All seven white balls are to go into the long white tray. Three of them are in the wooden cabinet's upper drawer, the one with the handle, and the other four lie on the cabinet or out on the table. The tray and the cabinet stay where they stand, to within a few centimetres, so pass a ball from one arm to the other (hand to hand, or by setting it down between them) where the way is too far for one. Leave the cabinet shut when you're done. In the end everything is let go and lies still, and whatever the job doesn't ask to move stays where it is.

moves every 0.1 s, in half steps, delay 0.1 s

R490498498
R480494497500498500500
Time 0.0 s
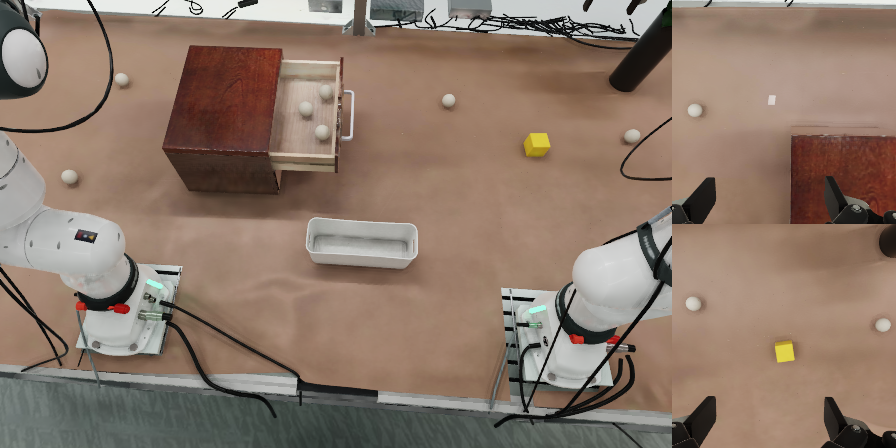C565 R649661448500600494599499486089e639596333 L396661476497599512600503498089e380597350

R435506489500490500476
R395516478500482500476
R355530468502472498476
R332536459504464498492
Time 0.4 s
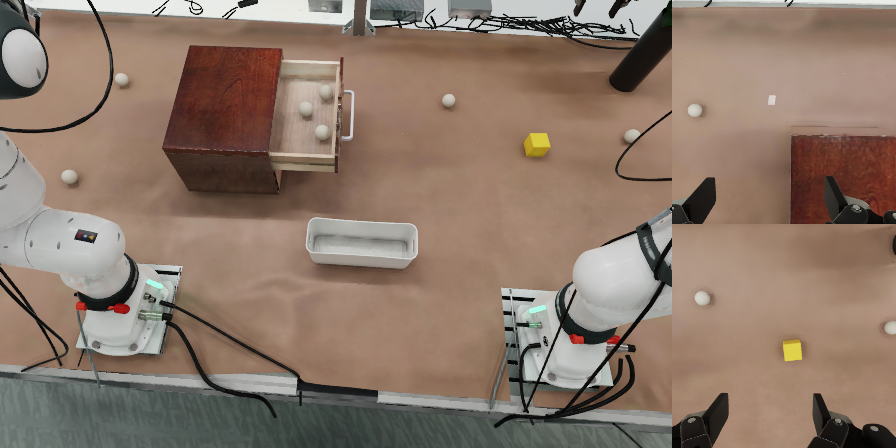C565 R640662448500600493600499492069e637595333 L396661476497599512600503498089e380597350

R326538449504458496500
R330536445506452496500
R338536447506446496500
R342536448506440496500
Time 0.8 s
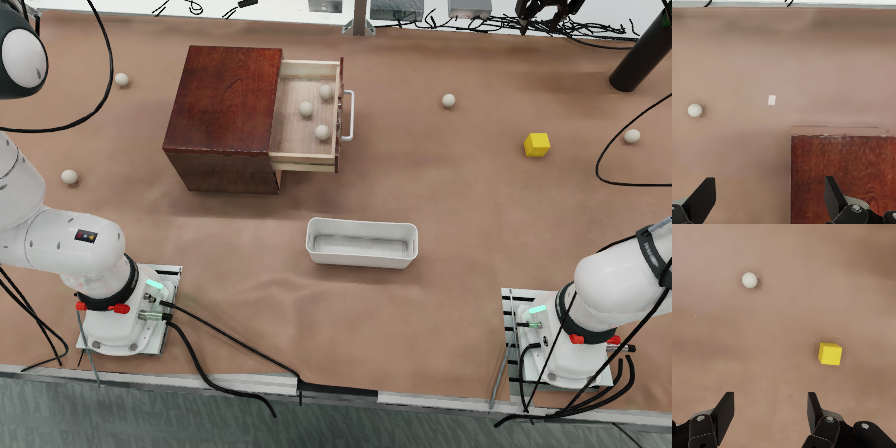C565 R607670442502600494599499517064e632594330 L396661476497599512600503498089e380597350

R346538452506436494500
R346538456508432494500
R344538460508428496500
R341542466506426496500
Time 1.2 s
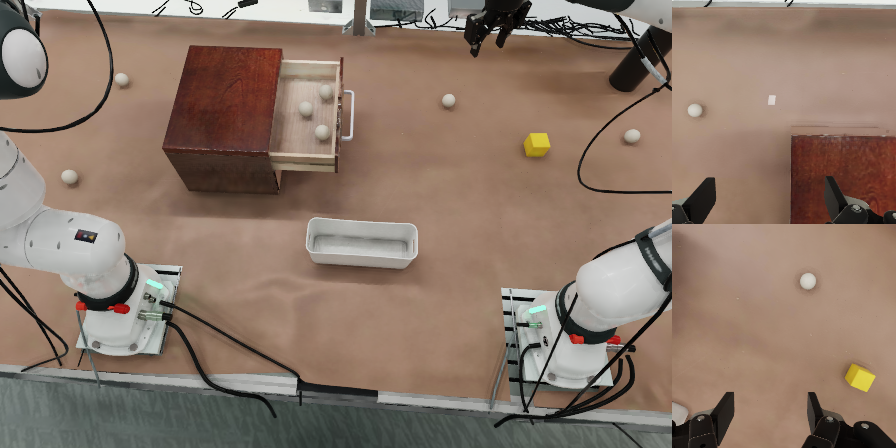C565 R580676434504600497588498548064e627594328 L396661476497599512600503498089e380597350

R341544470506426496500
R337548477506426496500
R333546481506426496500
R329542485506428496500
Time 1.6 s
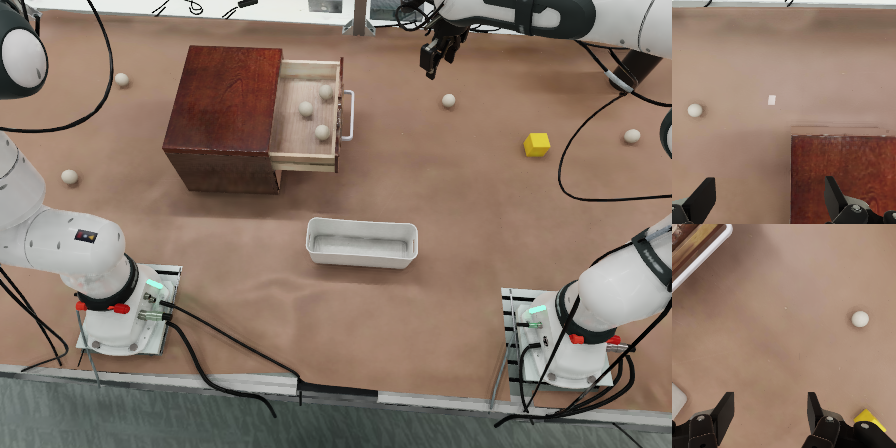C565 R558682428506600501567496574064e622596330 L396661476497599512600503498089e380597350

R325540487504430496500
R321540489504432496500
R319540491504436498500
R318542491504440498500
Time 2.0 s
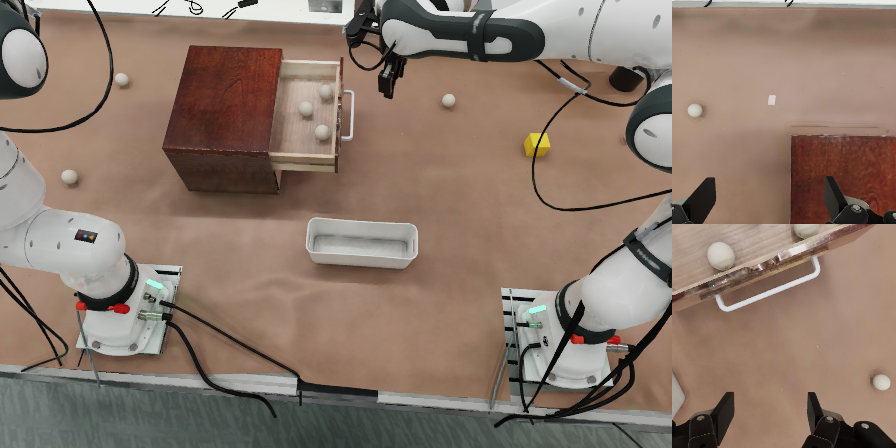C565 R532689422507600505537493592064e613601336 L396661476497599512600503498089e380597350

R316544491502446498500
R316546491502450498500
R338572497502458498500
R360596502500464498500
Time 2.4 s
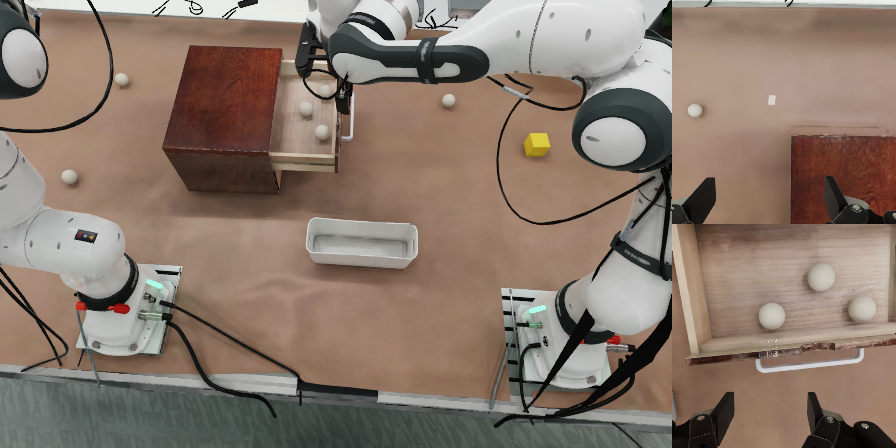C565 R502698416505600509508491599064e599614345 L396661476497599512600503498089e380597350

R412616514500476498500
R455622526500486498500
R483594531502494500500
R495562530
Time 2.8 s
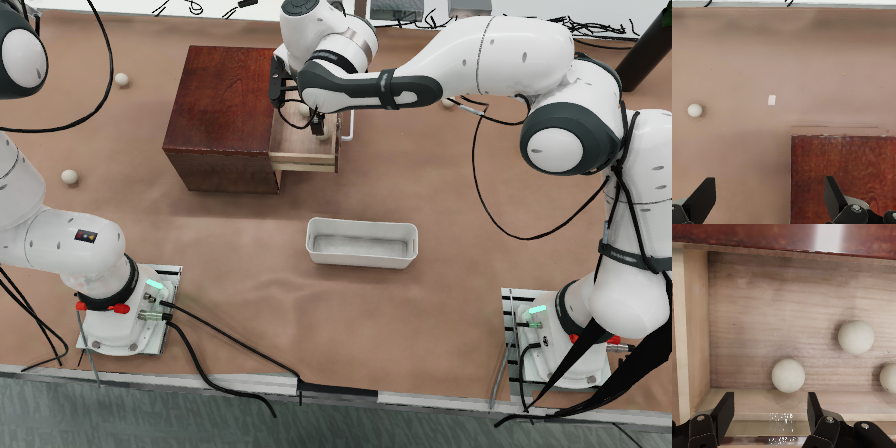C565 R492715415506600507499493600064e590625349 L396661476497599512600503498089e380597350

R497522522
R497496516
R496486512
R496486512
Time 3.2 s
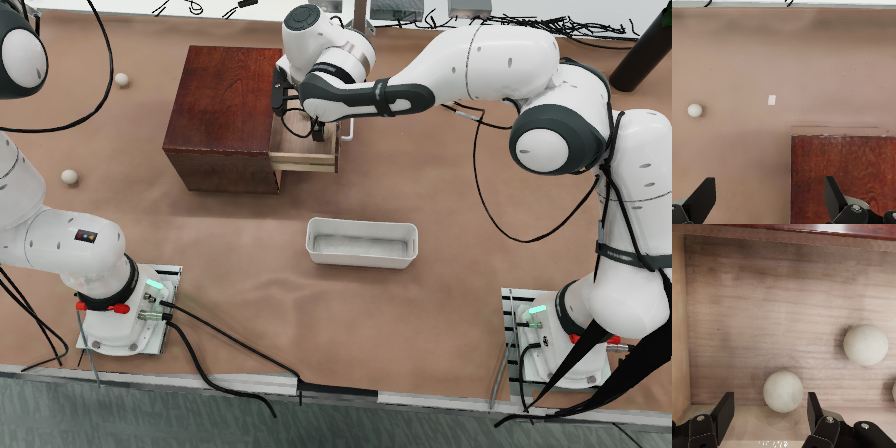C565 R492722417506600507500493600064e588628351 L396661476497599512600503498088e380597350

R498488510
R498488510
R498490510
R498490510
R498490510
R498490510
R498488510
R498490508
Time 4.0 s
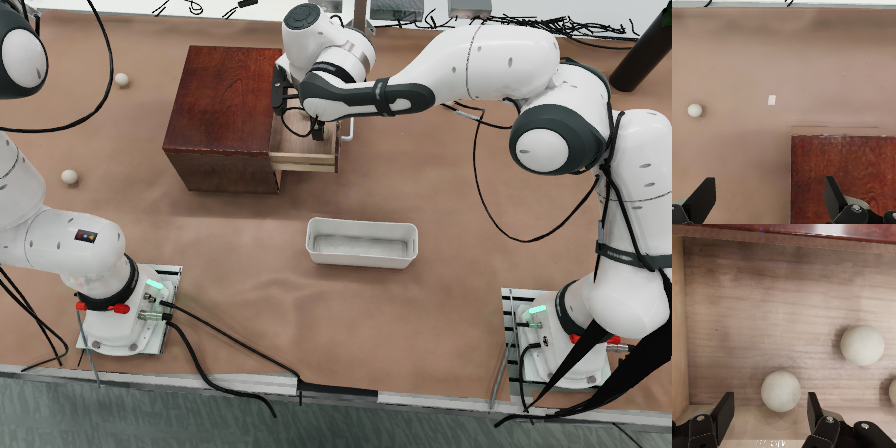C565 R492721418505600508499492600064e588628351 L396661476497599512600503498088e380597350

R498492506
R500494502
R500496502
R500496502
R500496502
R500496502
R500496502
R500496502
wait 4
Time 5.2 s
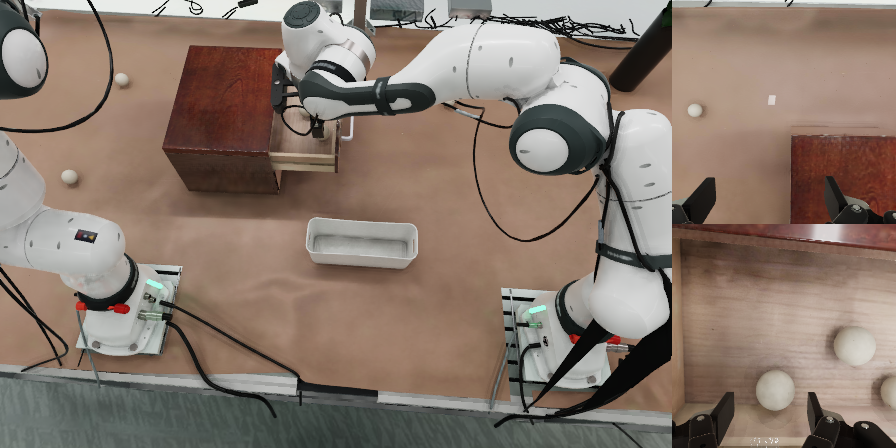C565 R492720419505599509498491600064e588629352 L396661476497599512600503498088e380597350

hold
R502512500
R504524504
R508548508
R510570512
R510572512498500500492
R510564512498500500492
R508540508500500500492
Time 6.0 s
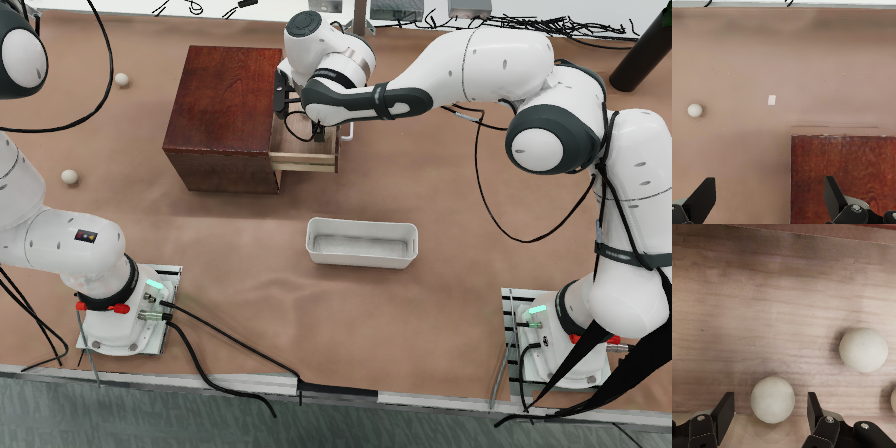C565 R493728420505599509498491600057e588630353 L396661476497599512600503498088e380597350

R504522506
R504510504
R504508502
R504508502
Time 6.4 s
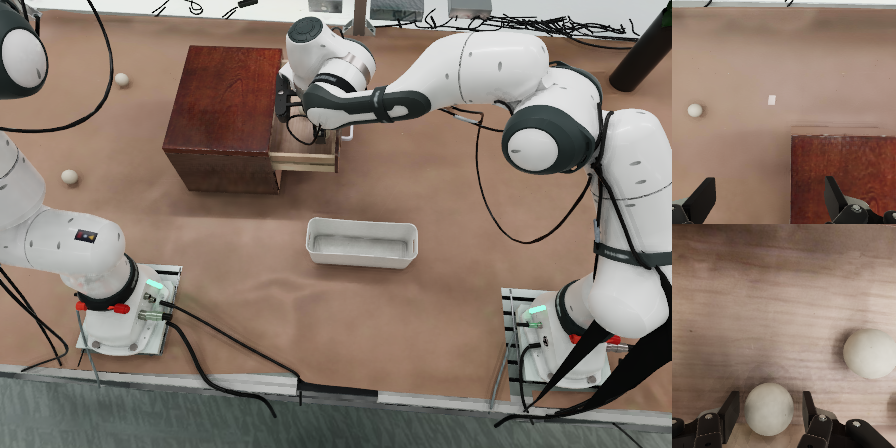C565 R493730421505599509497491600056e588632354 L396661476497599512600503498088e380597350

R504508502
R504508502
R504508502
R504506502500500500464
R504506502500500500464
R504506500500500500465
R504504500500500500480
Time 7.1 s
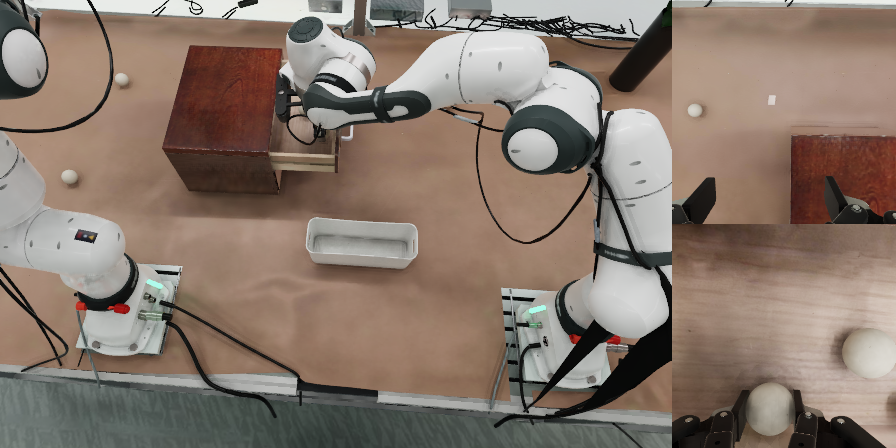C565 R493730421505599509498491600039e588632353 L396661476497599512600503498088e381597350

R504490498500500500482 L510498498
R502474496500500500482 L520498493500496500500
R500436492500500500482 L563514483500484498466
R500400488 L605530472500472496466
R499366482 L644550460500454494467
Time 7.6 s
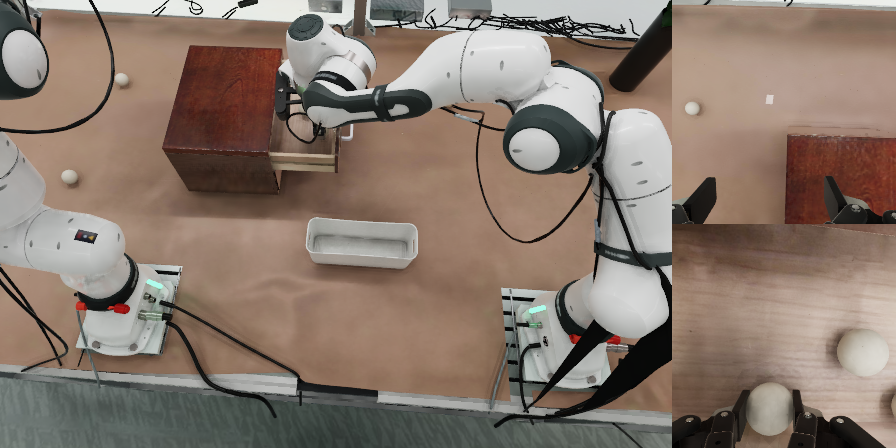C565 R492725421504599510497490599039e588630352 L402662475497599511600502503071e382598350

R499348476 L666564455500440492484
R516356443496520498490 L670568455500426490500
R532372413496538500490 L668570457500418488500
R559424376496562500490 L661568461500412488500
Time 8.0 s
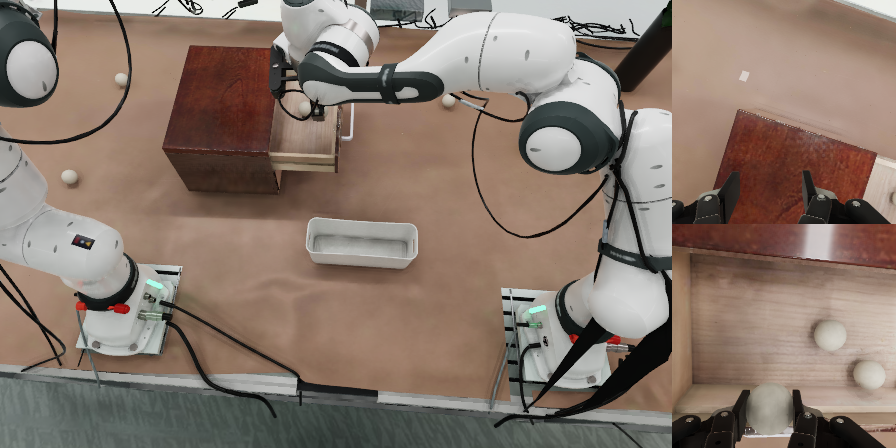C565 R492706419505599512500488599039e591623349 L425670469498599510595499532055e386598350

R584468348498578498490 L655566464499410486500
R602508340498586496490 L655564464499410484500
R608530345500590498490 L655562464499408484500
R606540360502594500490 L661562461499410484500
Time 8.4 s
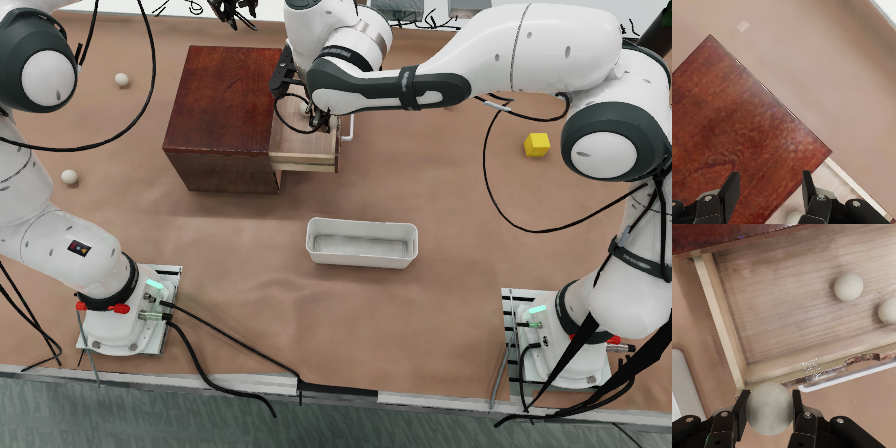C565 R499700401509599509535488593039e597611339 L449680462498600509570495571055e392600352

R605542370504596500490 L667564461499410484500
R599540376504596502490 L671566461499414484500
R593538378504596502490 L675568465499420484500
R591540376504596504490 L657590476499432486500
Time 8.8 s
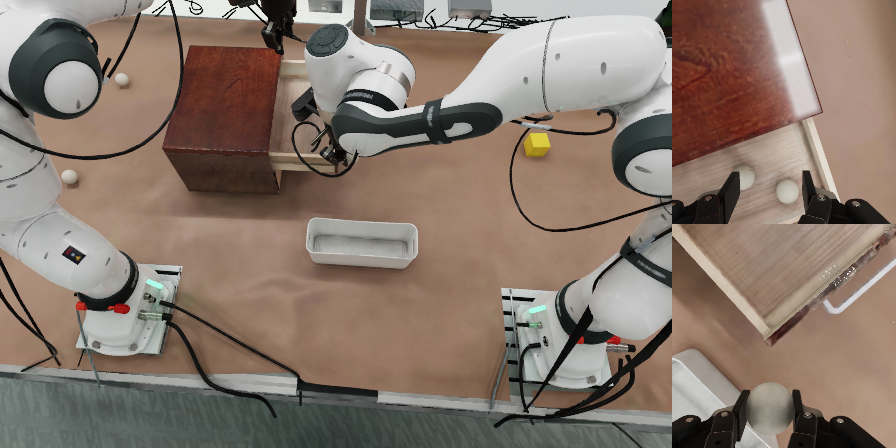C565 R513708381514599506576485563039e606600328 L477692454501600509527491596055e401604355

R593542376504596504490 L640610488500442488500
R595556374504594504490 L592624508500462494500
R599570372504592504490 L551630524500478496500
R588582392504576504490 L519600531502490500500
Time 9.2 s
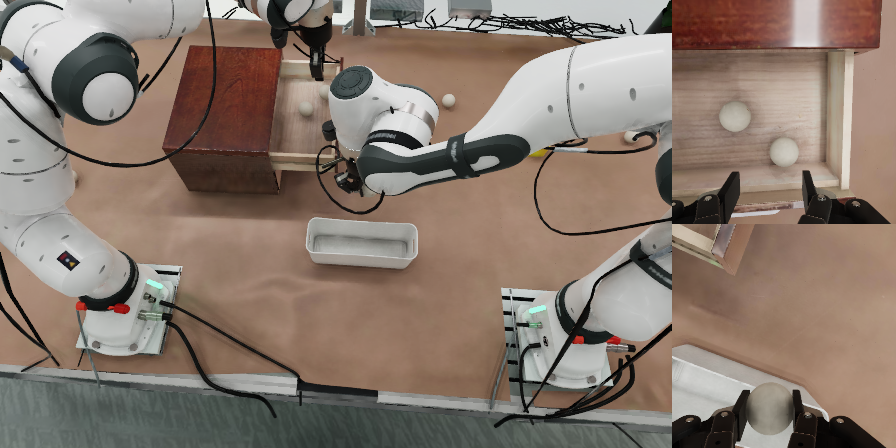C565 R525717364516599502596484523039e612596320 L494710450504600508504492600055e410611359

R575588415504562504490 L505570532502494500500
R550570448502542504490 L503528524
R531552469498528504490 L507502516
R513524485498518502490 L508488512
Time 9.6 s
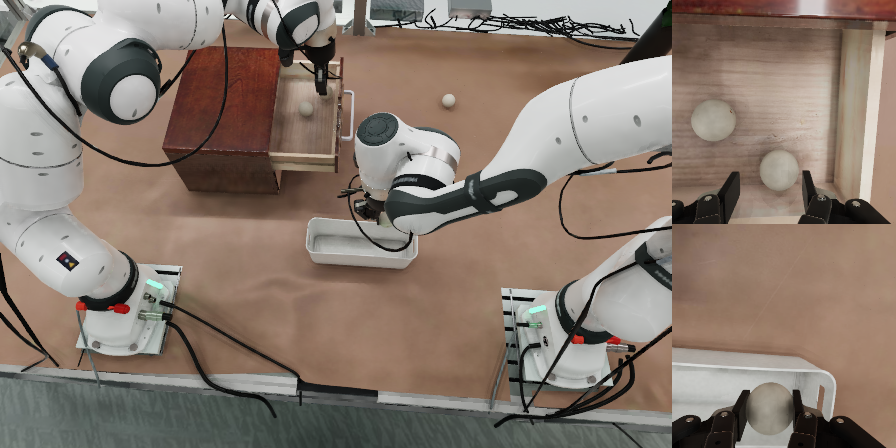C565 R534730354516599501599484502039e614594316 L494721452503600508503492600055e413616363

R502508492498514502490 L506488510
R496500496498512502490 L504490508
R496500496498512502490 L504492508
R496500496498510502490 L504494506
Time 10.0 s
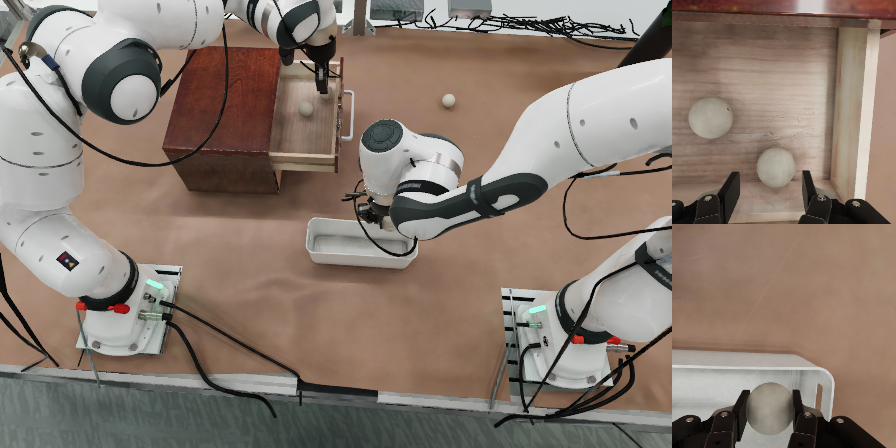C565 R535731354516599501599484500039e614594316 L494720453504600508502492600055e413616363

R496500496498510502490 L504494506
R496500496498510502490 L504494506
R496500496498510502490 L504494506
R496500496498510502490 L504494506
R496500496498510502490 L502494506
R496500496498510502490 L502496504
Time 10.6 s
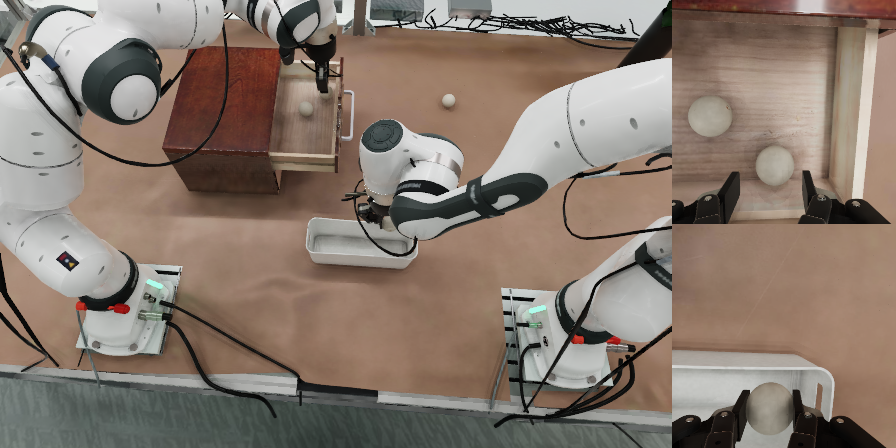C565 R535731354516599501599484499039e614594316 L495719453504600509502491600055e413616363

R496500494498508502490
R496500494498506502490
R498500494
R498500494
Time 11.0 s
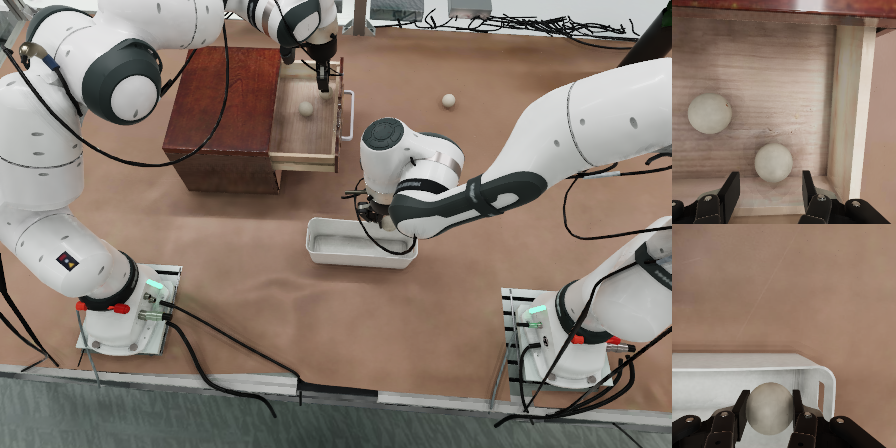C565 R535731354515599500599485496039e614594317 L495719453504600509501491600055e413616363

R498500494
R498500494
R498500494
R500500496
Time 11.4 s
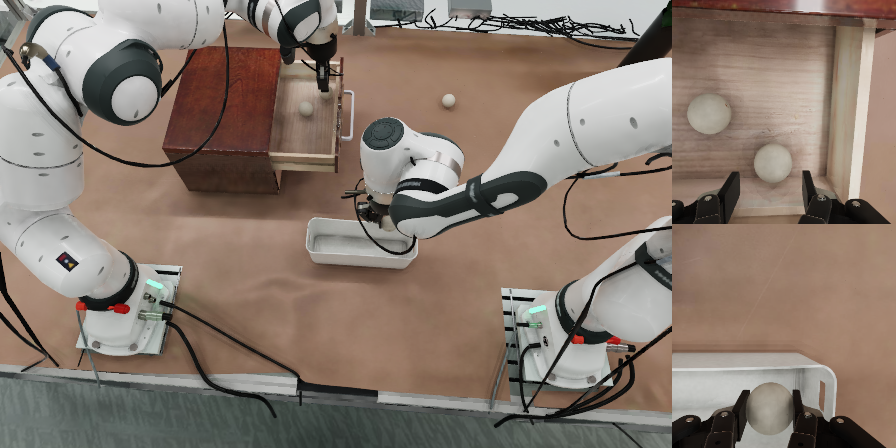C565 R535731354515599500599485495039e614594316 L495719454504600509501491600055e413616363

hold
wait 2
R500512496 L500510502
R500526492 L500518502
R504562490 L502538504
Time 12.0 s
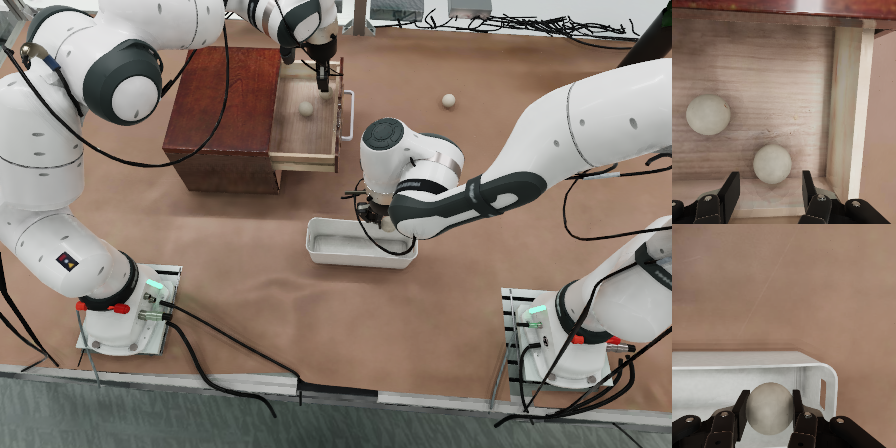C565 R535732353515599500599485495039e613595317 L495720454503600509501491600055e414617364

R510594492 L506554506
R516612497 L510560508
R518618503 L512560510
R514604505 L510546510
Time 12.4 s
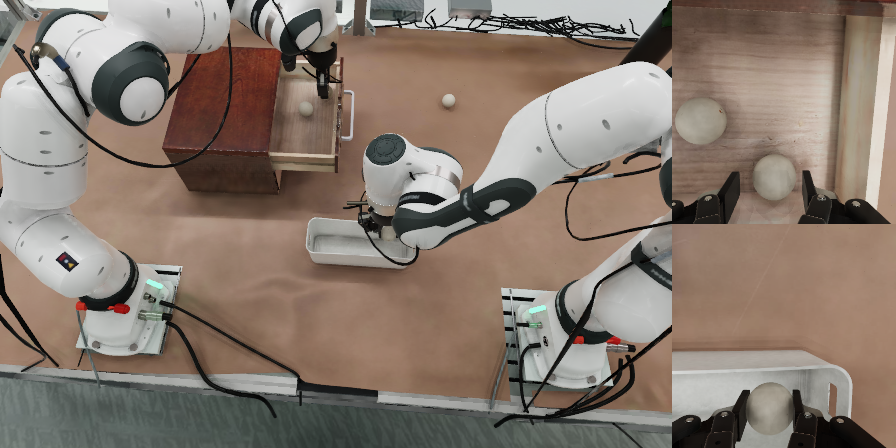C565 R536742351514599499599486494039e610597321 L495726453502600508501492600055e415619365

R510586508 L508530510
R504560506 L506514508
R502538506 L504502508
R498518506504498498514 L504496506
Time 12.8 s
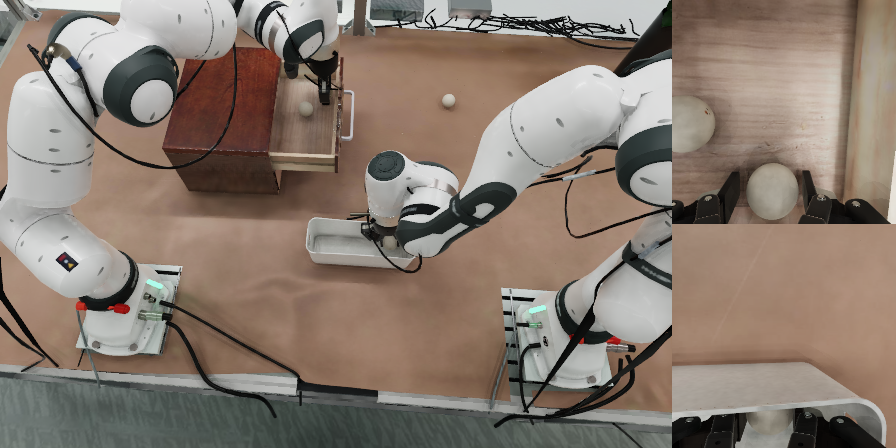C565 R538755351514599497599485494039e604601327 L495732454502600508502492600055e416621367

R496506508504498500513 L504496506
R496502510504496500513 L504498504
R496500510504496500505 L502498504
R496486510
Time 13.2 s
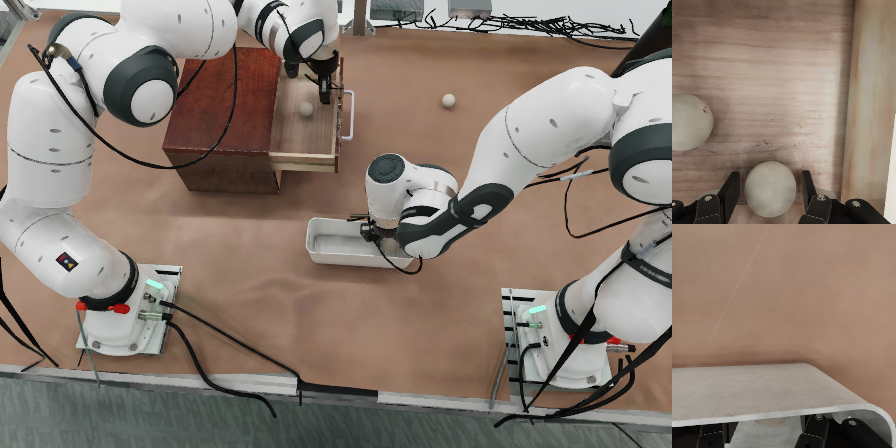C565 R538757351514599497599486493052e603602328 L496732454503600508502492600055e416622367

R492470508
R488432508 L502498502502500498465
R484394509 L502498502502500498465
R484360505 L502498502502500498466
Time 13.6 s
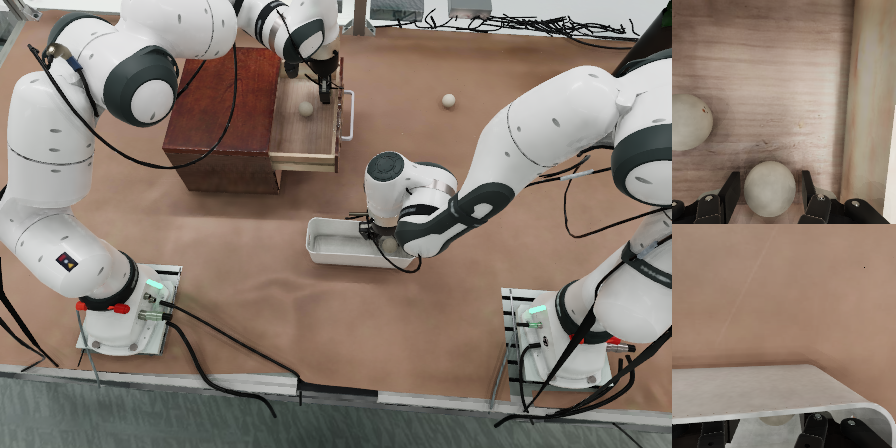C565 R536753352513599498599486492051e605600325 L496731454503600508501492600039e417622367

R486340503502494496500 L502498502502500498481
R503342530500494498500 L502480500502500498481
R518352557500494498500 L500464498502500498481
R548400606500494500513 L498424494
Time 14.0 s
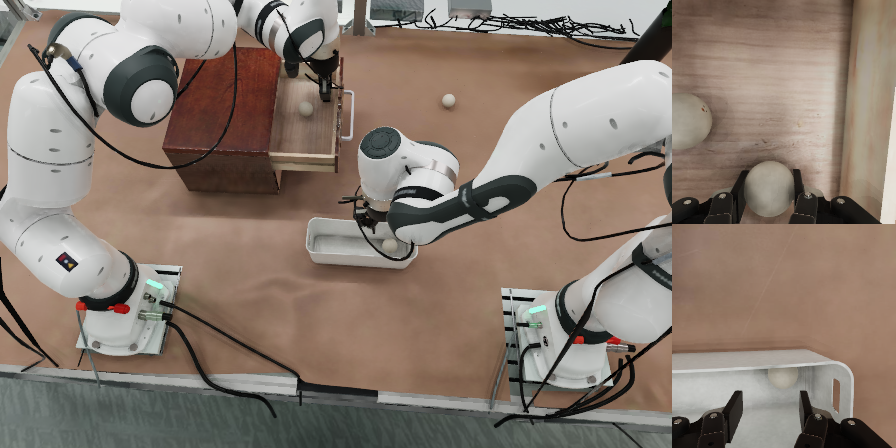C565 R533734353514599499599486492051e612595318 L496731455503600509501491600039e416621366

R570442641498496500513 L493388486
R587484663498496502513 L487356477
R591508668 L483336469498502502490
R585516669496496502500 L493346426496516502490
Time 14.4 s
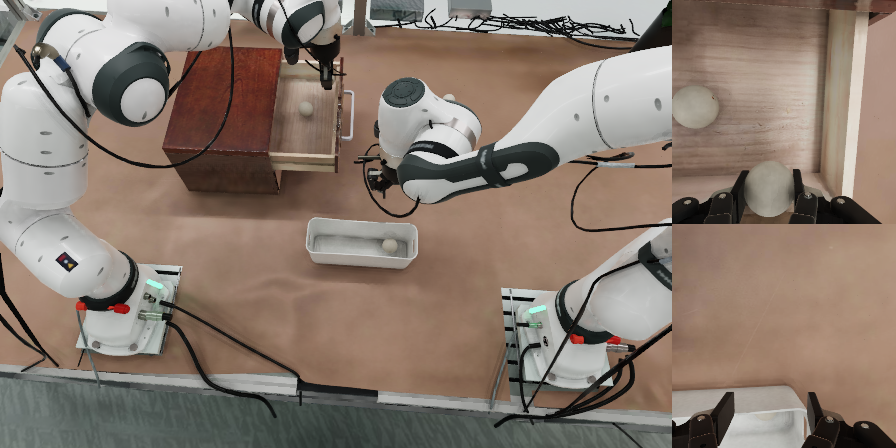C565 R542724373512599500599488491064e619593317 L497717456504599511502489599039e414617364

R577522669498496504500 L505364388496528502490
R571526671498494504500 L524412343494546504490
R569528673498494504500 L530456309494558504490
R569528675498494504500 L530496291494570506490
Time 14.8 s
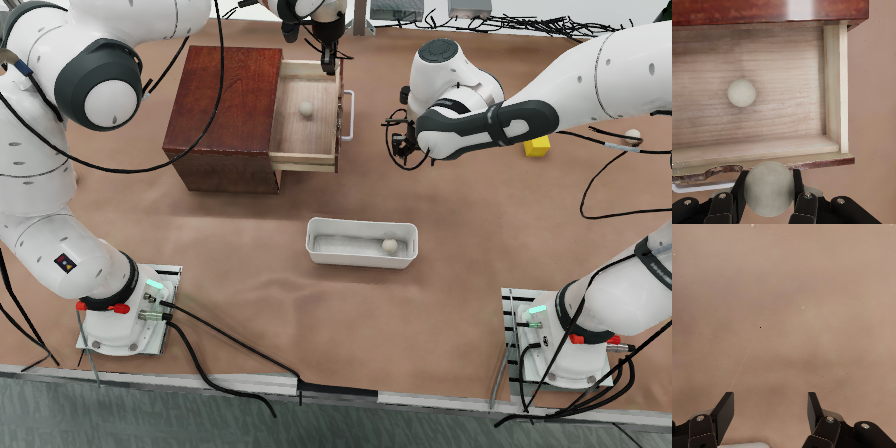C565 R556726397509600500599491490065e620594324 L501697443504599510514489598039e411609355

R567528677500494506500 L523518287494578506490
R567528679500494506500 L522526293496586506490
R567528677498494506500 L522528301498590504490
R567530677496496506500 L524528305498592504490
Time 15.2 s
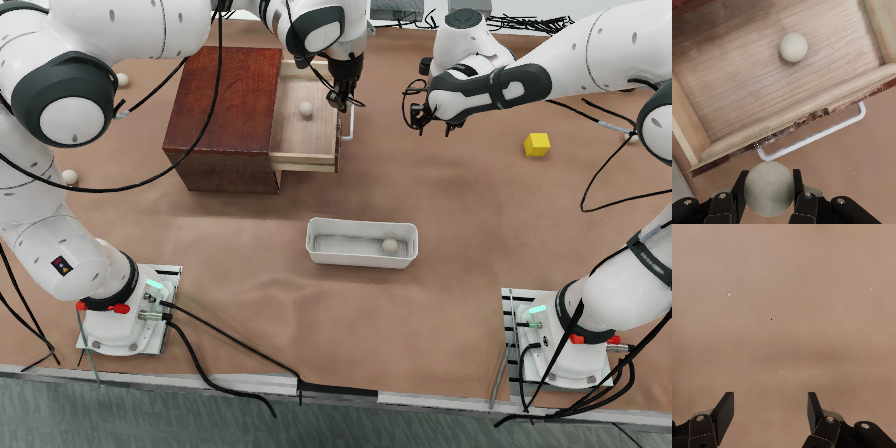C565 R569728422506600501599494490065e619599336 L509699413503600505550494587039e409603345

R567530679496496506500 L524526307498592502490
R569530679496496506500 L526528311498592502490
R569530677494494506500 L526530313498592502490
R569540673494494504500 L527540317500588502490
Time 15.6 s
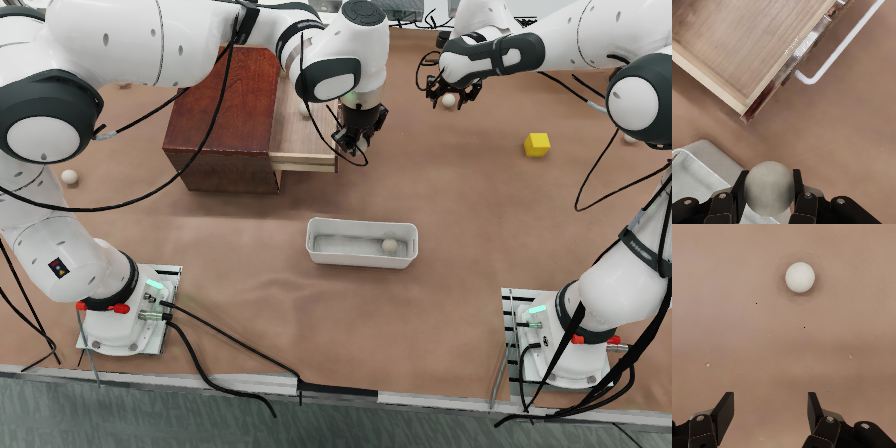C565 R582732450502600502599498489065e620609351 L517704380502600501586498551039e409601338

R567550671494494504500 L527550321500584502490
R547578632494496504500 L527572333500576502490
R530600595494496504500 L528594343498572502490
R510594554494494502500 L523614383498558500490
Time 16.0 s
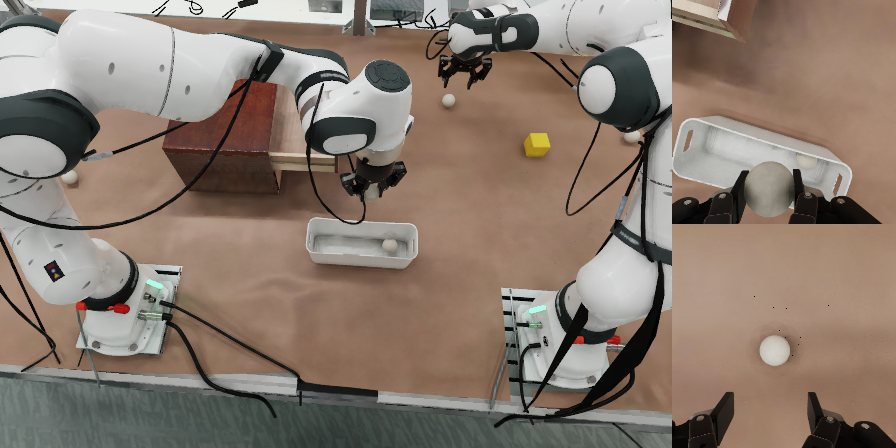C565 R592740471501600502599499489065e621621364 L523712354500600501599500516039e413602335

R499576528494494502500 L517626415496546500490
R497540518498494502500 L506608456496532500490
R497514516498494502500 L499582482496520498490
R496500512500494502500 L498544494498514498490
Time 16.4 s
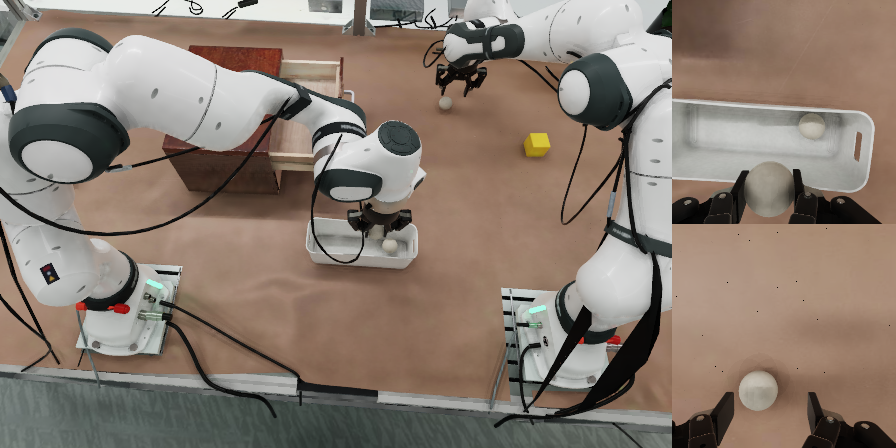C565 R592750473501600500599499489065e620628370 L526729343498600500600502499039e420606336

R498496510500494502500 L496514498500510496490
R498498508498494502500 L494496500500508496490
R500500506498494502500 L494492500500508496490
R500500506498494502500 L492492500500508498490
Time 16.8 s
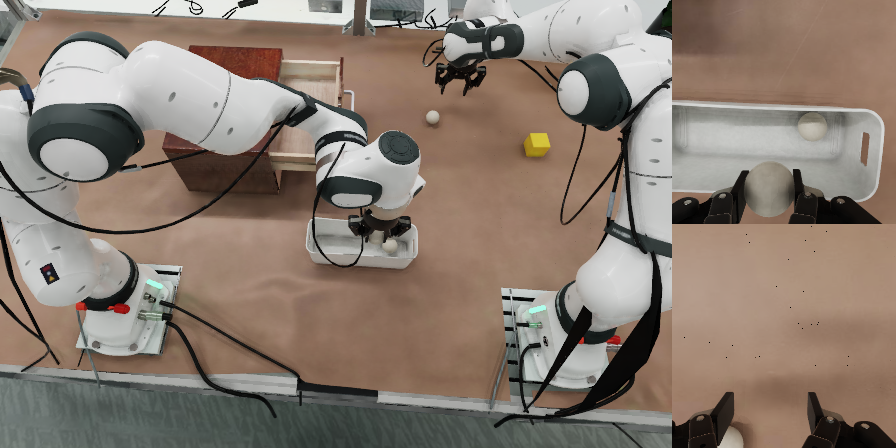C565 R591749474501600501599499489065e620629370 L526732343498600500600502498039e422608338

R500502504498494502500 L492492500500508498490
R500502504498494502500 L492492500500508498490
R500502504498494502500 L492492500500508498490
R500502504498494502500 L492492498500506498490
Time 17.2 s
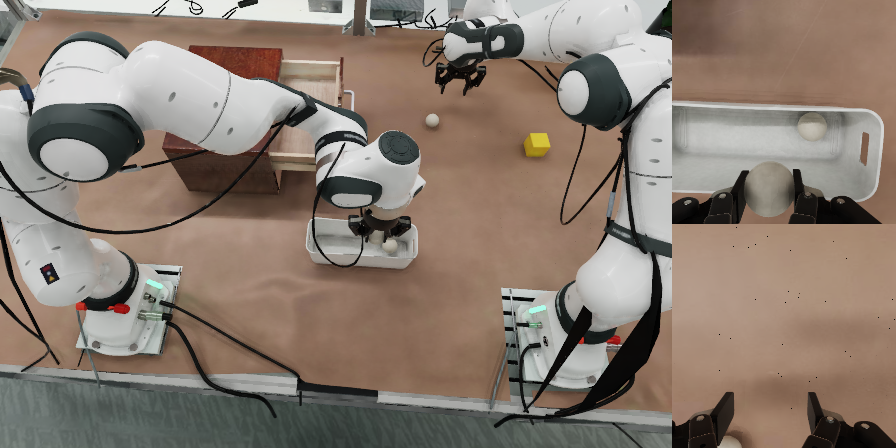C565 R591749474501600501599499489065e620629370 L526732343498600500600502497039e422608338

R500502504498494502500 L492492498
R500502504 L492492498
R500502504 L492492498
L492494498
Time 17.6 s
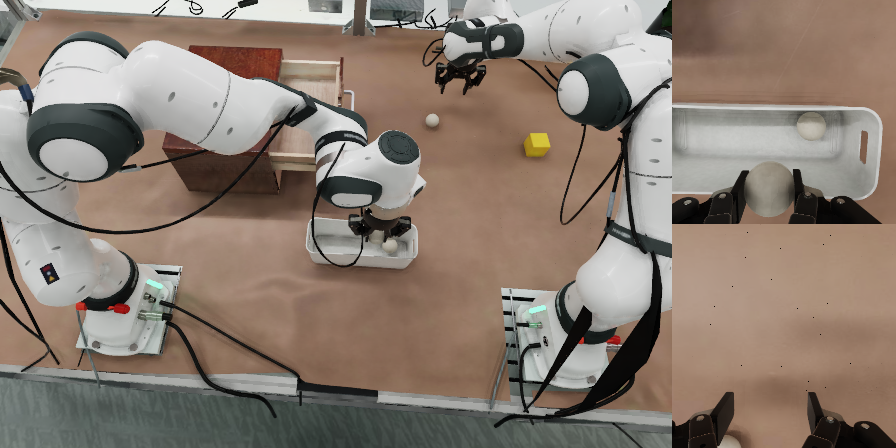C565 R591749474501600501600500492065e620629370 L526732343499600500600501496039e422608337

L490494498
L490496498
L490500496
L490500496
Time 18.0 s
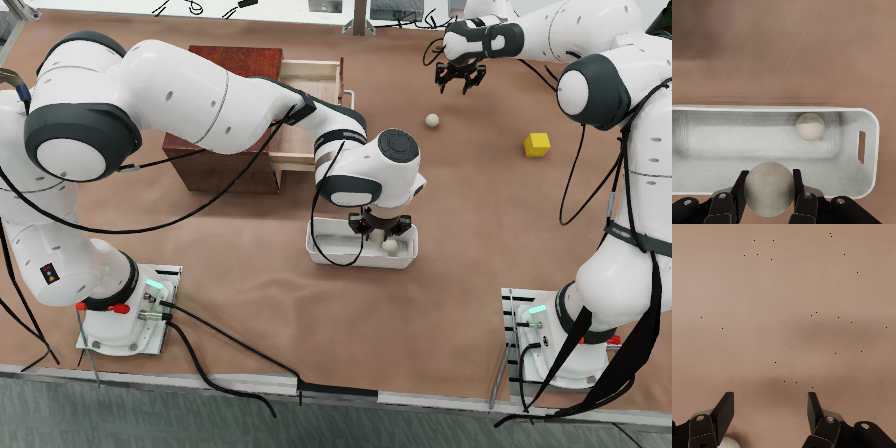C565 R591750474500600501600500492065e620629370 L526731344499600500600501495039e421607337

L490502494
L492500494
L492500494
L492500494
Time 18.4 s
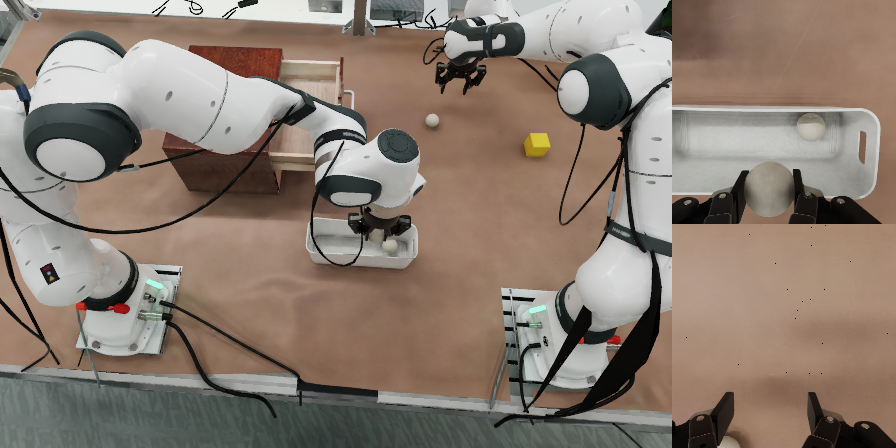C565 R591750474500600500600500492065e621630371 L526731344499600500600501495039e421607337

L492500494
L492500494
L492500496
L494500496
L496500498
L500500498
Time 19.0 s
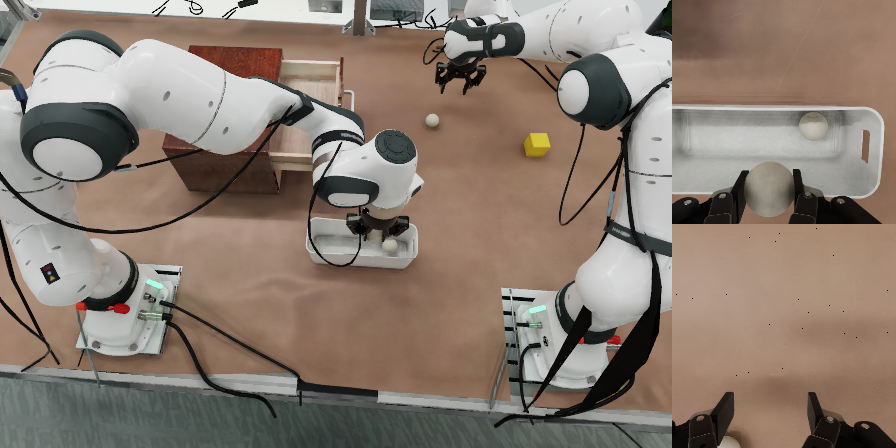C565 R591750474500600500600500492065e621630371 L525731343499600501600501495039e421607337

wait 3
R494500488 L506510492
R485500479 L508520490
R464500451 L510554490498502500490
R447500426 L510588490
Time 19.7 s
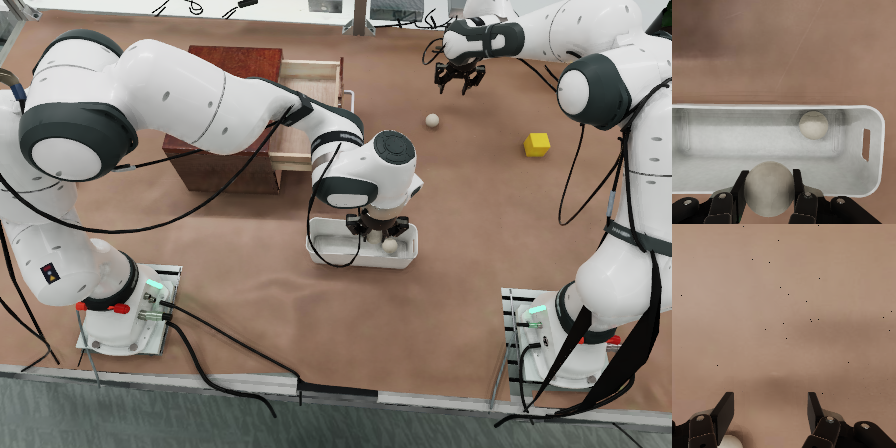C565 R590750474499600500600500492065e620629370 L525731343500600500600500495039e421607337

R436498409 L512618492500504500490
R434492399 L512636496
R446498404504506498500 L518632499
R461508416504506498500 L522622501
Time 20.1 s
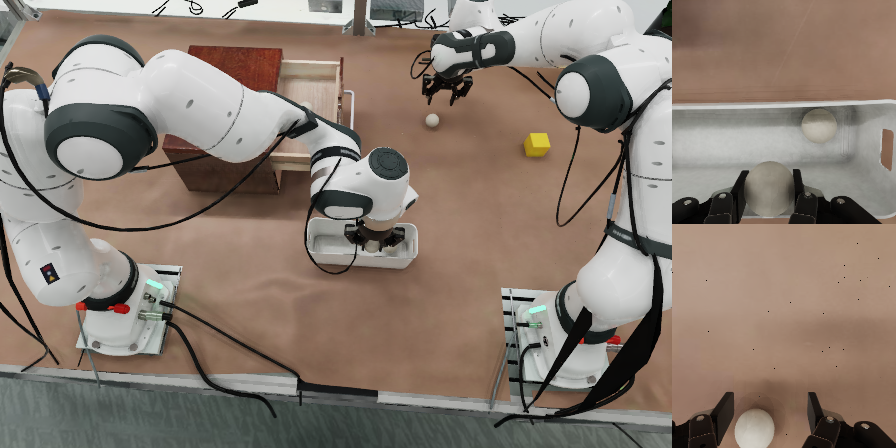C565 R580752464499600498600501494065e617627368 L524745342501600499600499492039e425611340

R484524441504506498500 L538590500
R498536462504506498500 L552562502
R507538478504506498500 L558536504504496502490
R510536490506506498500 L554522506504496502490
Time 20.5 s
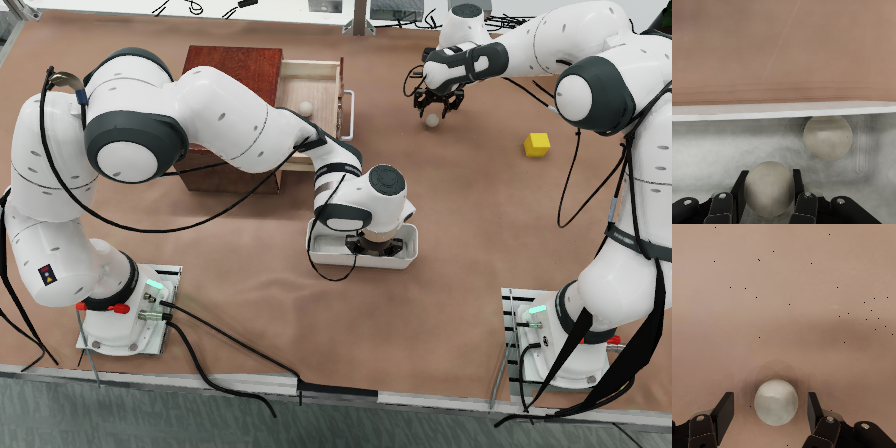C565 R575757455499600497600501494065e615625366 L527757340501600498600499491039e432618342

R508530496506506498500 L538518506506496504514
R506524498506506498500 L524516509506496506512
R506514498506506498492 L514516507506496506512
R506506500506504498492 L510516508506496506505
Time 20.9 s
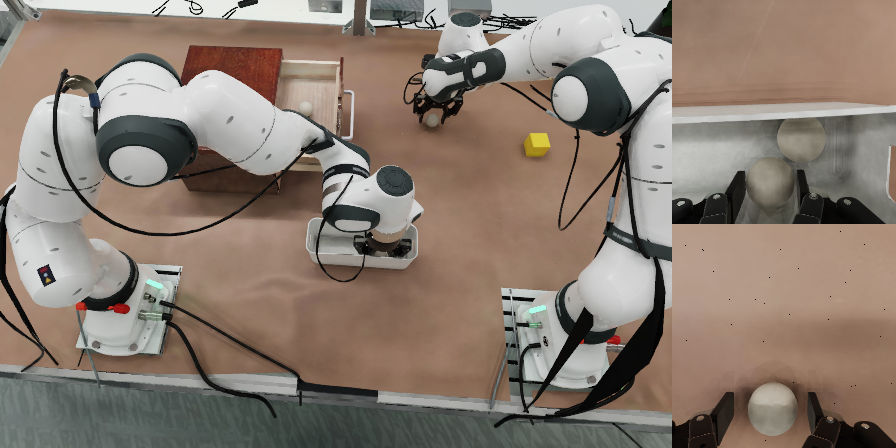C565 R575761455499600498600501493065e615626366 L531757340502600498600497491049e434620342

R506502500506504498492 L508502508506494506500
R506500500504504498500 L508486508506494506500
R506500500504504498500 L508446508506494506500
R506500498504504498500 L504408508504496508500
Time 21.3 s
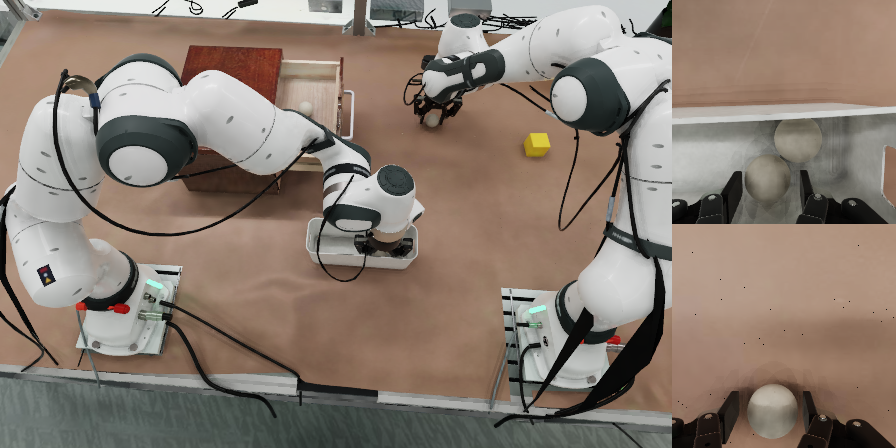C565 R575761455499600498600501493057e615626367 L532756341503600498600497491051e433620342

R506500498504504498500 L502372504504496508500
R506500498504504498500 L498352500502494508500
R506500498504504498464 L486342513500492506500
R506498498504504498464 L477342527498488506500
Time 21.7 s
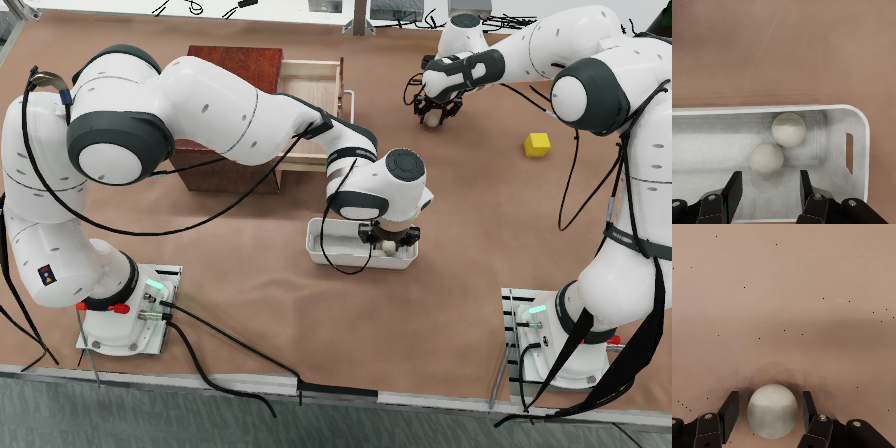C565 R575761455499600498600501493056e615626367 L533739342502600501600498492051e428613339

R506498498504504498465 L455362570498482506513
R506498498504504498480 L438382605496476506513
R506484496504502498481 L421412633496470504513
R506468496504502498481 L410436648494466504500
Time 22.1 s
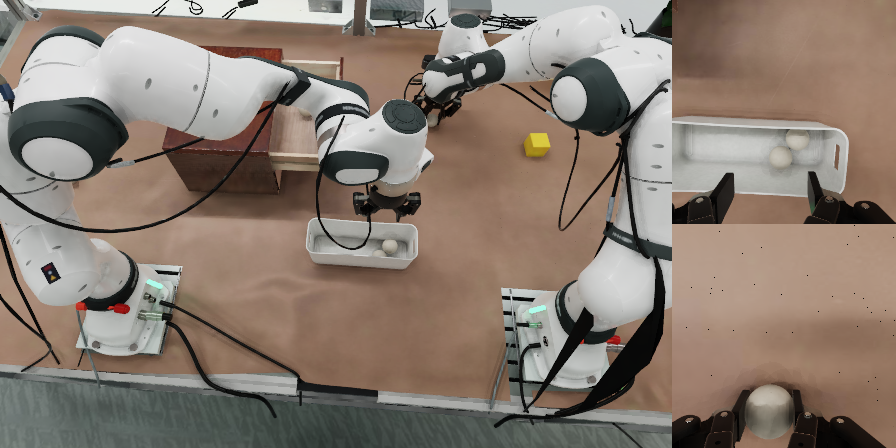C565 R575761455499600498600501492040e615626366 L527715356502600502600498502064e416604337

R499430482 L404454652496464504500
R493396468 L402462650496462504500
R471384419 L406464646494458504500
R451384372 L408464642494458504500
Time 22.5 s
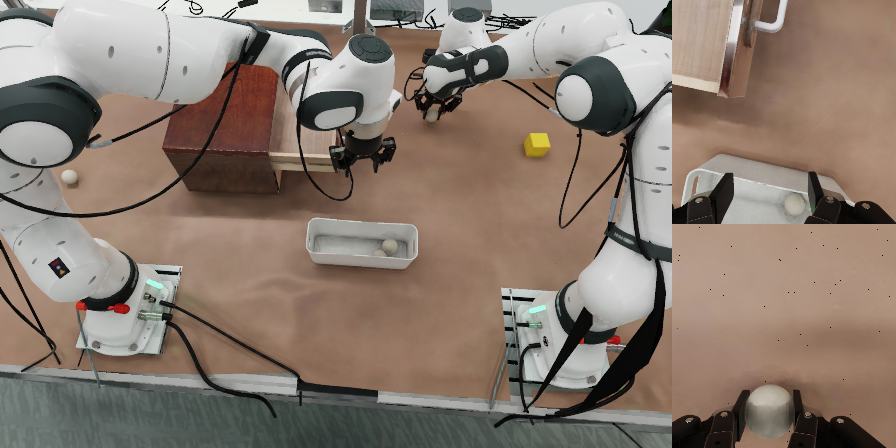C565 R574754456498600500600502492040e615622364 L515709379501600502598498519064e408600338

R435406334 L410462644494458502500
R430426313 L414460644494458502500
R432442309 L418460645494458502500
R436450314 L422458647494460502500
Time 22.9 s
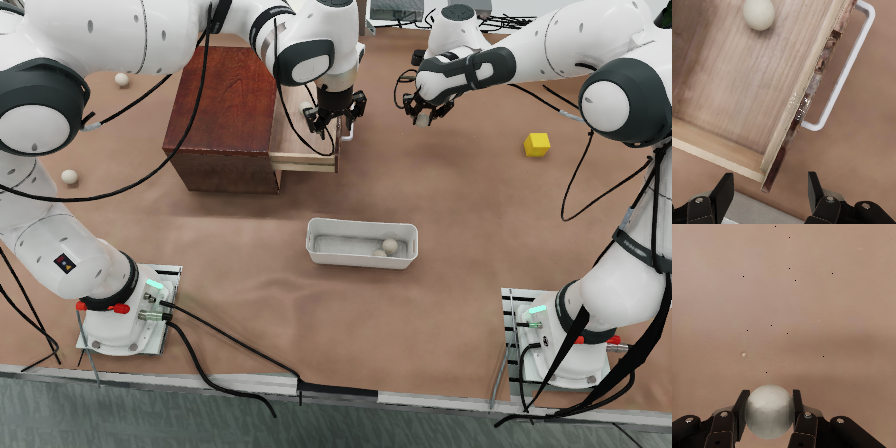C565 R562742437498600499600502492040e614610351 L500704403501600502592499539064e403599341

R439454324 L426466651494462502500
R441454330 L430478653494464500500
R441454334 L446528638492470500500
R439452336 L459578622492474500500
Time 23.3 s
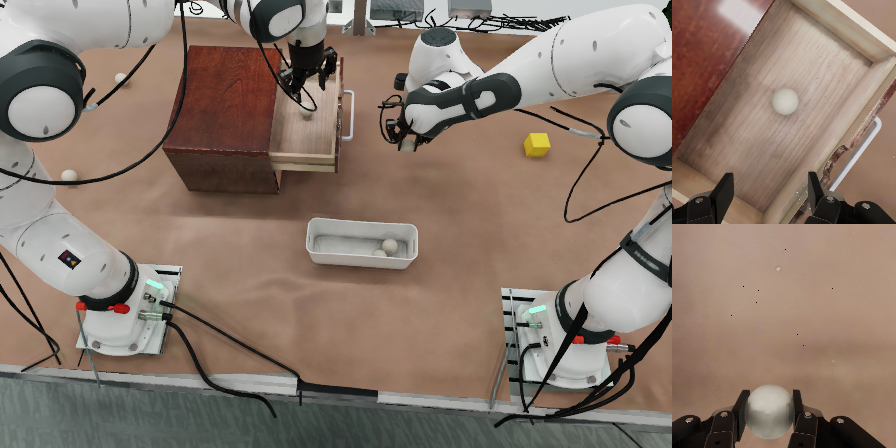C565 R549736411499600498600501492040e613602338 L485698426500600504583498556064e400599345

R439452338506498498490 L487620577490484500500
R437452338506498498490 L512640546492492500500
R439452340 L527620521494496500500
R440454342 L526590509
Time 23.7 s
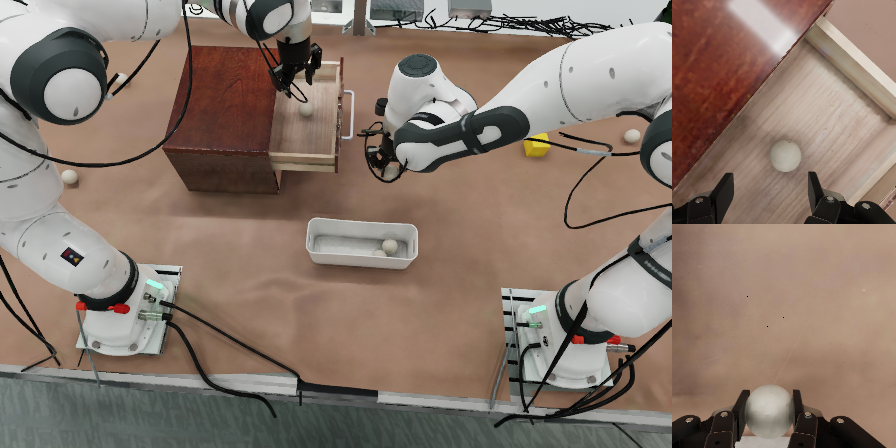C565 R534730383499600498600501493040e614597326 L479715438500600501578500563064e402604354

R442458344 L522548507
R444462346 L518520505
R455488370 L514504505
R468514393 L514502505
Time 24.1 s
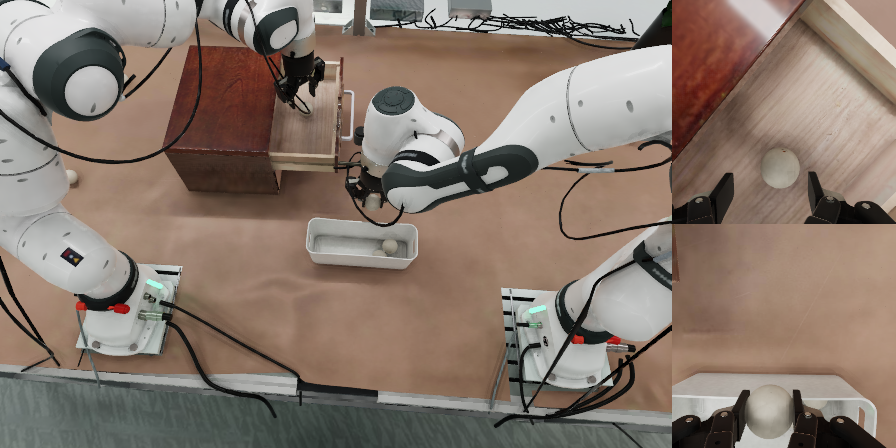C565 R523726362499600499600501493040e614595319 L480720438500600500578500563064e405607357

R489530438 L514502505
R501540476 L514502505
R504534500 L514502505
R504524508 L514502505
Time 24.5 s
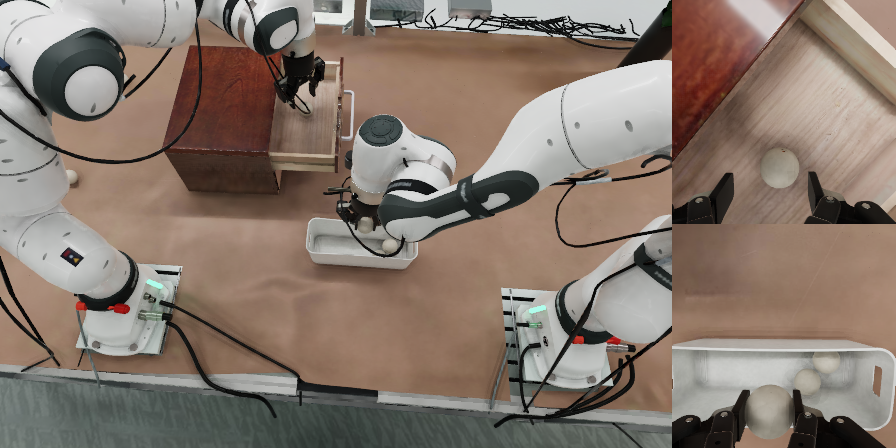C565 R520729351500600498600500493040e612595317 L480720438500600500578500563064e405607357

R502514510 L514502505
R502506510 L512502506
R502502510 L510504506
R502502510 L506506504
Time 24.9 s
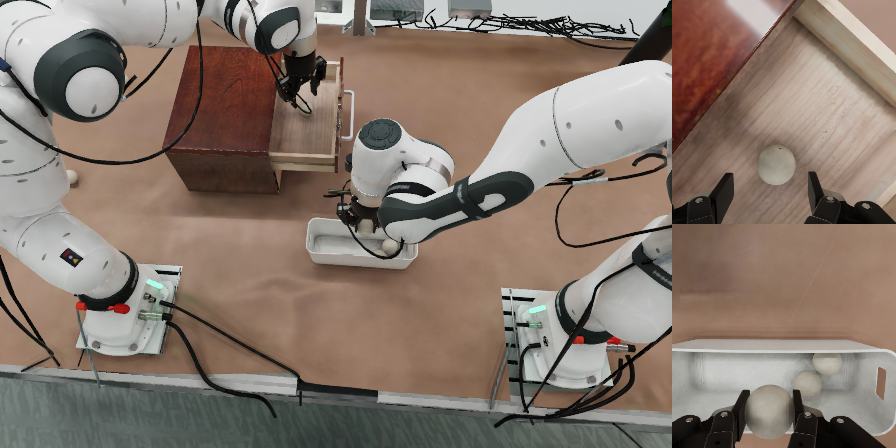C565 R520731351500600497600500492040e611595318 L481720439500600501578499562064e405607357

R502502510 L504508502
R502502508 L500508500
R502502504 L500506500
L500506500
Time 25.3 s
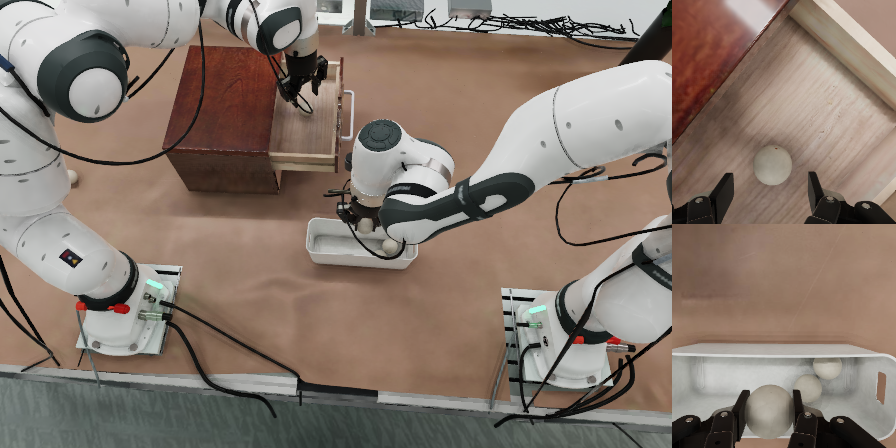C565 R520731352500600500600500492040e611595318 L482720439500600501578500562064e406607357

L500506500
L500506500
L500506500
L502504500
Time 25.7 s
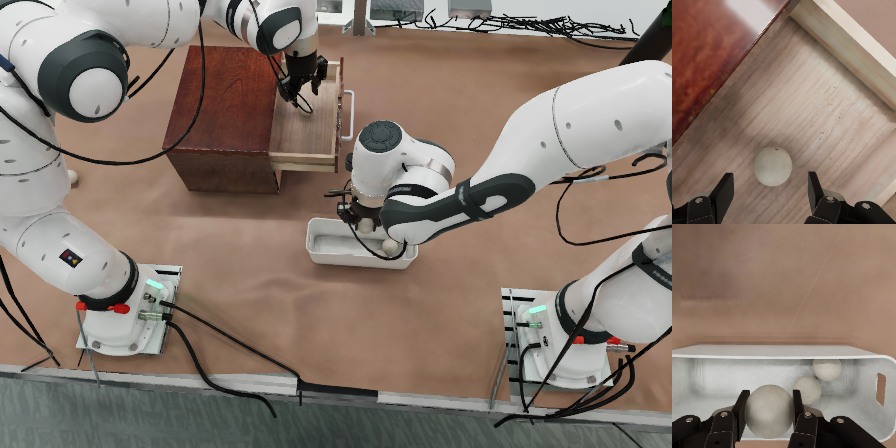C565 R520731352500600500600500492040e611595318 L482720439500600501578500563064e406608357

hold
hold
L498498496
L498498496
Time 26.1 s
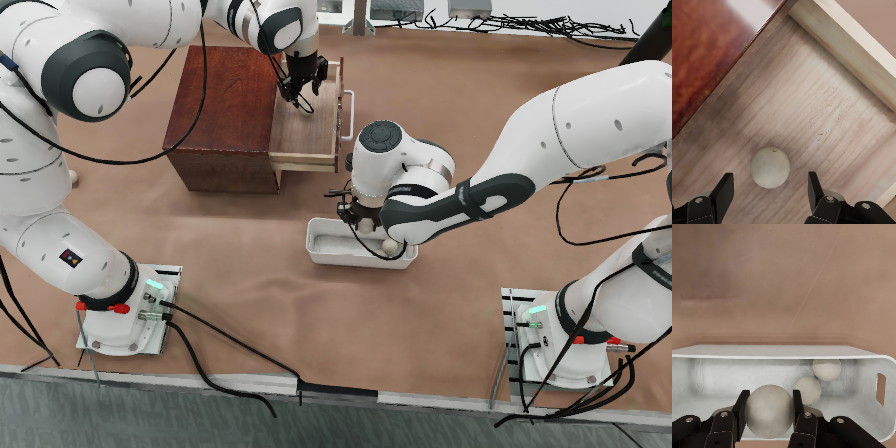C565 R520731352500600500600500492040e611595318 L482721439500600501578500563064e406608358

L498498496
L498498496
L498498496
L498498496
L498498496
hold
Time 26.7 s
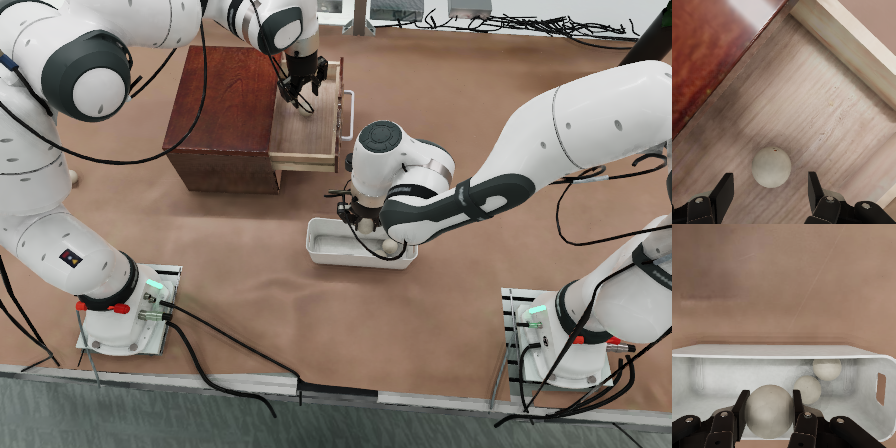C565 R520731352500600500600500493040e611595318 L482721439499600500577500563064e406608358

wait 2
R500510504 L500510498
R500522508 L500522498
R500554508 L500546498
R500586506 L500566500
R498610502 L502566502502500498492
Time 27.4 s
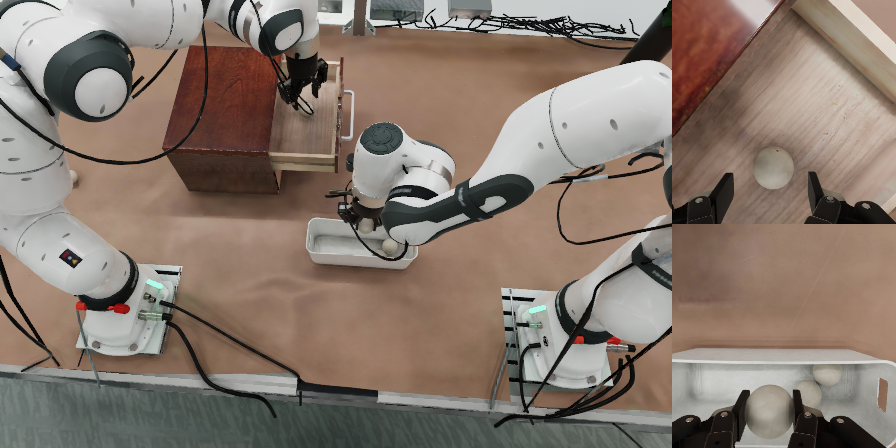C565 R521735353500600501600500492040e609597320 L482724438499600499577502563064e407609359

R496624498496498500490 L502558504502500498492
R500618498 L500538504504502498492
R504604498 L500518504
R516574499 L500506504506502496500
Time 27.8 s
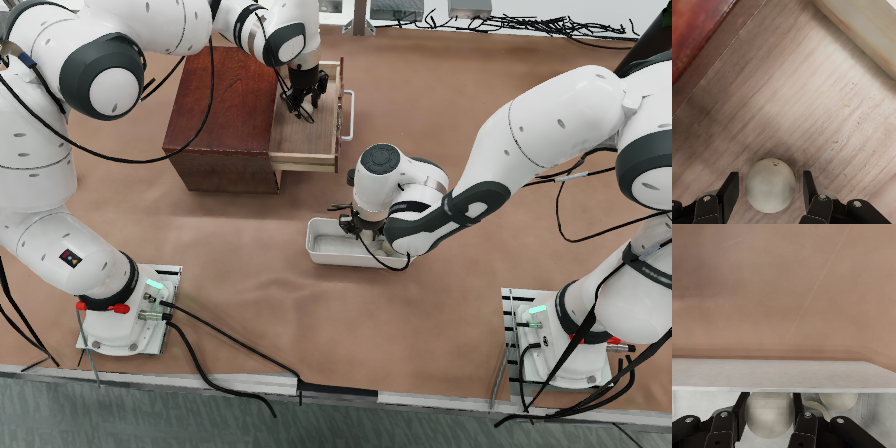C565 R522750353500600500600500493040e602601326 L482731438498600497577503563056e409612361

R526546499 L500500504506502498500
R526520499 L498500504
R524506499
R516498499502500500514 L498500504
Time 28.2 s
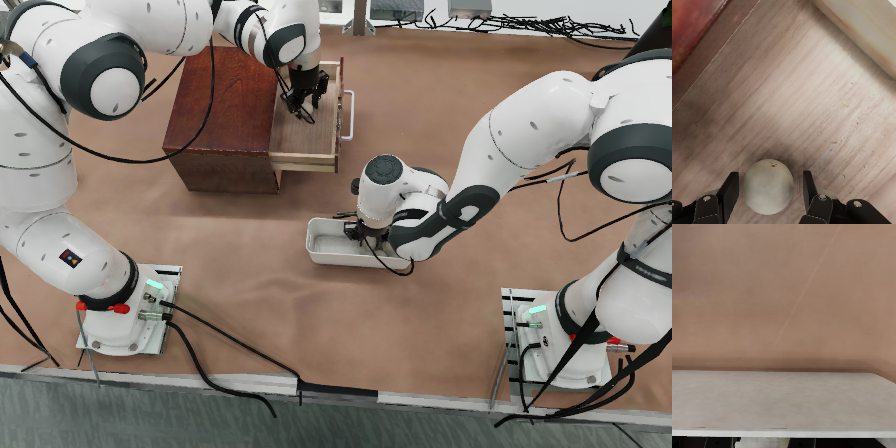C565 R525759353500600499600500493040e598605330 L482731438499600498577503563056e409612362

R510494500502500500512 L498500504
R508490502502500500512 L498500504504502498464
R506490502502500500505 L498500504504502498464
R506474502 L498500504504502498465
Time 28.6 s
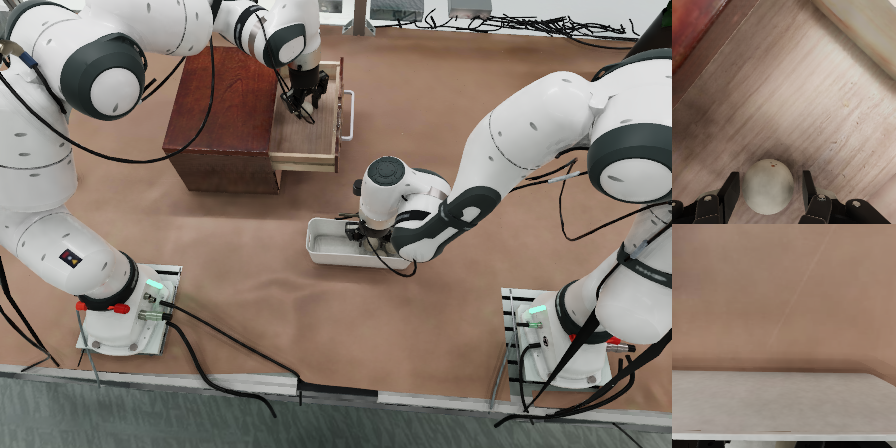C565 R525759352500600499600500493052e599605330 L482731438499600498577503563047e409612362

R506460502 L498498504504502498481
R506420500 L498484504504502498481
R510386498 L498470502504502498481
R514356493 L498432502
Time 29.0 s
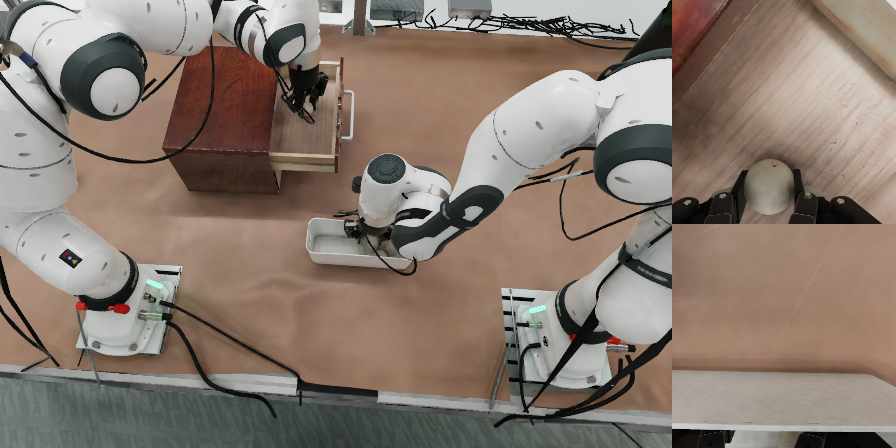C565 R524754353499600501600501493052e602602327 L482731439499600498577502563039e408611361

R520340493 L496398500
R546342506 L494366496
R573350515 L492350494
R622394537496496498513 L503350464500508500490
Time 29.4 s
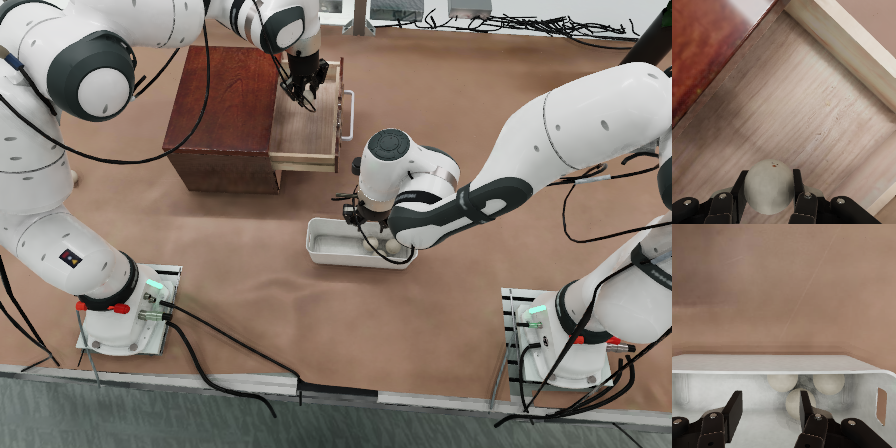C565 R524734354499600502600501492052e612595318 L483718440499600500577501564039e407608358

R656432552496496498513 L511360435500512500490
R681472563496498498512 L530402389500522500490
R691494564 L540440352500528500490
R687504562 L545484328500534500490
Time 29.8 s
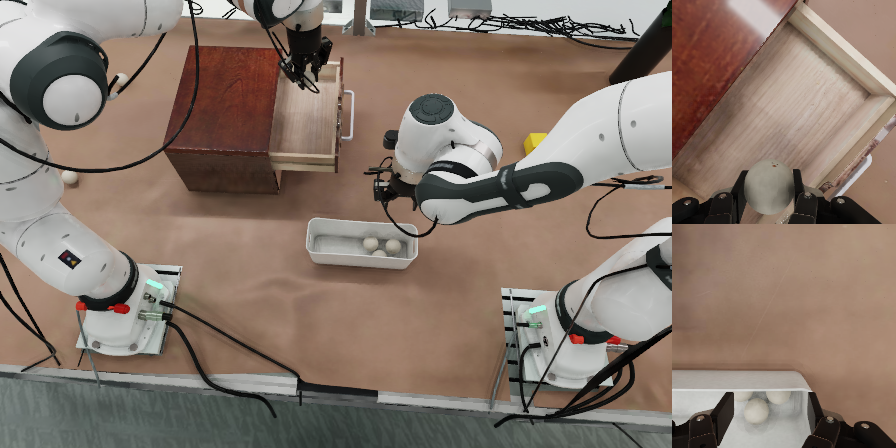C565 R548724365501600502600499492065e627590308 L488697429500600500581500558039e403602349

R679504561 L538512314498538500490
R673502563498496506500 L533528317500540500490
R669500565498496506500 L531532325502542498490
R669500567498496506500 L531534331504546498490
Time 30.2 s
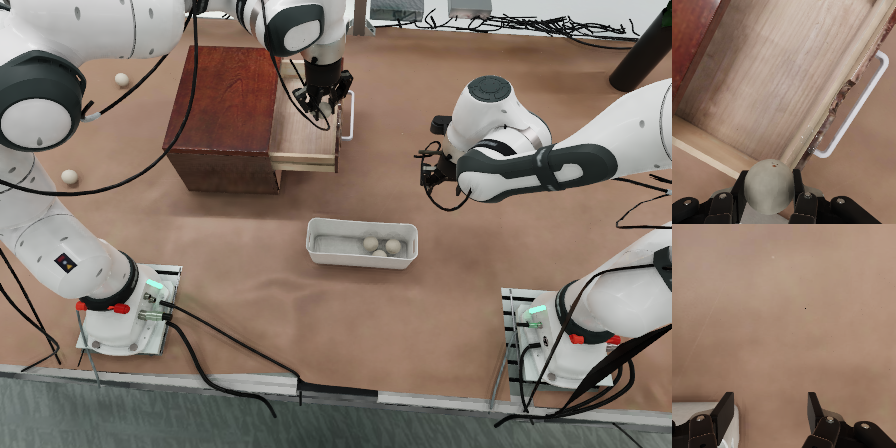C565 R571727375502600500600498492065e634590304 L496698405498600498589502545039e402598341

R669500569 L531532333504546496490
R669500571 L533534335504546496490
R671502571502494502500 L533538337504546496490
R671502571502494500500 L534550341504544496490
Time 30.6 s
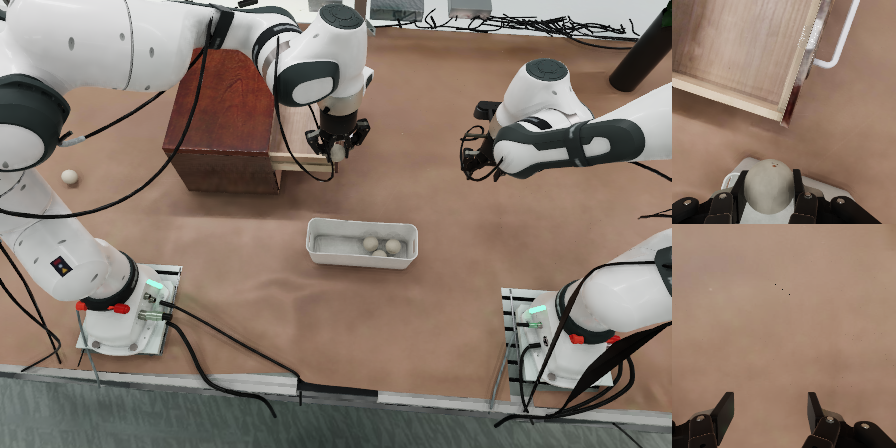C565 R597728386500600499600500492065e639589302 L504703378498600498597502525039e402596334

R671502571502494500500 L534558345504544496490
R671506571 L530580361504540496490
R669510575 L531598375504538496490
R671512581 L525614415504530498490
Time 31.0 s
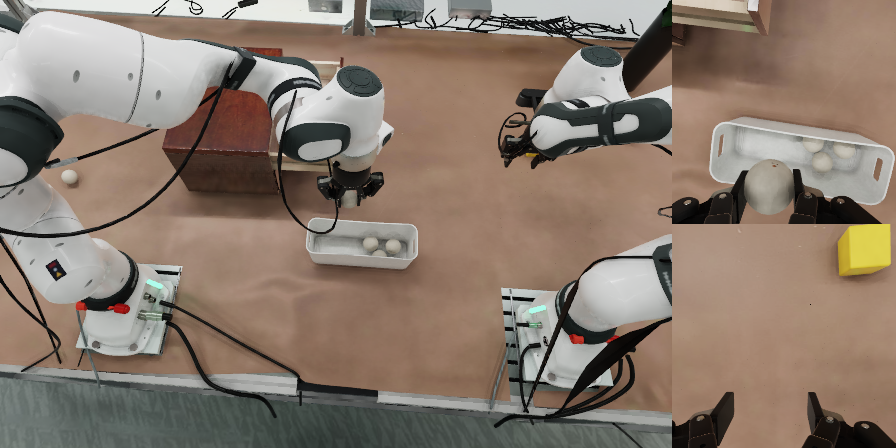C565 R622728395499600500600501492065e642590304 L510711353499600498600501506039e404597330

R674516587498494498500 L518622447504524498490
R678520589498494496500 L511602480504516498490
R680522589498494496500 L506578498506510498490
R678522589496496498500 L502544506506506498490
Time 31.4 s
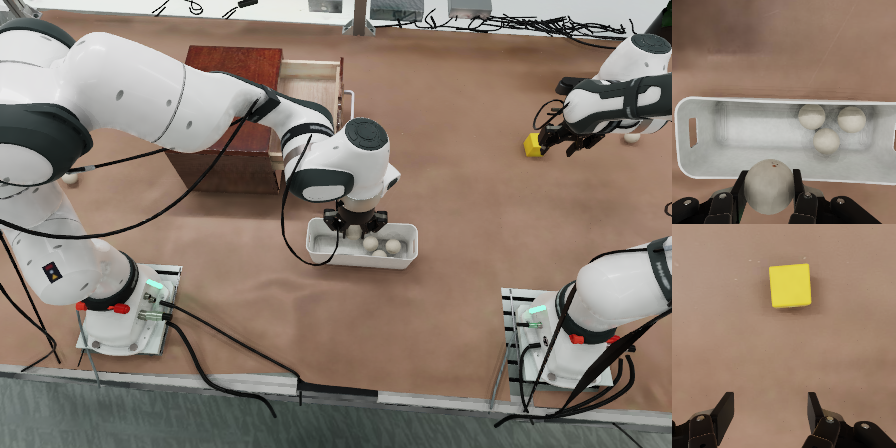C565 R651729407500600502600500493065e643591313 L513729343498600497600502495039e411600332

R674522589 L502518508506504498490
R674522591 L500502508508504496490
R674524589496496502500 L502496510508504496490
R672524585494494502500 L500496510508504496490
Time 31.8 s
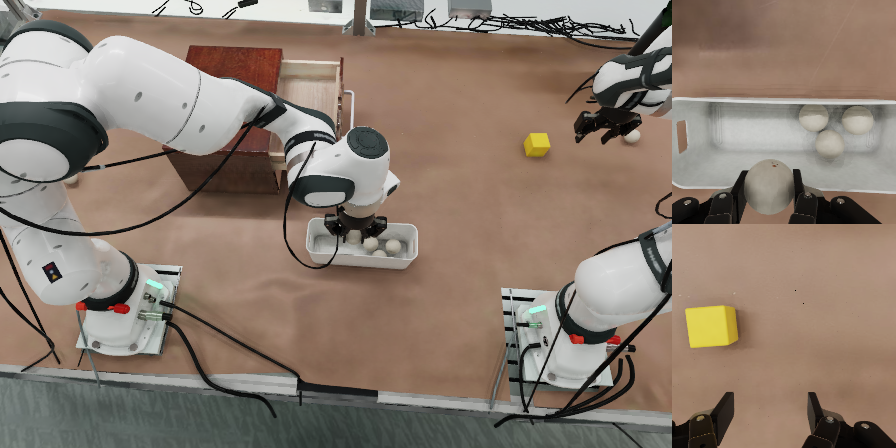C565 R678731418501600503600499492065e644594328 L513732343498600497600502495039e414602334

R672524585494494502500 L500498510508504496490
R672524587494496504500 L500498510508504496490
R670524589494496504500 L500498508508504496490
R666536589496496506500 L498498508508502498490
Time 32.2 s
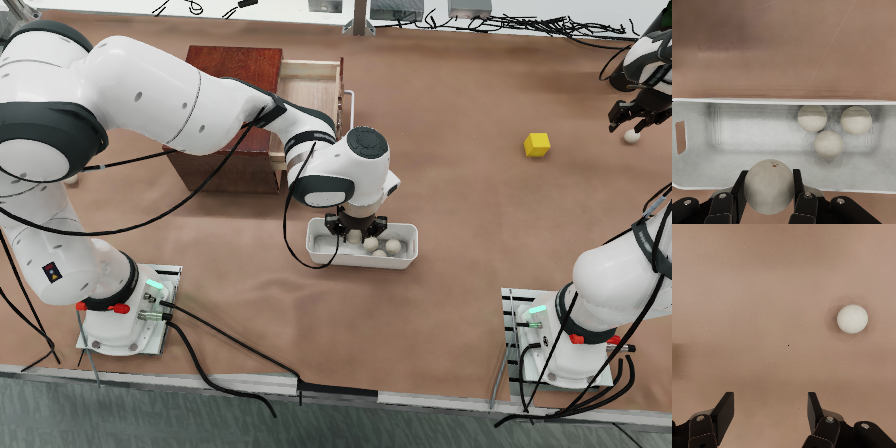C565 R701733427503600502600497493065e647601342 L513731343498600497600501495039e414602334

R660548592496494506500 L498498508508502498490
R617578575498494508500 L498498508508502498490
R579604561498494510500 L498498508508504498490
R534600543498494510500 L498498508506504498490
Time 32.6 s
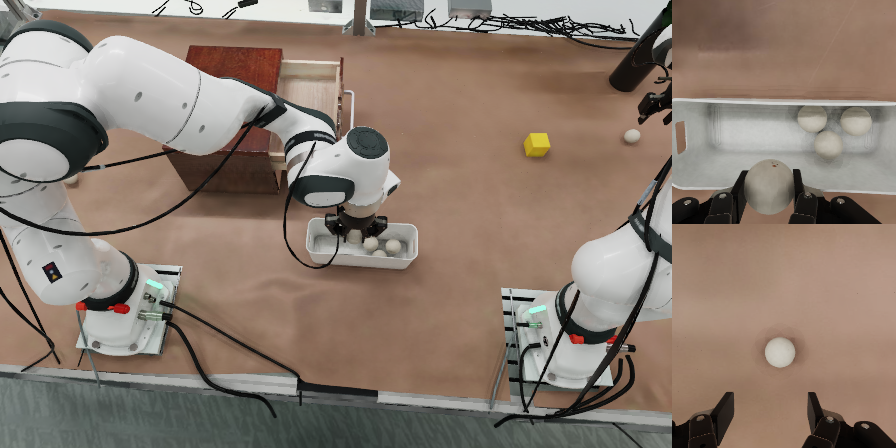C565 R724738436504600500600496492065e654612356 L513731343498600497600502495039e414602334

R507584530498494510500 L498498504506502498490
R495548526502494508500 L498498504504502498490
R495520524504496508500 L498498504504502498490
R495504520506496508500 L498498504
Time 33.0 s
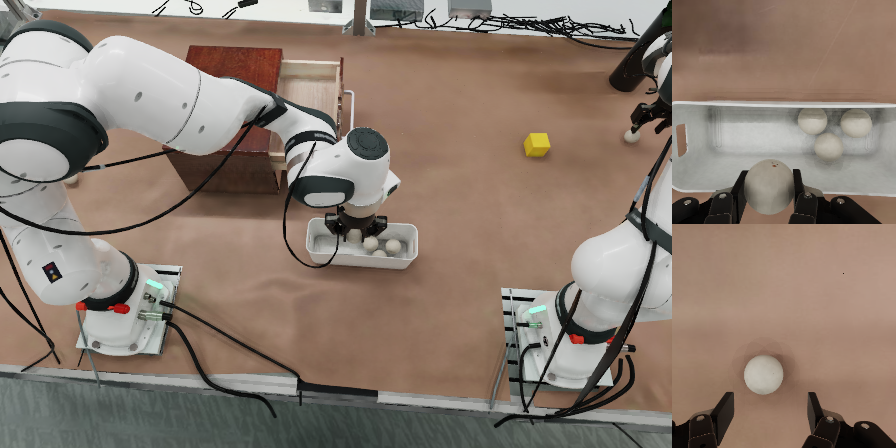C565 R727750438504600497600496494065e658621364 L513731343498600498600502495039e414602334

R497500516506496510500 L498498504
R497502514506496510500 L498498504
R496502512504496510500
R494502510504496510500
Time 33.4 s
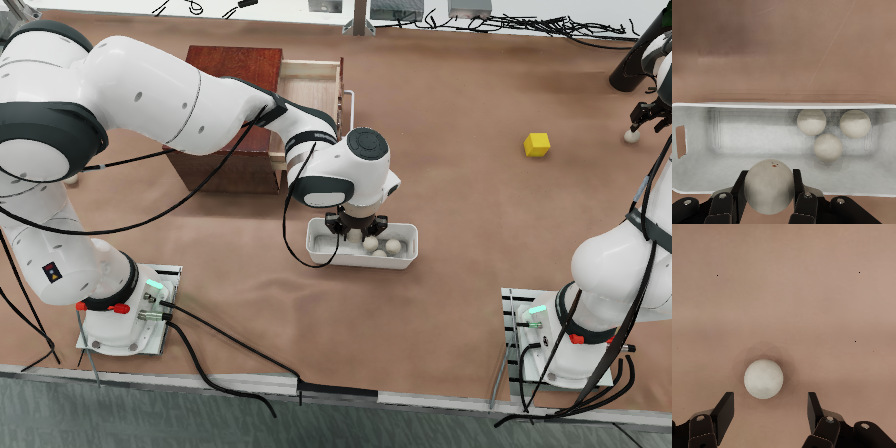C565 R728750439504600498600496494065e658622364 L513731344499600499600501494039e414602334

R494504512504496510500 L496498500
R492504510504496510500 L496498498
R492504510504496510500 L494498498
R492504510504496510500 L496498498
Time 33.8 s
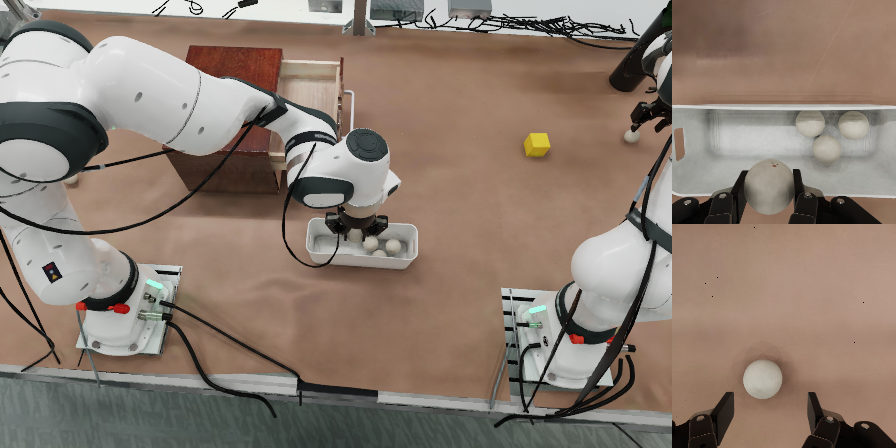C565 R728750439504600498600496494065e658622364 L513732344499600500600501494039e414602334

R492504510504496510500 L494498500
R492504510504496510500 L496498500
R496504508504498508500 L496498500
R498502504 L496496500
L496496500
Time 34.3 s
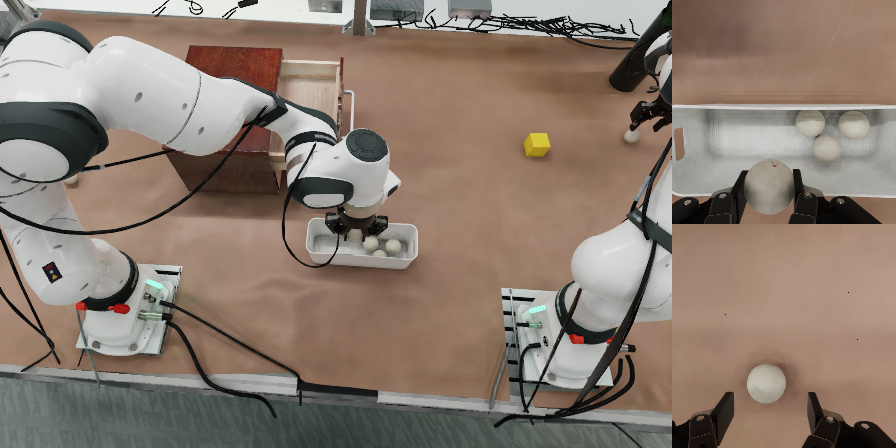C565 R727750440501600500600499495065e659622364 L513732344499600500600501494039e414602334

R496502502 L496498500
R494504502 L496498500
R494504502 L496496500
R496504502 L496498500
L496498500
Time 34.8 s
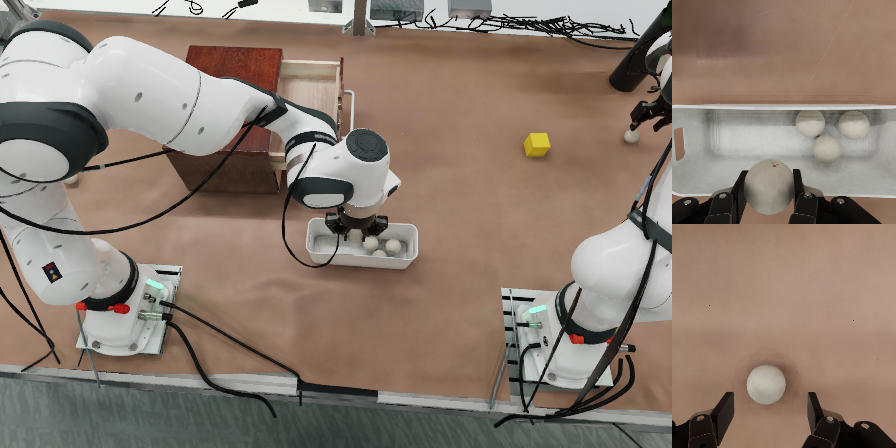C565 R727750440500600501600500495065e659622364 L513732344499600500600501494039e413602334

L496498500
L496498500
L496498500
L496496500
L496496500
L496496500
L496498500
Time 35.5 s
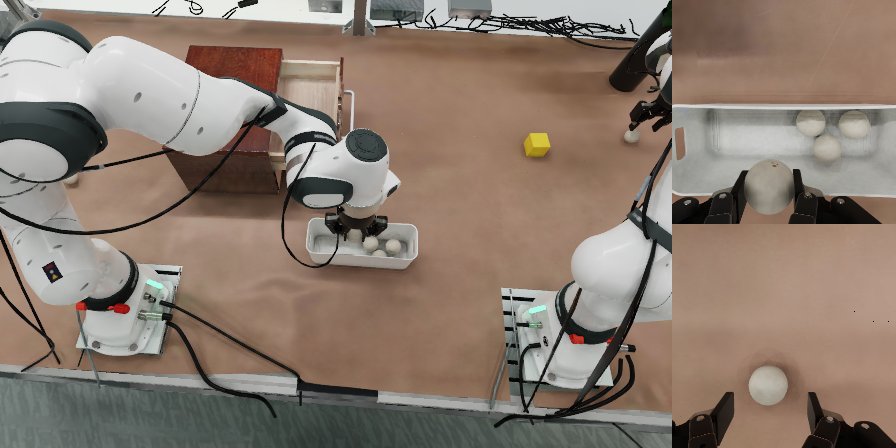C565 R727750441500600500600500495065e659622364 L513731344499600500600501494039e413601334

hold
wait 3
R498510500 L504508498
R498524500 L510518498
R496546502 L512552496
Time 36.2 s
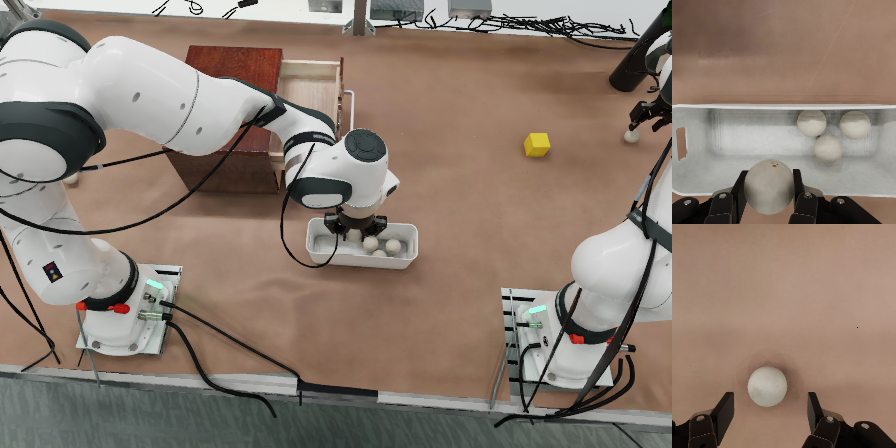C565 R727751441499600500600501495065e660623365 L513732344499600500600501494039e414602334

R494566504 L514584495500502500490
R498564506500500498492 L514616493
R502554508502500496492 L514634491
R506532510502500496492 L518632493
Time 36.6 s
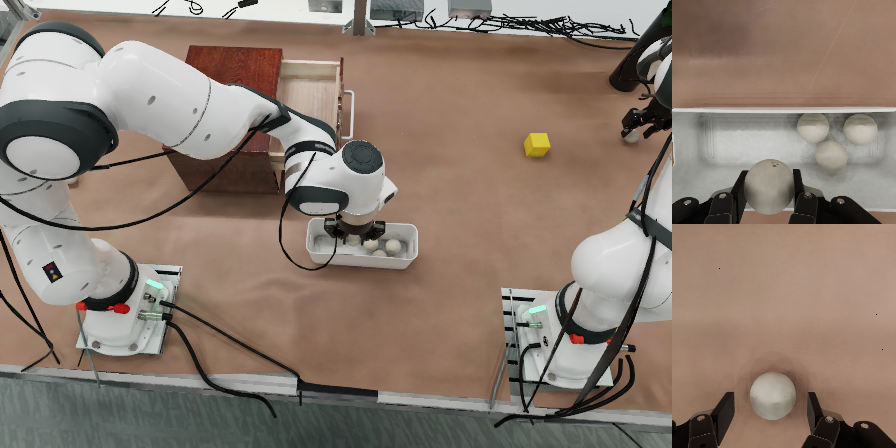C565 R725760440498600498600502495057e660626367 L513742344500600501600500493039e418605337

R506512510 L524622497
R506500510 L538590498
R506496510 L552562500
R504498506 L556536502
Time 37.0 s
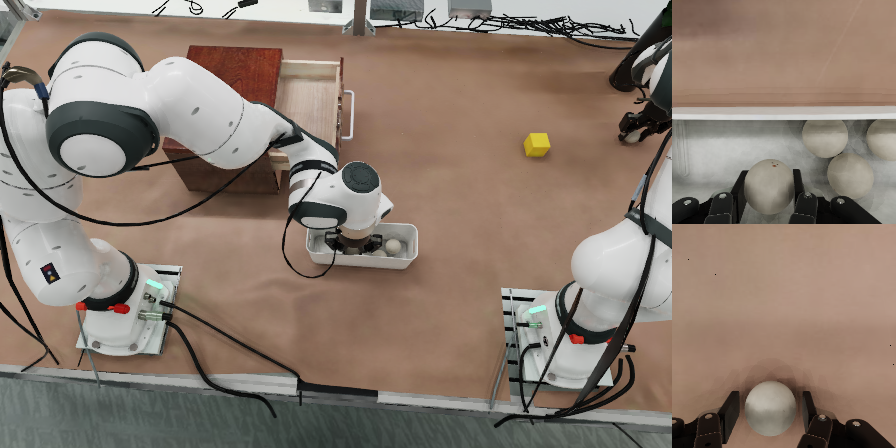C565 R725761441499600498600501495056e661628368 L514756342500600500600500493039e425611341

R504498504 L552522504
R502500504 L536518505502500502514
R502500504 L522518507502500504512
R502500504502500498464 L514518507500500506512
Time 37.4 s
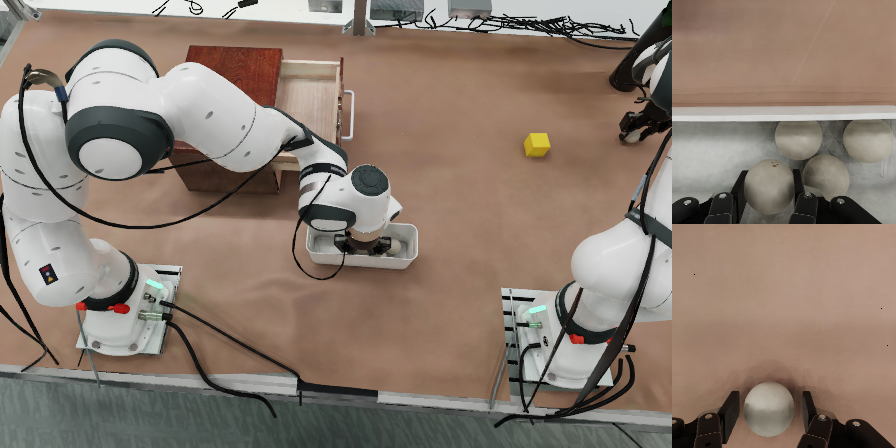C565 R725761441499600499600501495056e661628368 L519756342502600500600498493046e428614341

R502498504502500498464 L510520508500500506505
R502498504502500498465 L510502508
R502498504502500498481 L508486506
R502482502502500498481 L508444506500500506500
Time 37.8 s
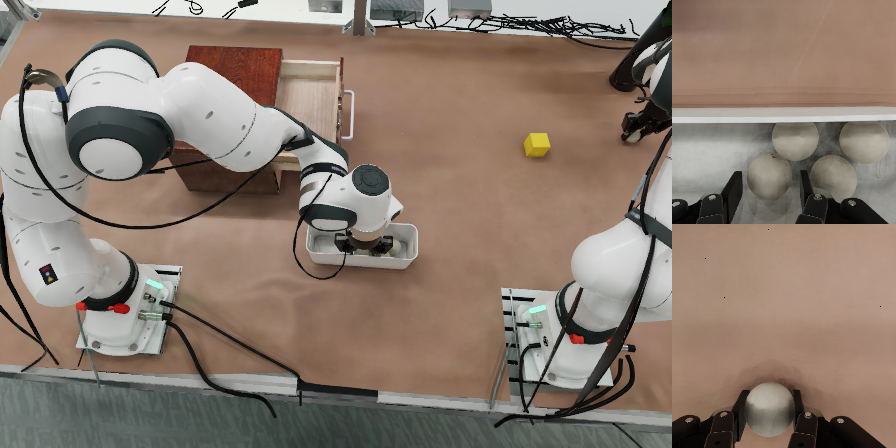C565 R726761441499600499600501495040e661628368 L520755342502600500600498493051e427613341

R502468502502500498481 L504406504500500506500
R488426496 L502372500500500506500
R473388487 L498352498498500506500
R426372461 L492338500496502506500
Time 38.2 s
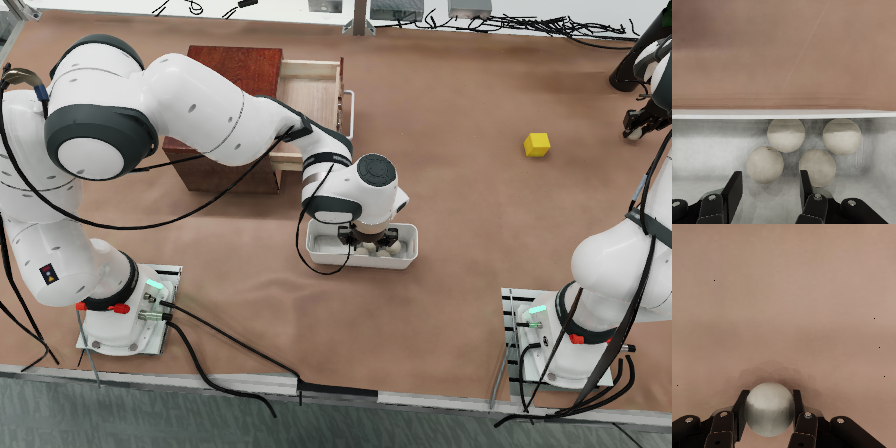C565 R726756443499600501600501495040e659625366 L522741343502600502600498494051e421608338

R381372435 L488332502494504506500
R338398410 L463330518494506506513
R310426394 L441328528492506504513
R303452388 L396354550492508504513
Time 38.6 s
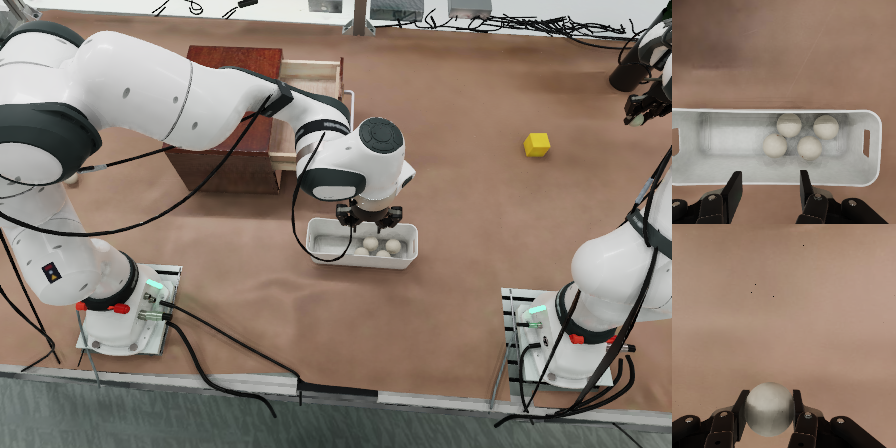C565 R712742440498600501600502496040e653614358 L519719346501600504600499494057e411600332

R307468386 L361378568492508502500
R313476387500504496490 L329422583492508502500
R319476389502504496490 L312456592492508502500
R322476393504504496490 L306480596492508500500
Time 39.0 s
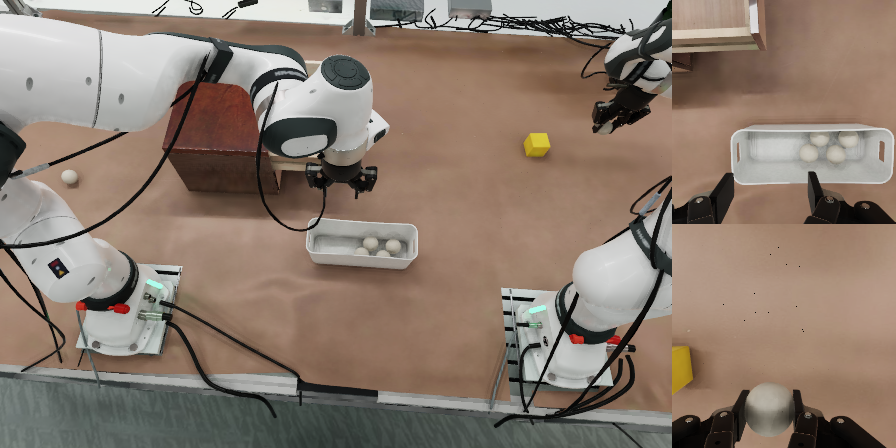C565 R684737428498600498600502496040e644601344 L501701358500600503600500492064e394593323

R322474395504502496490 L308492594492508500500
R318474399 L313494590492508498500
R316474401506502498490 L319494585492508496500
R318474403506502498490 L323492581492508494500
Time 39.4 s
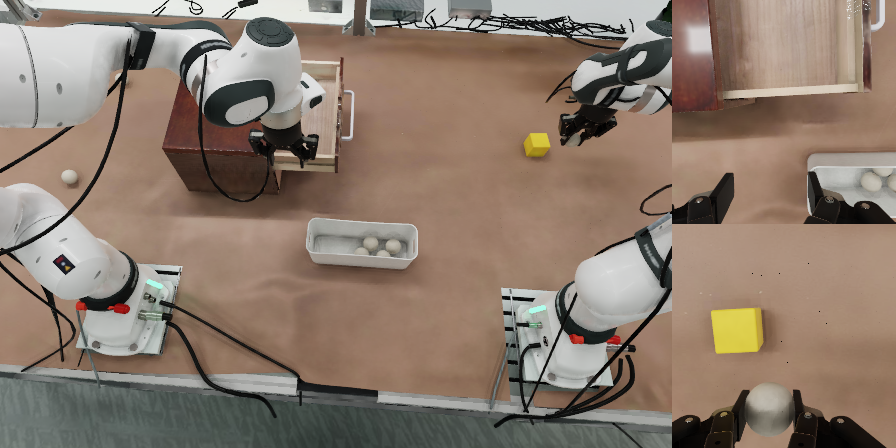C565 R655735415499600497600501495040e640594328 L468700379497600504599503490064e379591312

R322474405506502498490 L325490577492508494500
R326476405508502498490 L321488573492510494500
R328476407508502498490 L319488571494510496500
R332478407508502498490 L313488566496510498500
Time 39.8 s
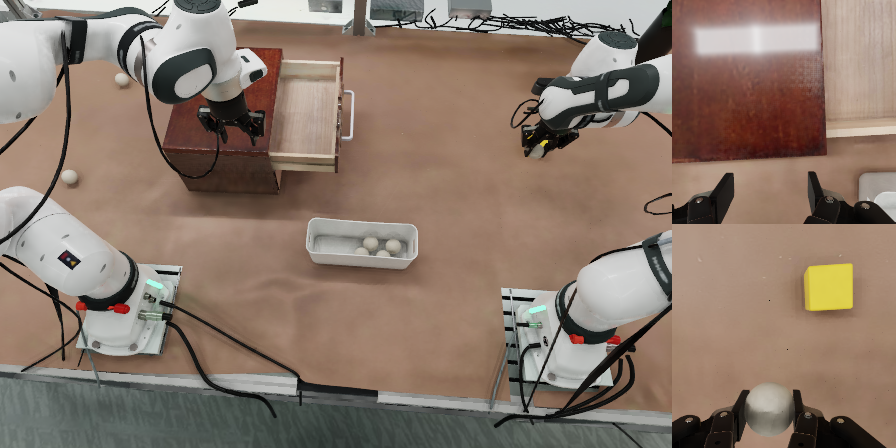C565 R627732404499600497600501494040e638591316 L440700393499600502599501490064e371591305

R334478409508500498490 L310488560496510498500
R336478411506502498490 L308488550496512498500
R336480411506502500490 L306486544496512496500
R336480409 L303486534496512496500
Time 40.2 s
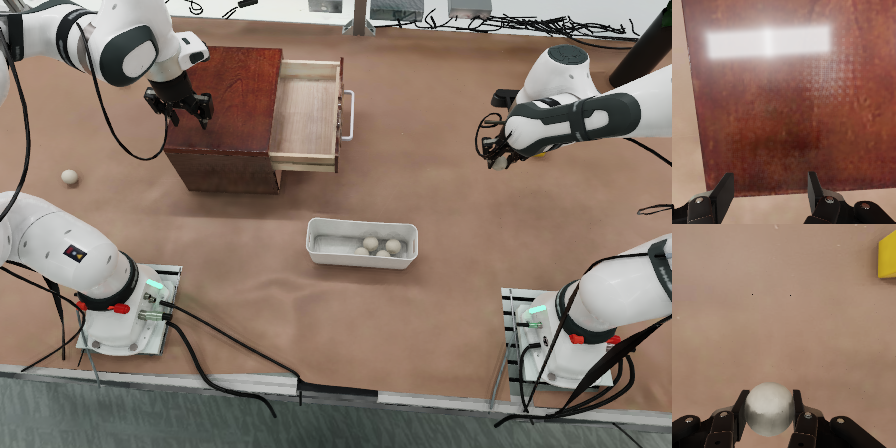C565 R604730395500600498600500495040e636590309 L413700403498600502599502488064e366593301

R336480409 L301486526496510496500
R338480409 L300486516496510496500
R338478414 L300488508496510496500
R337478419 L300488500496510496500
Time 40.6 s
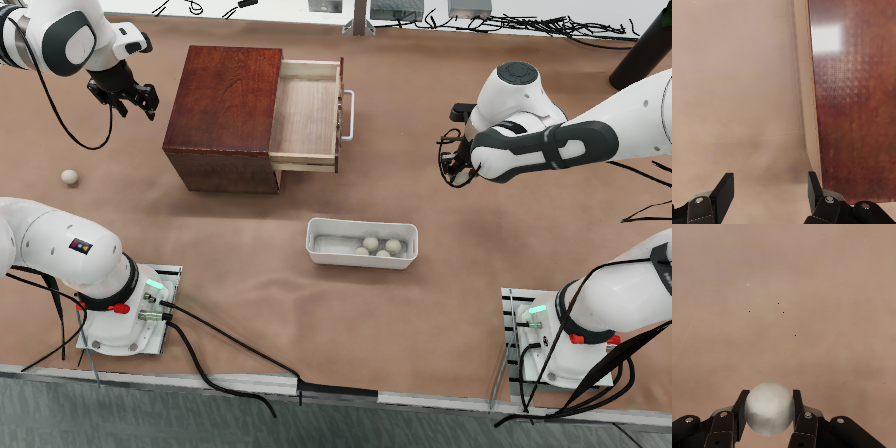C565 R574728381499600500600501496040e632590306 L377700409498600501599502486064e364594296

R335482423500506498490 L300488494496510496500
R331488425498506498490 L297492490498510498500
R329496427498506498490 L295496490498510498500
R327500429496506498490 L300524492498510498500
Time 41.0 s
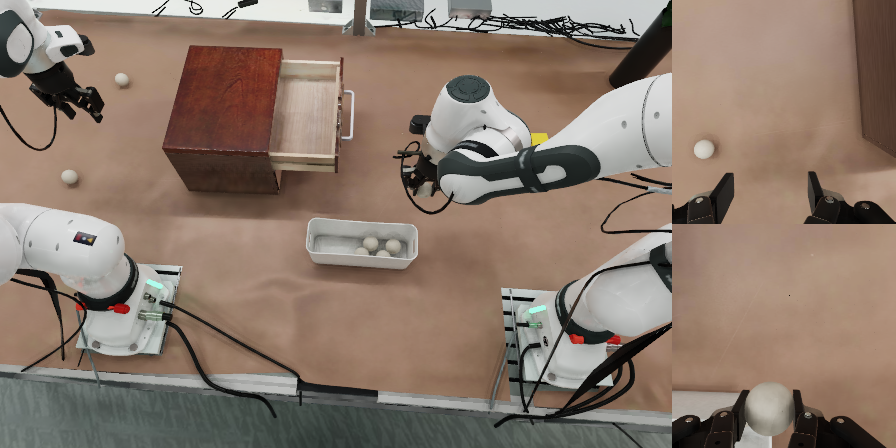C565 R549723369499600501600501495040e627590307 L346701406499600501599501484064e362595294

R327500433498504496490 L304550496498510498500
R329504437 L326602499496508500500
R329508439 L346642498492508502500
R354532448 L384680497490508506500
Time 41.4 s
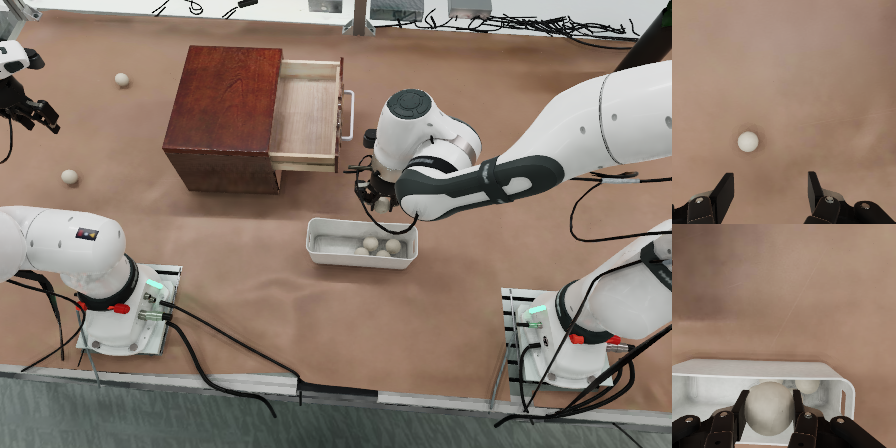C565 R526721359498600500600502494040e618593313 L324709403502600505598499482064e361594299

R376552457 L420706493490508506500
R423564477 L454702496490506504500
R460564492 L468688495488506506500
R484544503 L466642499488506508500
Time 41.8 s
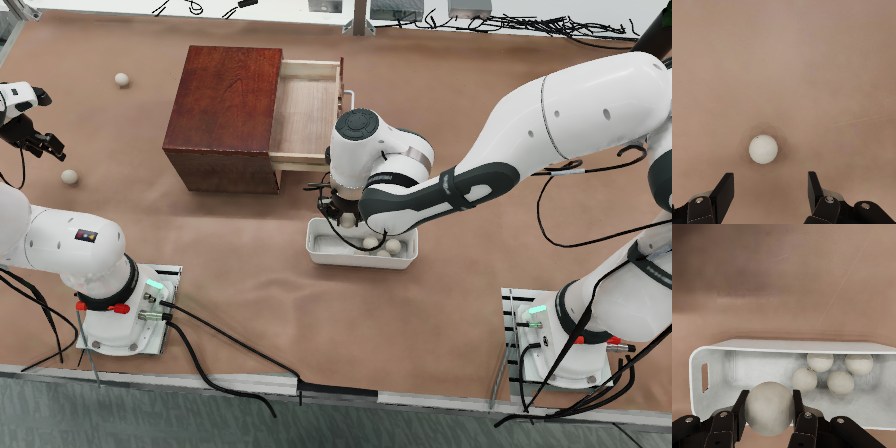C565 R509727352499600498600500494040e607598322 L316736401504600505598497481064e362592324

R492522506506504500490 L464602505490506510500
R496506506508504502490 L469556515494506508500
R496500504508502502490 L469520521498506504500
R498500502508502502490 L471498523
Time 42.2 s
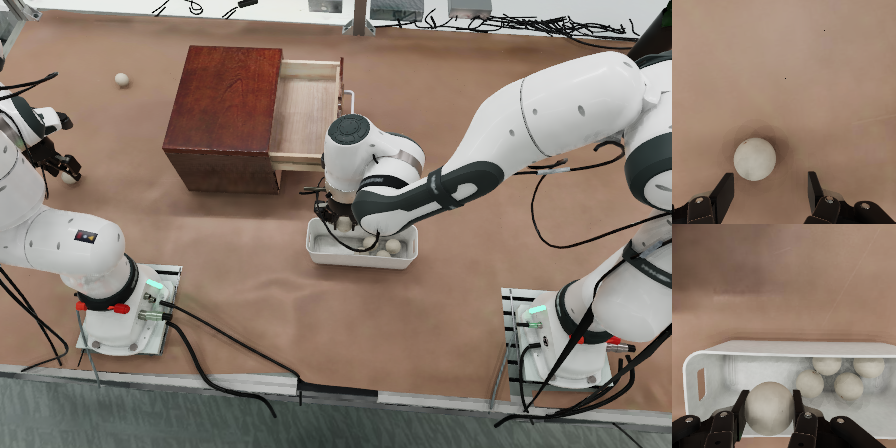C565 R507731352500600496600499493040e604600325 L315753398500600499598500480064e366596347

R500500502508502500490 L473490521
R500500502508502500490 L477490519
R500500502508502500490 L481492519
R500500502508502500490 L483492519
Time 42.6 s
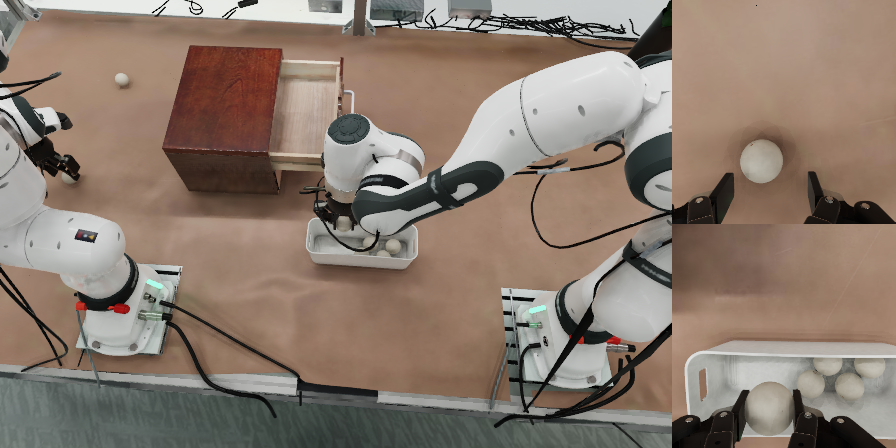C565 R507731352500600496600500493040e604600325 L314753399500600499598500479064e366597349

R500502500508502500490 L483492519
R500502500508502500490 L483494519
L483494519
L483494519
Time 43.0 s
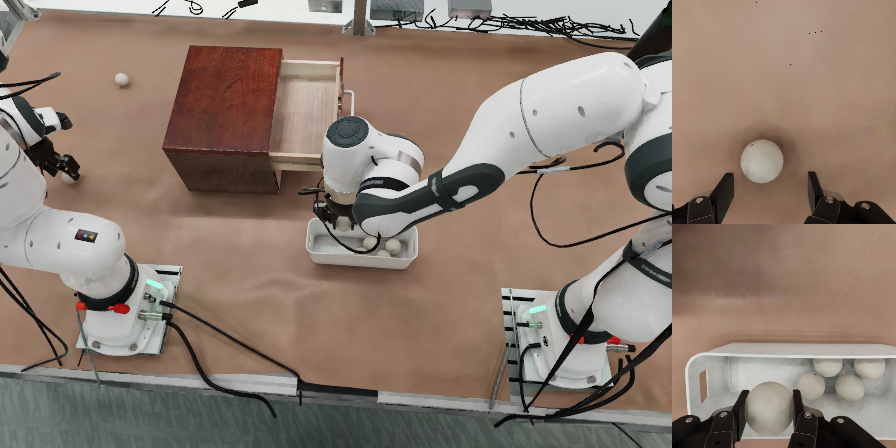C565 R507731352501600498600499493040e604600325 L314753399500600499598500479064e366597349

L483494519
L485494519
L487496515
R504502498 L490498508
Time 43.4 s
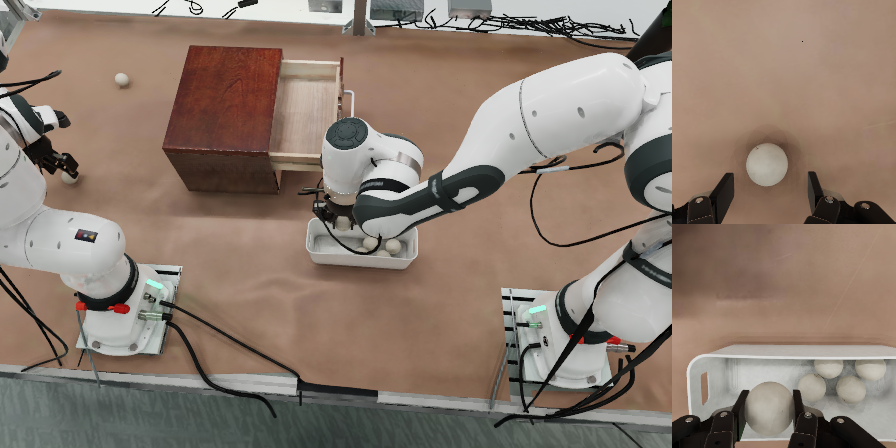C565 R507731353501600500600499492040e604600325 L313752400500600501598501479064e366597349

R504502496 L494502504
R506502498 L494502502
R506500498 L496502500
R506500500 L496502500
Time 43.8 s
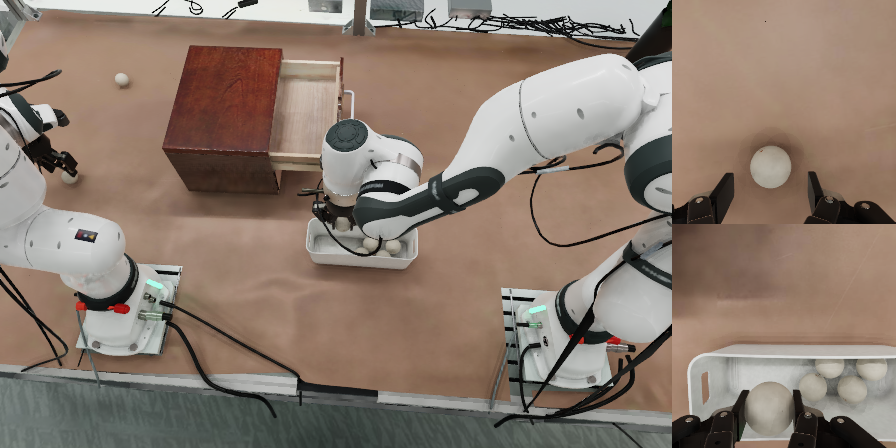C565 R507731353500600500600500492040e603600325 L312752401499600501598501479064e366597349

R506500500 L496504500
R506500500 L496504500
R506500500 L496504500
R504500500 L496504500
R504498500 L496504500
R504498500 L494502500
R502496500 L494502500
R502496500 L494502500
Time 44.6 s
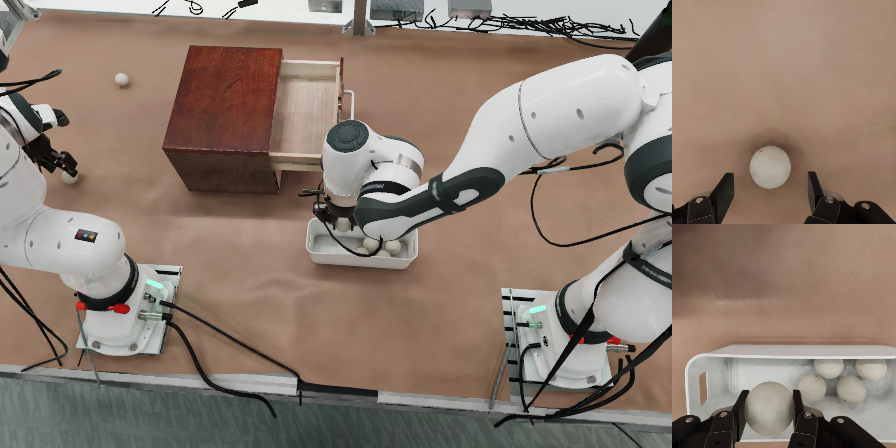C565 R507732353500600500600500492040e603600325 L312752401500600501597500478064e366597349

R502496500
R502496500
R502496500
R502496500
R502508502 L498510500
R502518504 L498520502
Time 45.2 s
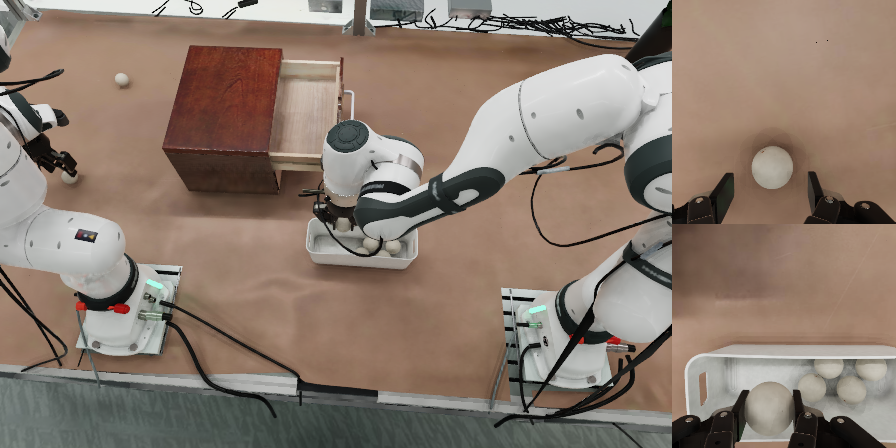C565 R507732353500600500600500492040e603600325 L312752401500600500598500478064e366598351

R502550506 L498538502
R500580504 L498554504
R496610502 L494552504498500504492
R492628498 L488544504498500506492
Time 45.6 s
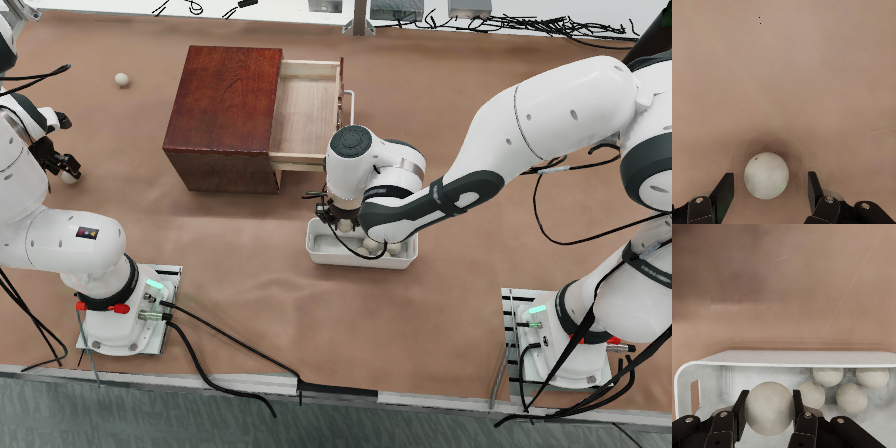C565 R508736354500600502600500493040e602602326 L313756401503600500598497478064e366600354

R496624496 L488528504500500506492
R500614496 L488512506502500506500
R512582498 L490502504502500506500
R522554499 L492496504504500506500
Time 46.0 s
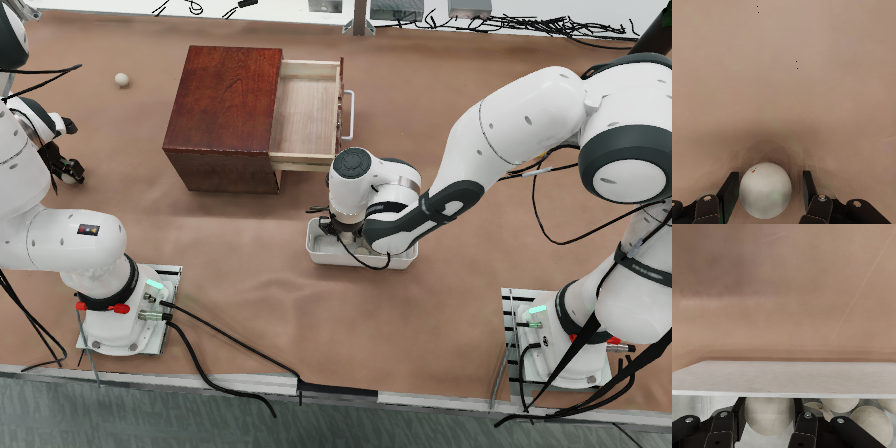C565 R510753353500600501600500493040e595607331 L312761401502600498598498478056e365603360

R522528499 L492496502
R520514499 L494496502
R512506498498500500514 L494496502
R508502500498500500512 L496496502
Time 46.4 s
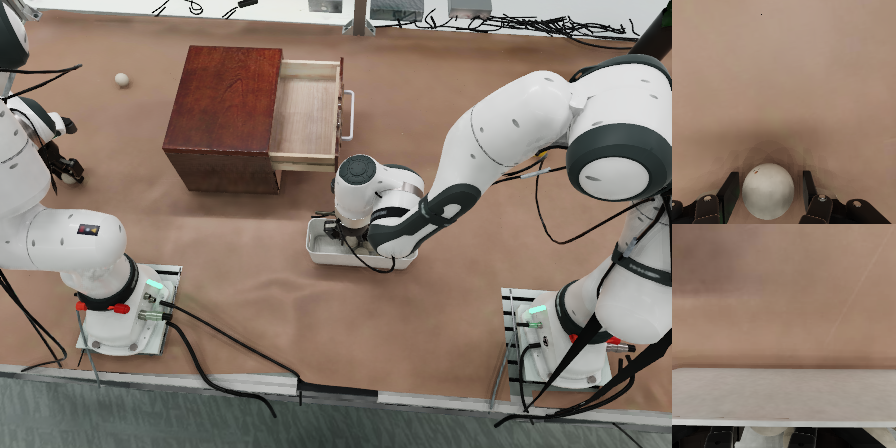C565 R512758353500600500600500493040e594609333 L312761402502600499598498478056e365603360

R506498502500500500512 L496496502502500504464
R504498502500500500505 L496496502502500504464
R504482502 L496496502502500504465
R506466502 L496494500502500504481
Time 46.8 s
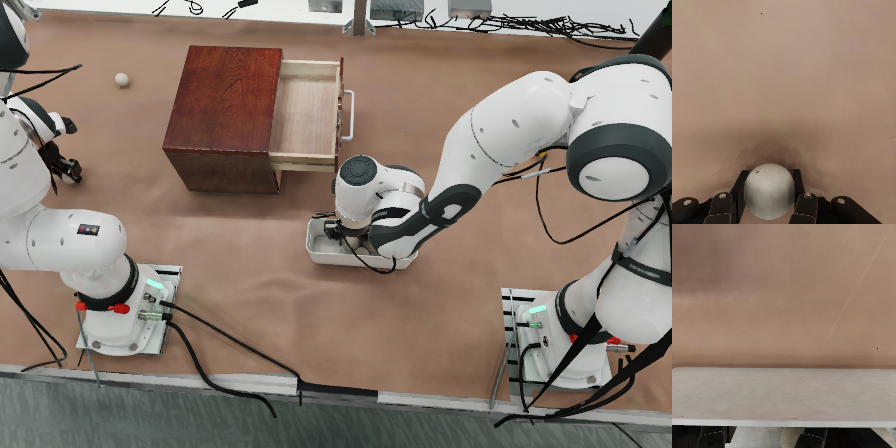C565 R512758353500600500600500493052e594609332 L312761402502600499598498478040e365603360

R506426502 L496478500502500504481
R508392498 L496460500502500504481
R514362493 L494410504
R516344491 L500362508
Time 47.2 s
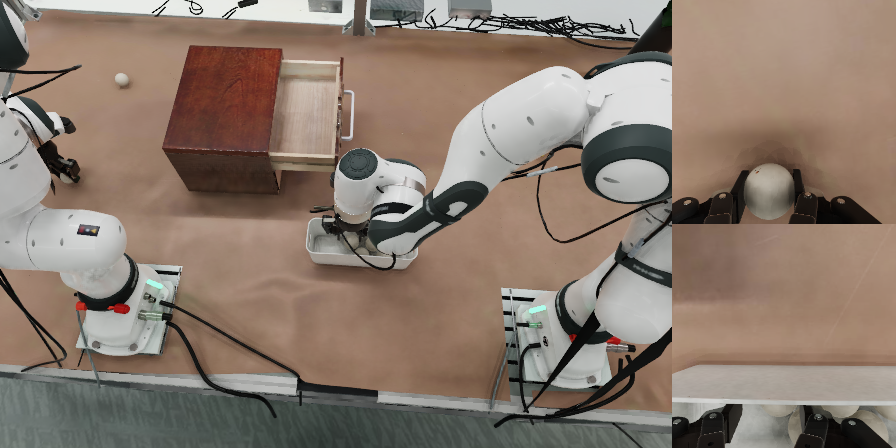C565 R511749354499600502600501492052e598605330 L310760402500600498597500477040e366602358

R524350511498486500500 L515318517506496500490
R529364529500476504500 L529292525510494496490
R536394557504462506500 L549284526512492494490
R539418576506454508500 L559282526512494494490
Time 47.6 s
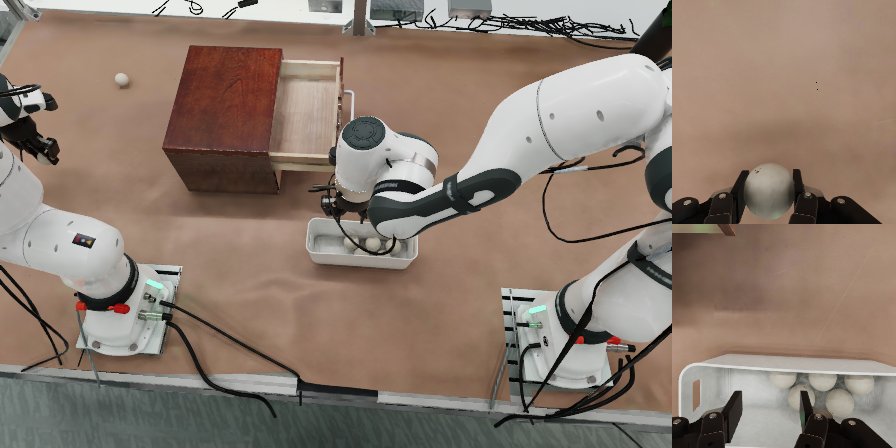C565 R511727357497600505600503498052e609597321 L307737405495600496597503477040e365594338

R542442592508446510500 L581294525510494498490
R540456602508442512500 L597306522508494502490
R534468605511438516500 L629344517504494508490
R530474603513436515500 L651376512502494512490
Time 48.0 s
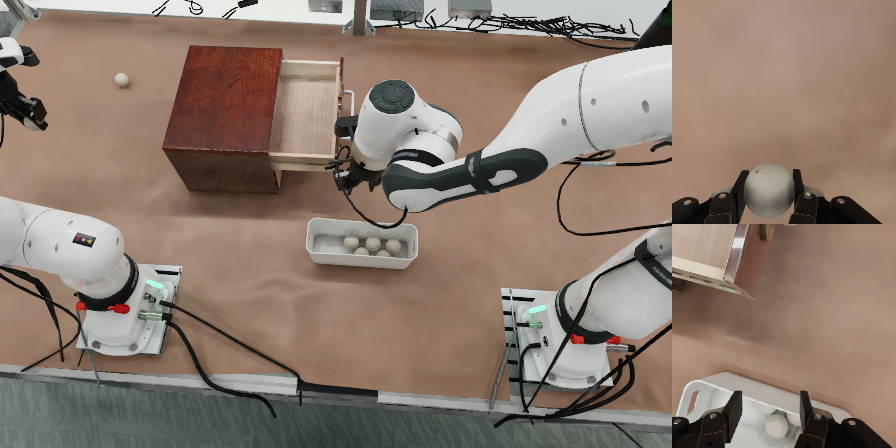C565 R517716375489599511595508529052e616594318 L322704410500600500598500479040e360592308

R526476597515436517500 L668420505501494514490
R524474591515434517500 L680452499501492514490
R524472591515434517500 L692482492502492510490
R524472591517434517500 L700498486502492506490
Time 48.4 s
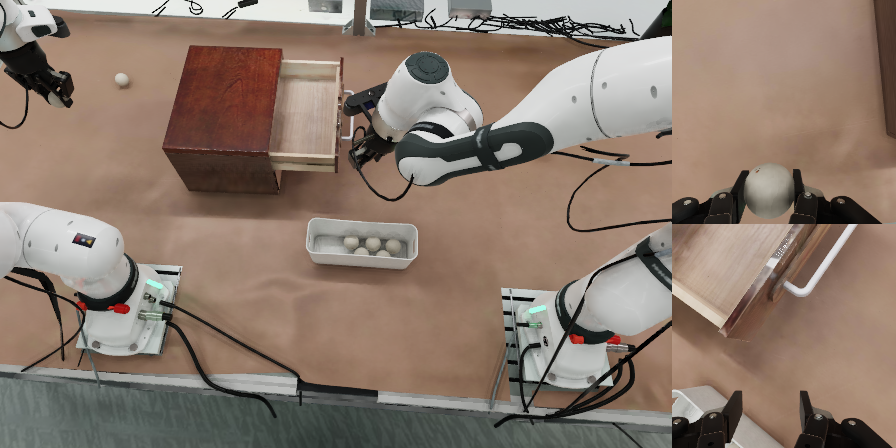C565 R521713388478597513582511556052e619593319 L345693413495600500598505480040e362593299

R522474595517434517500 L701504476502492504490
R520476595517436517500 L699504470502492506490
R514478602517436517500 L697502460504492506490
R506480610517434517500 L692502454504492506490
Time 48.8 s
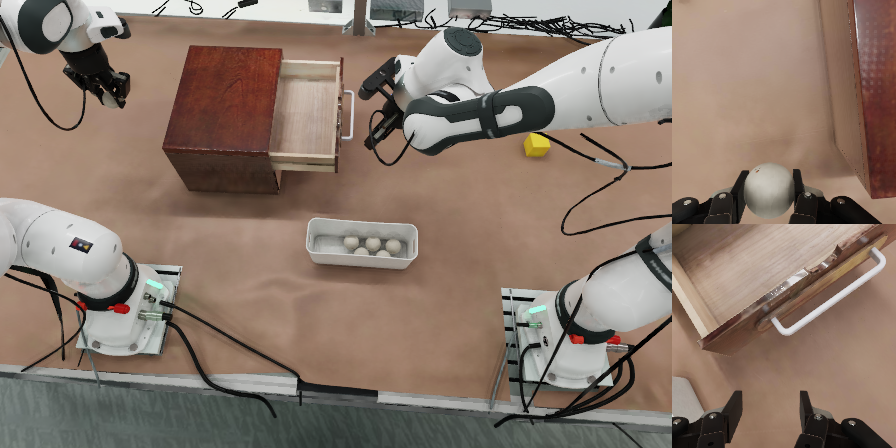C565 R526710402466593513558510581052e620593321 L376694412493600500598507481040e364593299

R493494624517434519500 L688502444504492506490
R484510637513434519500 L684502438502492506490
R467534627509440518500 L679504433502492506490
R453552616507448518500 L677506429502490506490
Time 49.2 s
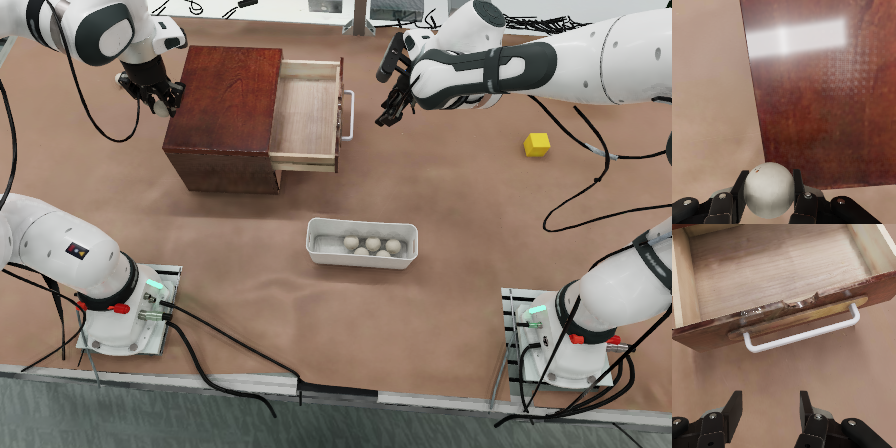C565 R530707419456589511529502596052e621596328 L406694405491600501598509483040e366593300

R439564585503458516500 L675506425500490506490
R430568557501466516500 L675504423500490508490
R433554533497474514500 L675504419500490508490
R443538520497482514500 L675502413500490508490
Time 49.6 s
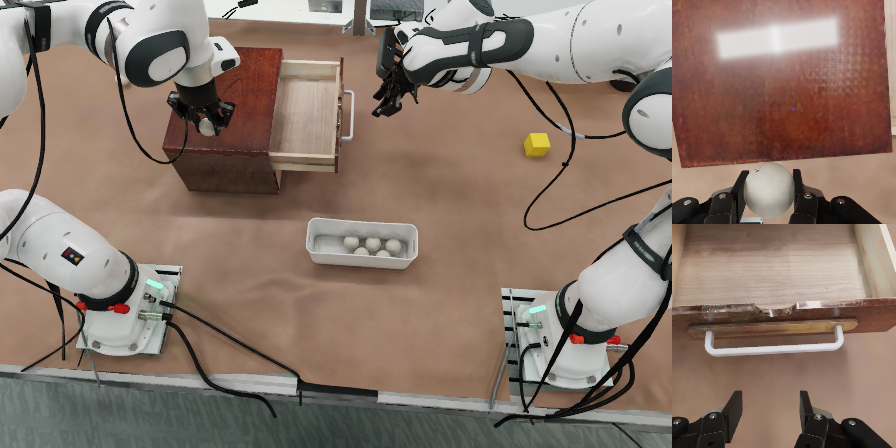C565 R526716431452588506510498599052e617602342 L433695392489599502598511484040e370592302

R457518516496488512500 L672504407500490508490
R471504513496494510500 L668504401498490508490
R476498511496496510500 L666504397498490508490
R480498509496496510500 L666504395498490508490
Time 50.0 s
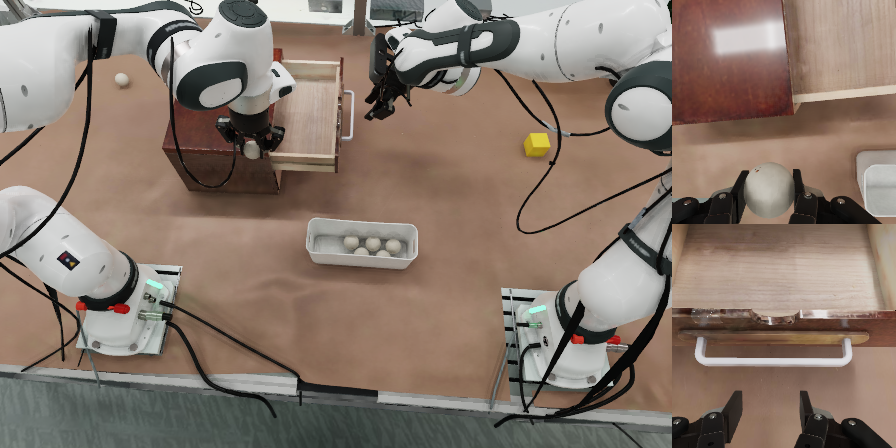C565 R523719432451587504505499600052e616606346 L459695377487599502598514486040e377591308

R480500507496496508500 L666508395500490508490
R482500507496496508500 L668512395500490510490
R482500507496496508500 L664534401500490510490
R482500507496496508500 L663554411502490510490
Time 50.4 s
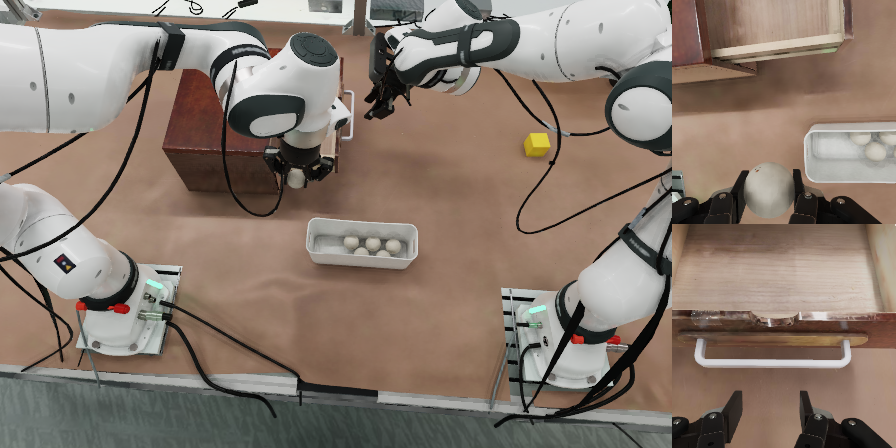C565 R522719432451587504505498600052e616606346 L484697359485599501598515488040e388592317

R482500507496496508500 L637600430502490510490
R482500507496496508500 L614638445504490510490
R484502507496496508500 L571660469504492508490
R488504506496498506500 L535666485504494506490
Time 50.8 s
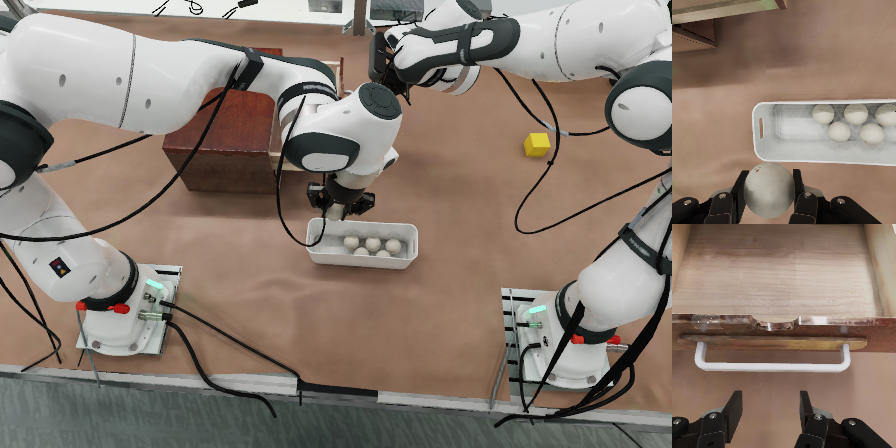C565 R521719432449586503504499600052e616606347 L503713344480598499598520490040e406598331

R494506504 L512630500506494502490
R496504500 L500590510510496500490
R496502498 L497544516512496498490
R496500498 L495514514514496497490
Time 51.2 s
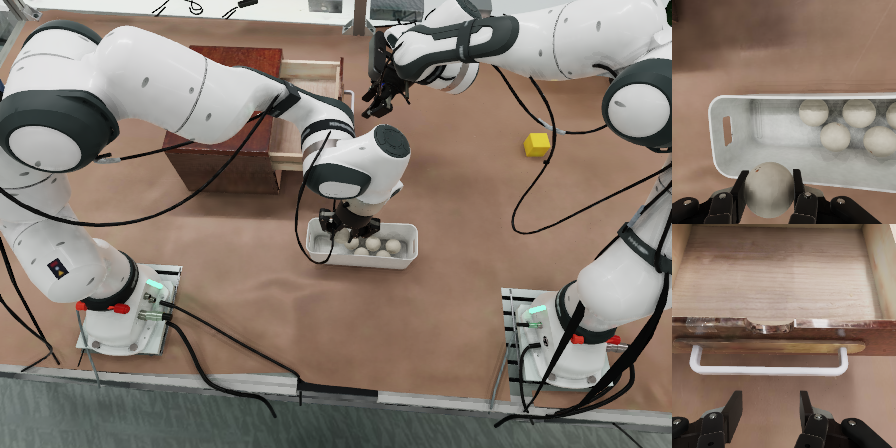C565 R521719433448585503504499600052e616607348 L505730342478597496597522491040e416604338

L497498514514498497490
L496496512516498497490
L496496512514498497490
L496496512514498497490
L496496512514498497490
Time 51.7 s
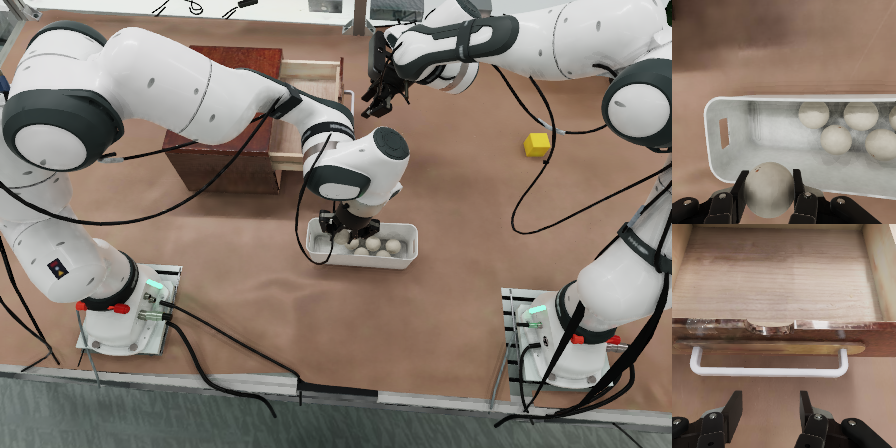C565 R520719433447585503504499600052e616607348 L505731343478597495597522491040e416605339

L496496512514498497490
L496496512514498497490
L494496510512498498490
L492496508510498498490
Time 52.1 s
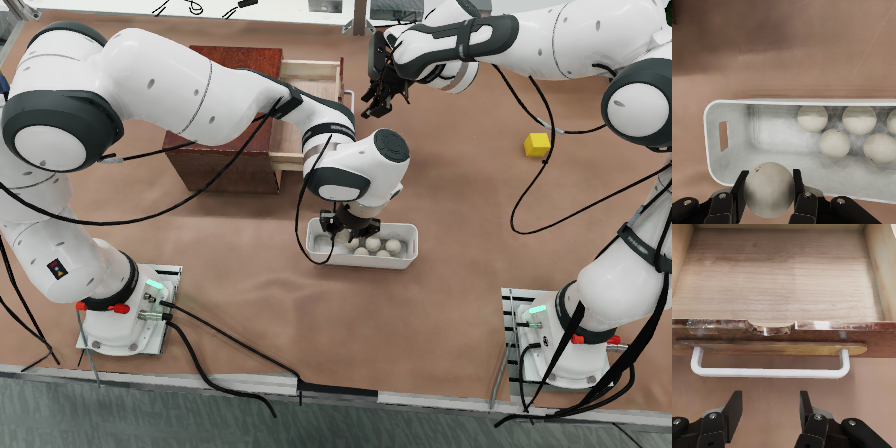C565 R520719433447585502504500600052e616607349 L505731343478598498597522492040e416605339

L490498506506500498490
L492500504
L492500504
L494502504
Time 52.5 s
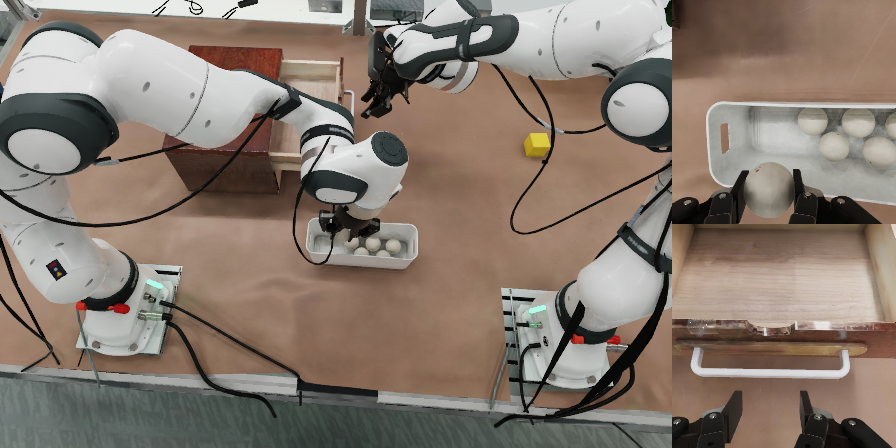C565 R520719433447585502504500600052e616608349 L505731344479598501598521493040e416604337

L494502504
L494502504
L494502504
L494502504
L494502504
L496500502
L496500502
hold
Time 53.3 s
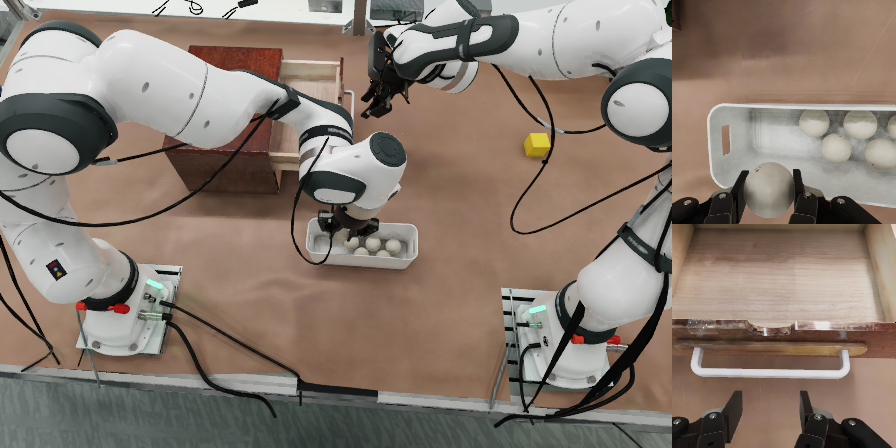C565 R520719433447585502504500600052e616608349 L504731344479598501598521493040e415603337

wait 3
L502510498
L504522498
L500554498500498498490
L496584496
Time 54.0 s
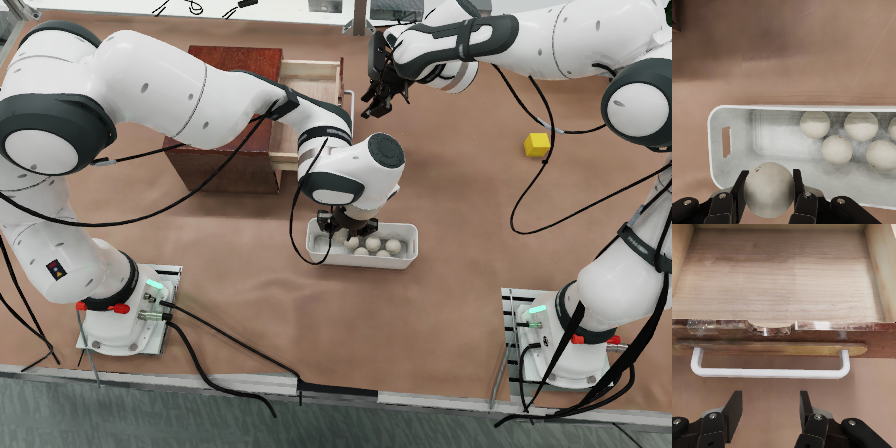C565 R520719433447585502504500600052e616608349 L504732345480598502598520493040e416604337

L490612494498498498490
L486628493
L494624492
L500614492
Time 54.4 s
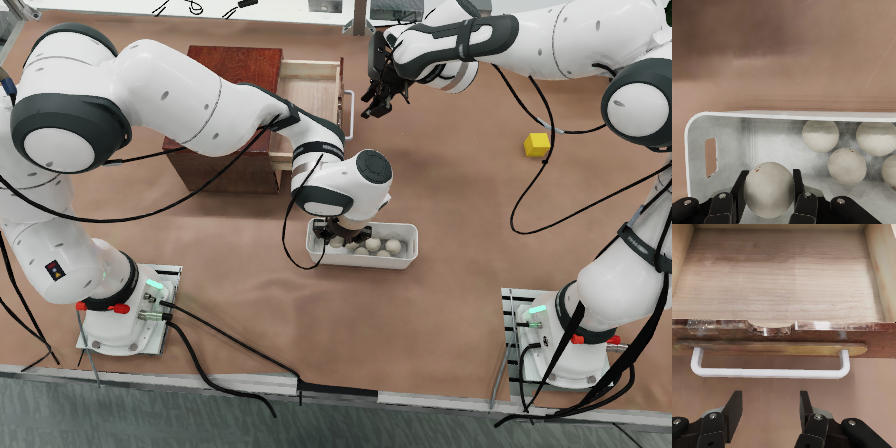C565 R520719433447585502504500600052e616608349 L501747345482598503598519493040e419607340

L522584491
L538560490
L546534492
L548518496
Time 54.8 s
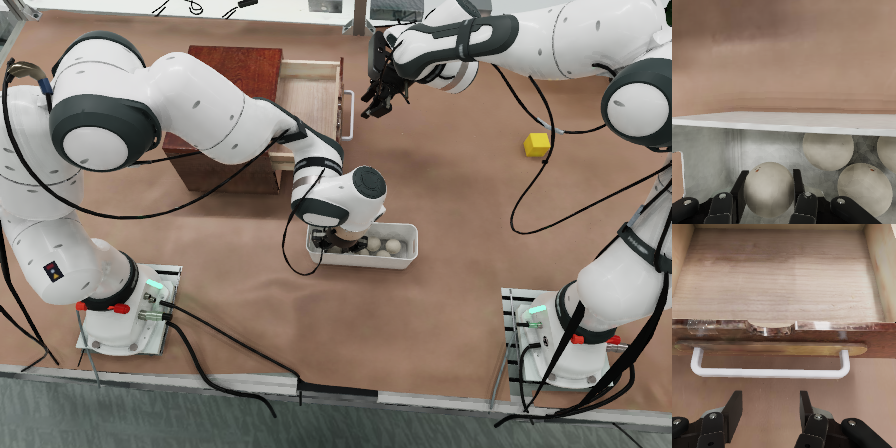C565 R520719433447585502504500600052e616608349 L502757344482598502598519493040e424612343

L538512498498498500514
L526512499498498502512
L516512499498498502512
L514514499498498504505
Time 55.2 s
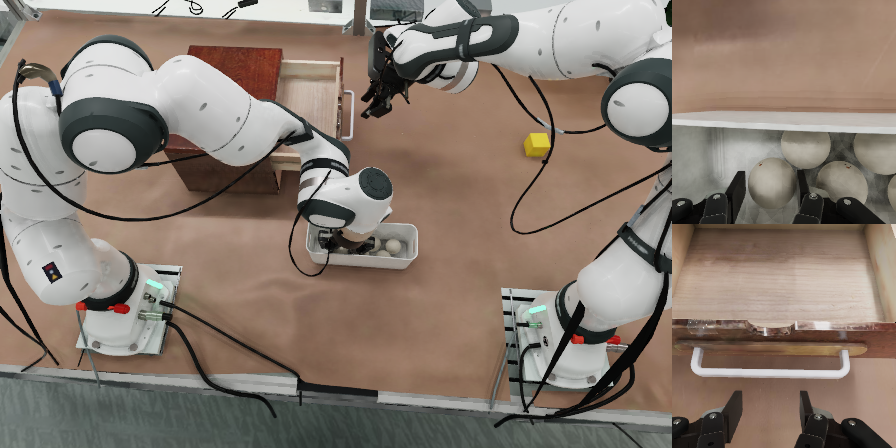C565 R520719433447585502504500600052e616608349 L505757344483599502598517493052e426613343

L516496499
L520478499
L526438497
L528400495
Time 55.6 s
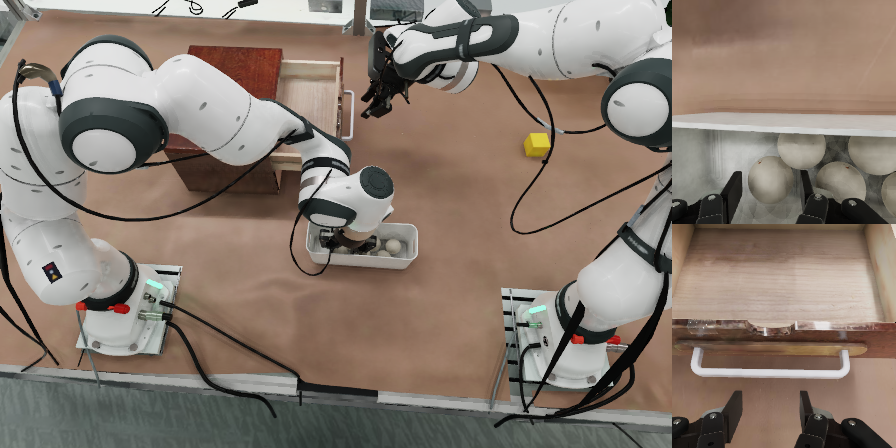C565 R520719433447585502504500600052e616608349 L506755345484599503598517493051e425612342

L530366491496498504500
L527346487494498504500
L520330491492502504500
L512326498490504504500
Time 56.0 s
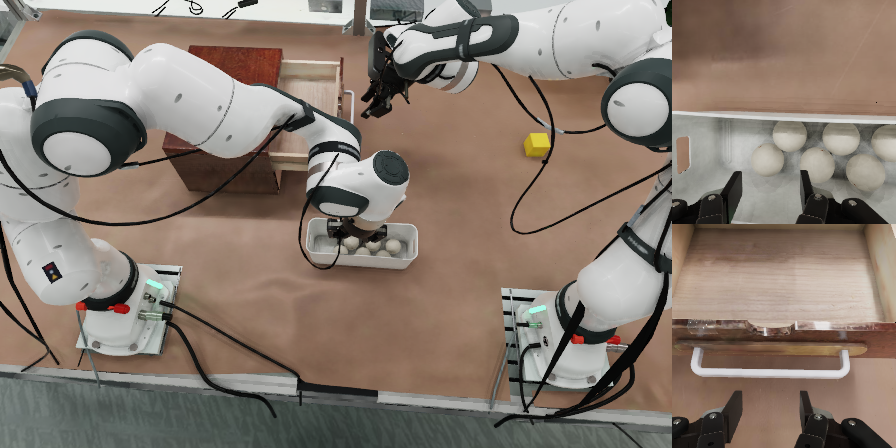C565 R520719433447585502504500600052e616608349 L511738345484598505598517495051e421607339

L479326525488506502513
L450328548488508502513
L403358580488510502513
L370384601488510500500
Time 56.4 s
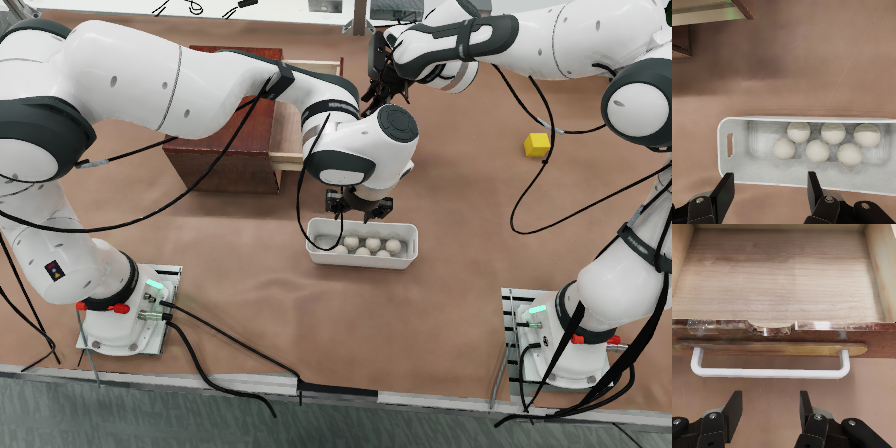C565 R520719433447585502504500600052e616608349 L509712351484598506598517493064e410600332

L340426611488512500500
L321458615488512500500
L312482612488514498500
L316494610490514496500
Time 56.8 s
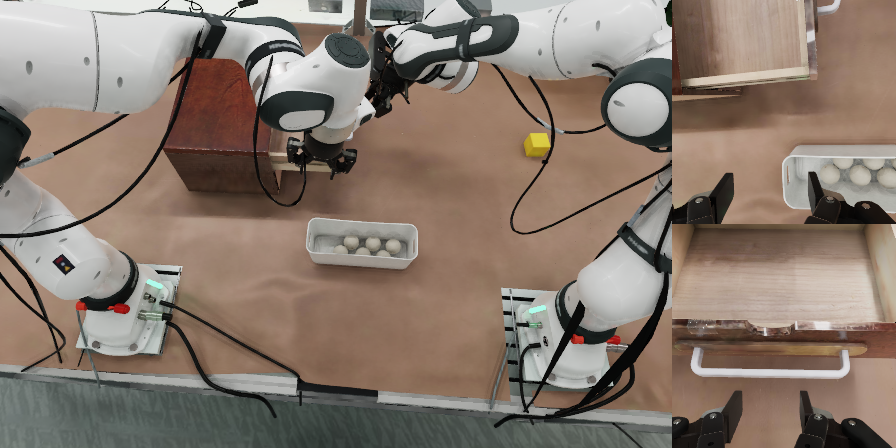C565 R520719433447585502504500600052e616608349 L484699374483598505598517487064e393593324

L324500607490516494500
L332502607492516492500
L338502609492516490500
L342502610492518490500
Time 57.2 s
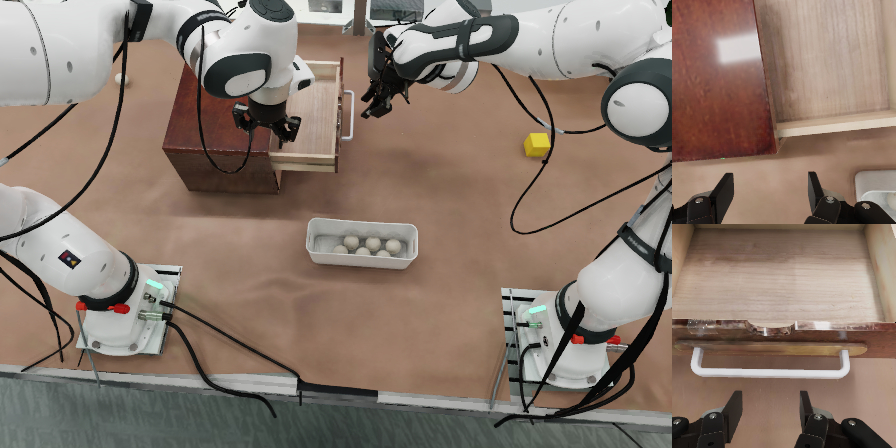C565 R520719433447585502504500600052e616608349 L456699393485599504597516481064e383591317

R496500500500500500517 L343500614494518490500
R490500500500500500517 L343500618494520492500
R472500499500500500516 L341500625496520494500
R454502500 L339500629496522494500
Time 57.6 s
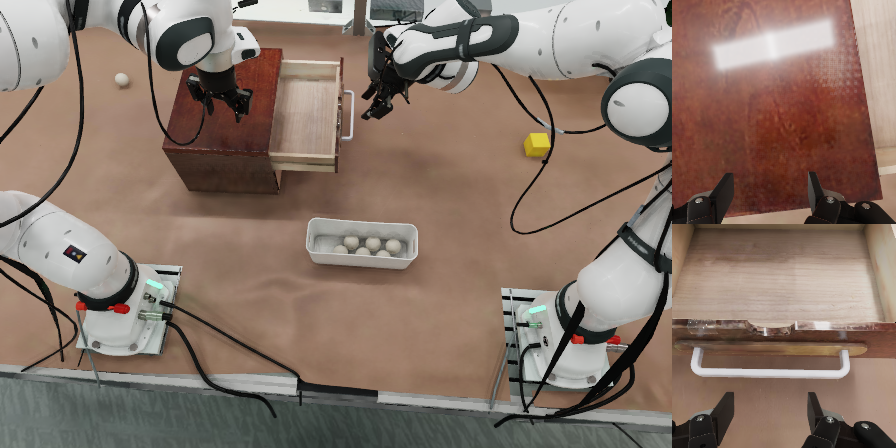C565 R520719433447585502504500600069e615608349 L430699412489599502596511474064e377590316

R426502503 L341500631498522496500
R404506506 L341502635496522496500
R388512513 L344504642496520496500
R383520519 L346506650494520498500
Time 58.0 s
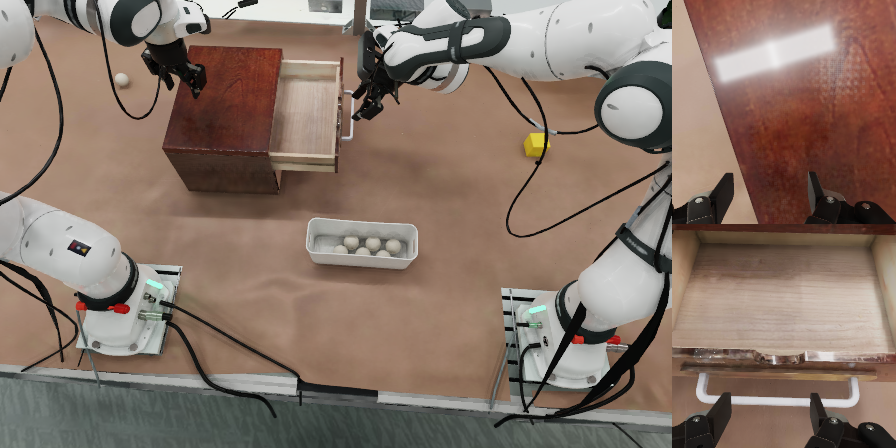C565 R511718431446584501503500600069e613609349 L407698427493600504594508467064e375590319

R381522523 L344508658494520498500
R379524525 L344512662492520500500
R373522523 L345512666492520500500
R371520521 L345514666492520498500
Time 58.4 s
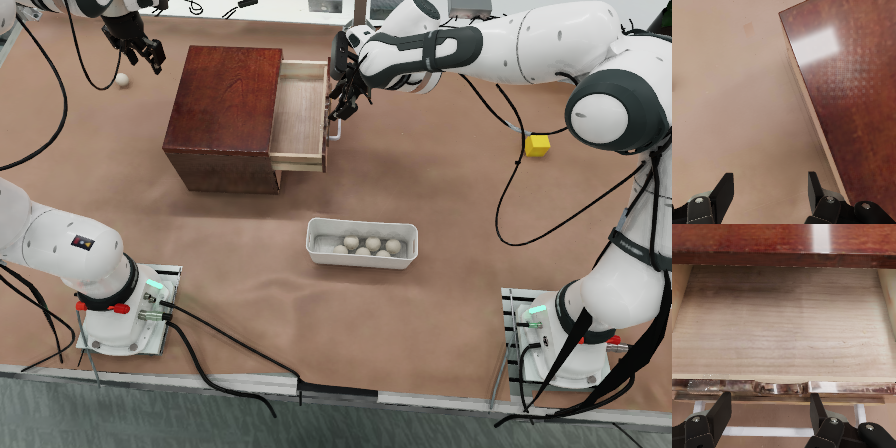C565 R496718432446584501503500600069e605616353 L381697446495600504591507459064e375592331

R373520519 L349524666492518494500
R375520519 L348534662490518492500
R385520519 L352562656488516492500
R393520518 L358584654488516492500
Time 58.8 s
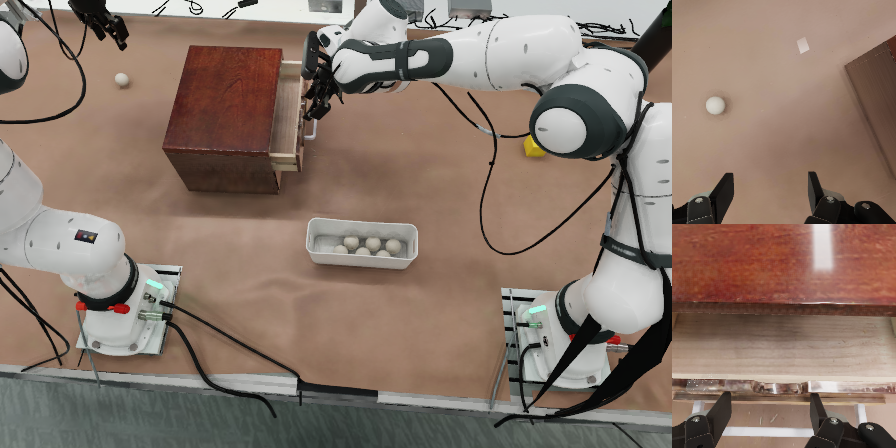C565 R478719432446584501503501600069e596626355 L352698469495600505588507452064e374599352

R409518518 L378628641490516492500
R423516517 L393660630490516492500
R441516516 L422696605490514490500
R455514516 L446718588494514490500
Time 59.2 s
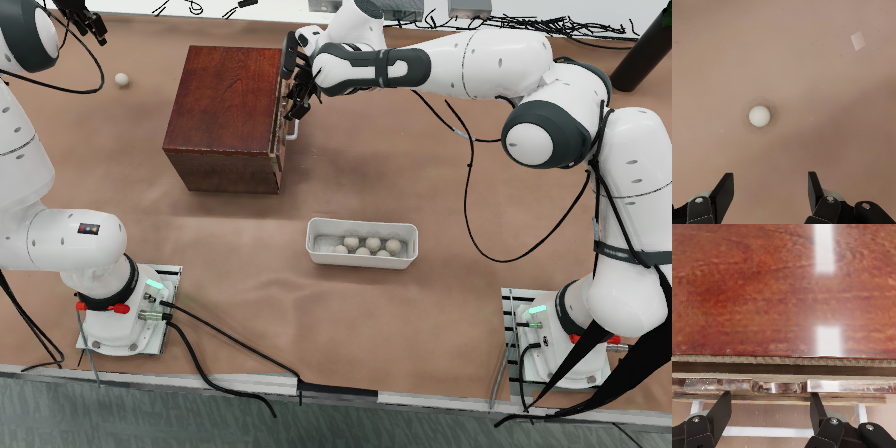C565 R469720433446584500502501600069e590633357 L334712483495600502585505448064e370611371

R469514513 L475714567496512490500
R478512511504502496500 L494702548498512490500
R484510509504502496500 L507654534498508490500
R486510507504504496500 L511612528500506490500
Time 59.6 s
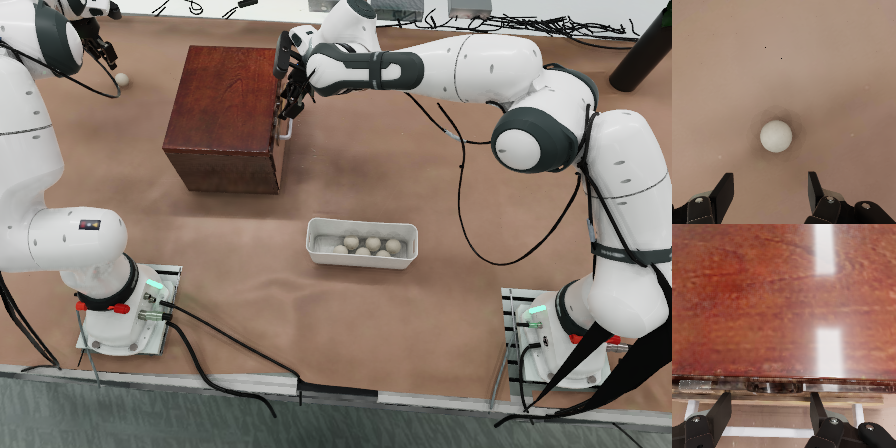C565 R466720434445584500502502600069e588637357 L327744490495600500583504444064e366628385

R486510507504504496500 L513564523500506490500
R488510506502504496500 L511534520502504488500
R488510506502504496500 L511522516502504488500
R488510506502504496500 L511520514500504488500
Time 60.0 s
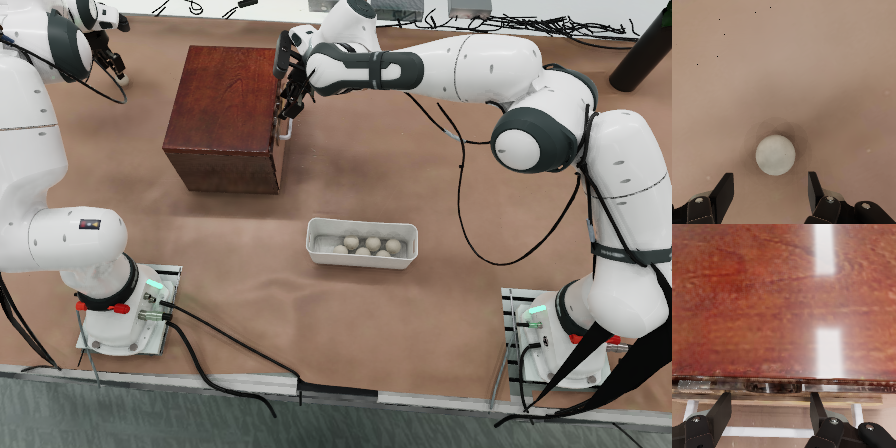C565 R466720434445584500502502600069e588637357 L327749491495600500583504444064e365633388

R488510504504504496500 L512524510500504488500
R488510504504504496500 L514526507500504488500
R488510504 L516526507498504488500
R488510504 L516526507498504488500
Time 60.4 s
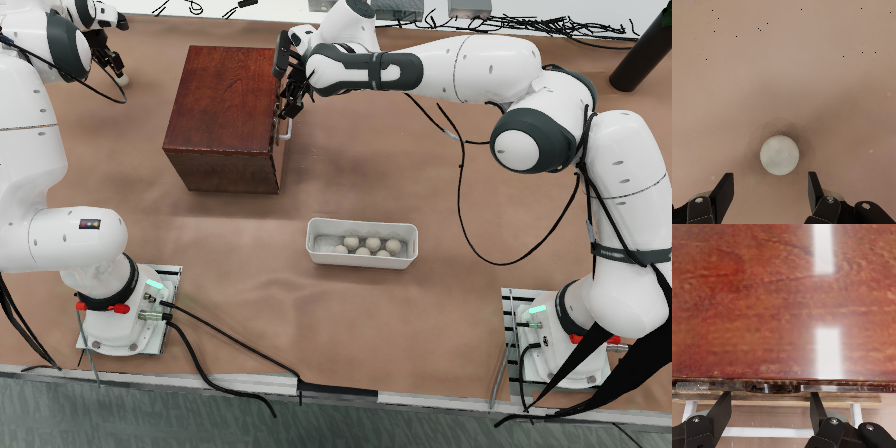C565 R465720434446584501503501600069e587637357 L326749492495600501583504444064e365633388

R490510504 L516526507498504488500
R490510504 L514528505498504488500
R490510502 L514528505498504488500
R490508502 L510526504498504490500
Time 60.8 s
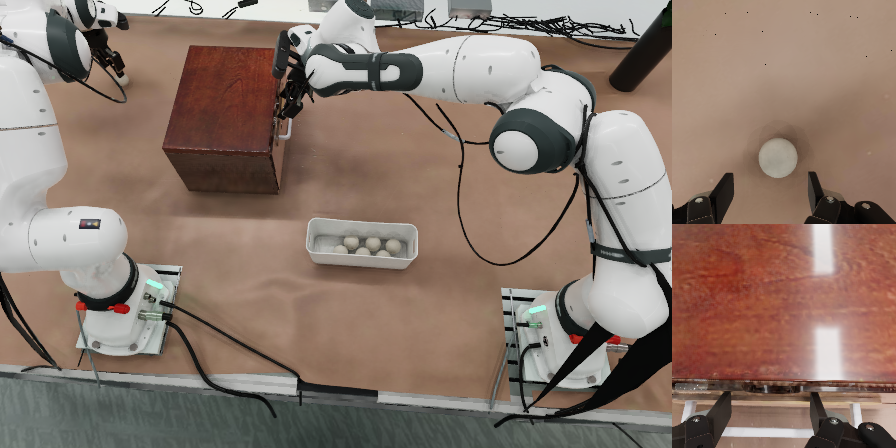C565 R465721434446584501503501600069e587638357 L327749492497600501582503443064e365634389

R490508502 L508522504498502492500
R490508502 L510520506498502492500
R490508502 L510518506498502494500
R490508502 L510518506498502494500
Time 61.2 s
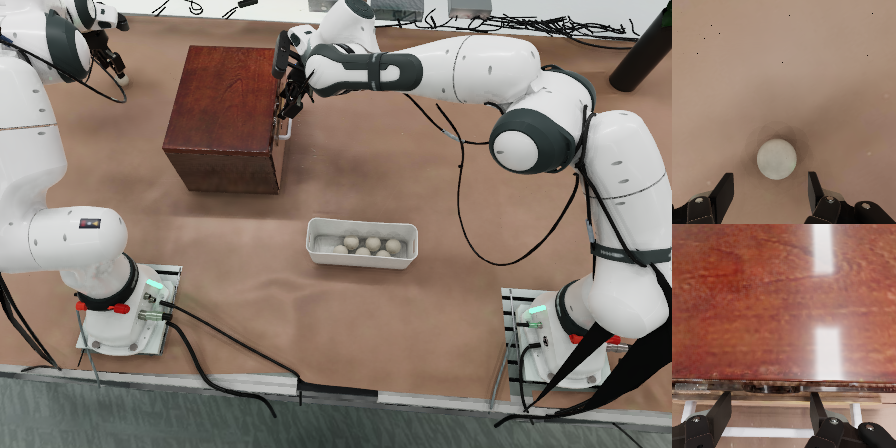C565 R465721434446584501503501600069e587638357 L327750492497600501582503443064e364634389

R492508502 L510518506498502494500
R494506502 L508518504498502494500
R496504502 L508520504498502494500
R498502504 L508518504498502494500
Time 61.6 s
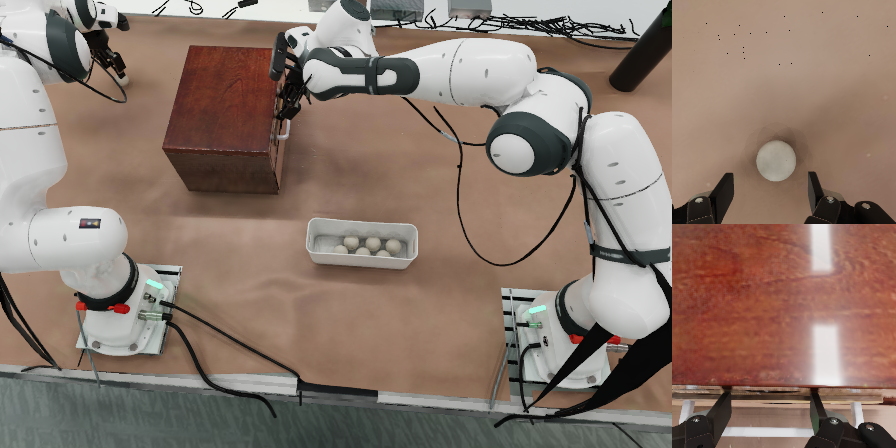C565 R464722434447585502504500600069e586639357 L328750493497600501582503443064e364634389

L506516504498502494500
L506512502498502494500
L504512502498502494500
L504512502498502494500
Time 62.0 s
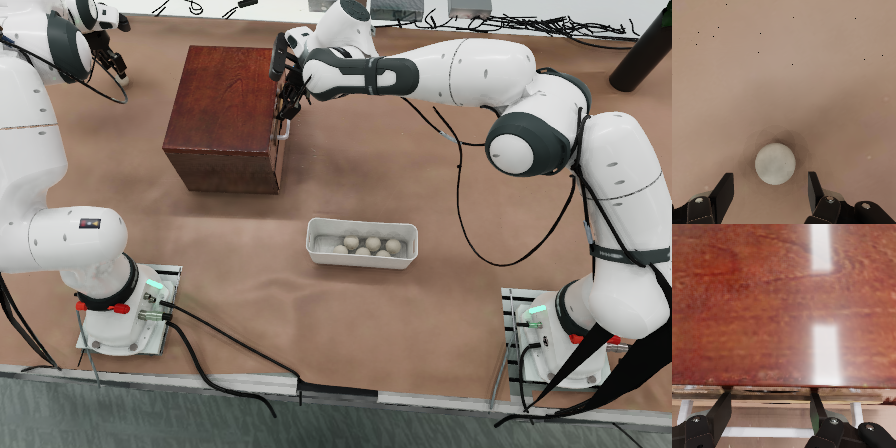C565 R464722435447585502504500600069e586639357 L328751493498600501582502443064e364635389

L504512502498502494500
L506512500498500494500
L506512500
L506512500
R510496500 L506522500
R522496499 L506532502
R558492498 L506550502
R592488496 L504564504
R636480486498498498518 L502560508500502496492
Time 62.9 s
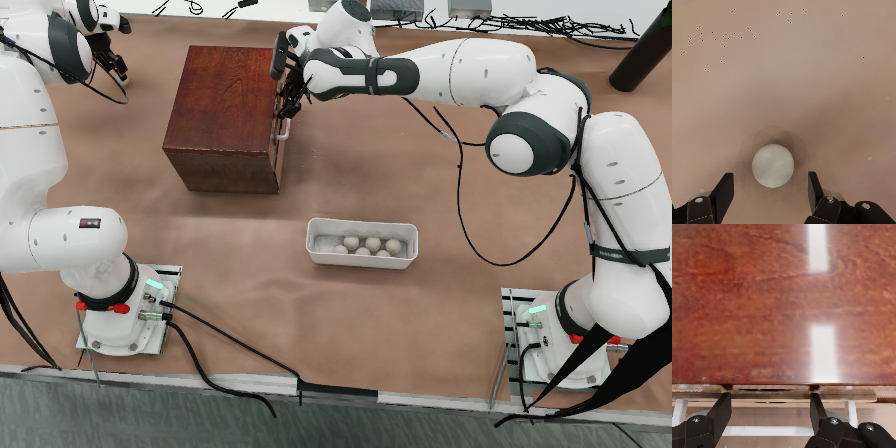C565 R466722437447584504506499600069e588637357 L328754492498600499582501443064e364637390

R665470475496494498518 L500552512502502496492
R683458463496494498517 L500536512502502496492
R688454454496494498505 L502522512
R688456448498494498500 L502512510
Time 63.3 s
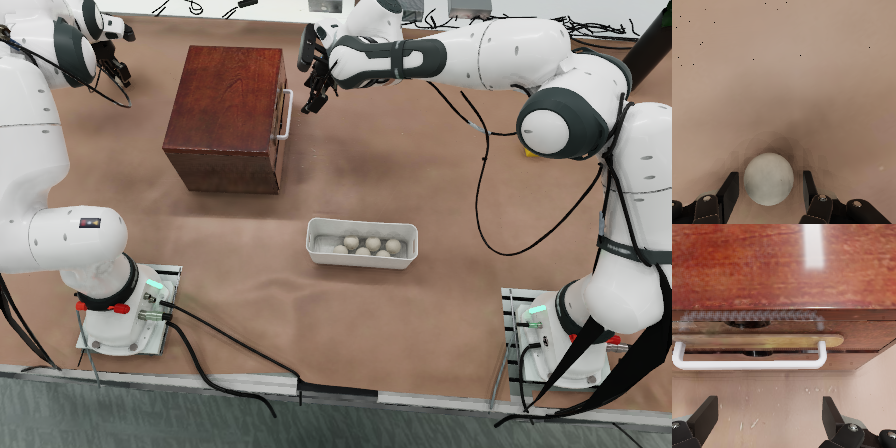C565 R486718440447585504507500600086e599625357 L328760492498600499582501443056e363640391

R686460444500494498500 L502508510
R684464444500494500500 L502510508
R682466445 L502512506
R666470447 L504512506
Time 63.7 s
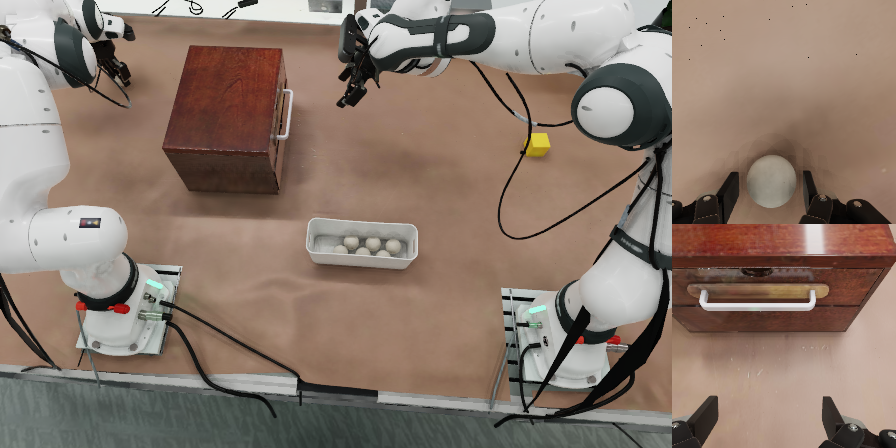C565 R509712439446584503506500600086e612612352 L328759493498600499582501443056e363640391

R652474448 L504512506
R616482447498494498500 L502512504500500498464
R588488446498494498500 L502510504500500498464
R556494450498494498500 L502508504500500498465
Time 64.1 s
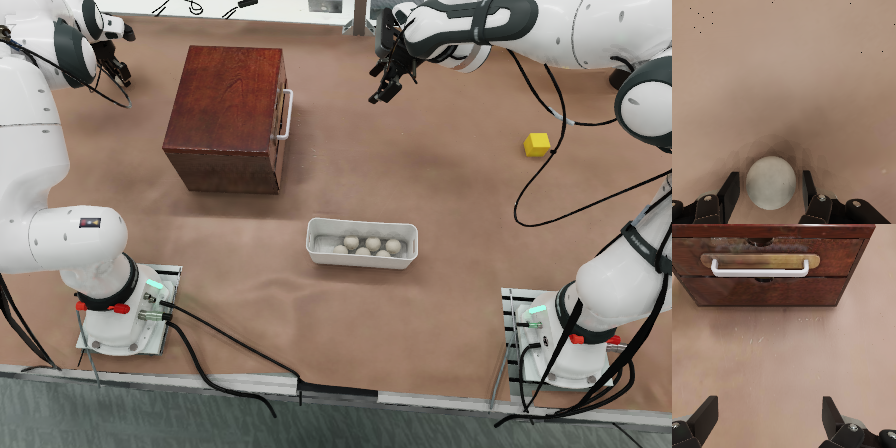C565 R526708438447585504506499600086e619605346 L328760493499600500582501443039e363640391

R536500452498494500500 L502506504500500498481
R526502457498494500500 L502488504500500498481
R524502461498494500500 L502470504500500498481
R527502465 L504420500
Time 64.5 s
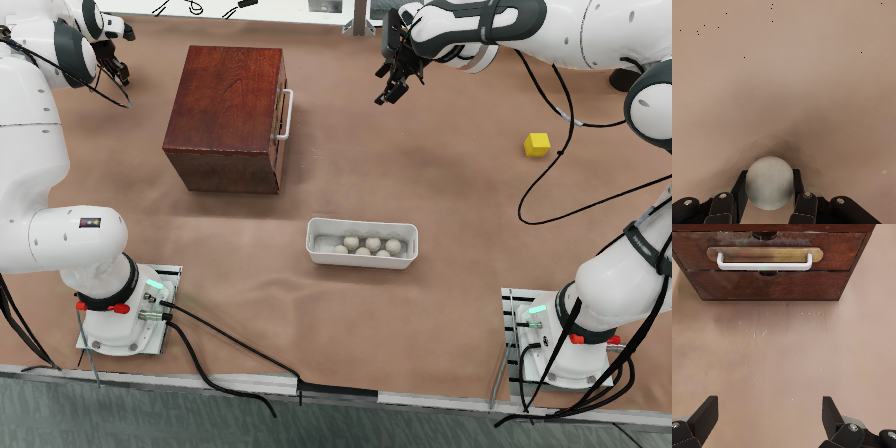C565 R527708436448585504506500600086e620603344 L328759494499600500582501443039e363639391

R527500465 L506372494500498498490
R527500465 L515324481498496500490
R527500465 L521294469496494500490
R527500465 L536288448496492504490
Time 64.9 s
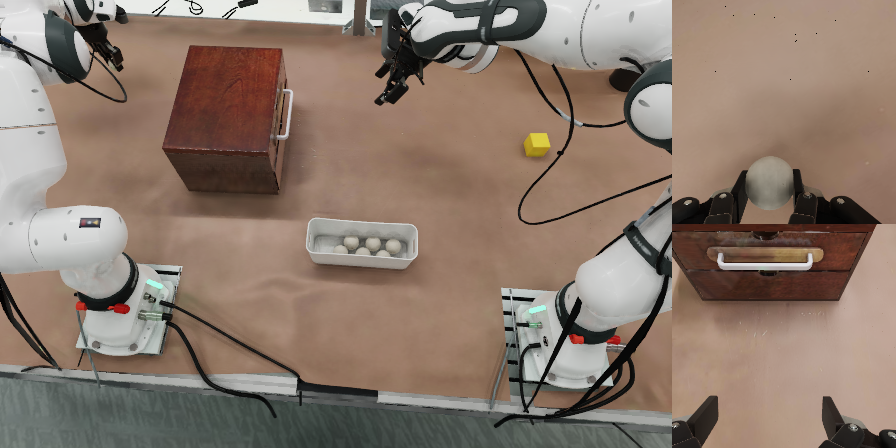C565 R527708436448585504506500600086e620603344 L329743496500600503582502443039e364633388

R527500465 L549296432494488506490
R525502467 L572320409494486510490
R521504471 L592340392494486510490
R513506479 L613374371494486510490
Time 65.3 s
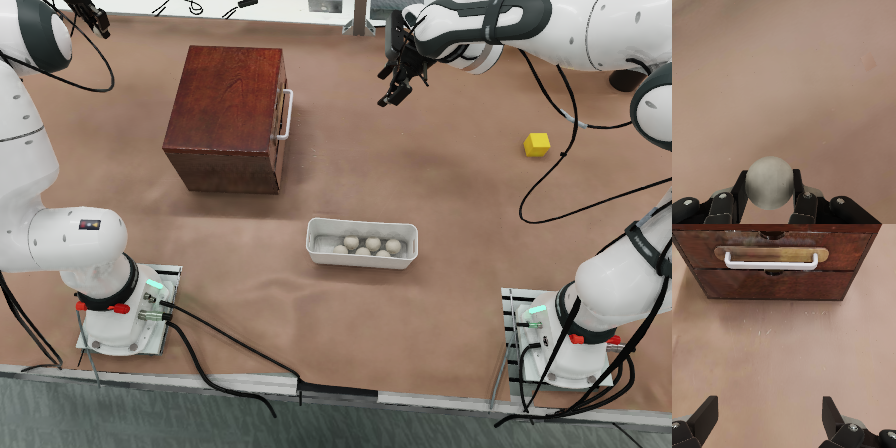C565 R529707434447585503504499600086e621602342 L338707492499600504584503446039e369616375

R507508486 L628400355494486510490
R504510490 L640436340494484510490
R504510492 L647462332496484510490
R504510494 L651488330496484510490
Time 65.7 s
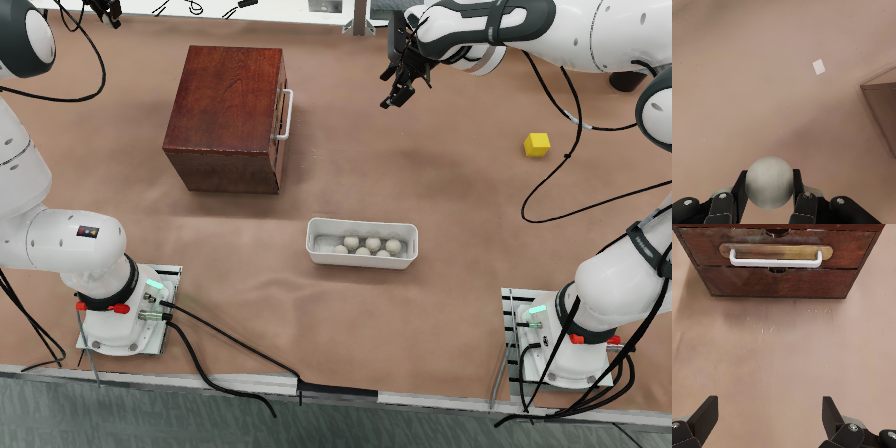C565 R530706433447585503504499600086e622601341 L357694478496600503587505451039e375603360

R502508494 L653502332500484512490
R502508494 L652510338502484512490
R502508494 L650512344504484512490
R502508494 L646510348506484512490
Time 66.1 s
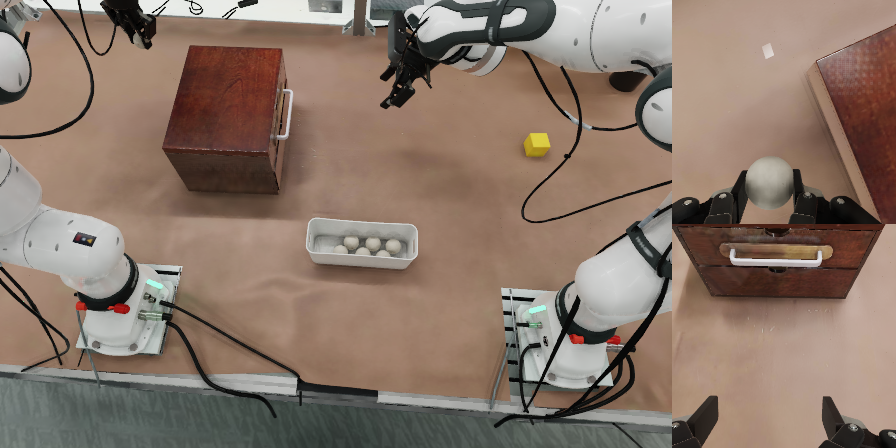C565 R530707433447585503504499600086e622601341 L382693457493600500590507457039e378594342

R502508494 L642508352509484514490
R502508494 L638508356509484514490
R502506496 L638506358509484514490
R500504498 L637506362509484514490
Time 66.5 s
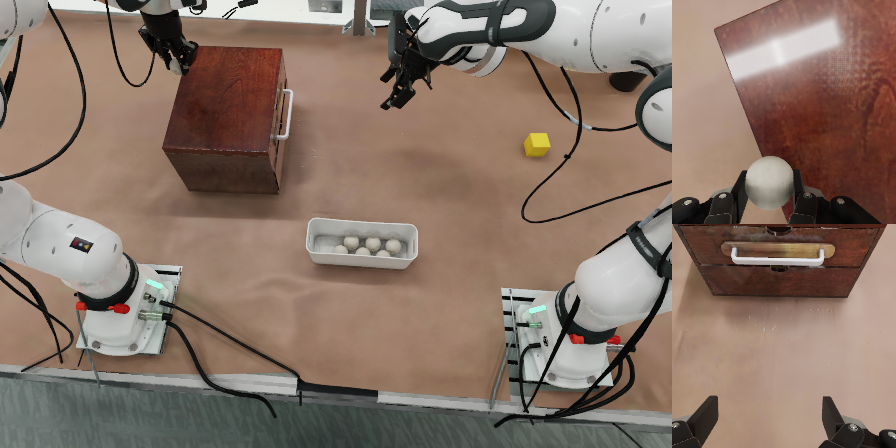C565 R530707432447585502504500600086e622601341 L408694437489599501593510464039e379591329

L635506362509484514490
L633504363507484514490
L633504363505482514490
L633502363504482512490
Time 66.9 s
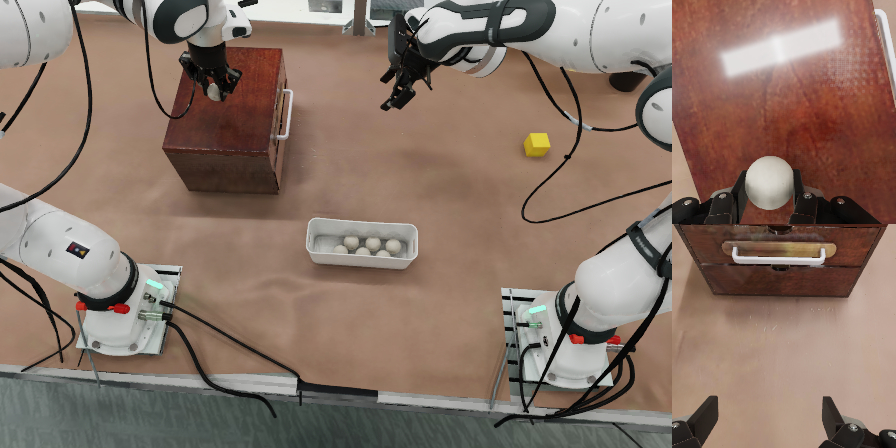C565 R530707432447585502504500600086e622601341 L436695415483599503594517471039e382591321

L637502364502482510490
L641502366502482510490
L645500372500482510490
L651502378500482508490
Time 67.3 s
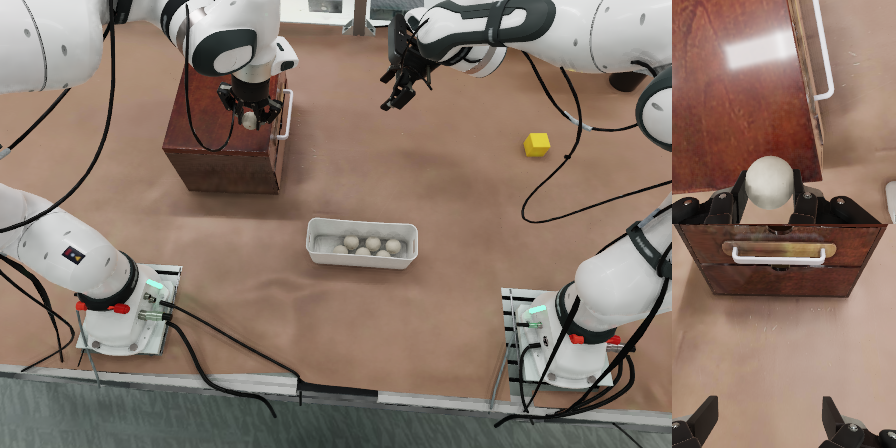C565 R530707432447585502504500600086e622601341 L455696397480598505595521477039e385591320

L657506382498482508490
L659516381496482508490
L661522381496482510490
L657540382496484510490
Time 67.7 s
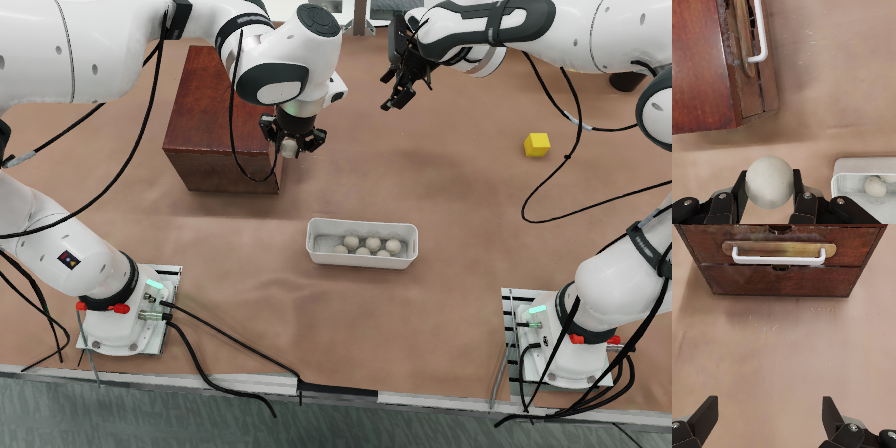C565 R530708432447585502504500600086e622601341 L481696375478597504596523484039e394593325

L653556386498484510490
L632594401500486512490
L610626411502488512490
L566650439502490512490
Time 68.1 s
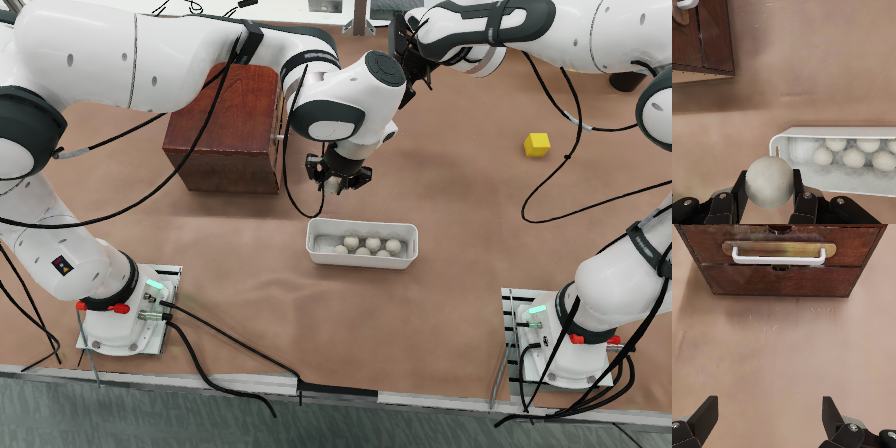C565 R530708432447585502504500600086e622601341 L502706356475597501596525489039e408599334

L533662465504492508490
L508632492504492506490
L492596508506494504490
L489550514508496502490
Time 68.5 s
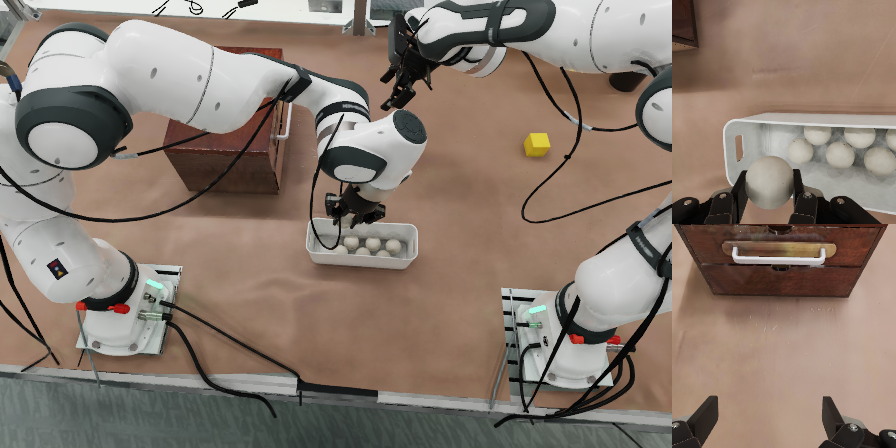C565 R530708432447585502504500600086e622601341 L506728350471596497595529491039e419607341

L489518514510498500490
L490500510512498500490
L490498510512500500490
L490498510512500500490
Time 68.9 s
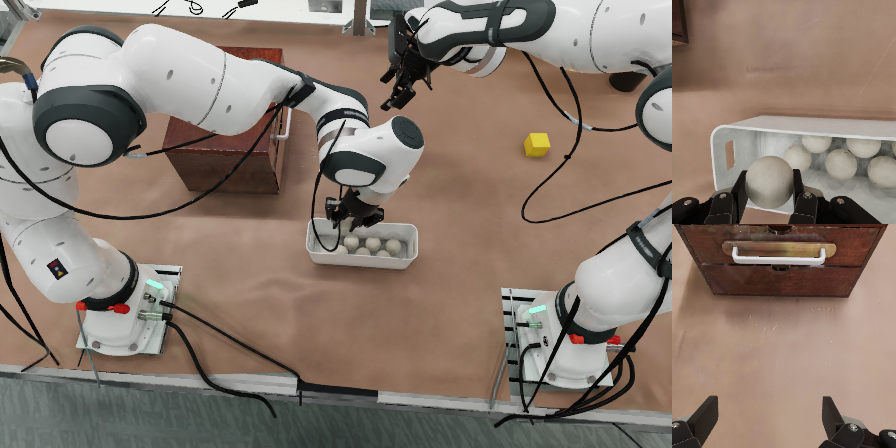C565 R530708432447585502504500600086e622601341 L506731351471596497595529492039e421609343

L490498508512500500490
L490498508512500500490
L488498508512498500490
L488498508512498500490
L488498508512498500490
L488498508512500500490
L488498508510500500490
L486496505508500502490
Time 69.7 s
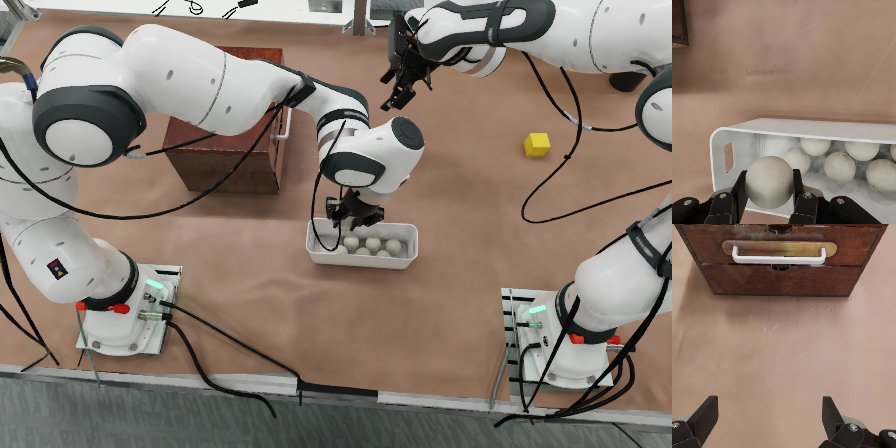C565 R530708432447585502504500600086e622601341 L506731351471596498596528493039e421609343

L488496504508500502490
L486498505508500502490
L486498505508500502490
L486498507508500502490
L486498507508500502490
L486498507508500502490
L488498504506500500490
L492496502
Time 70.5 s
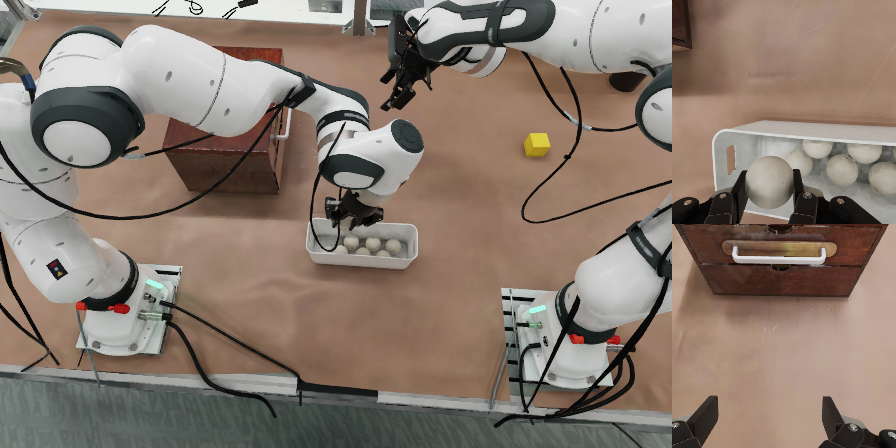C565 R530708432447585502504500600086e622601341 L505731351471596501595529493039e420608342

L496498502
hold
hold
hold
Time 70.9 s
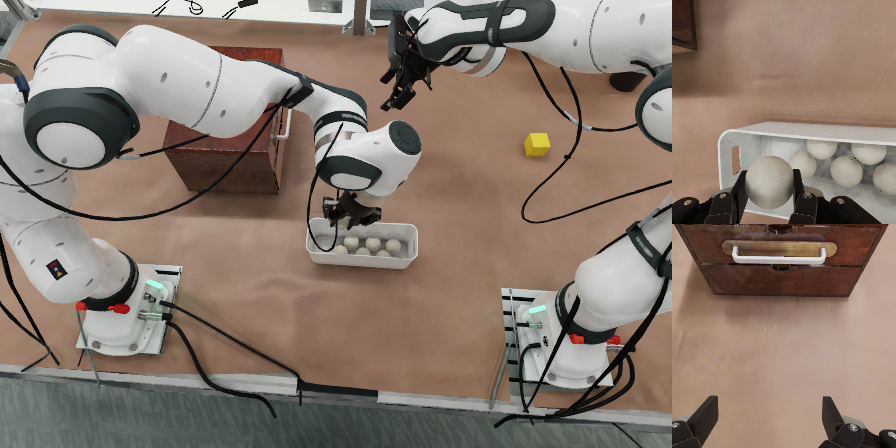C565 R530708432447585502504500600086e622601341 L504730352471596502595529493039e419607341

hold
hold
hold
hold
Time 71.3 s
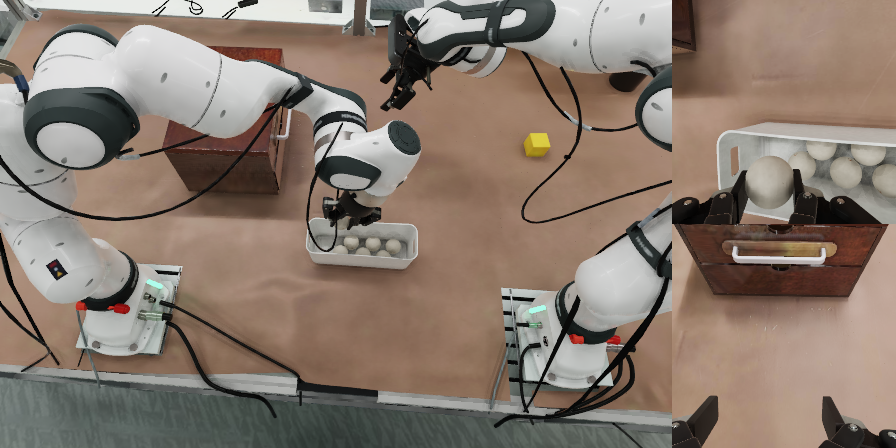C565 R530708432447585502504500600086e622601341 L505731352471596502596529493039e419607341

hold
L494512498
L488526496500500502490
L476560499500502504490
L466590499500504506490
L464610499498504506490
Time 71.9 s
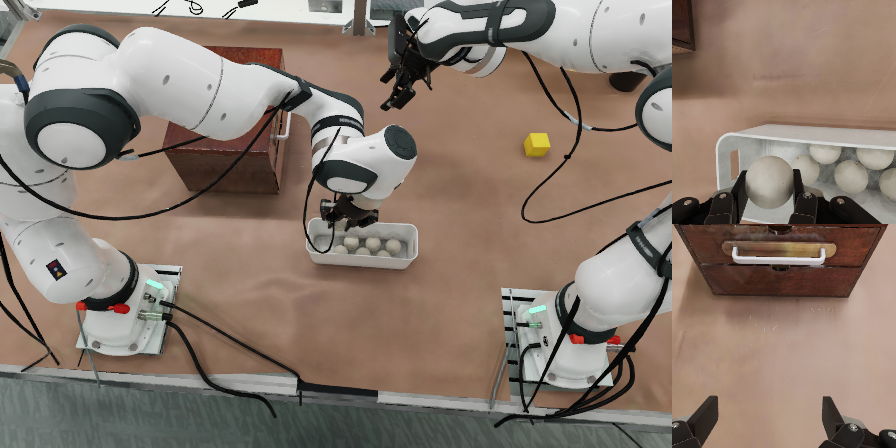C565 R530708432447585502504500600086e622601341 L502734352471596503595529493039e420608342

L468618497
L476606495
L484590497
L492564496
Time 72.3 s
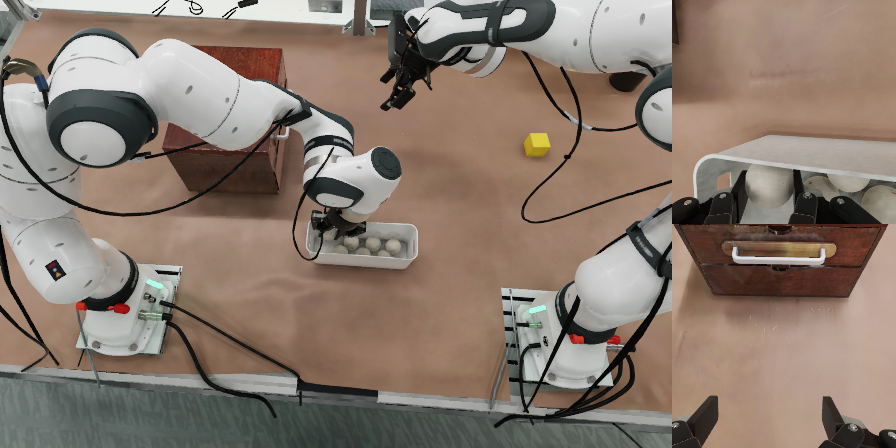C565 R530708432447585502504500600086e622601341 L496751352469595503595531491039e423611344

L498544496
L502524496500498500514
L504514498500500500512
L506508498500500500512
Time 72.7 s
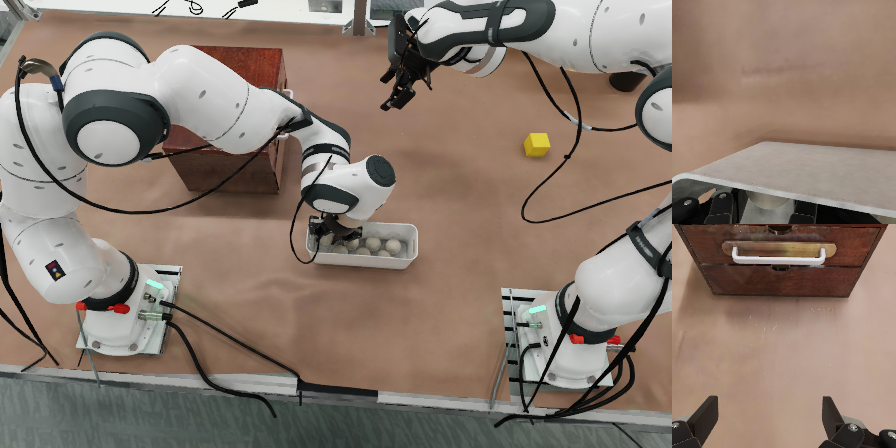C565 R530708432447585502504500600086e622601341 L495755352469595503595531492045e425614346

L506506498500500500506
L508494498
L512482498
L524444495
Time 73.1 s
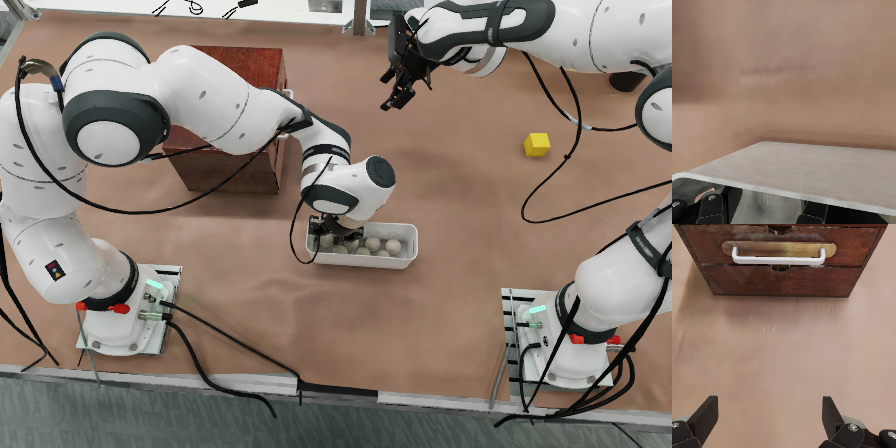C565 R530708432447585502504500600086e622601341 L495755352469595503595531491051e424613345

L536408495
L546372492
L547350486496498504500
L547348482492498504500
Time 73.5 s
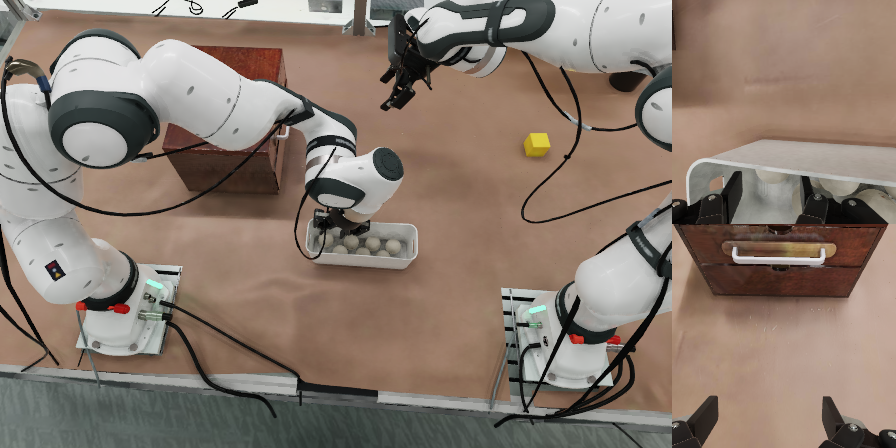C565 R530708432447585502504500600086e622601341 L501742354470595506595530493051e422610343

L545354480490500504500
L535388481488502504529
L527420481488502504529
L515458481486502505528
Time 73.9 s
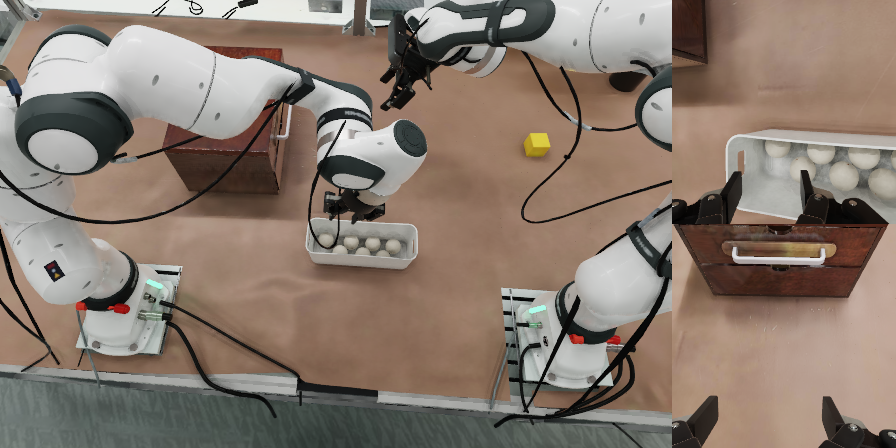C565 R530708432447585502504500600086e622601341 L506722353471595508595530494065e419606339

L507484480486502507515
L503496480486502507500
L501498480486502507500
L503498482486502505500
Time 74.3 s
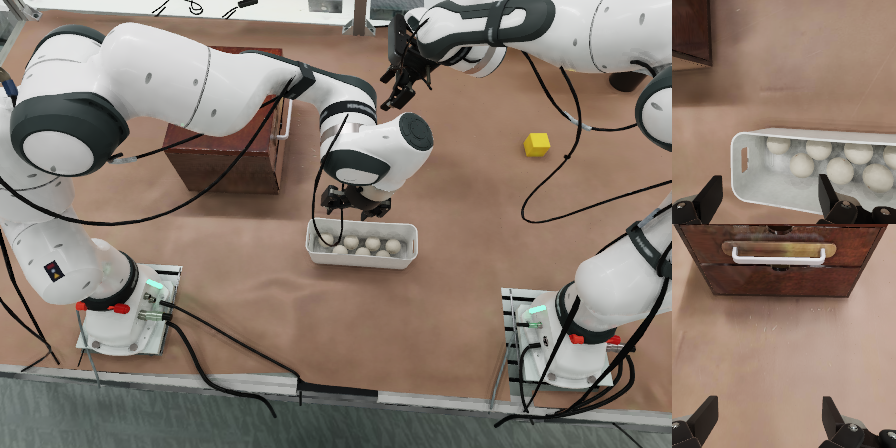C565 R530708432447585502504500600086e622601341 L507721353470595508595530494080e418606338

L503498482486502505500
L503498482486502505500
L503498482486502505500
L503498482486502505500
L505498486488502504500
L508500492492500502500
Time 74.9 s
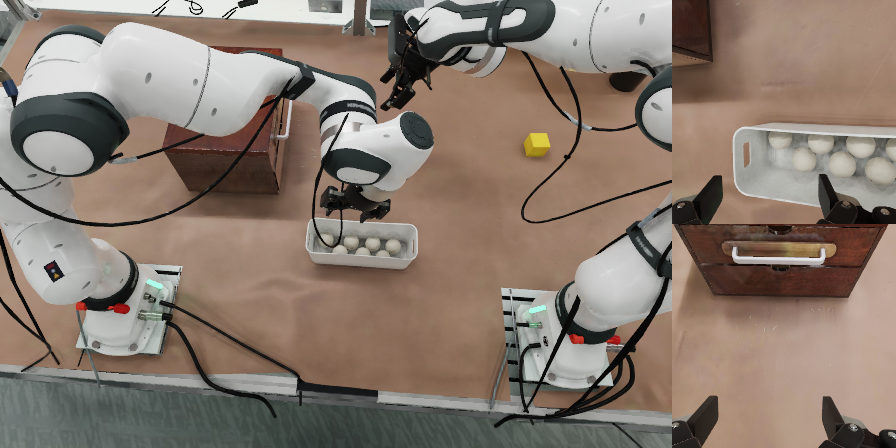C565 R530708432447585502504500600086e622601341 L506720351469595505595531492080e419606338

L508502496
L506504498
L504504498
hold
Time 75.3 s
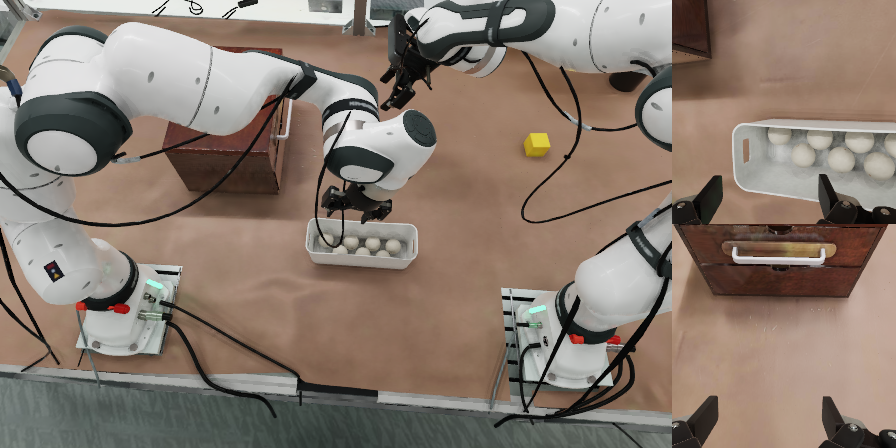C565 R530708432447585502504500600086e622601341 L507720351469595504595531492080e419606339

hold
hold
hold
hold
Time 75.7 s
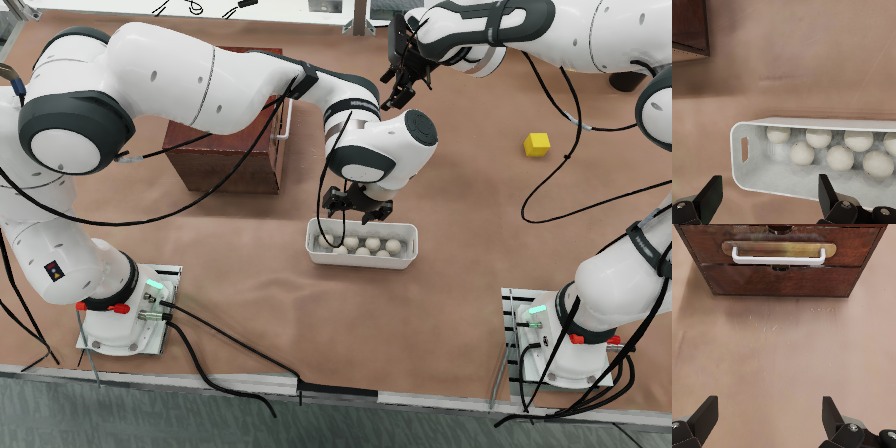C565 R530708432447585502504500600086e622601341 L507721351469595503595532492080e420607339

hold
hold
hold
hold
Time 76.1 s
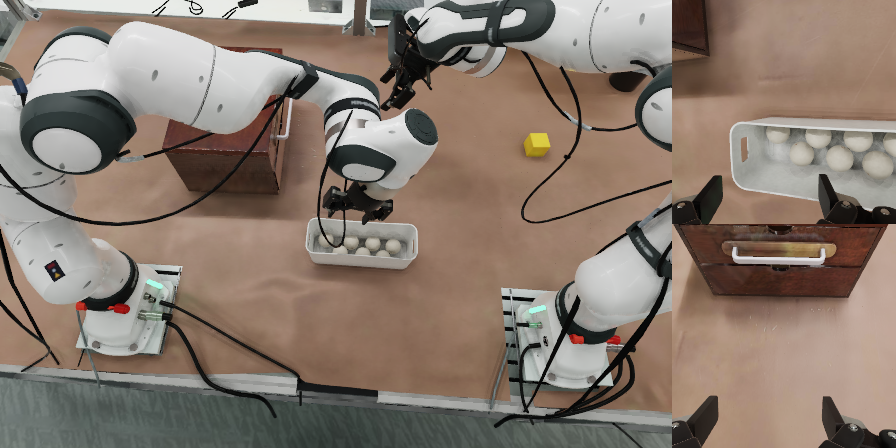C565 R530708432447585502504500600086e622601341 L508721351469595503595532492080e420607340

hold
hold
hold
hold
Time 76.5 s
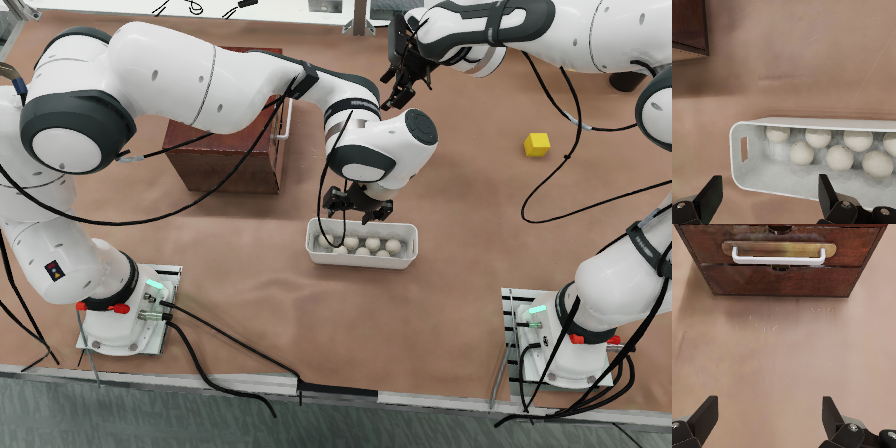C565 R530708432447585502504500600086e622601341 L508721351469595503595531492080e420607340

hold
hold
hold
hold
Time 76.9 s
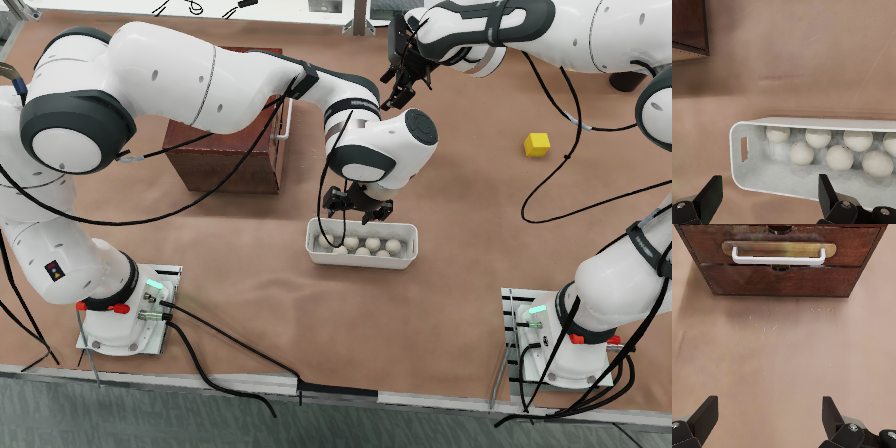C565 R530708432447585502504500600086e622601341 L508721351469595503595531492080e420607340

done
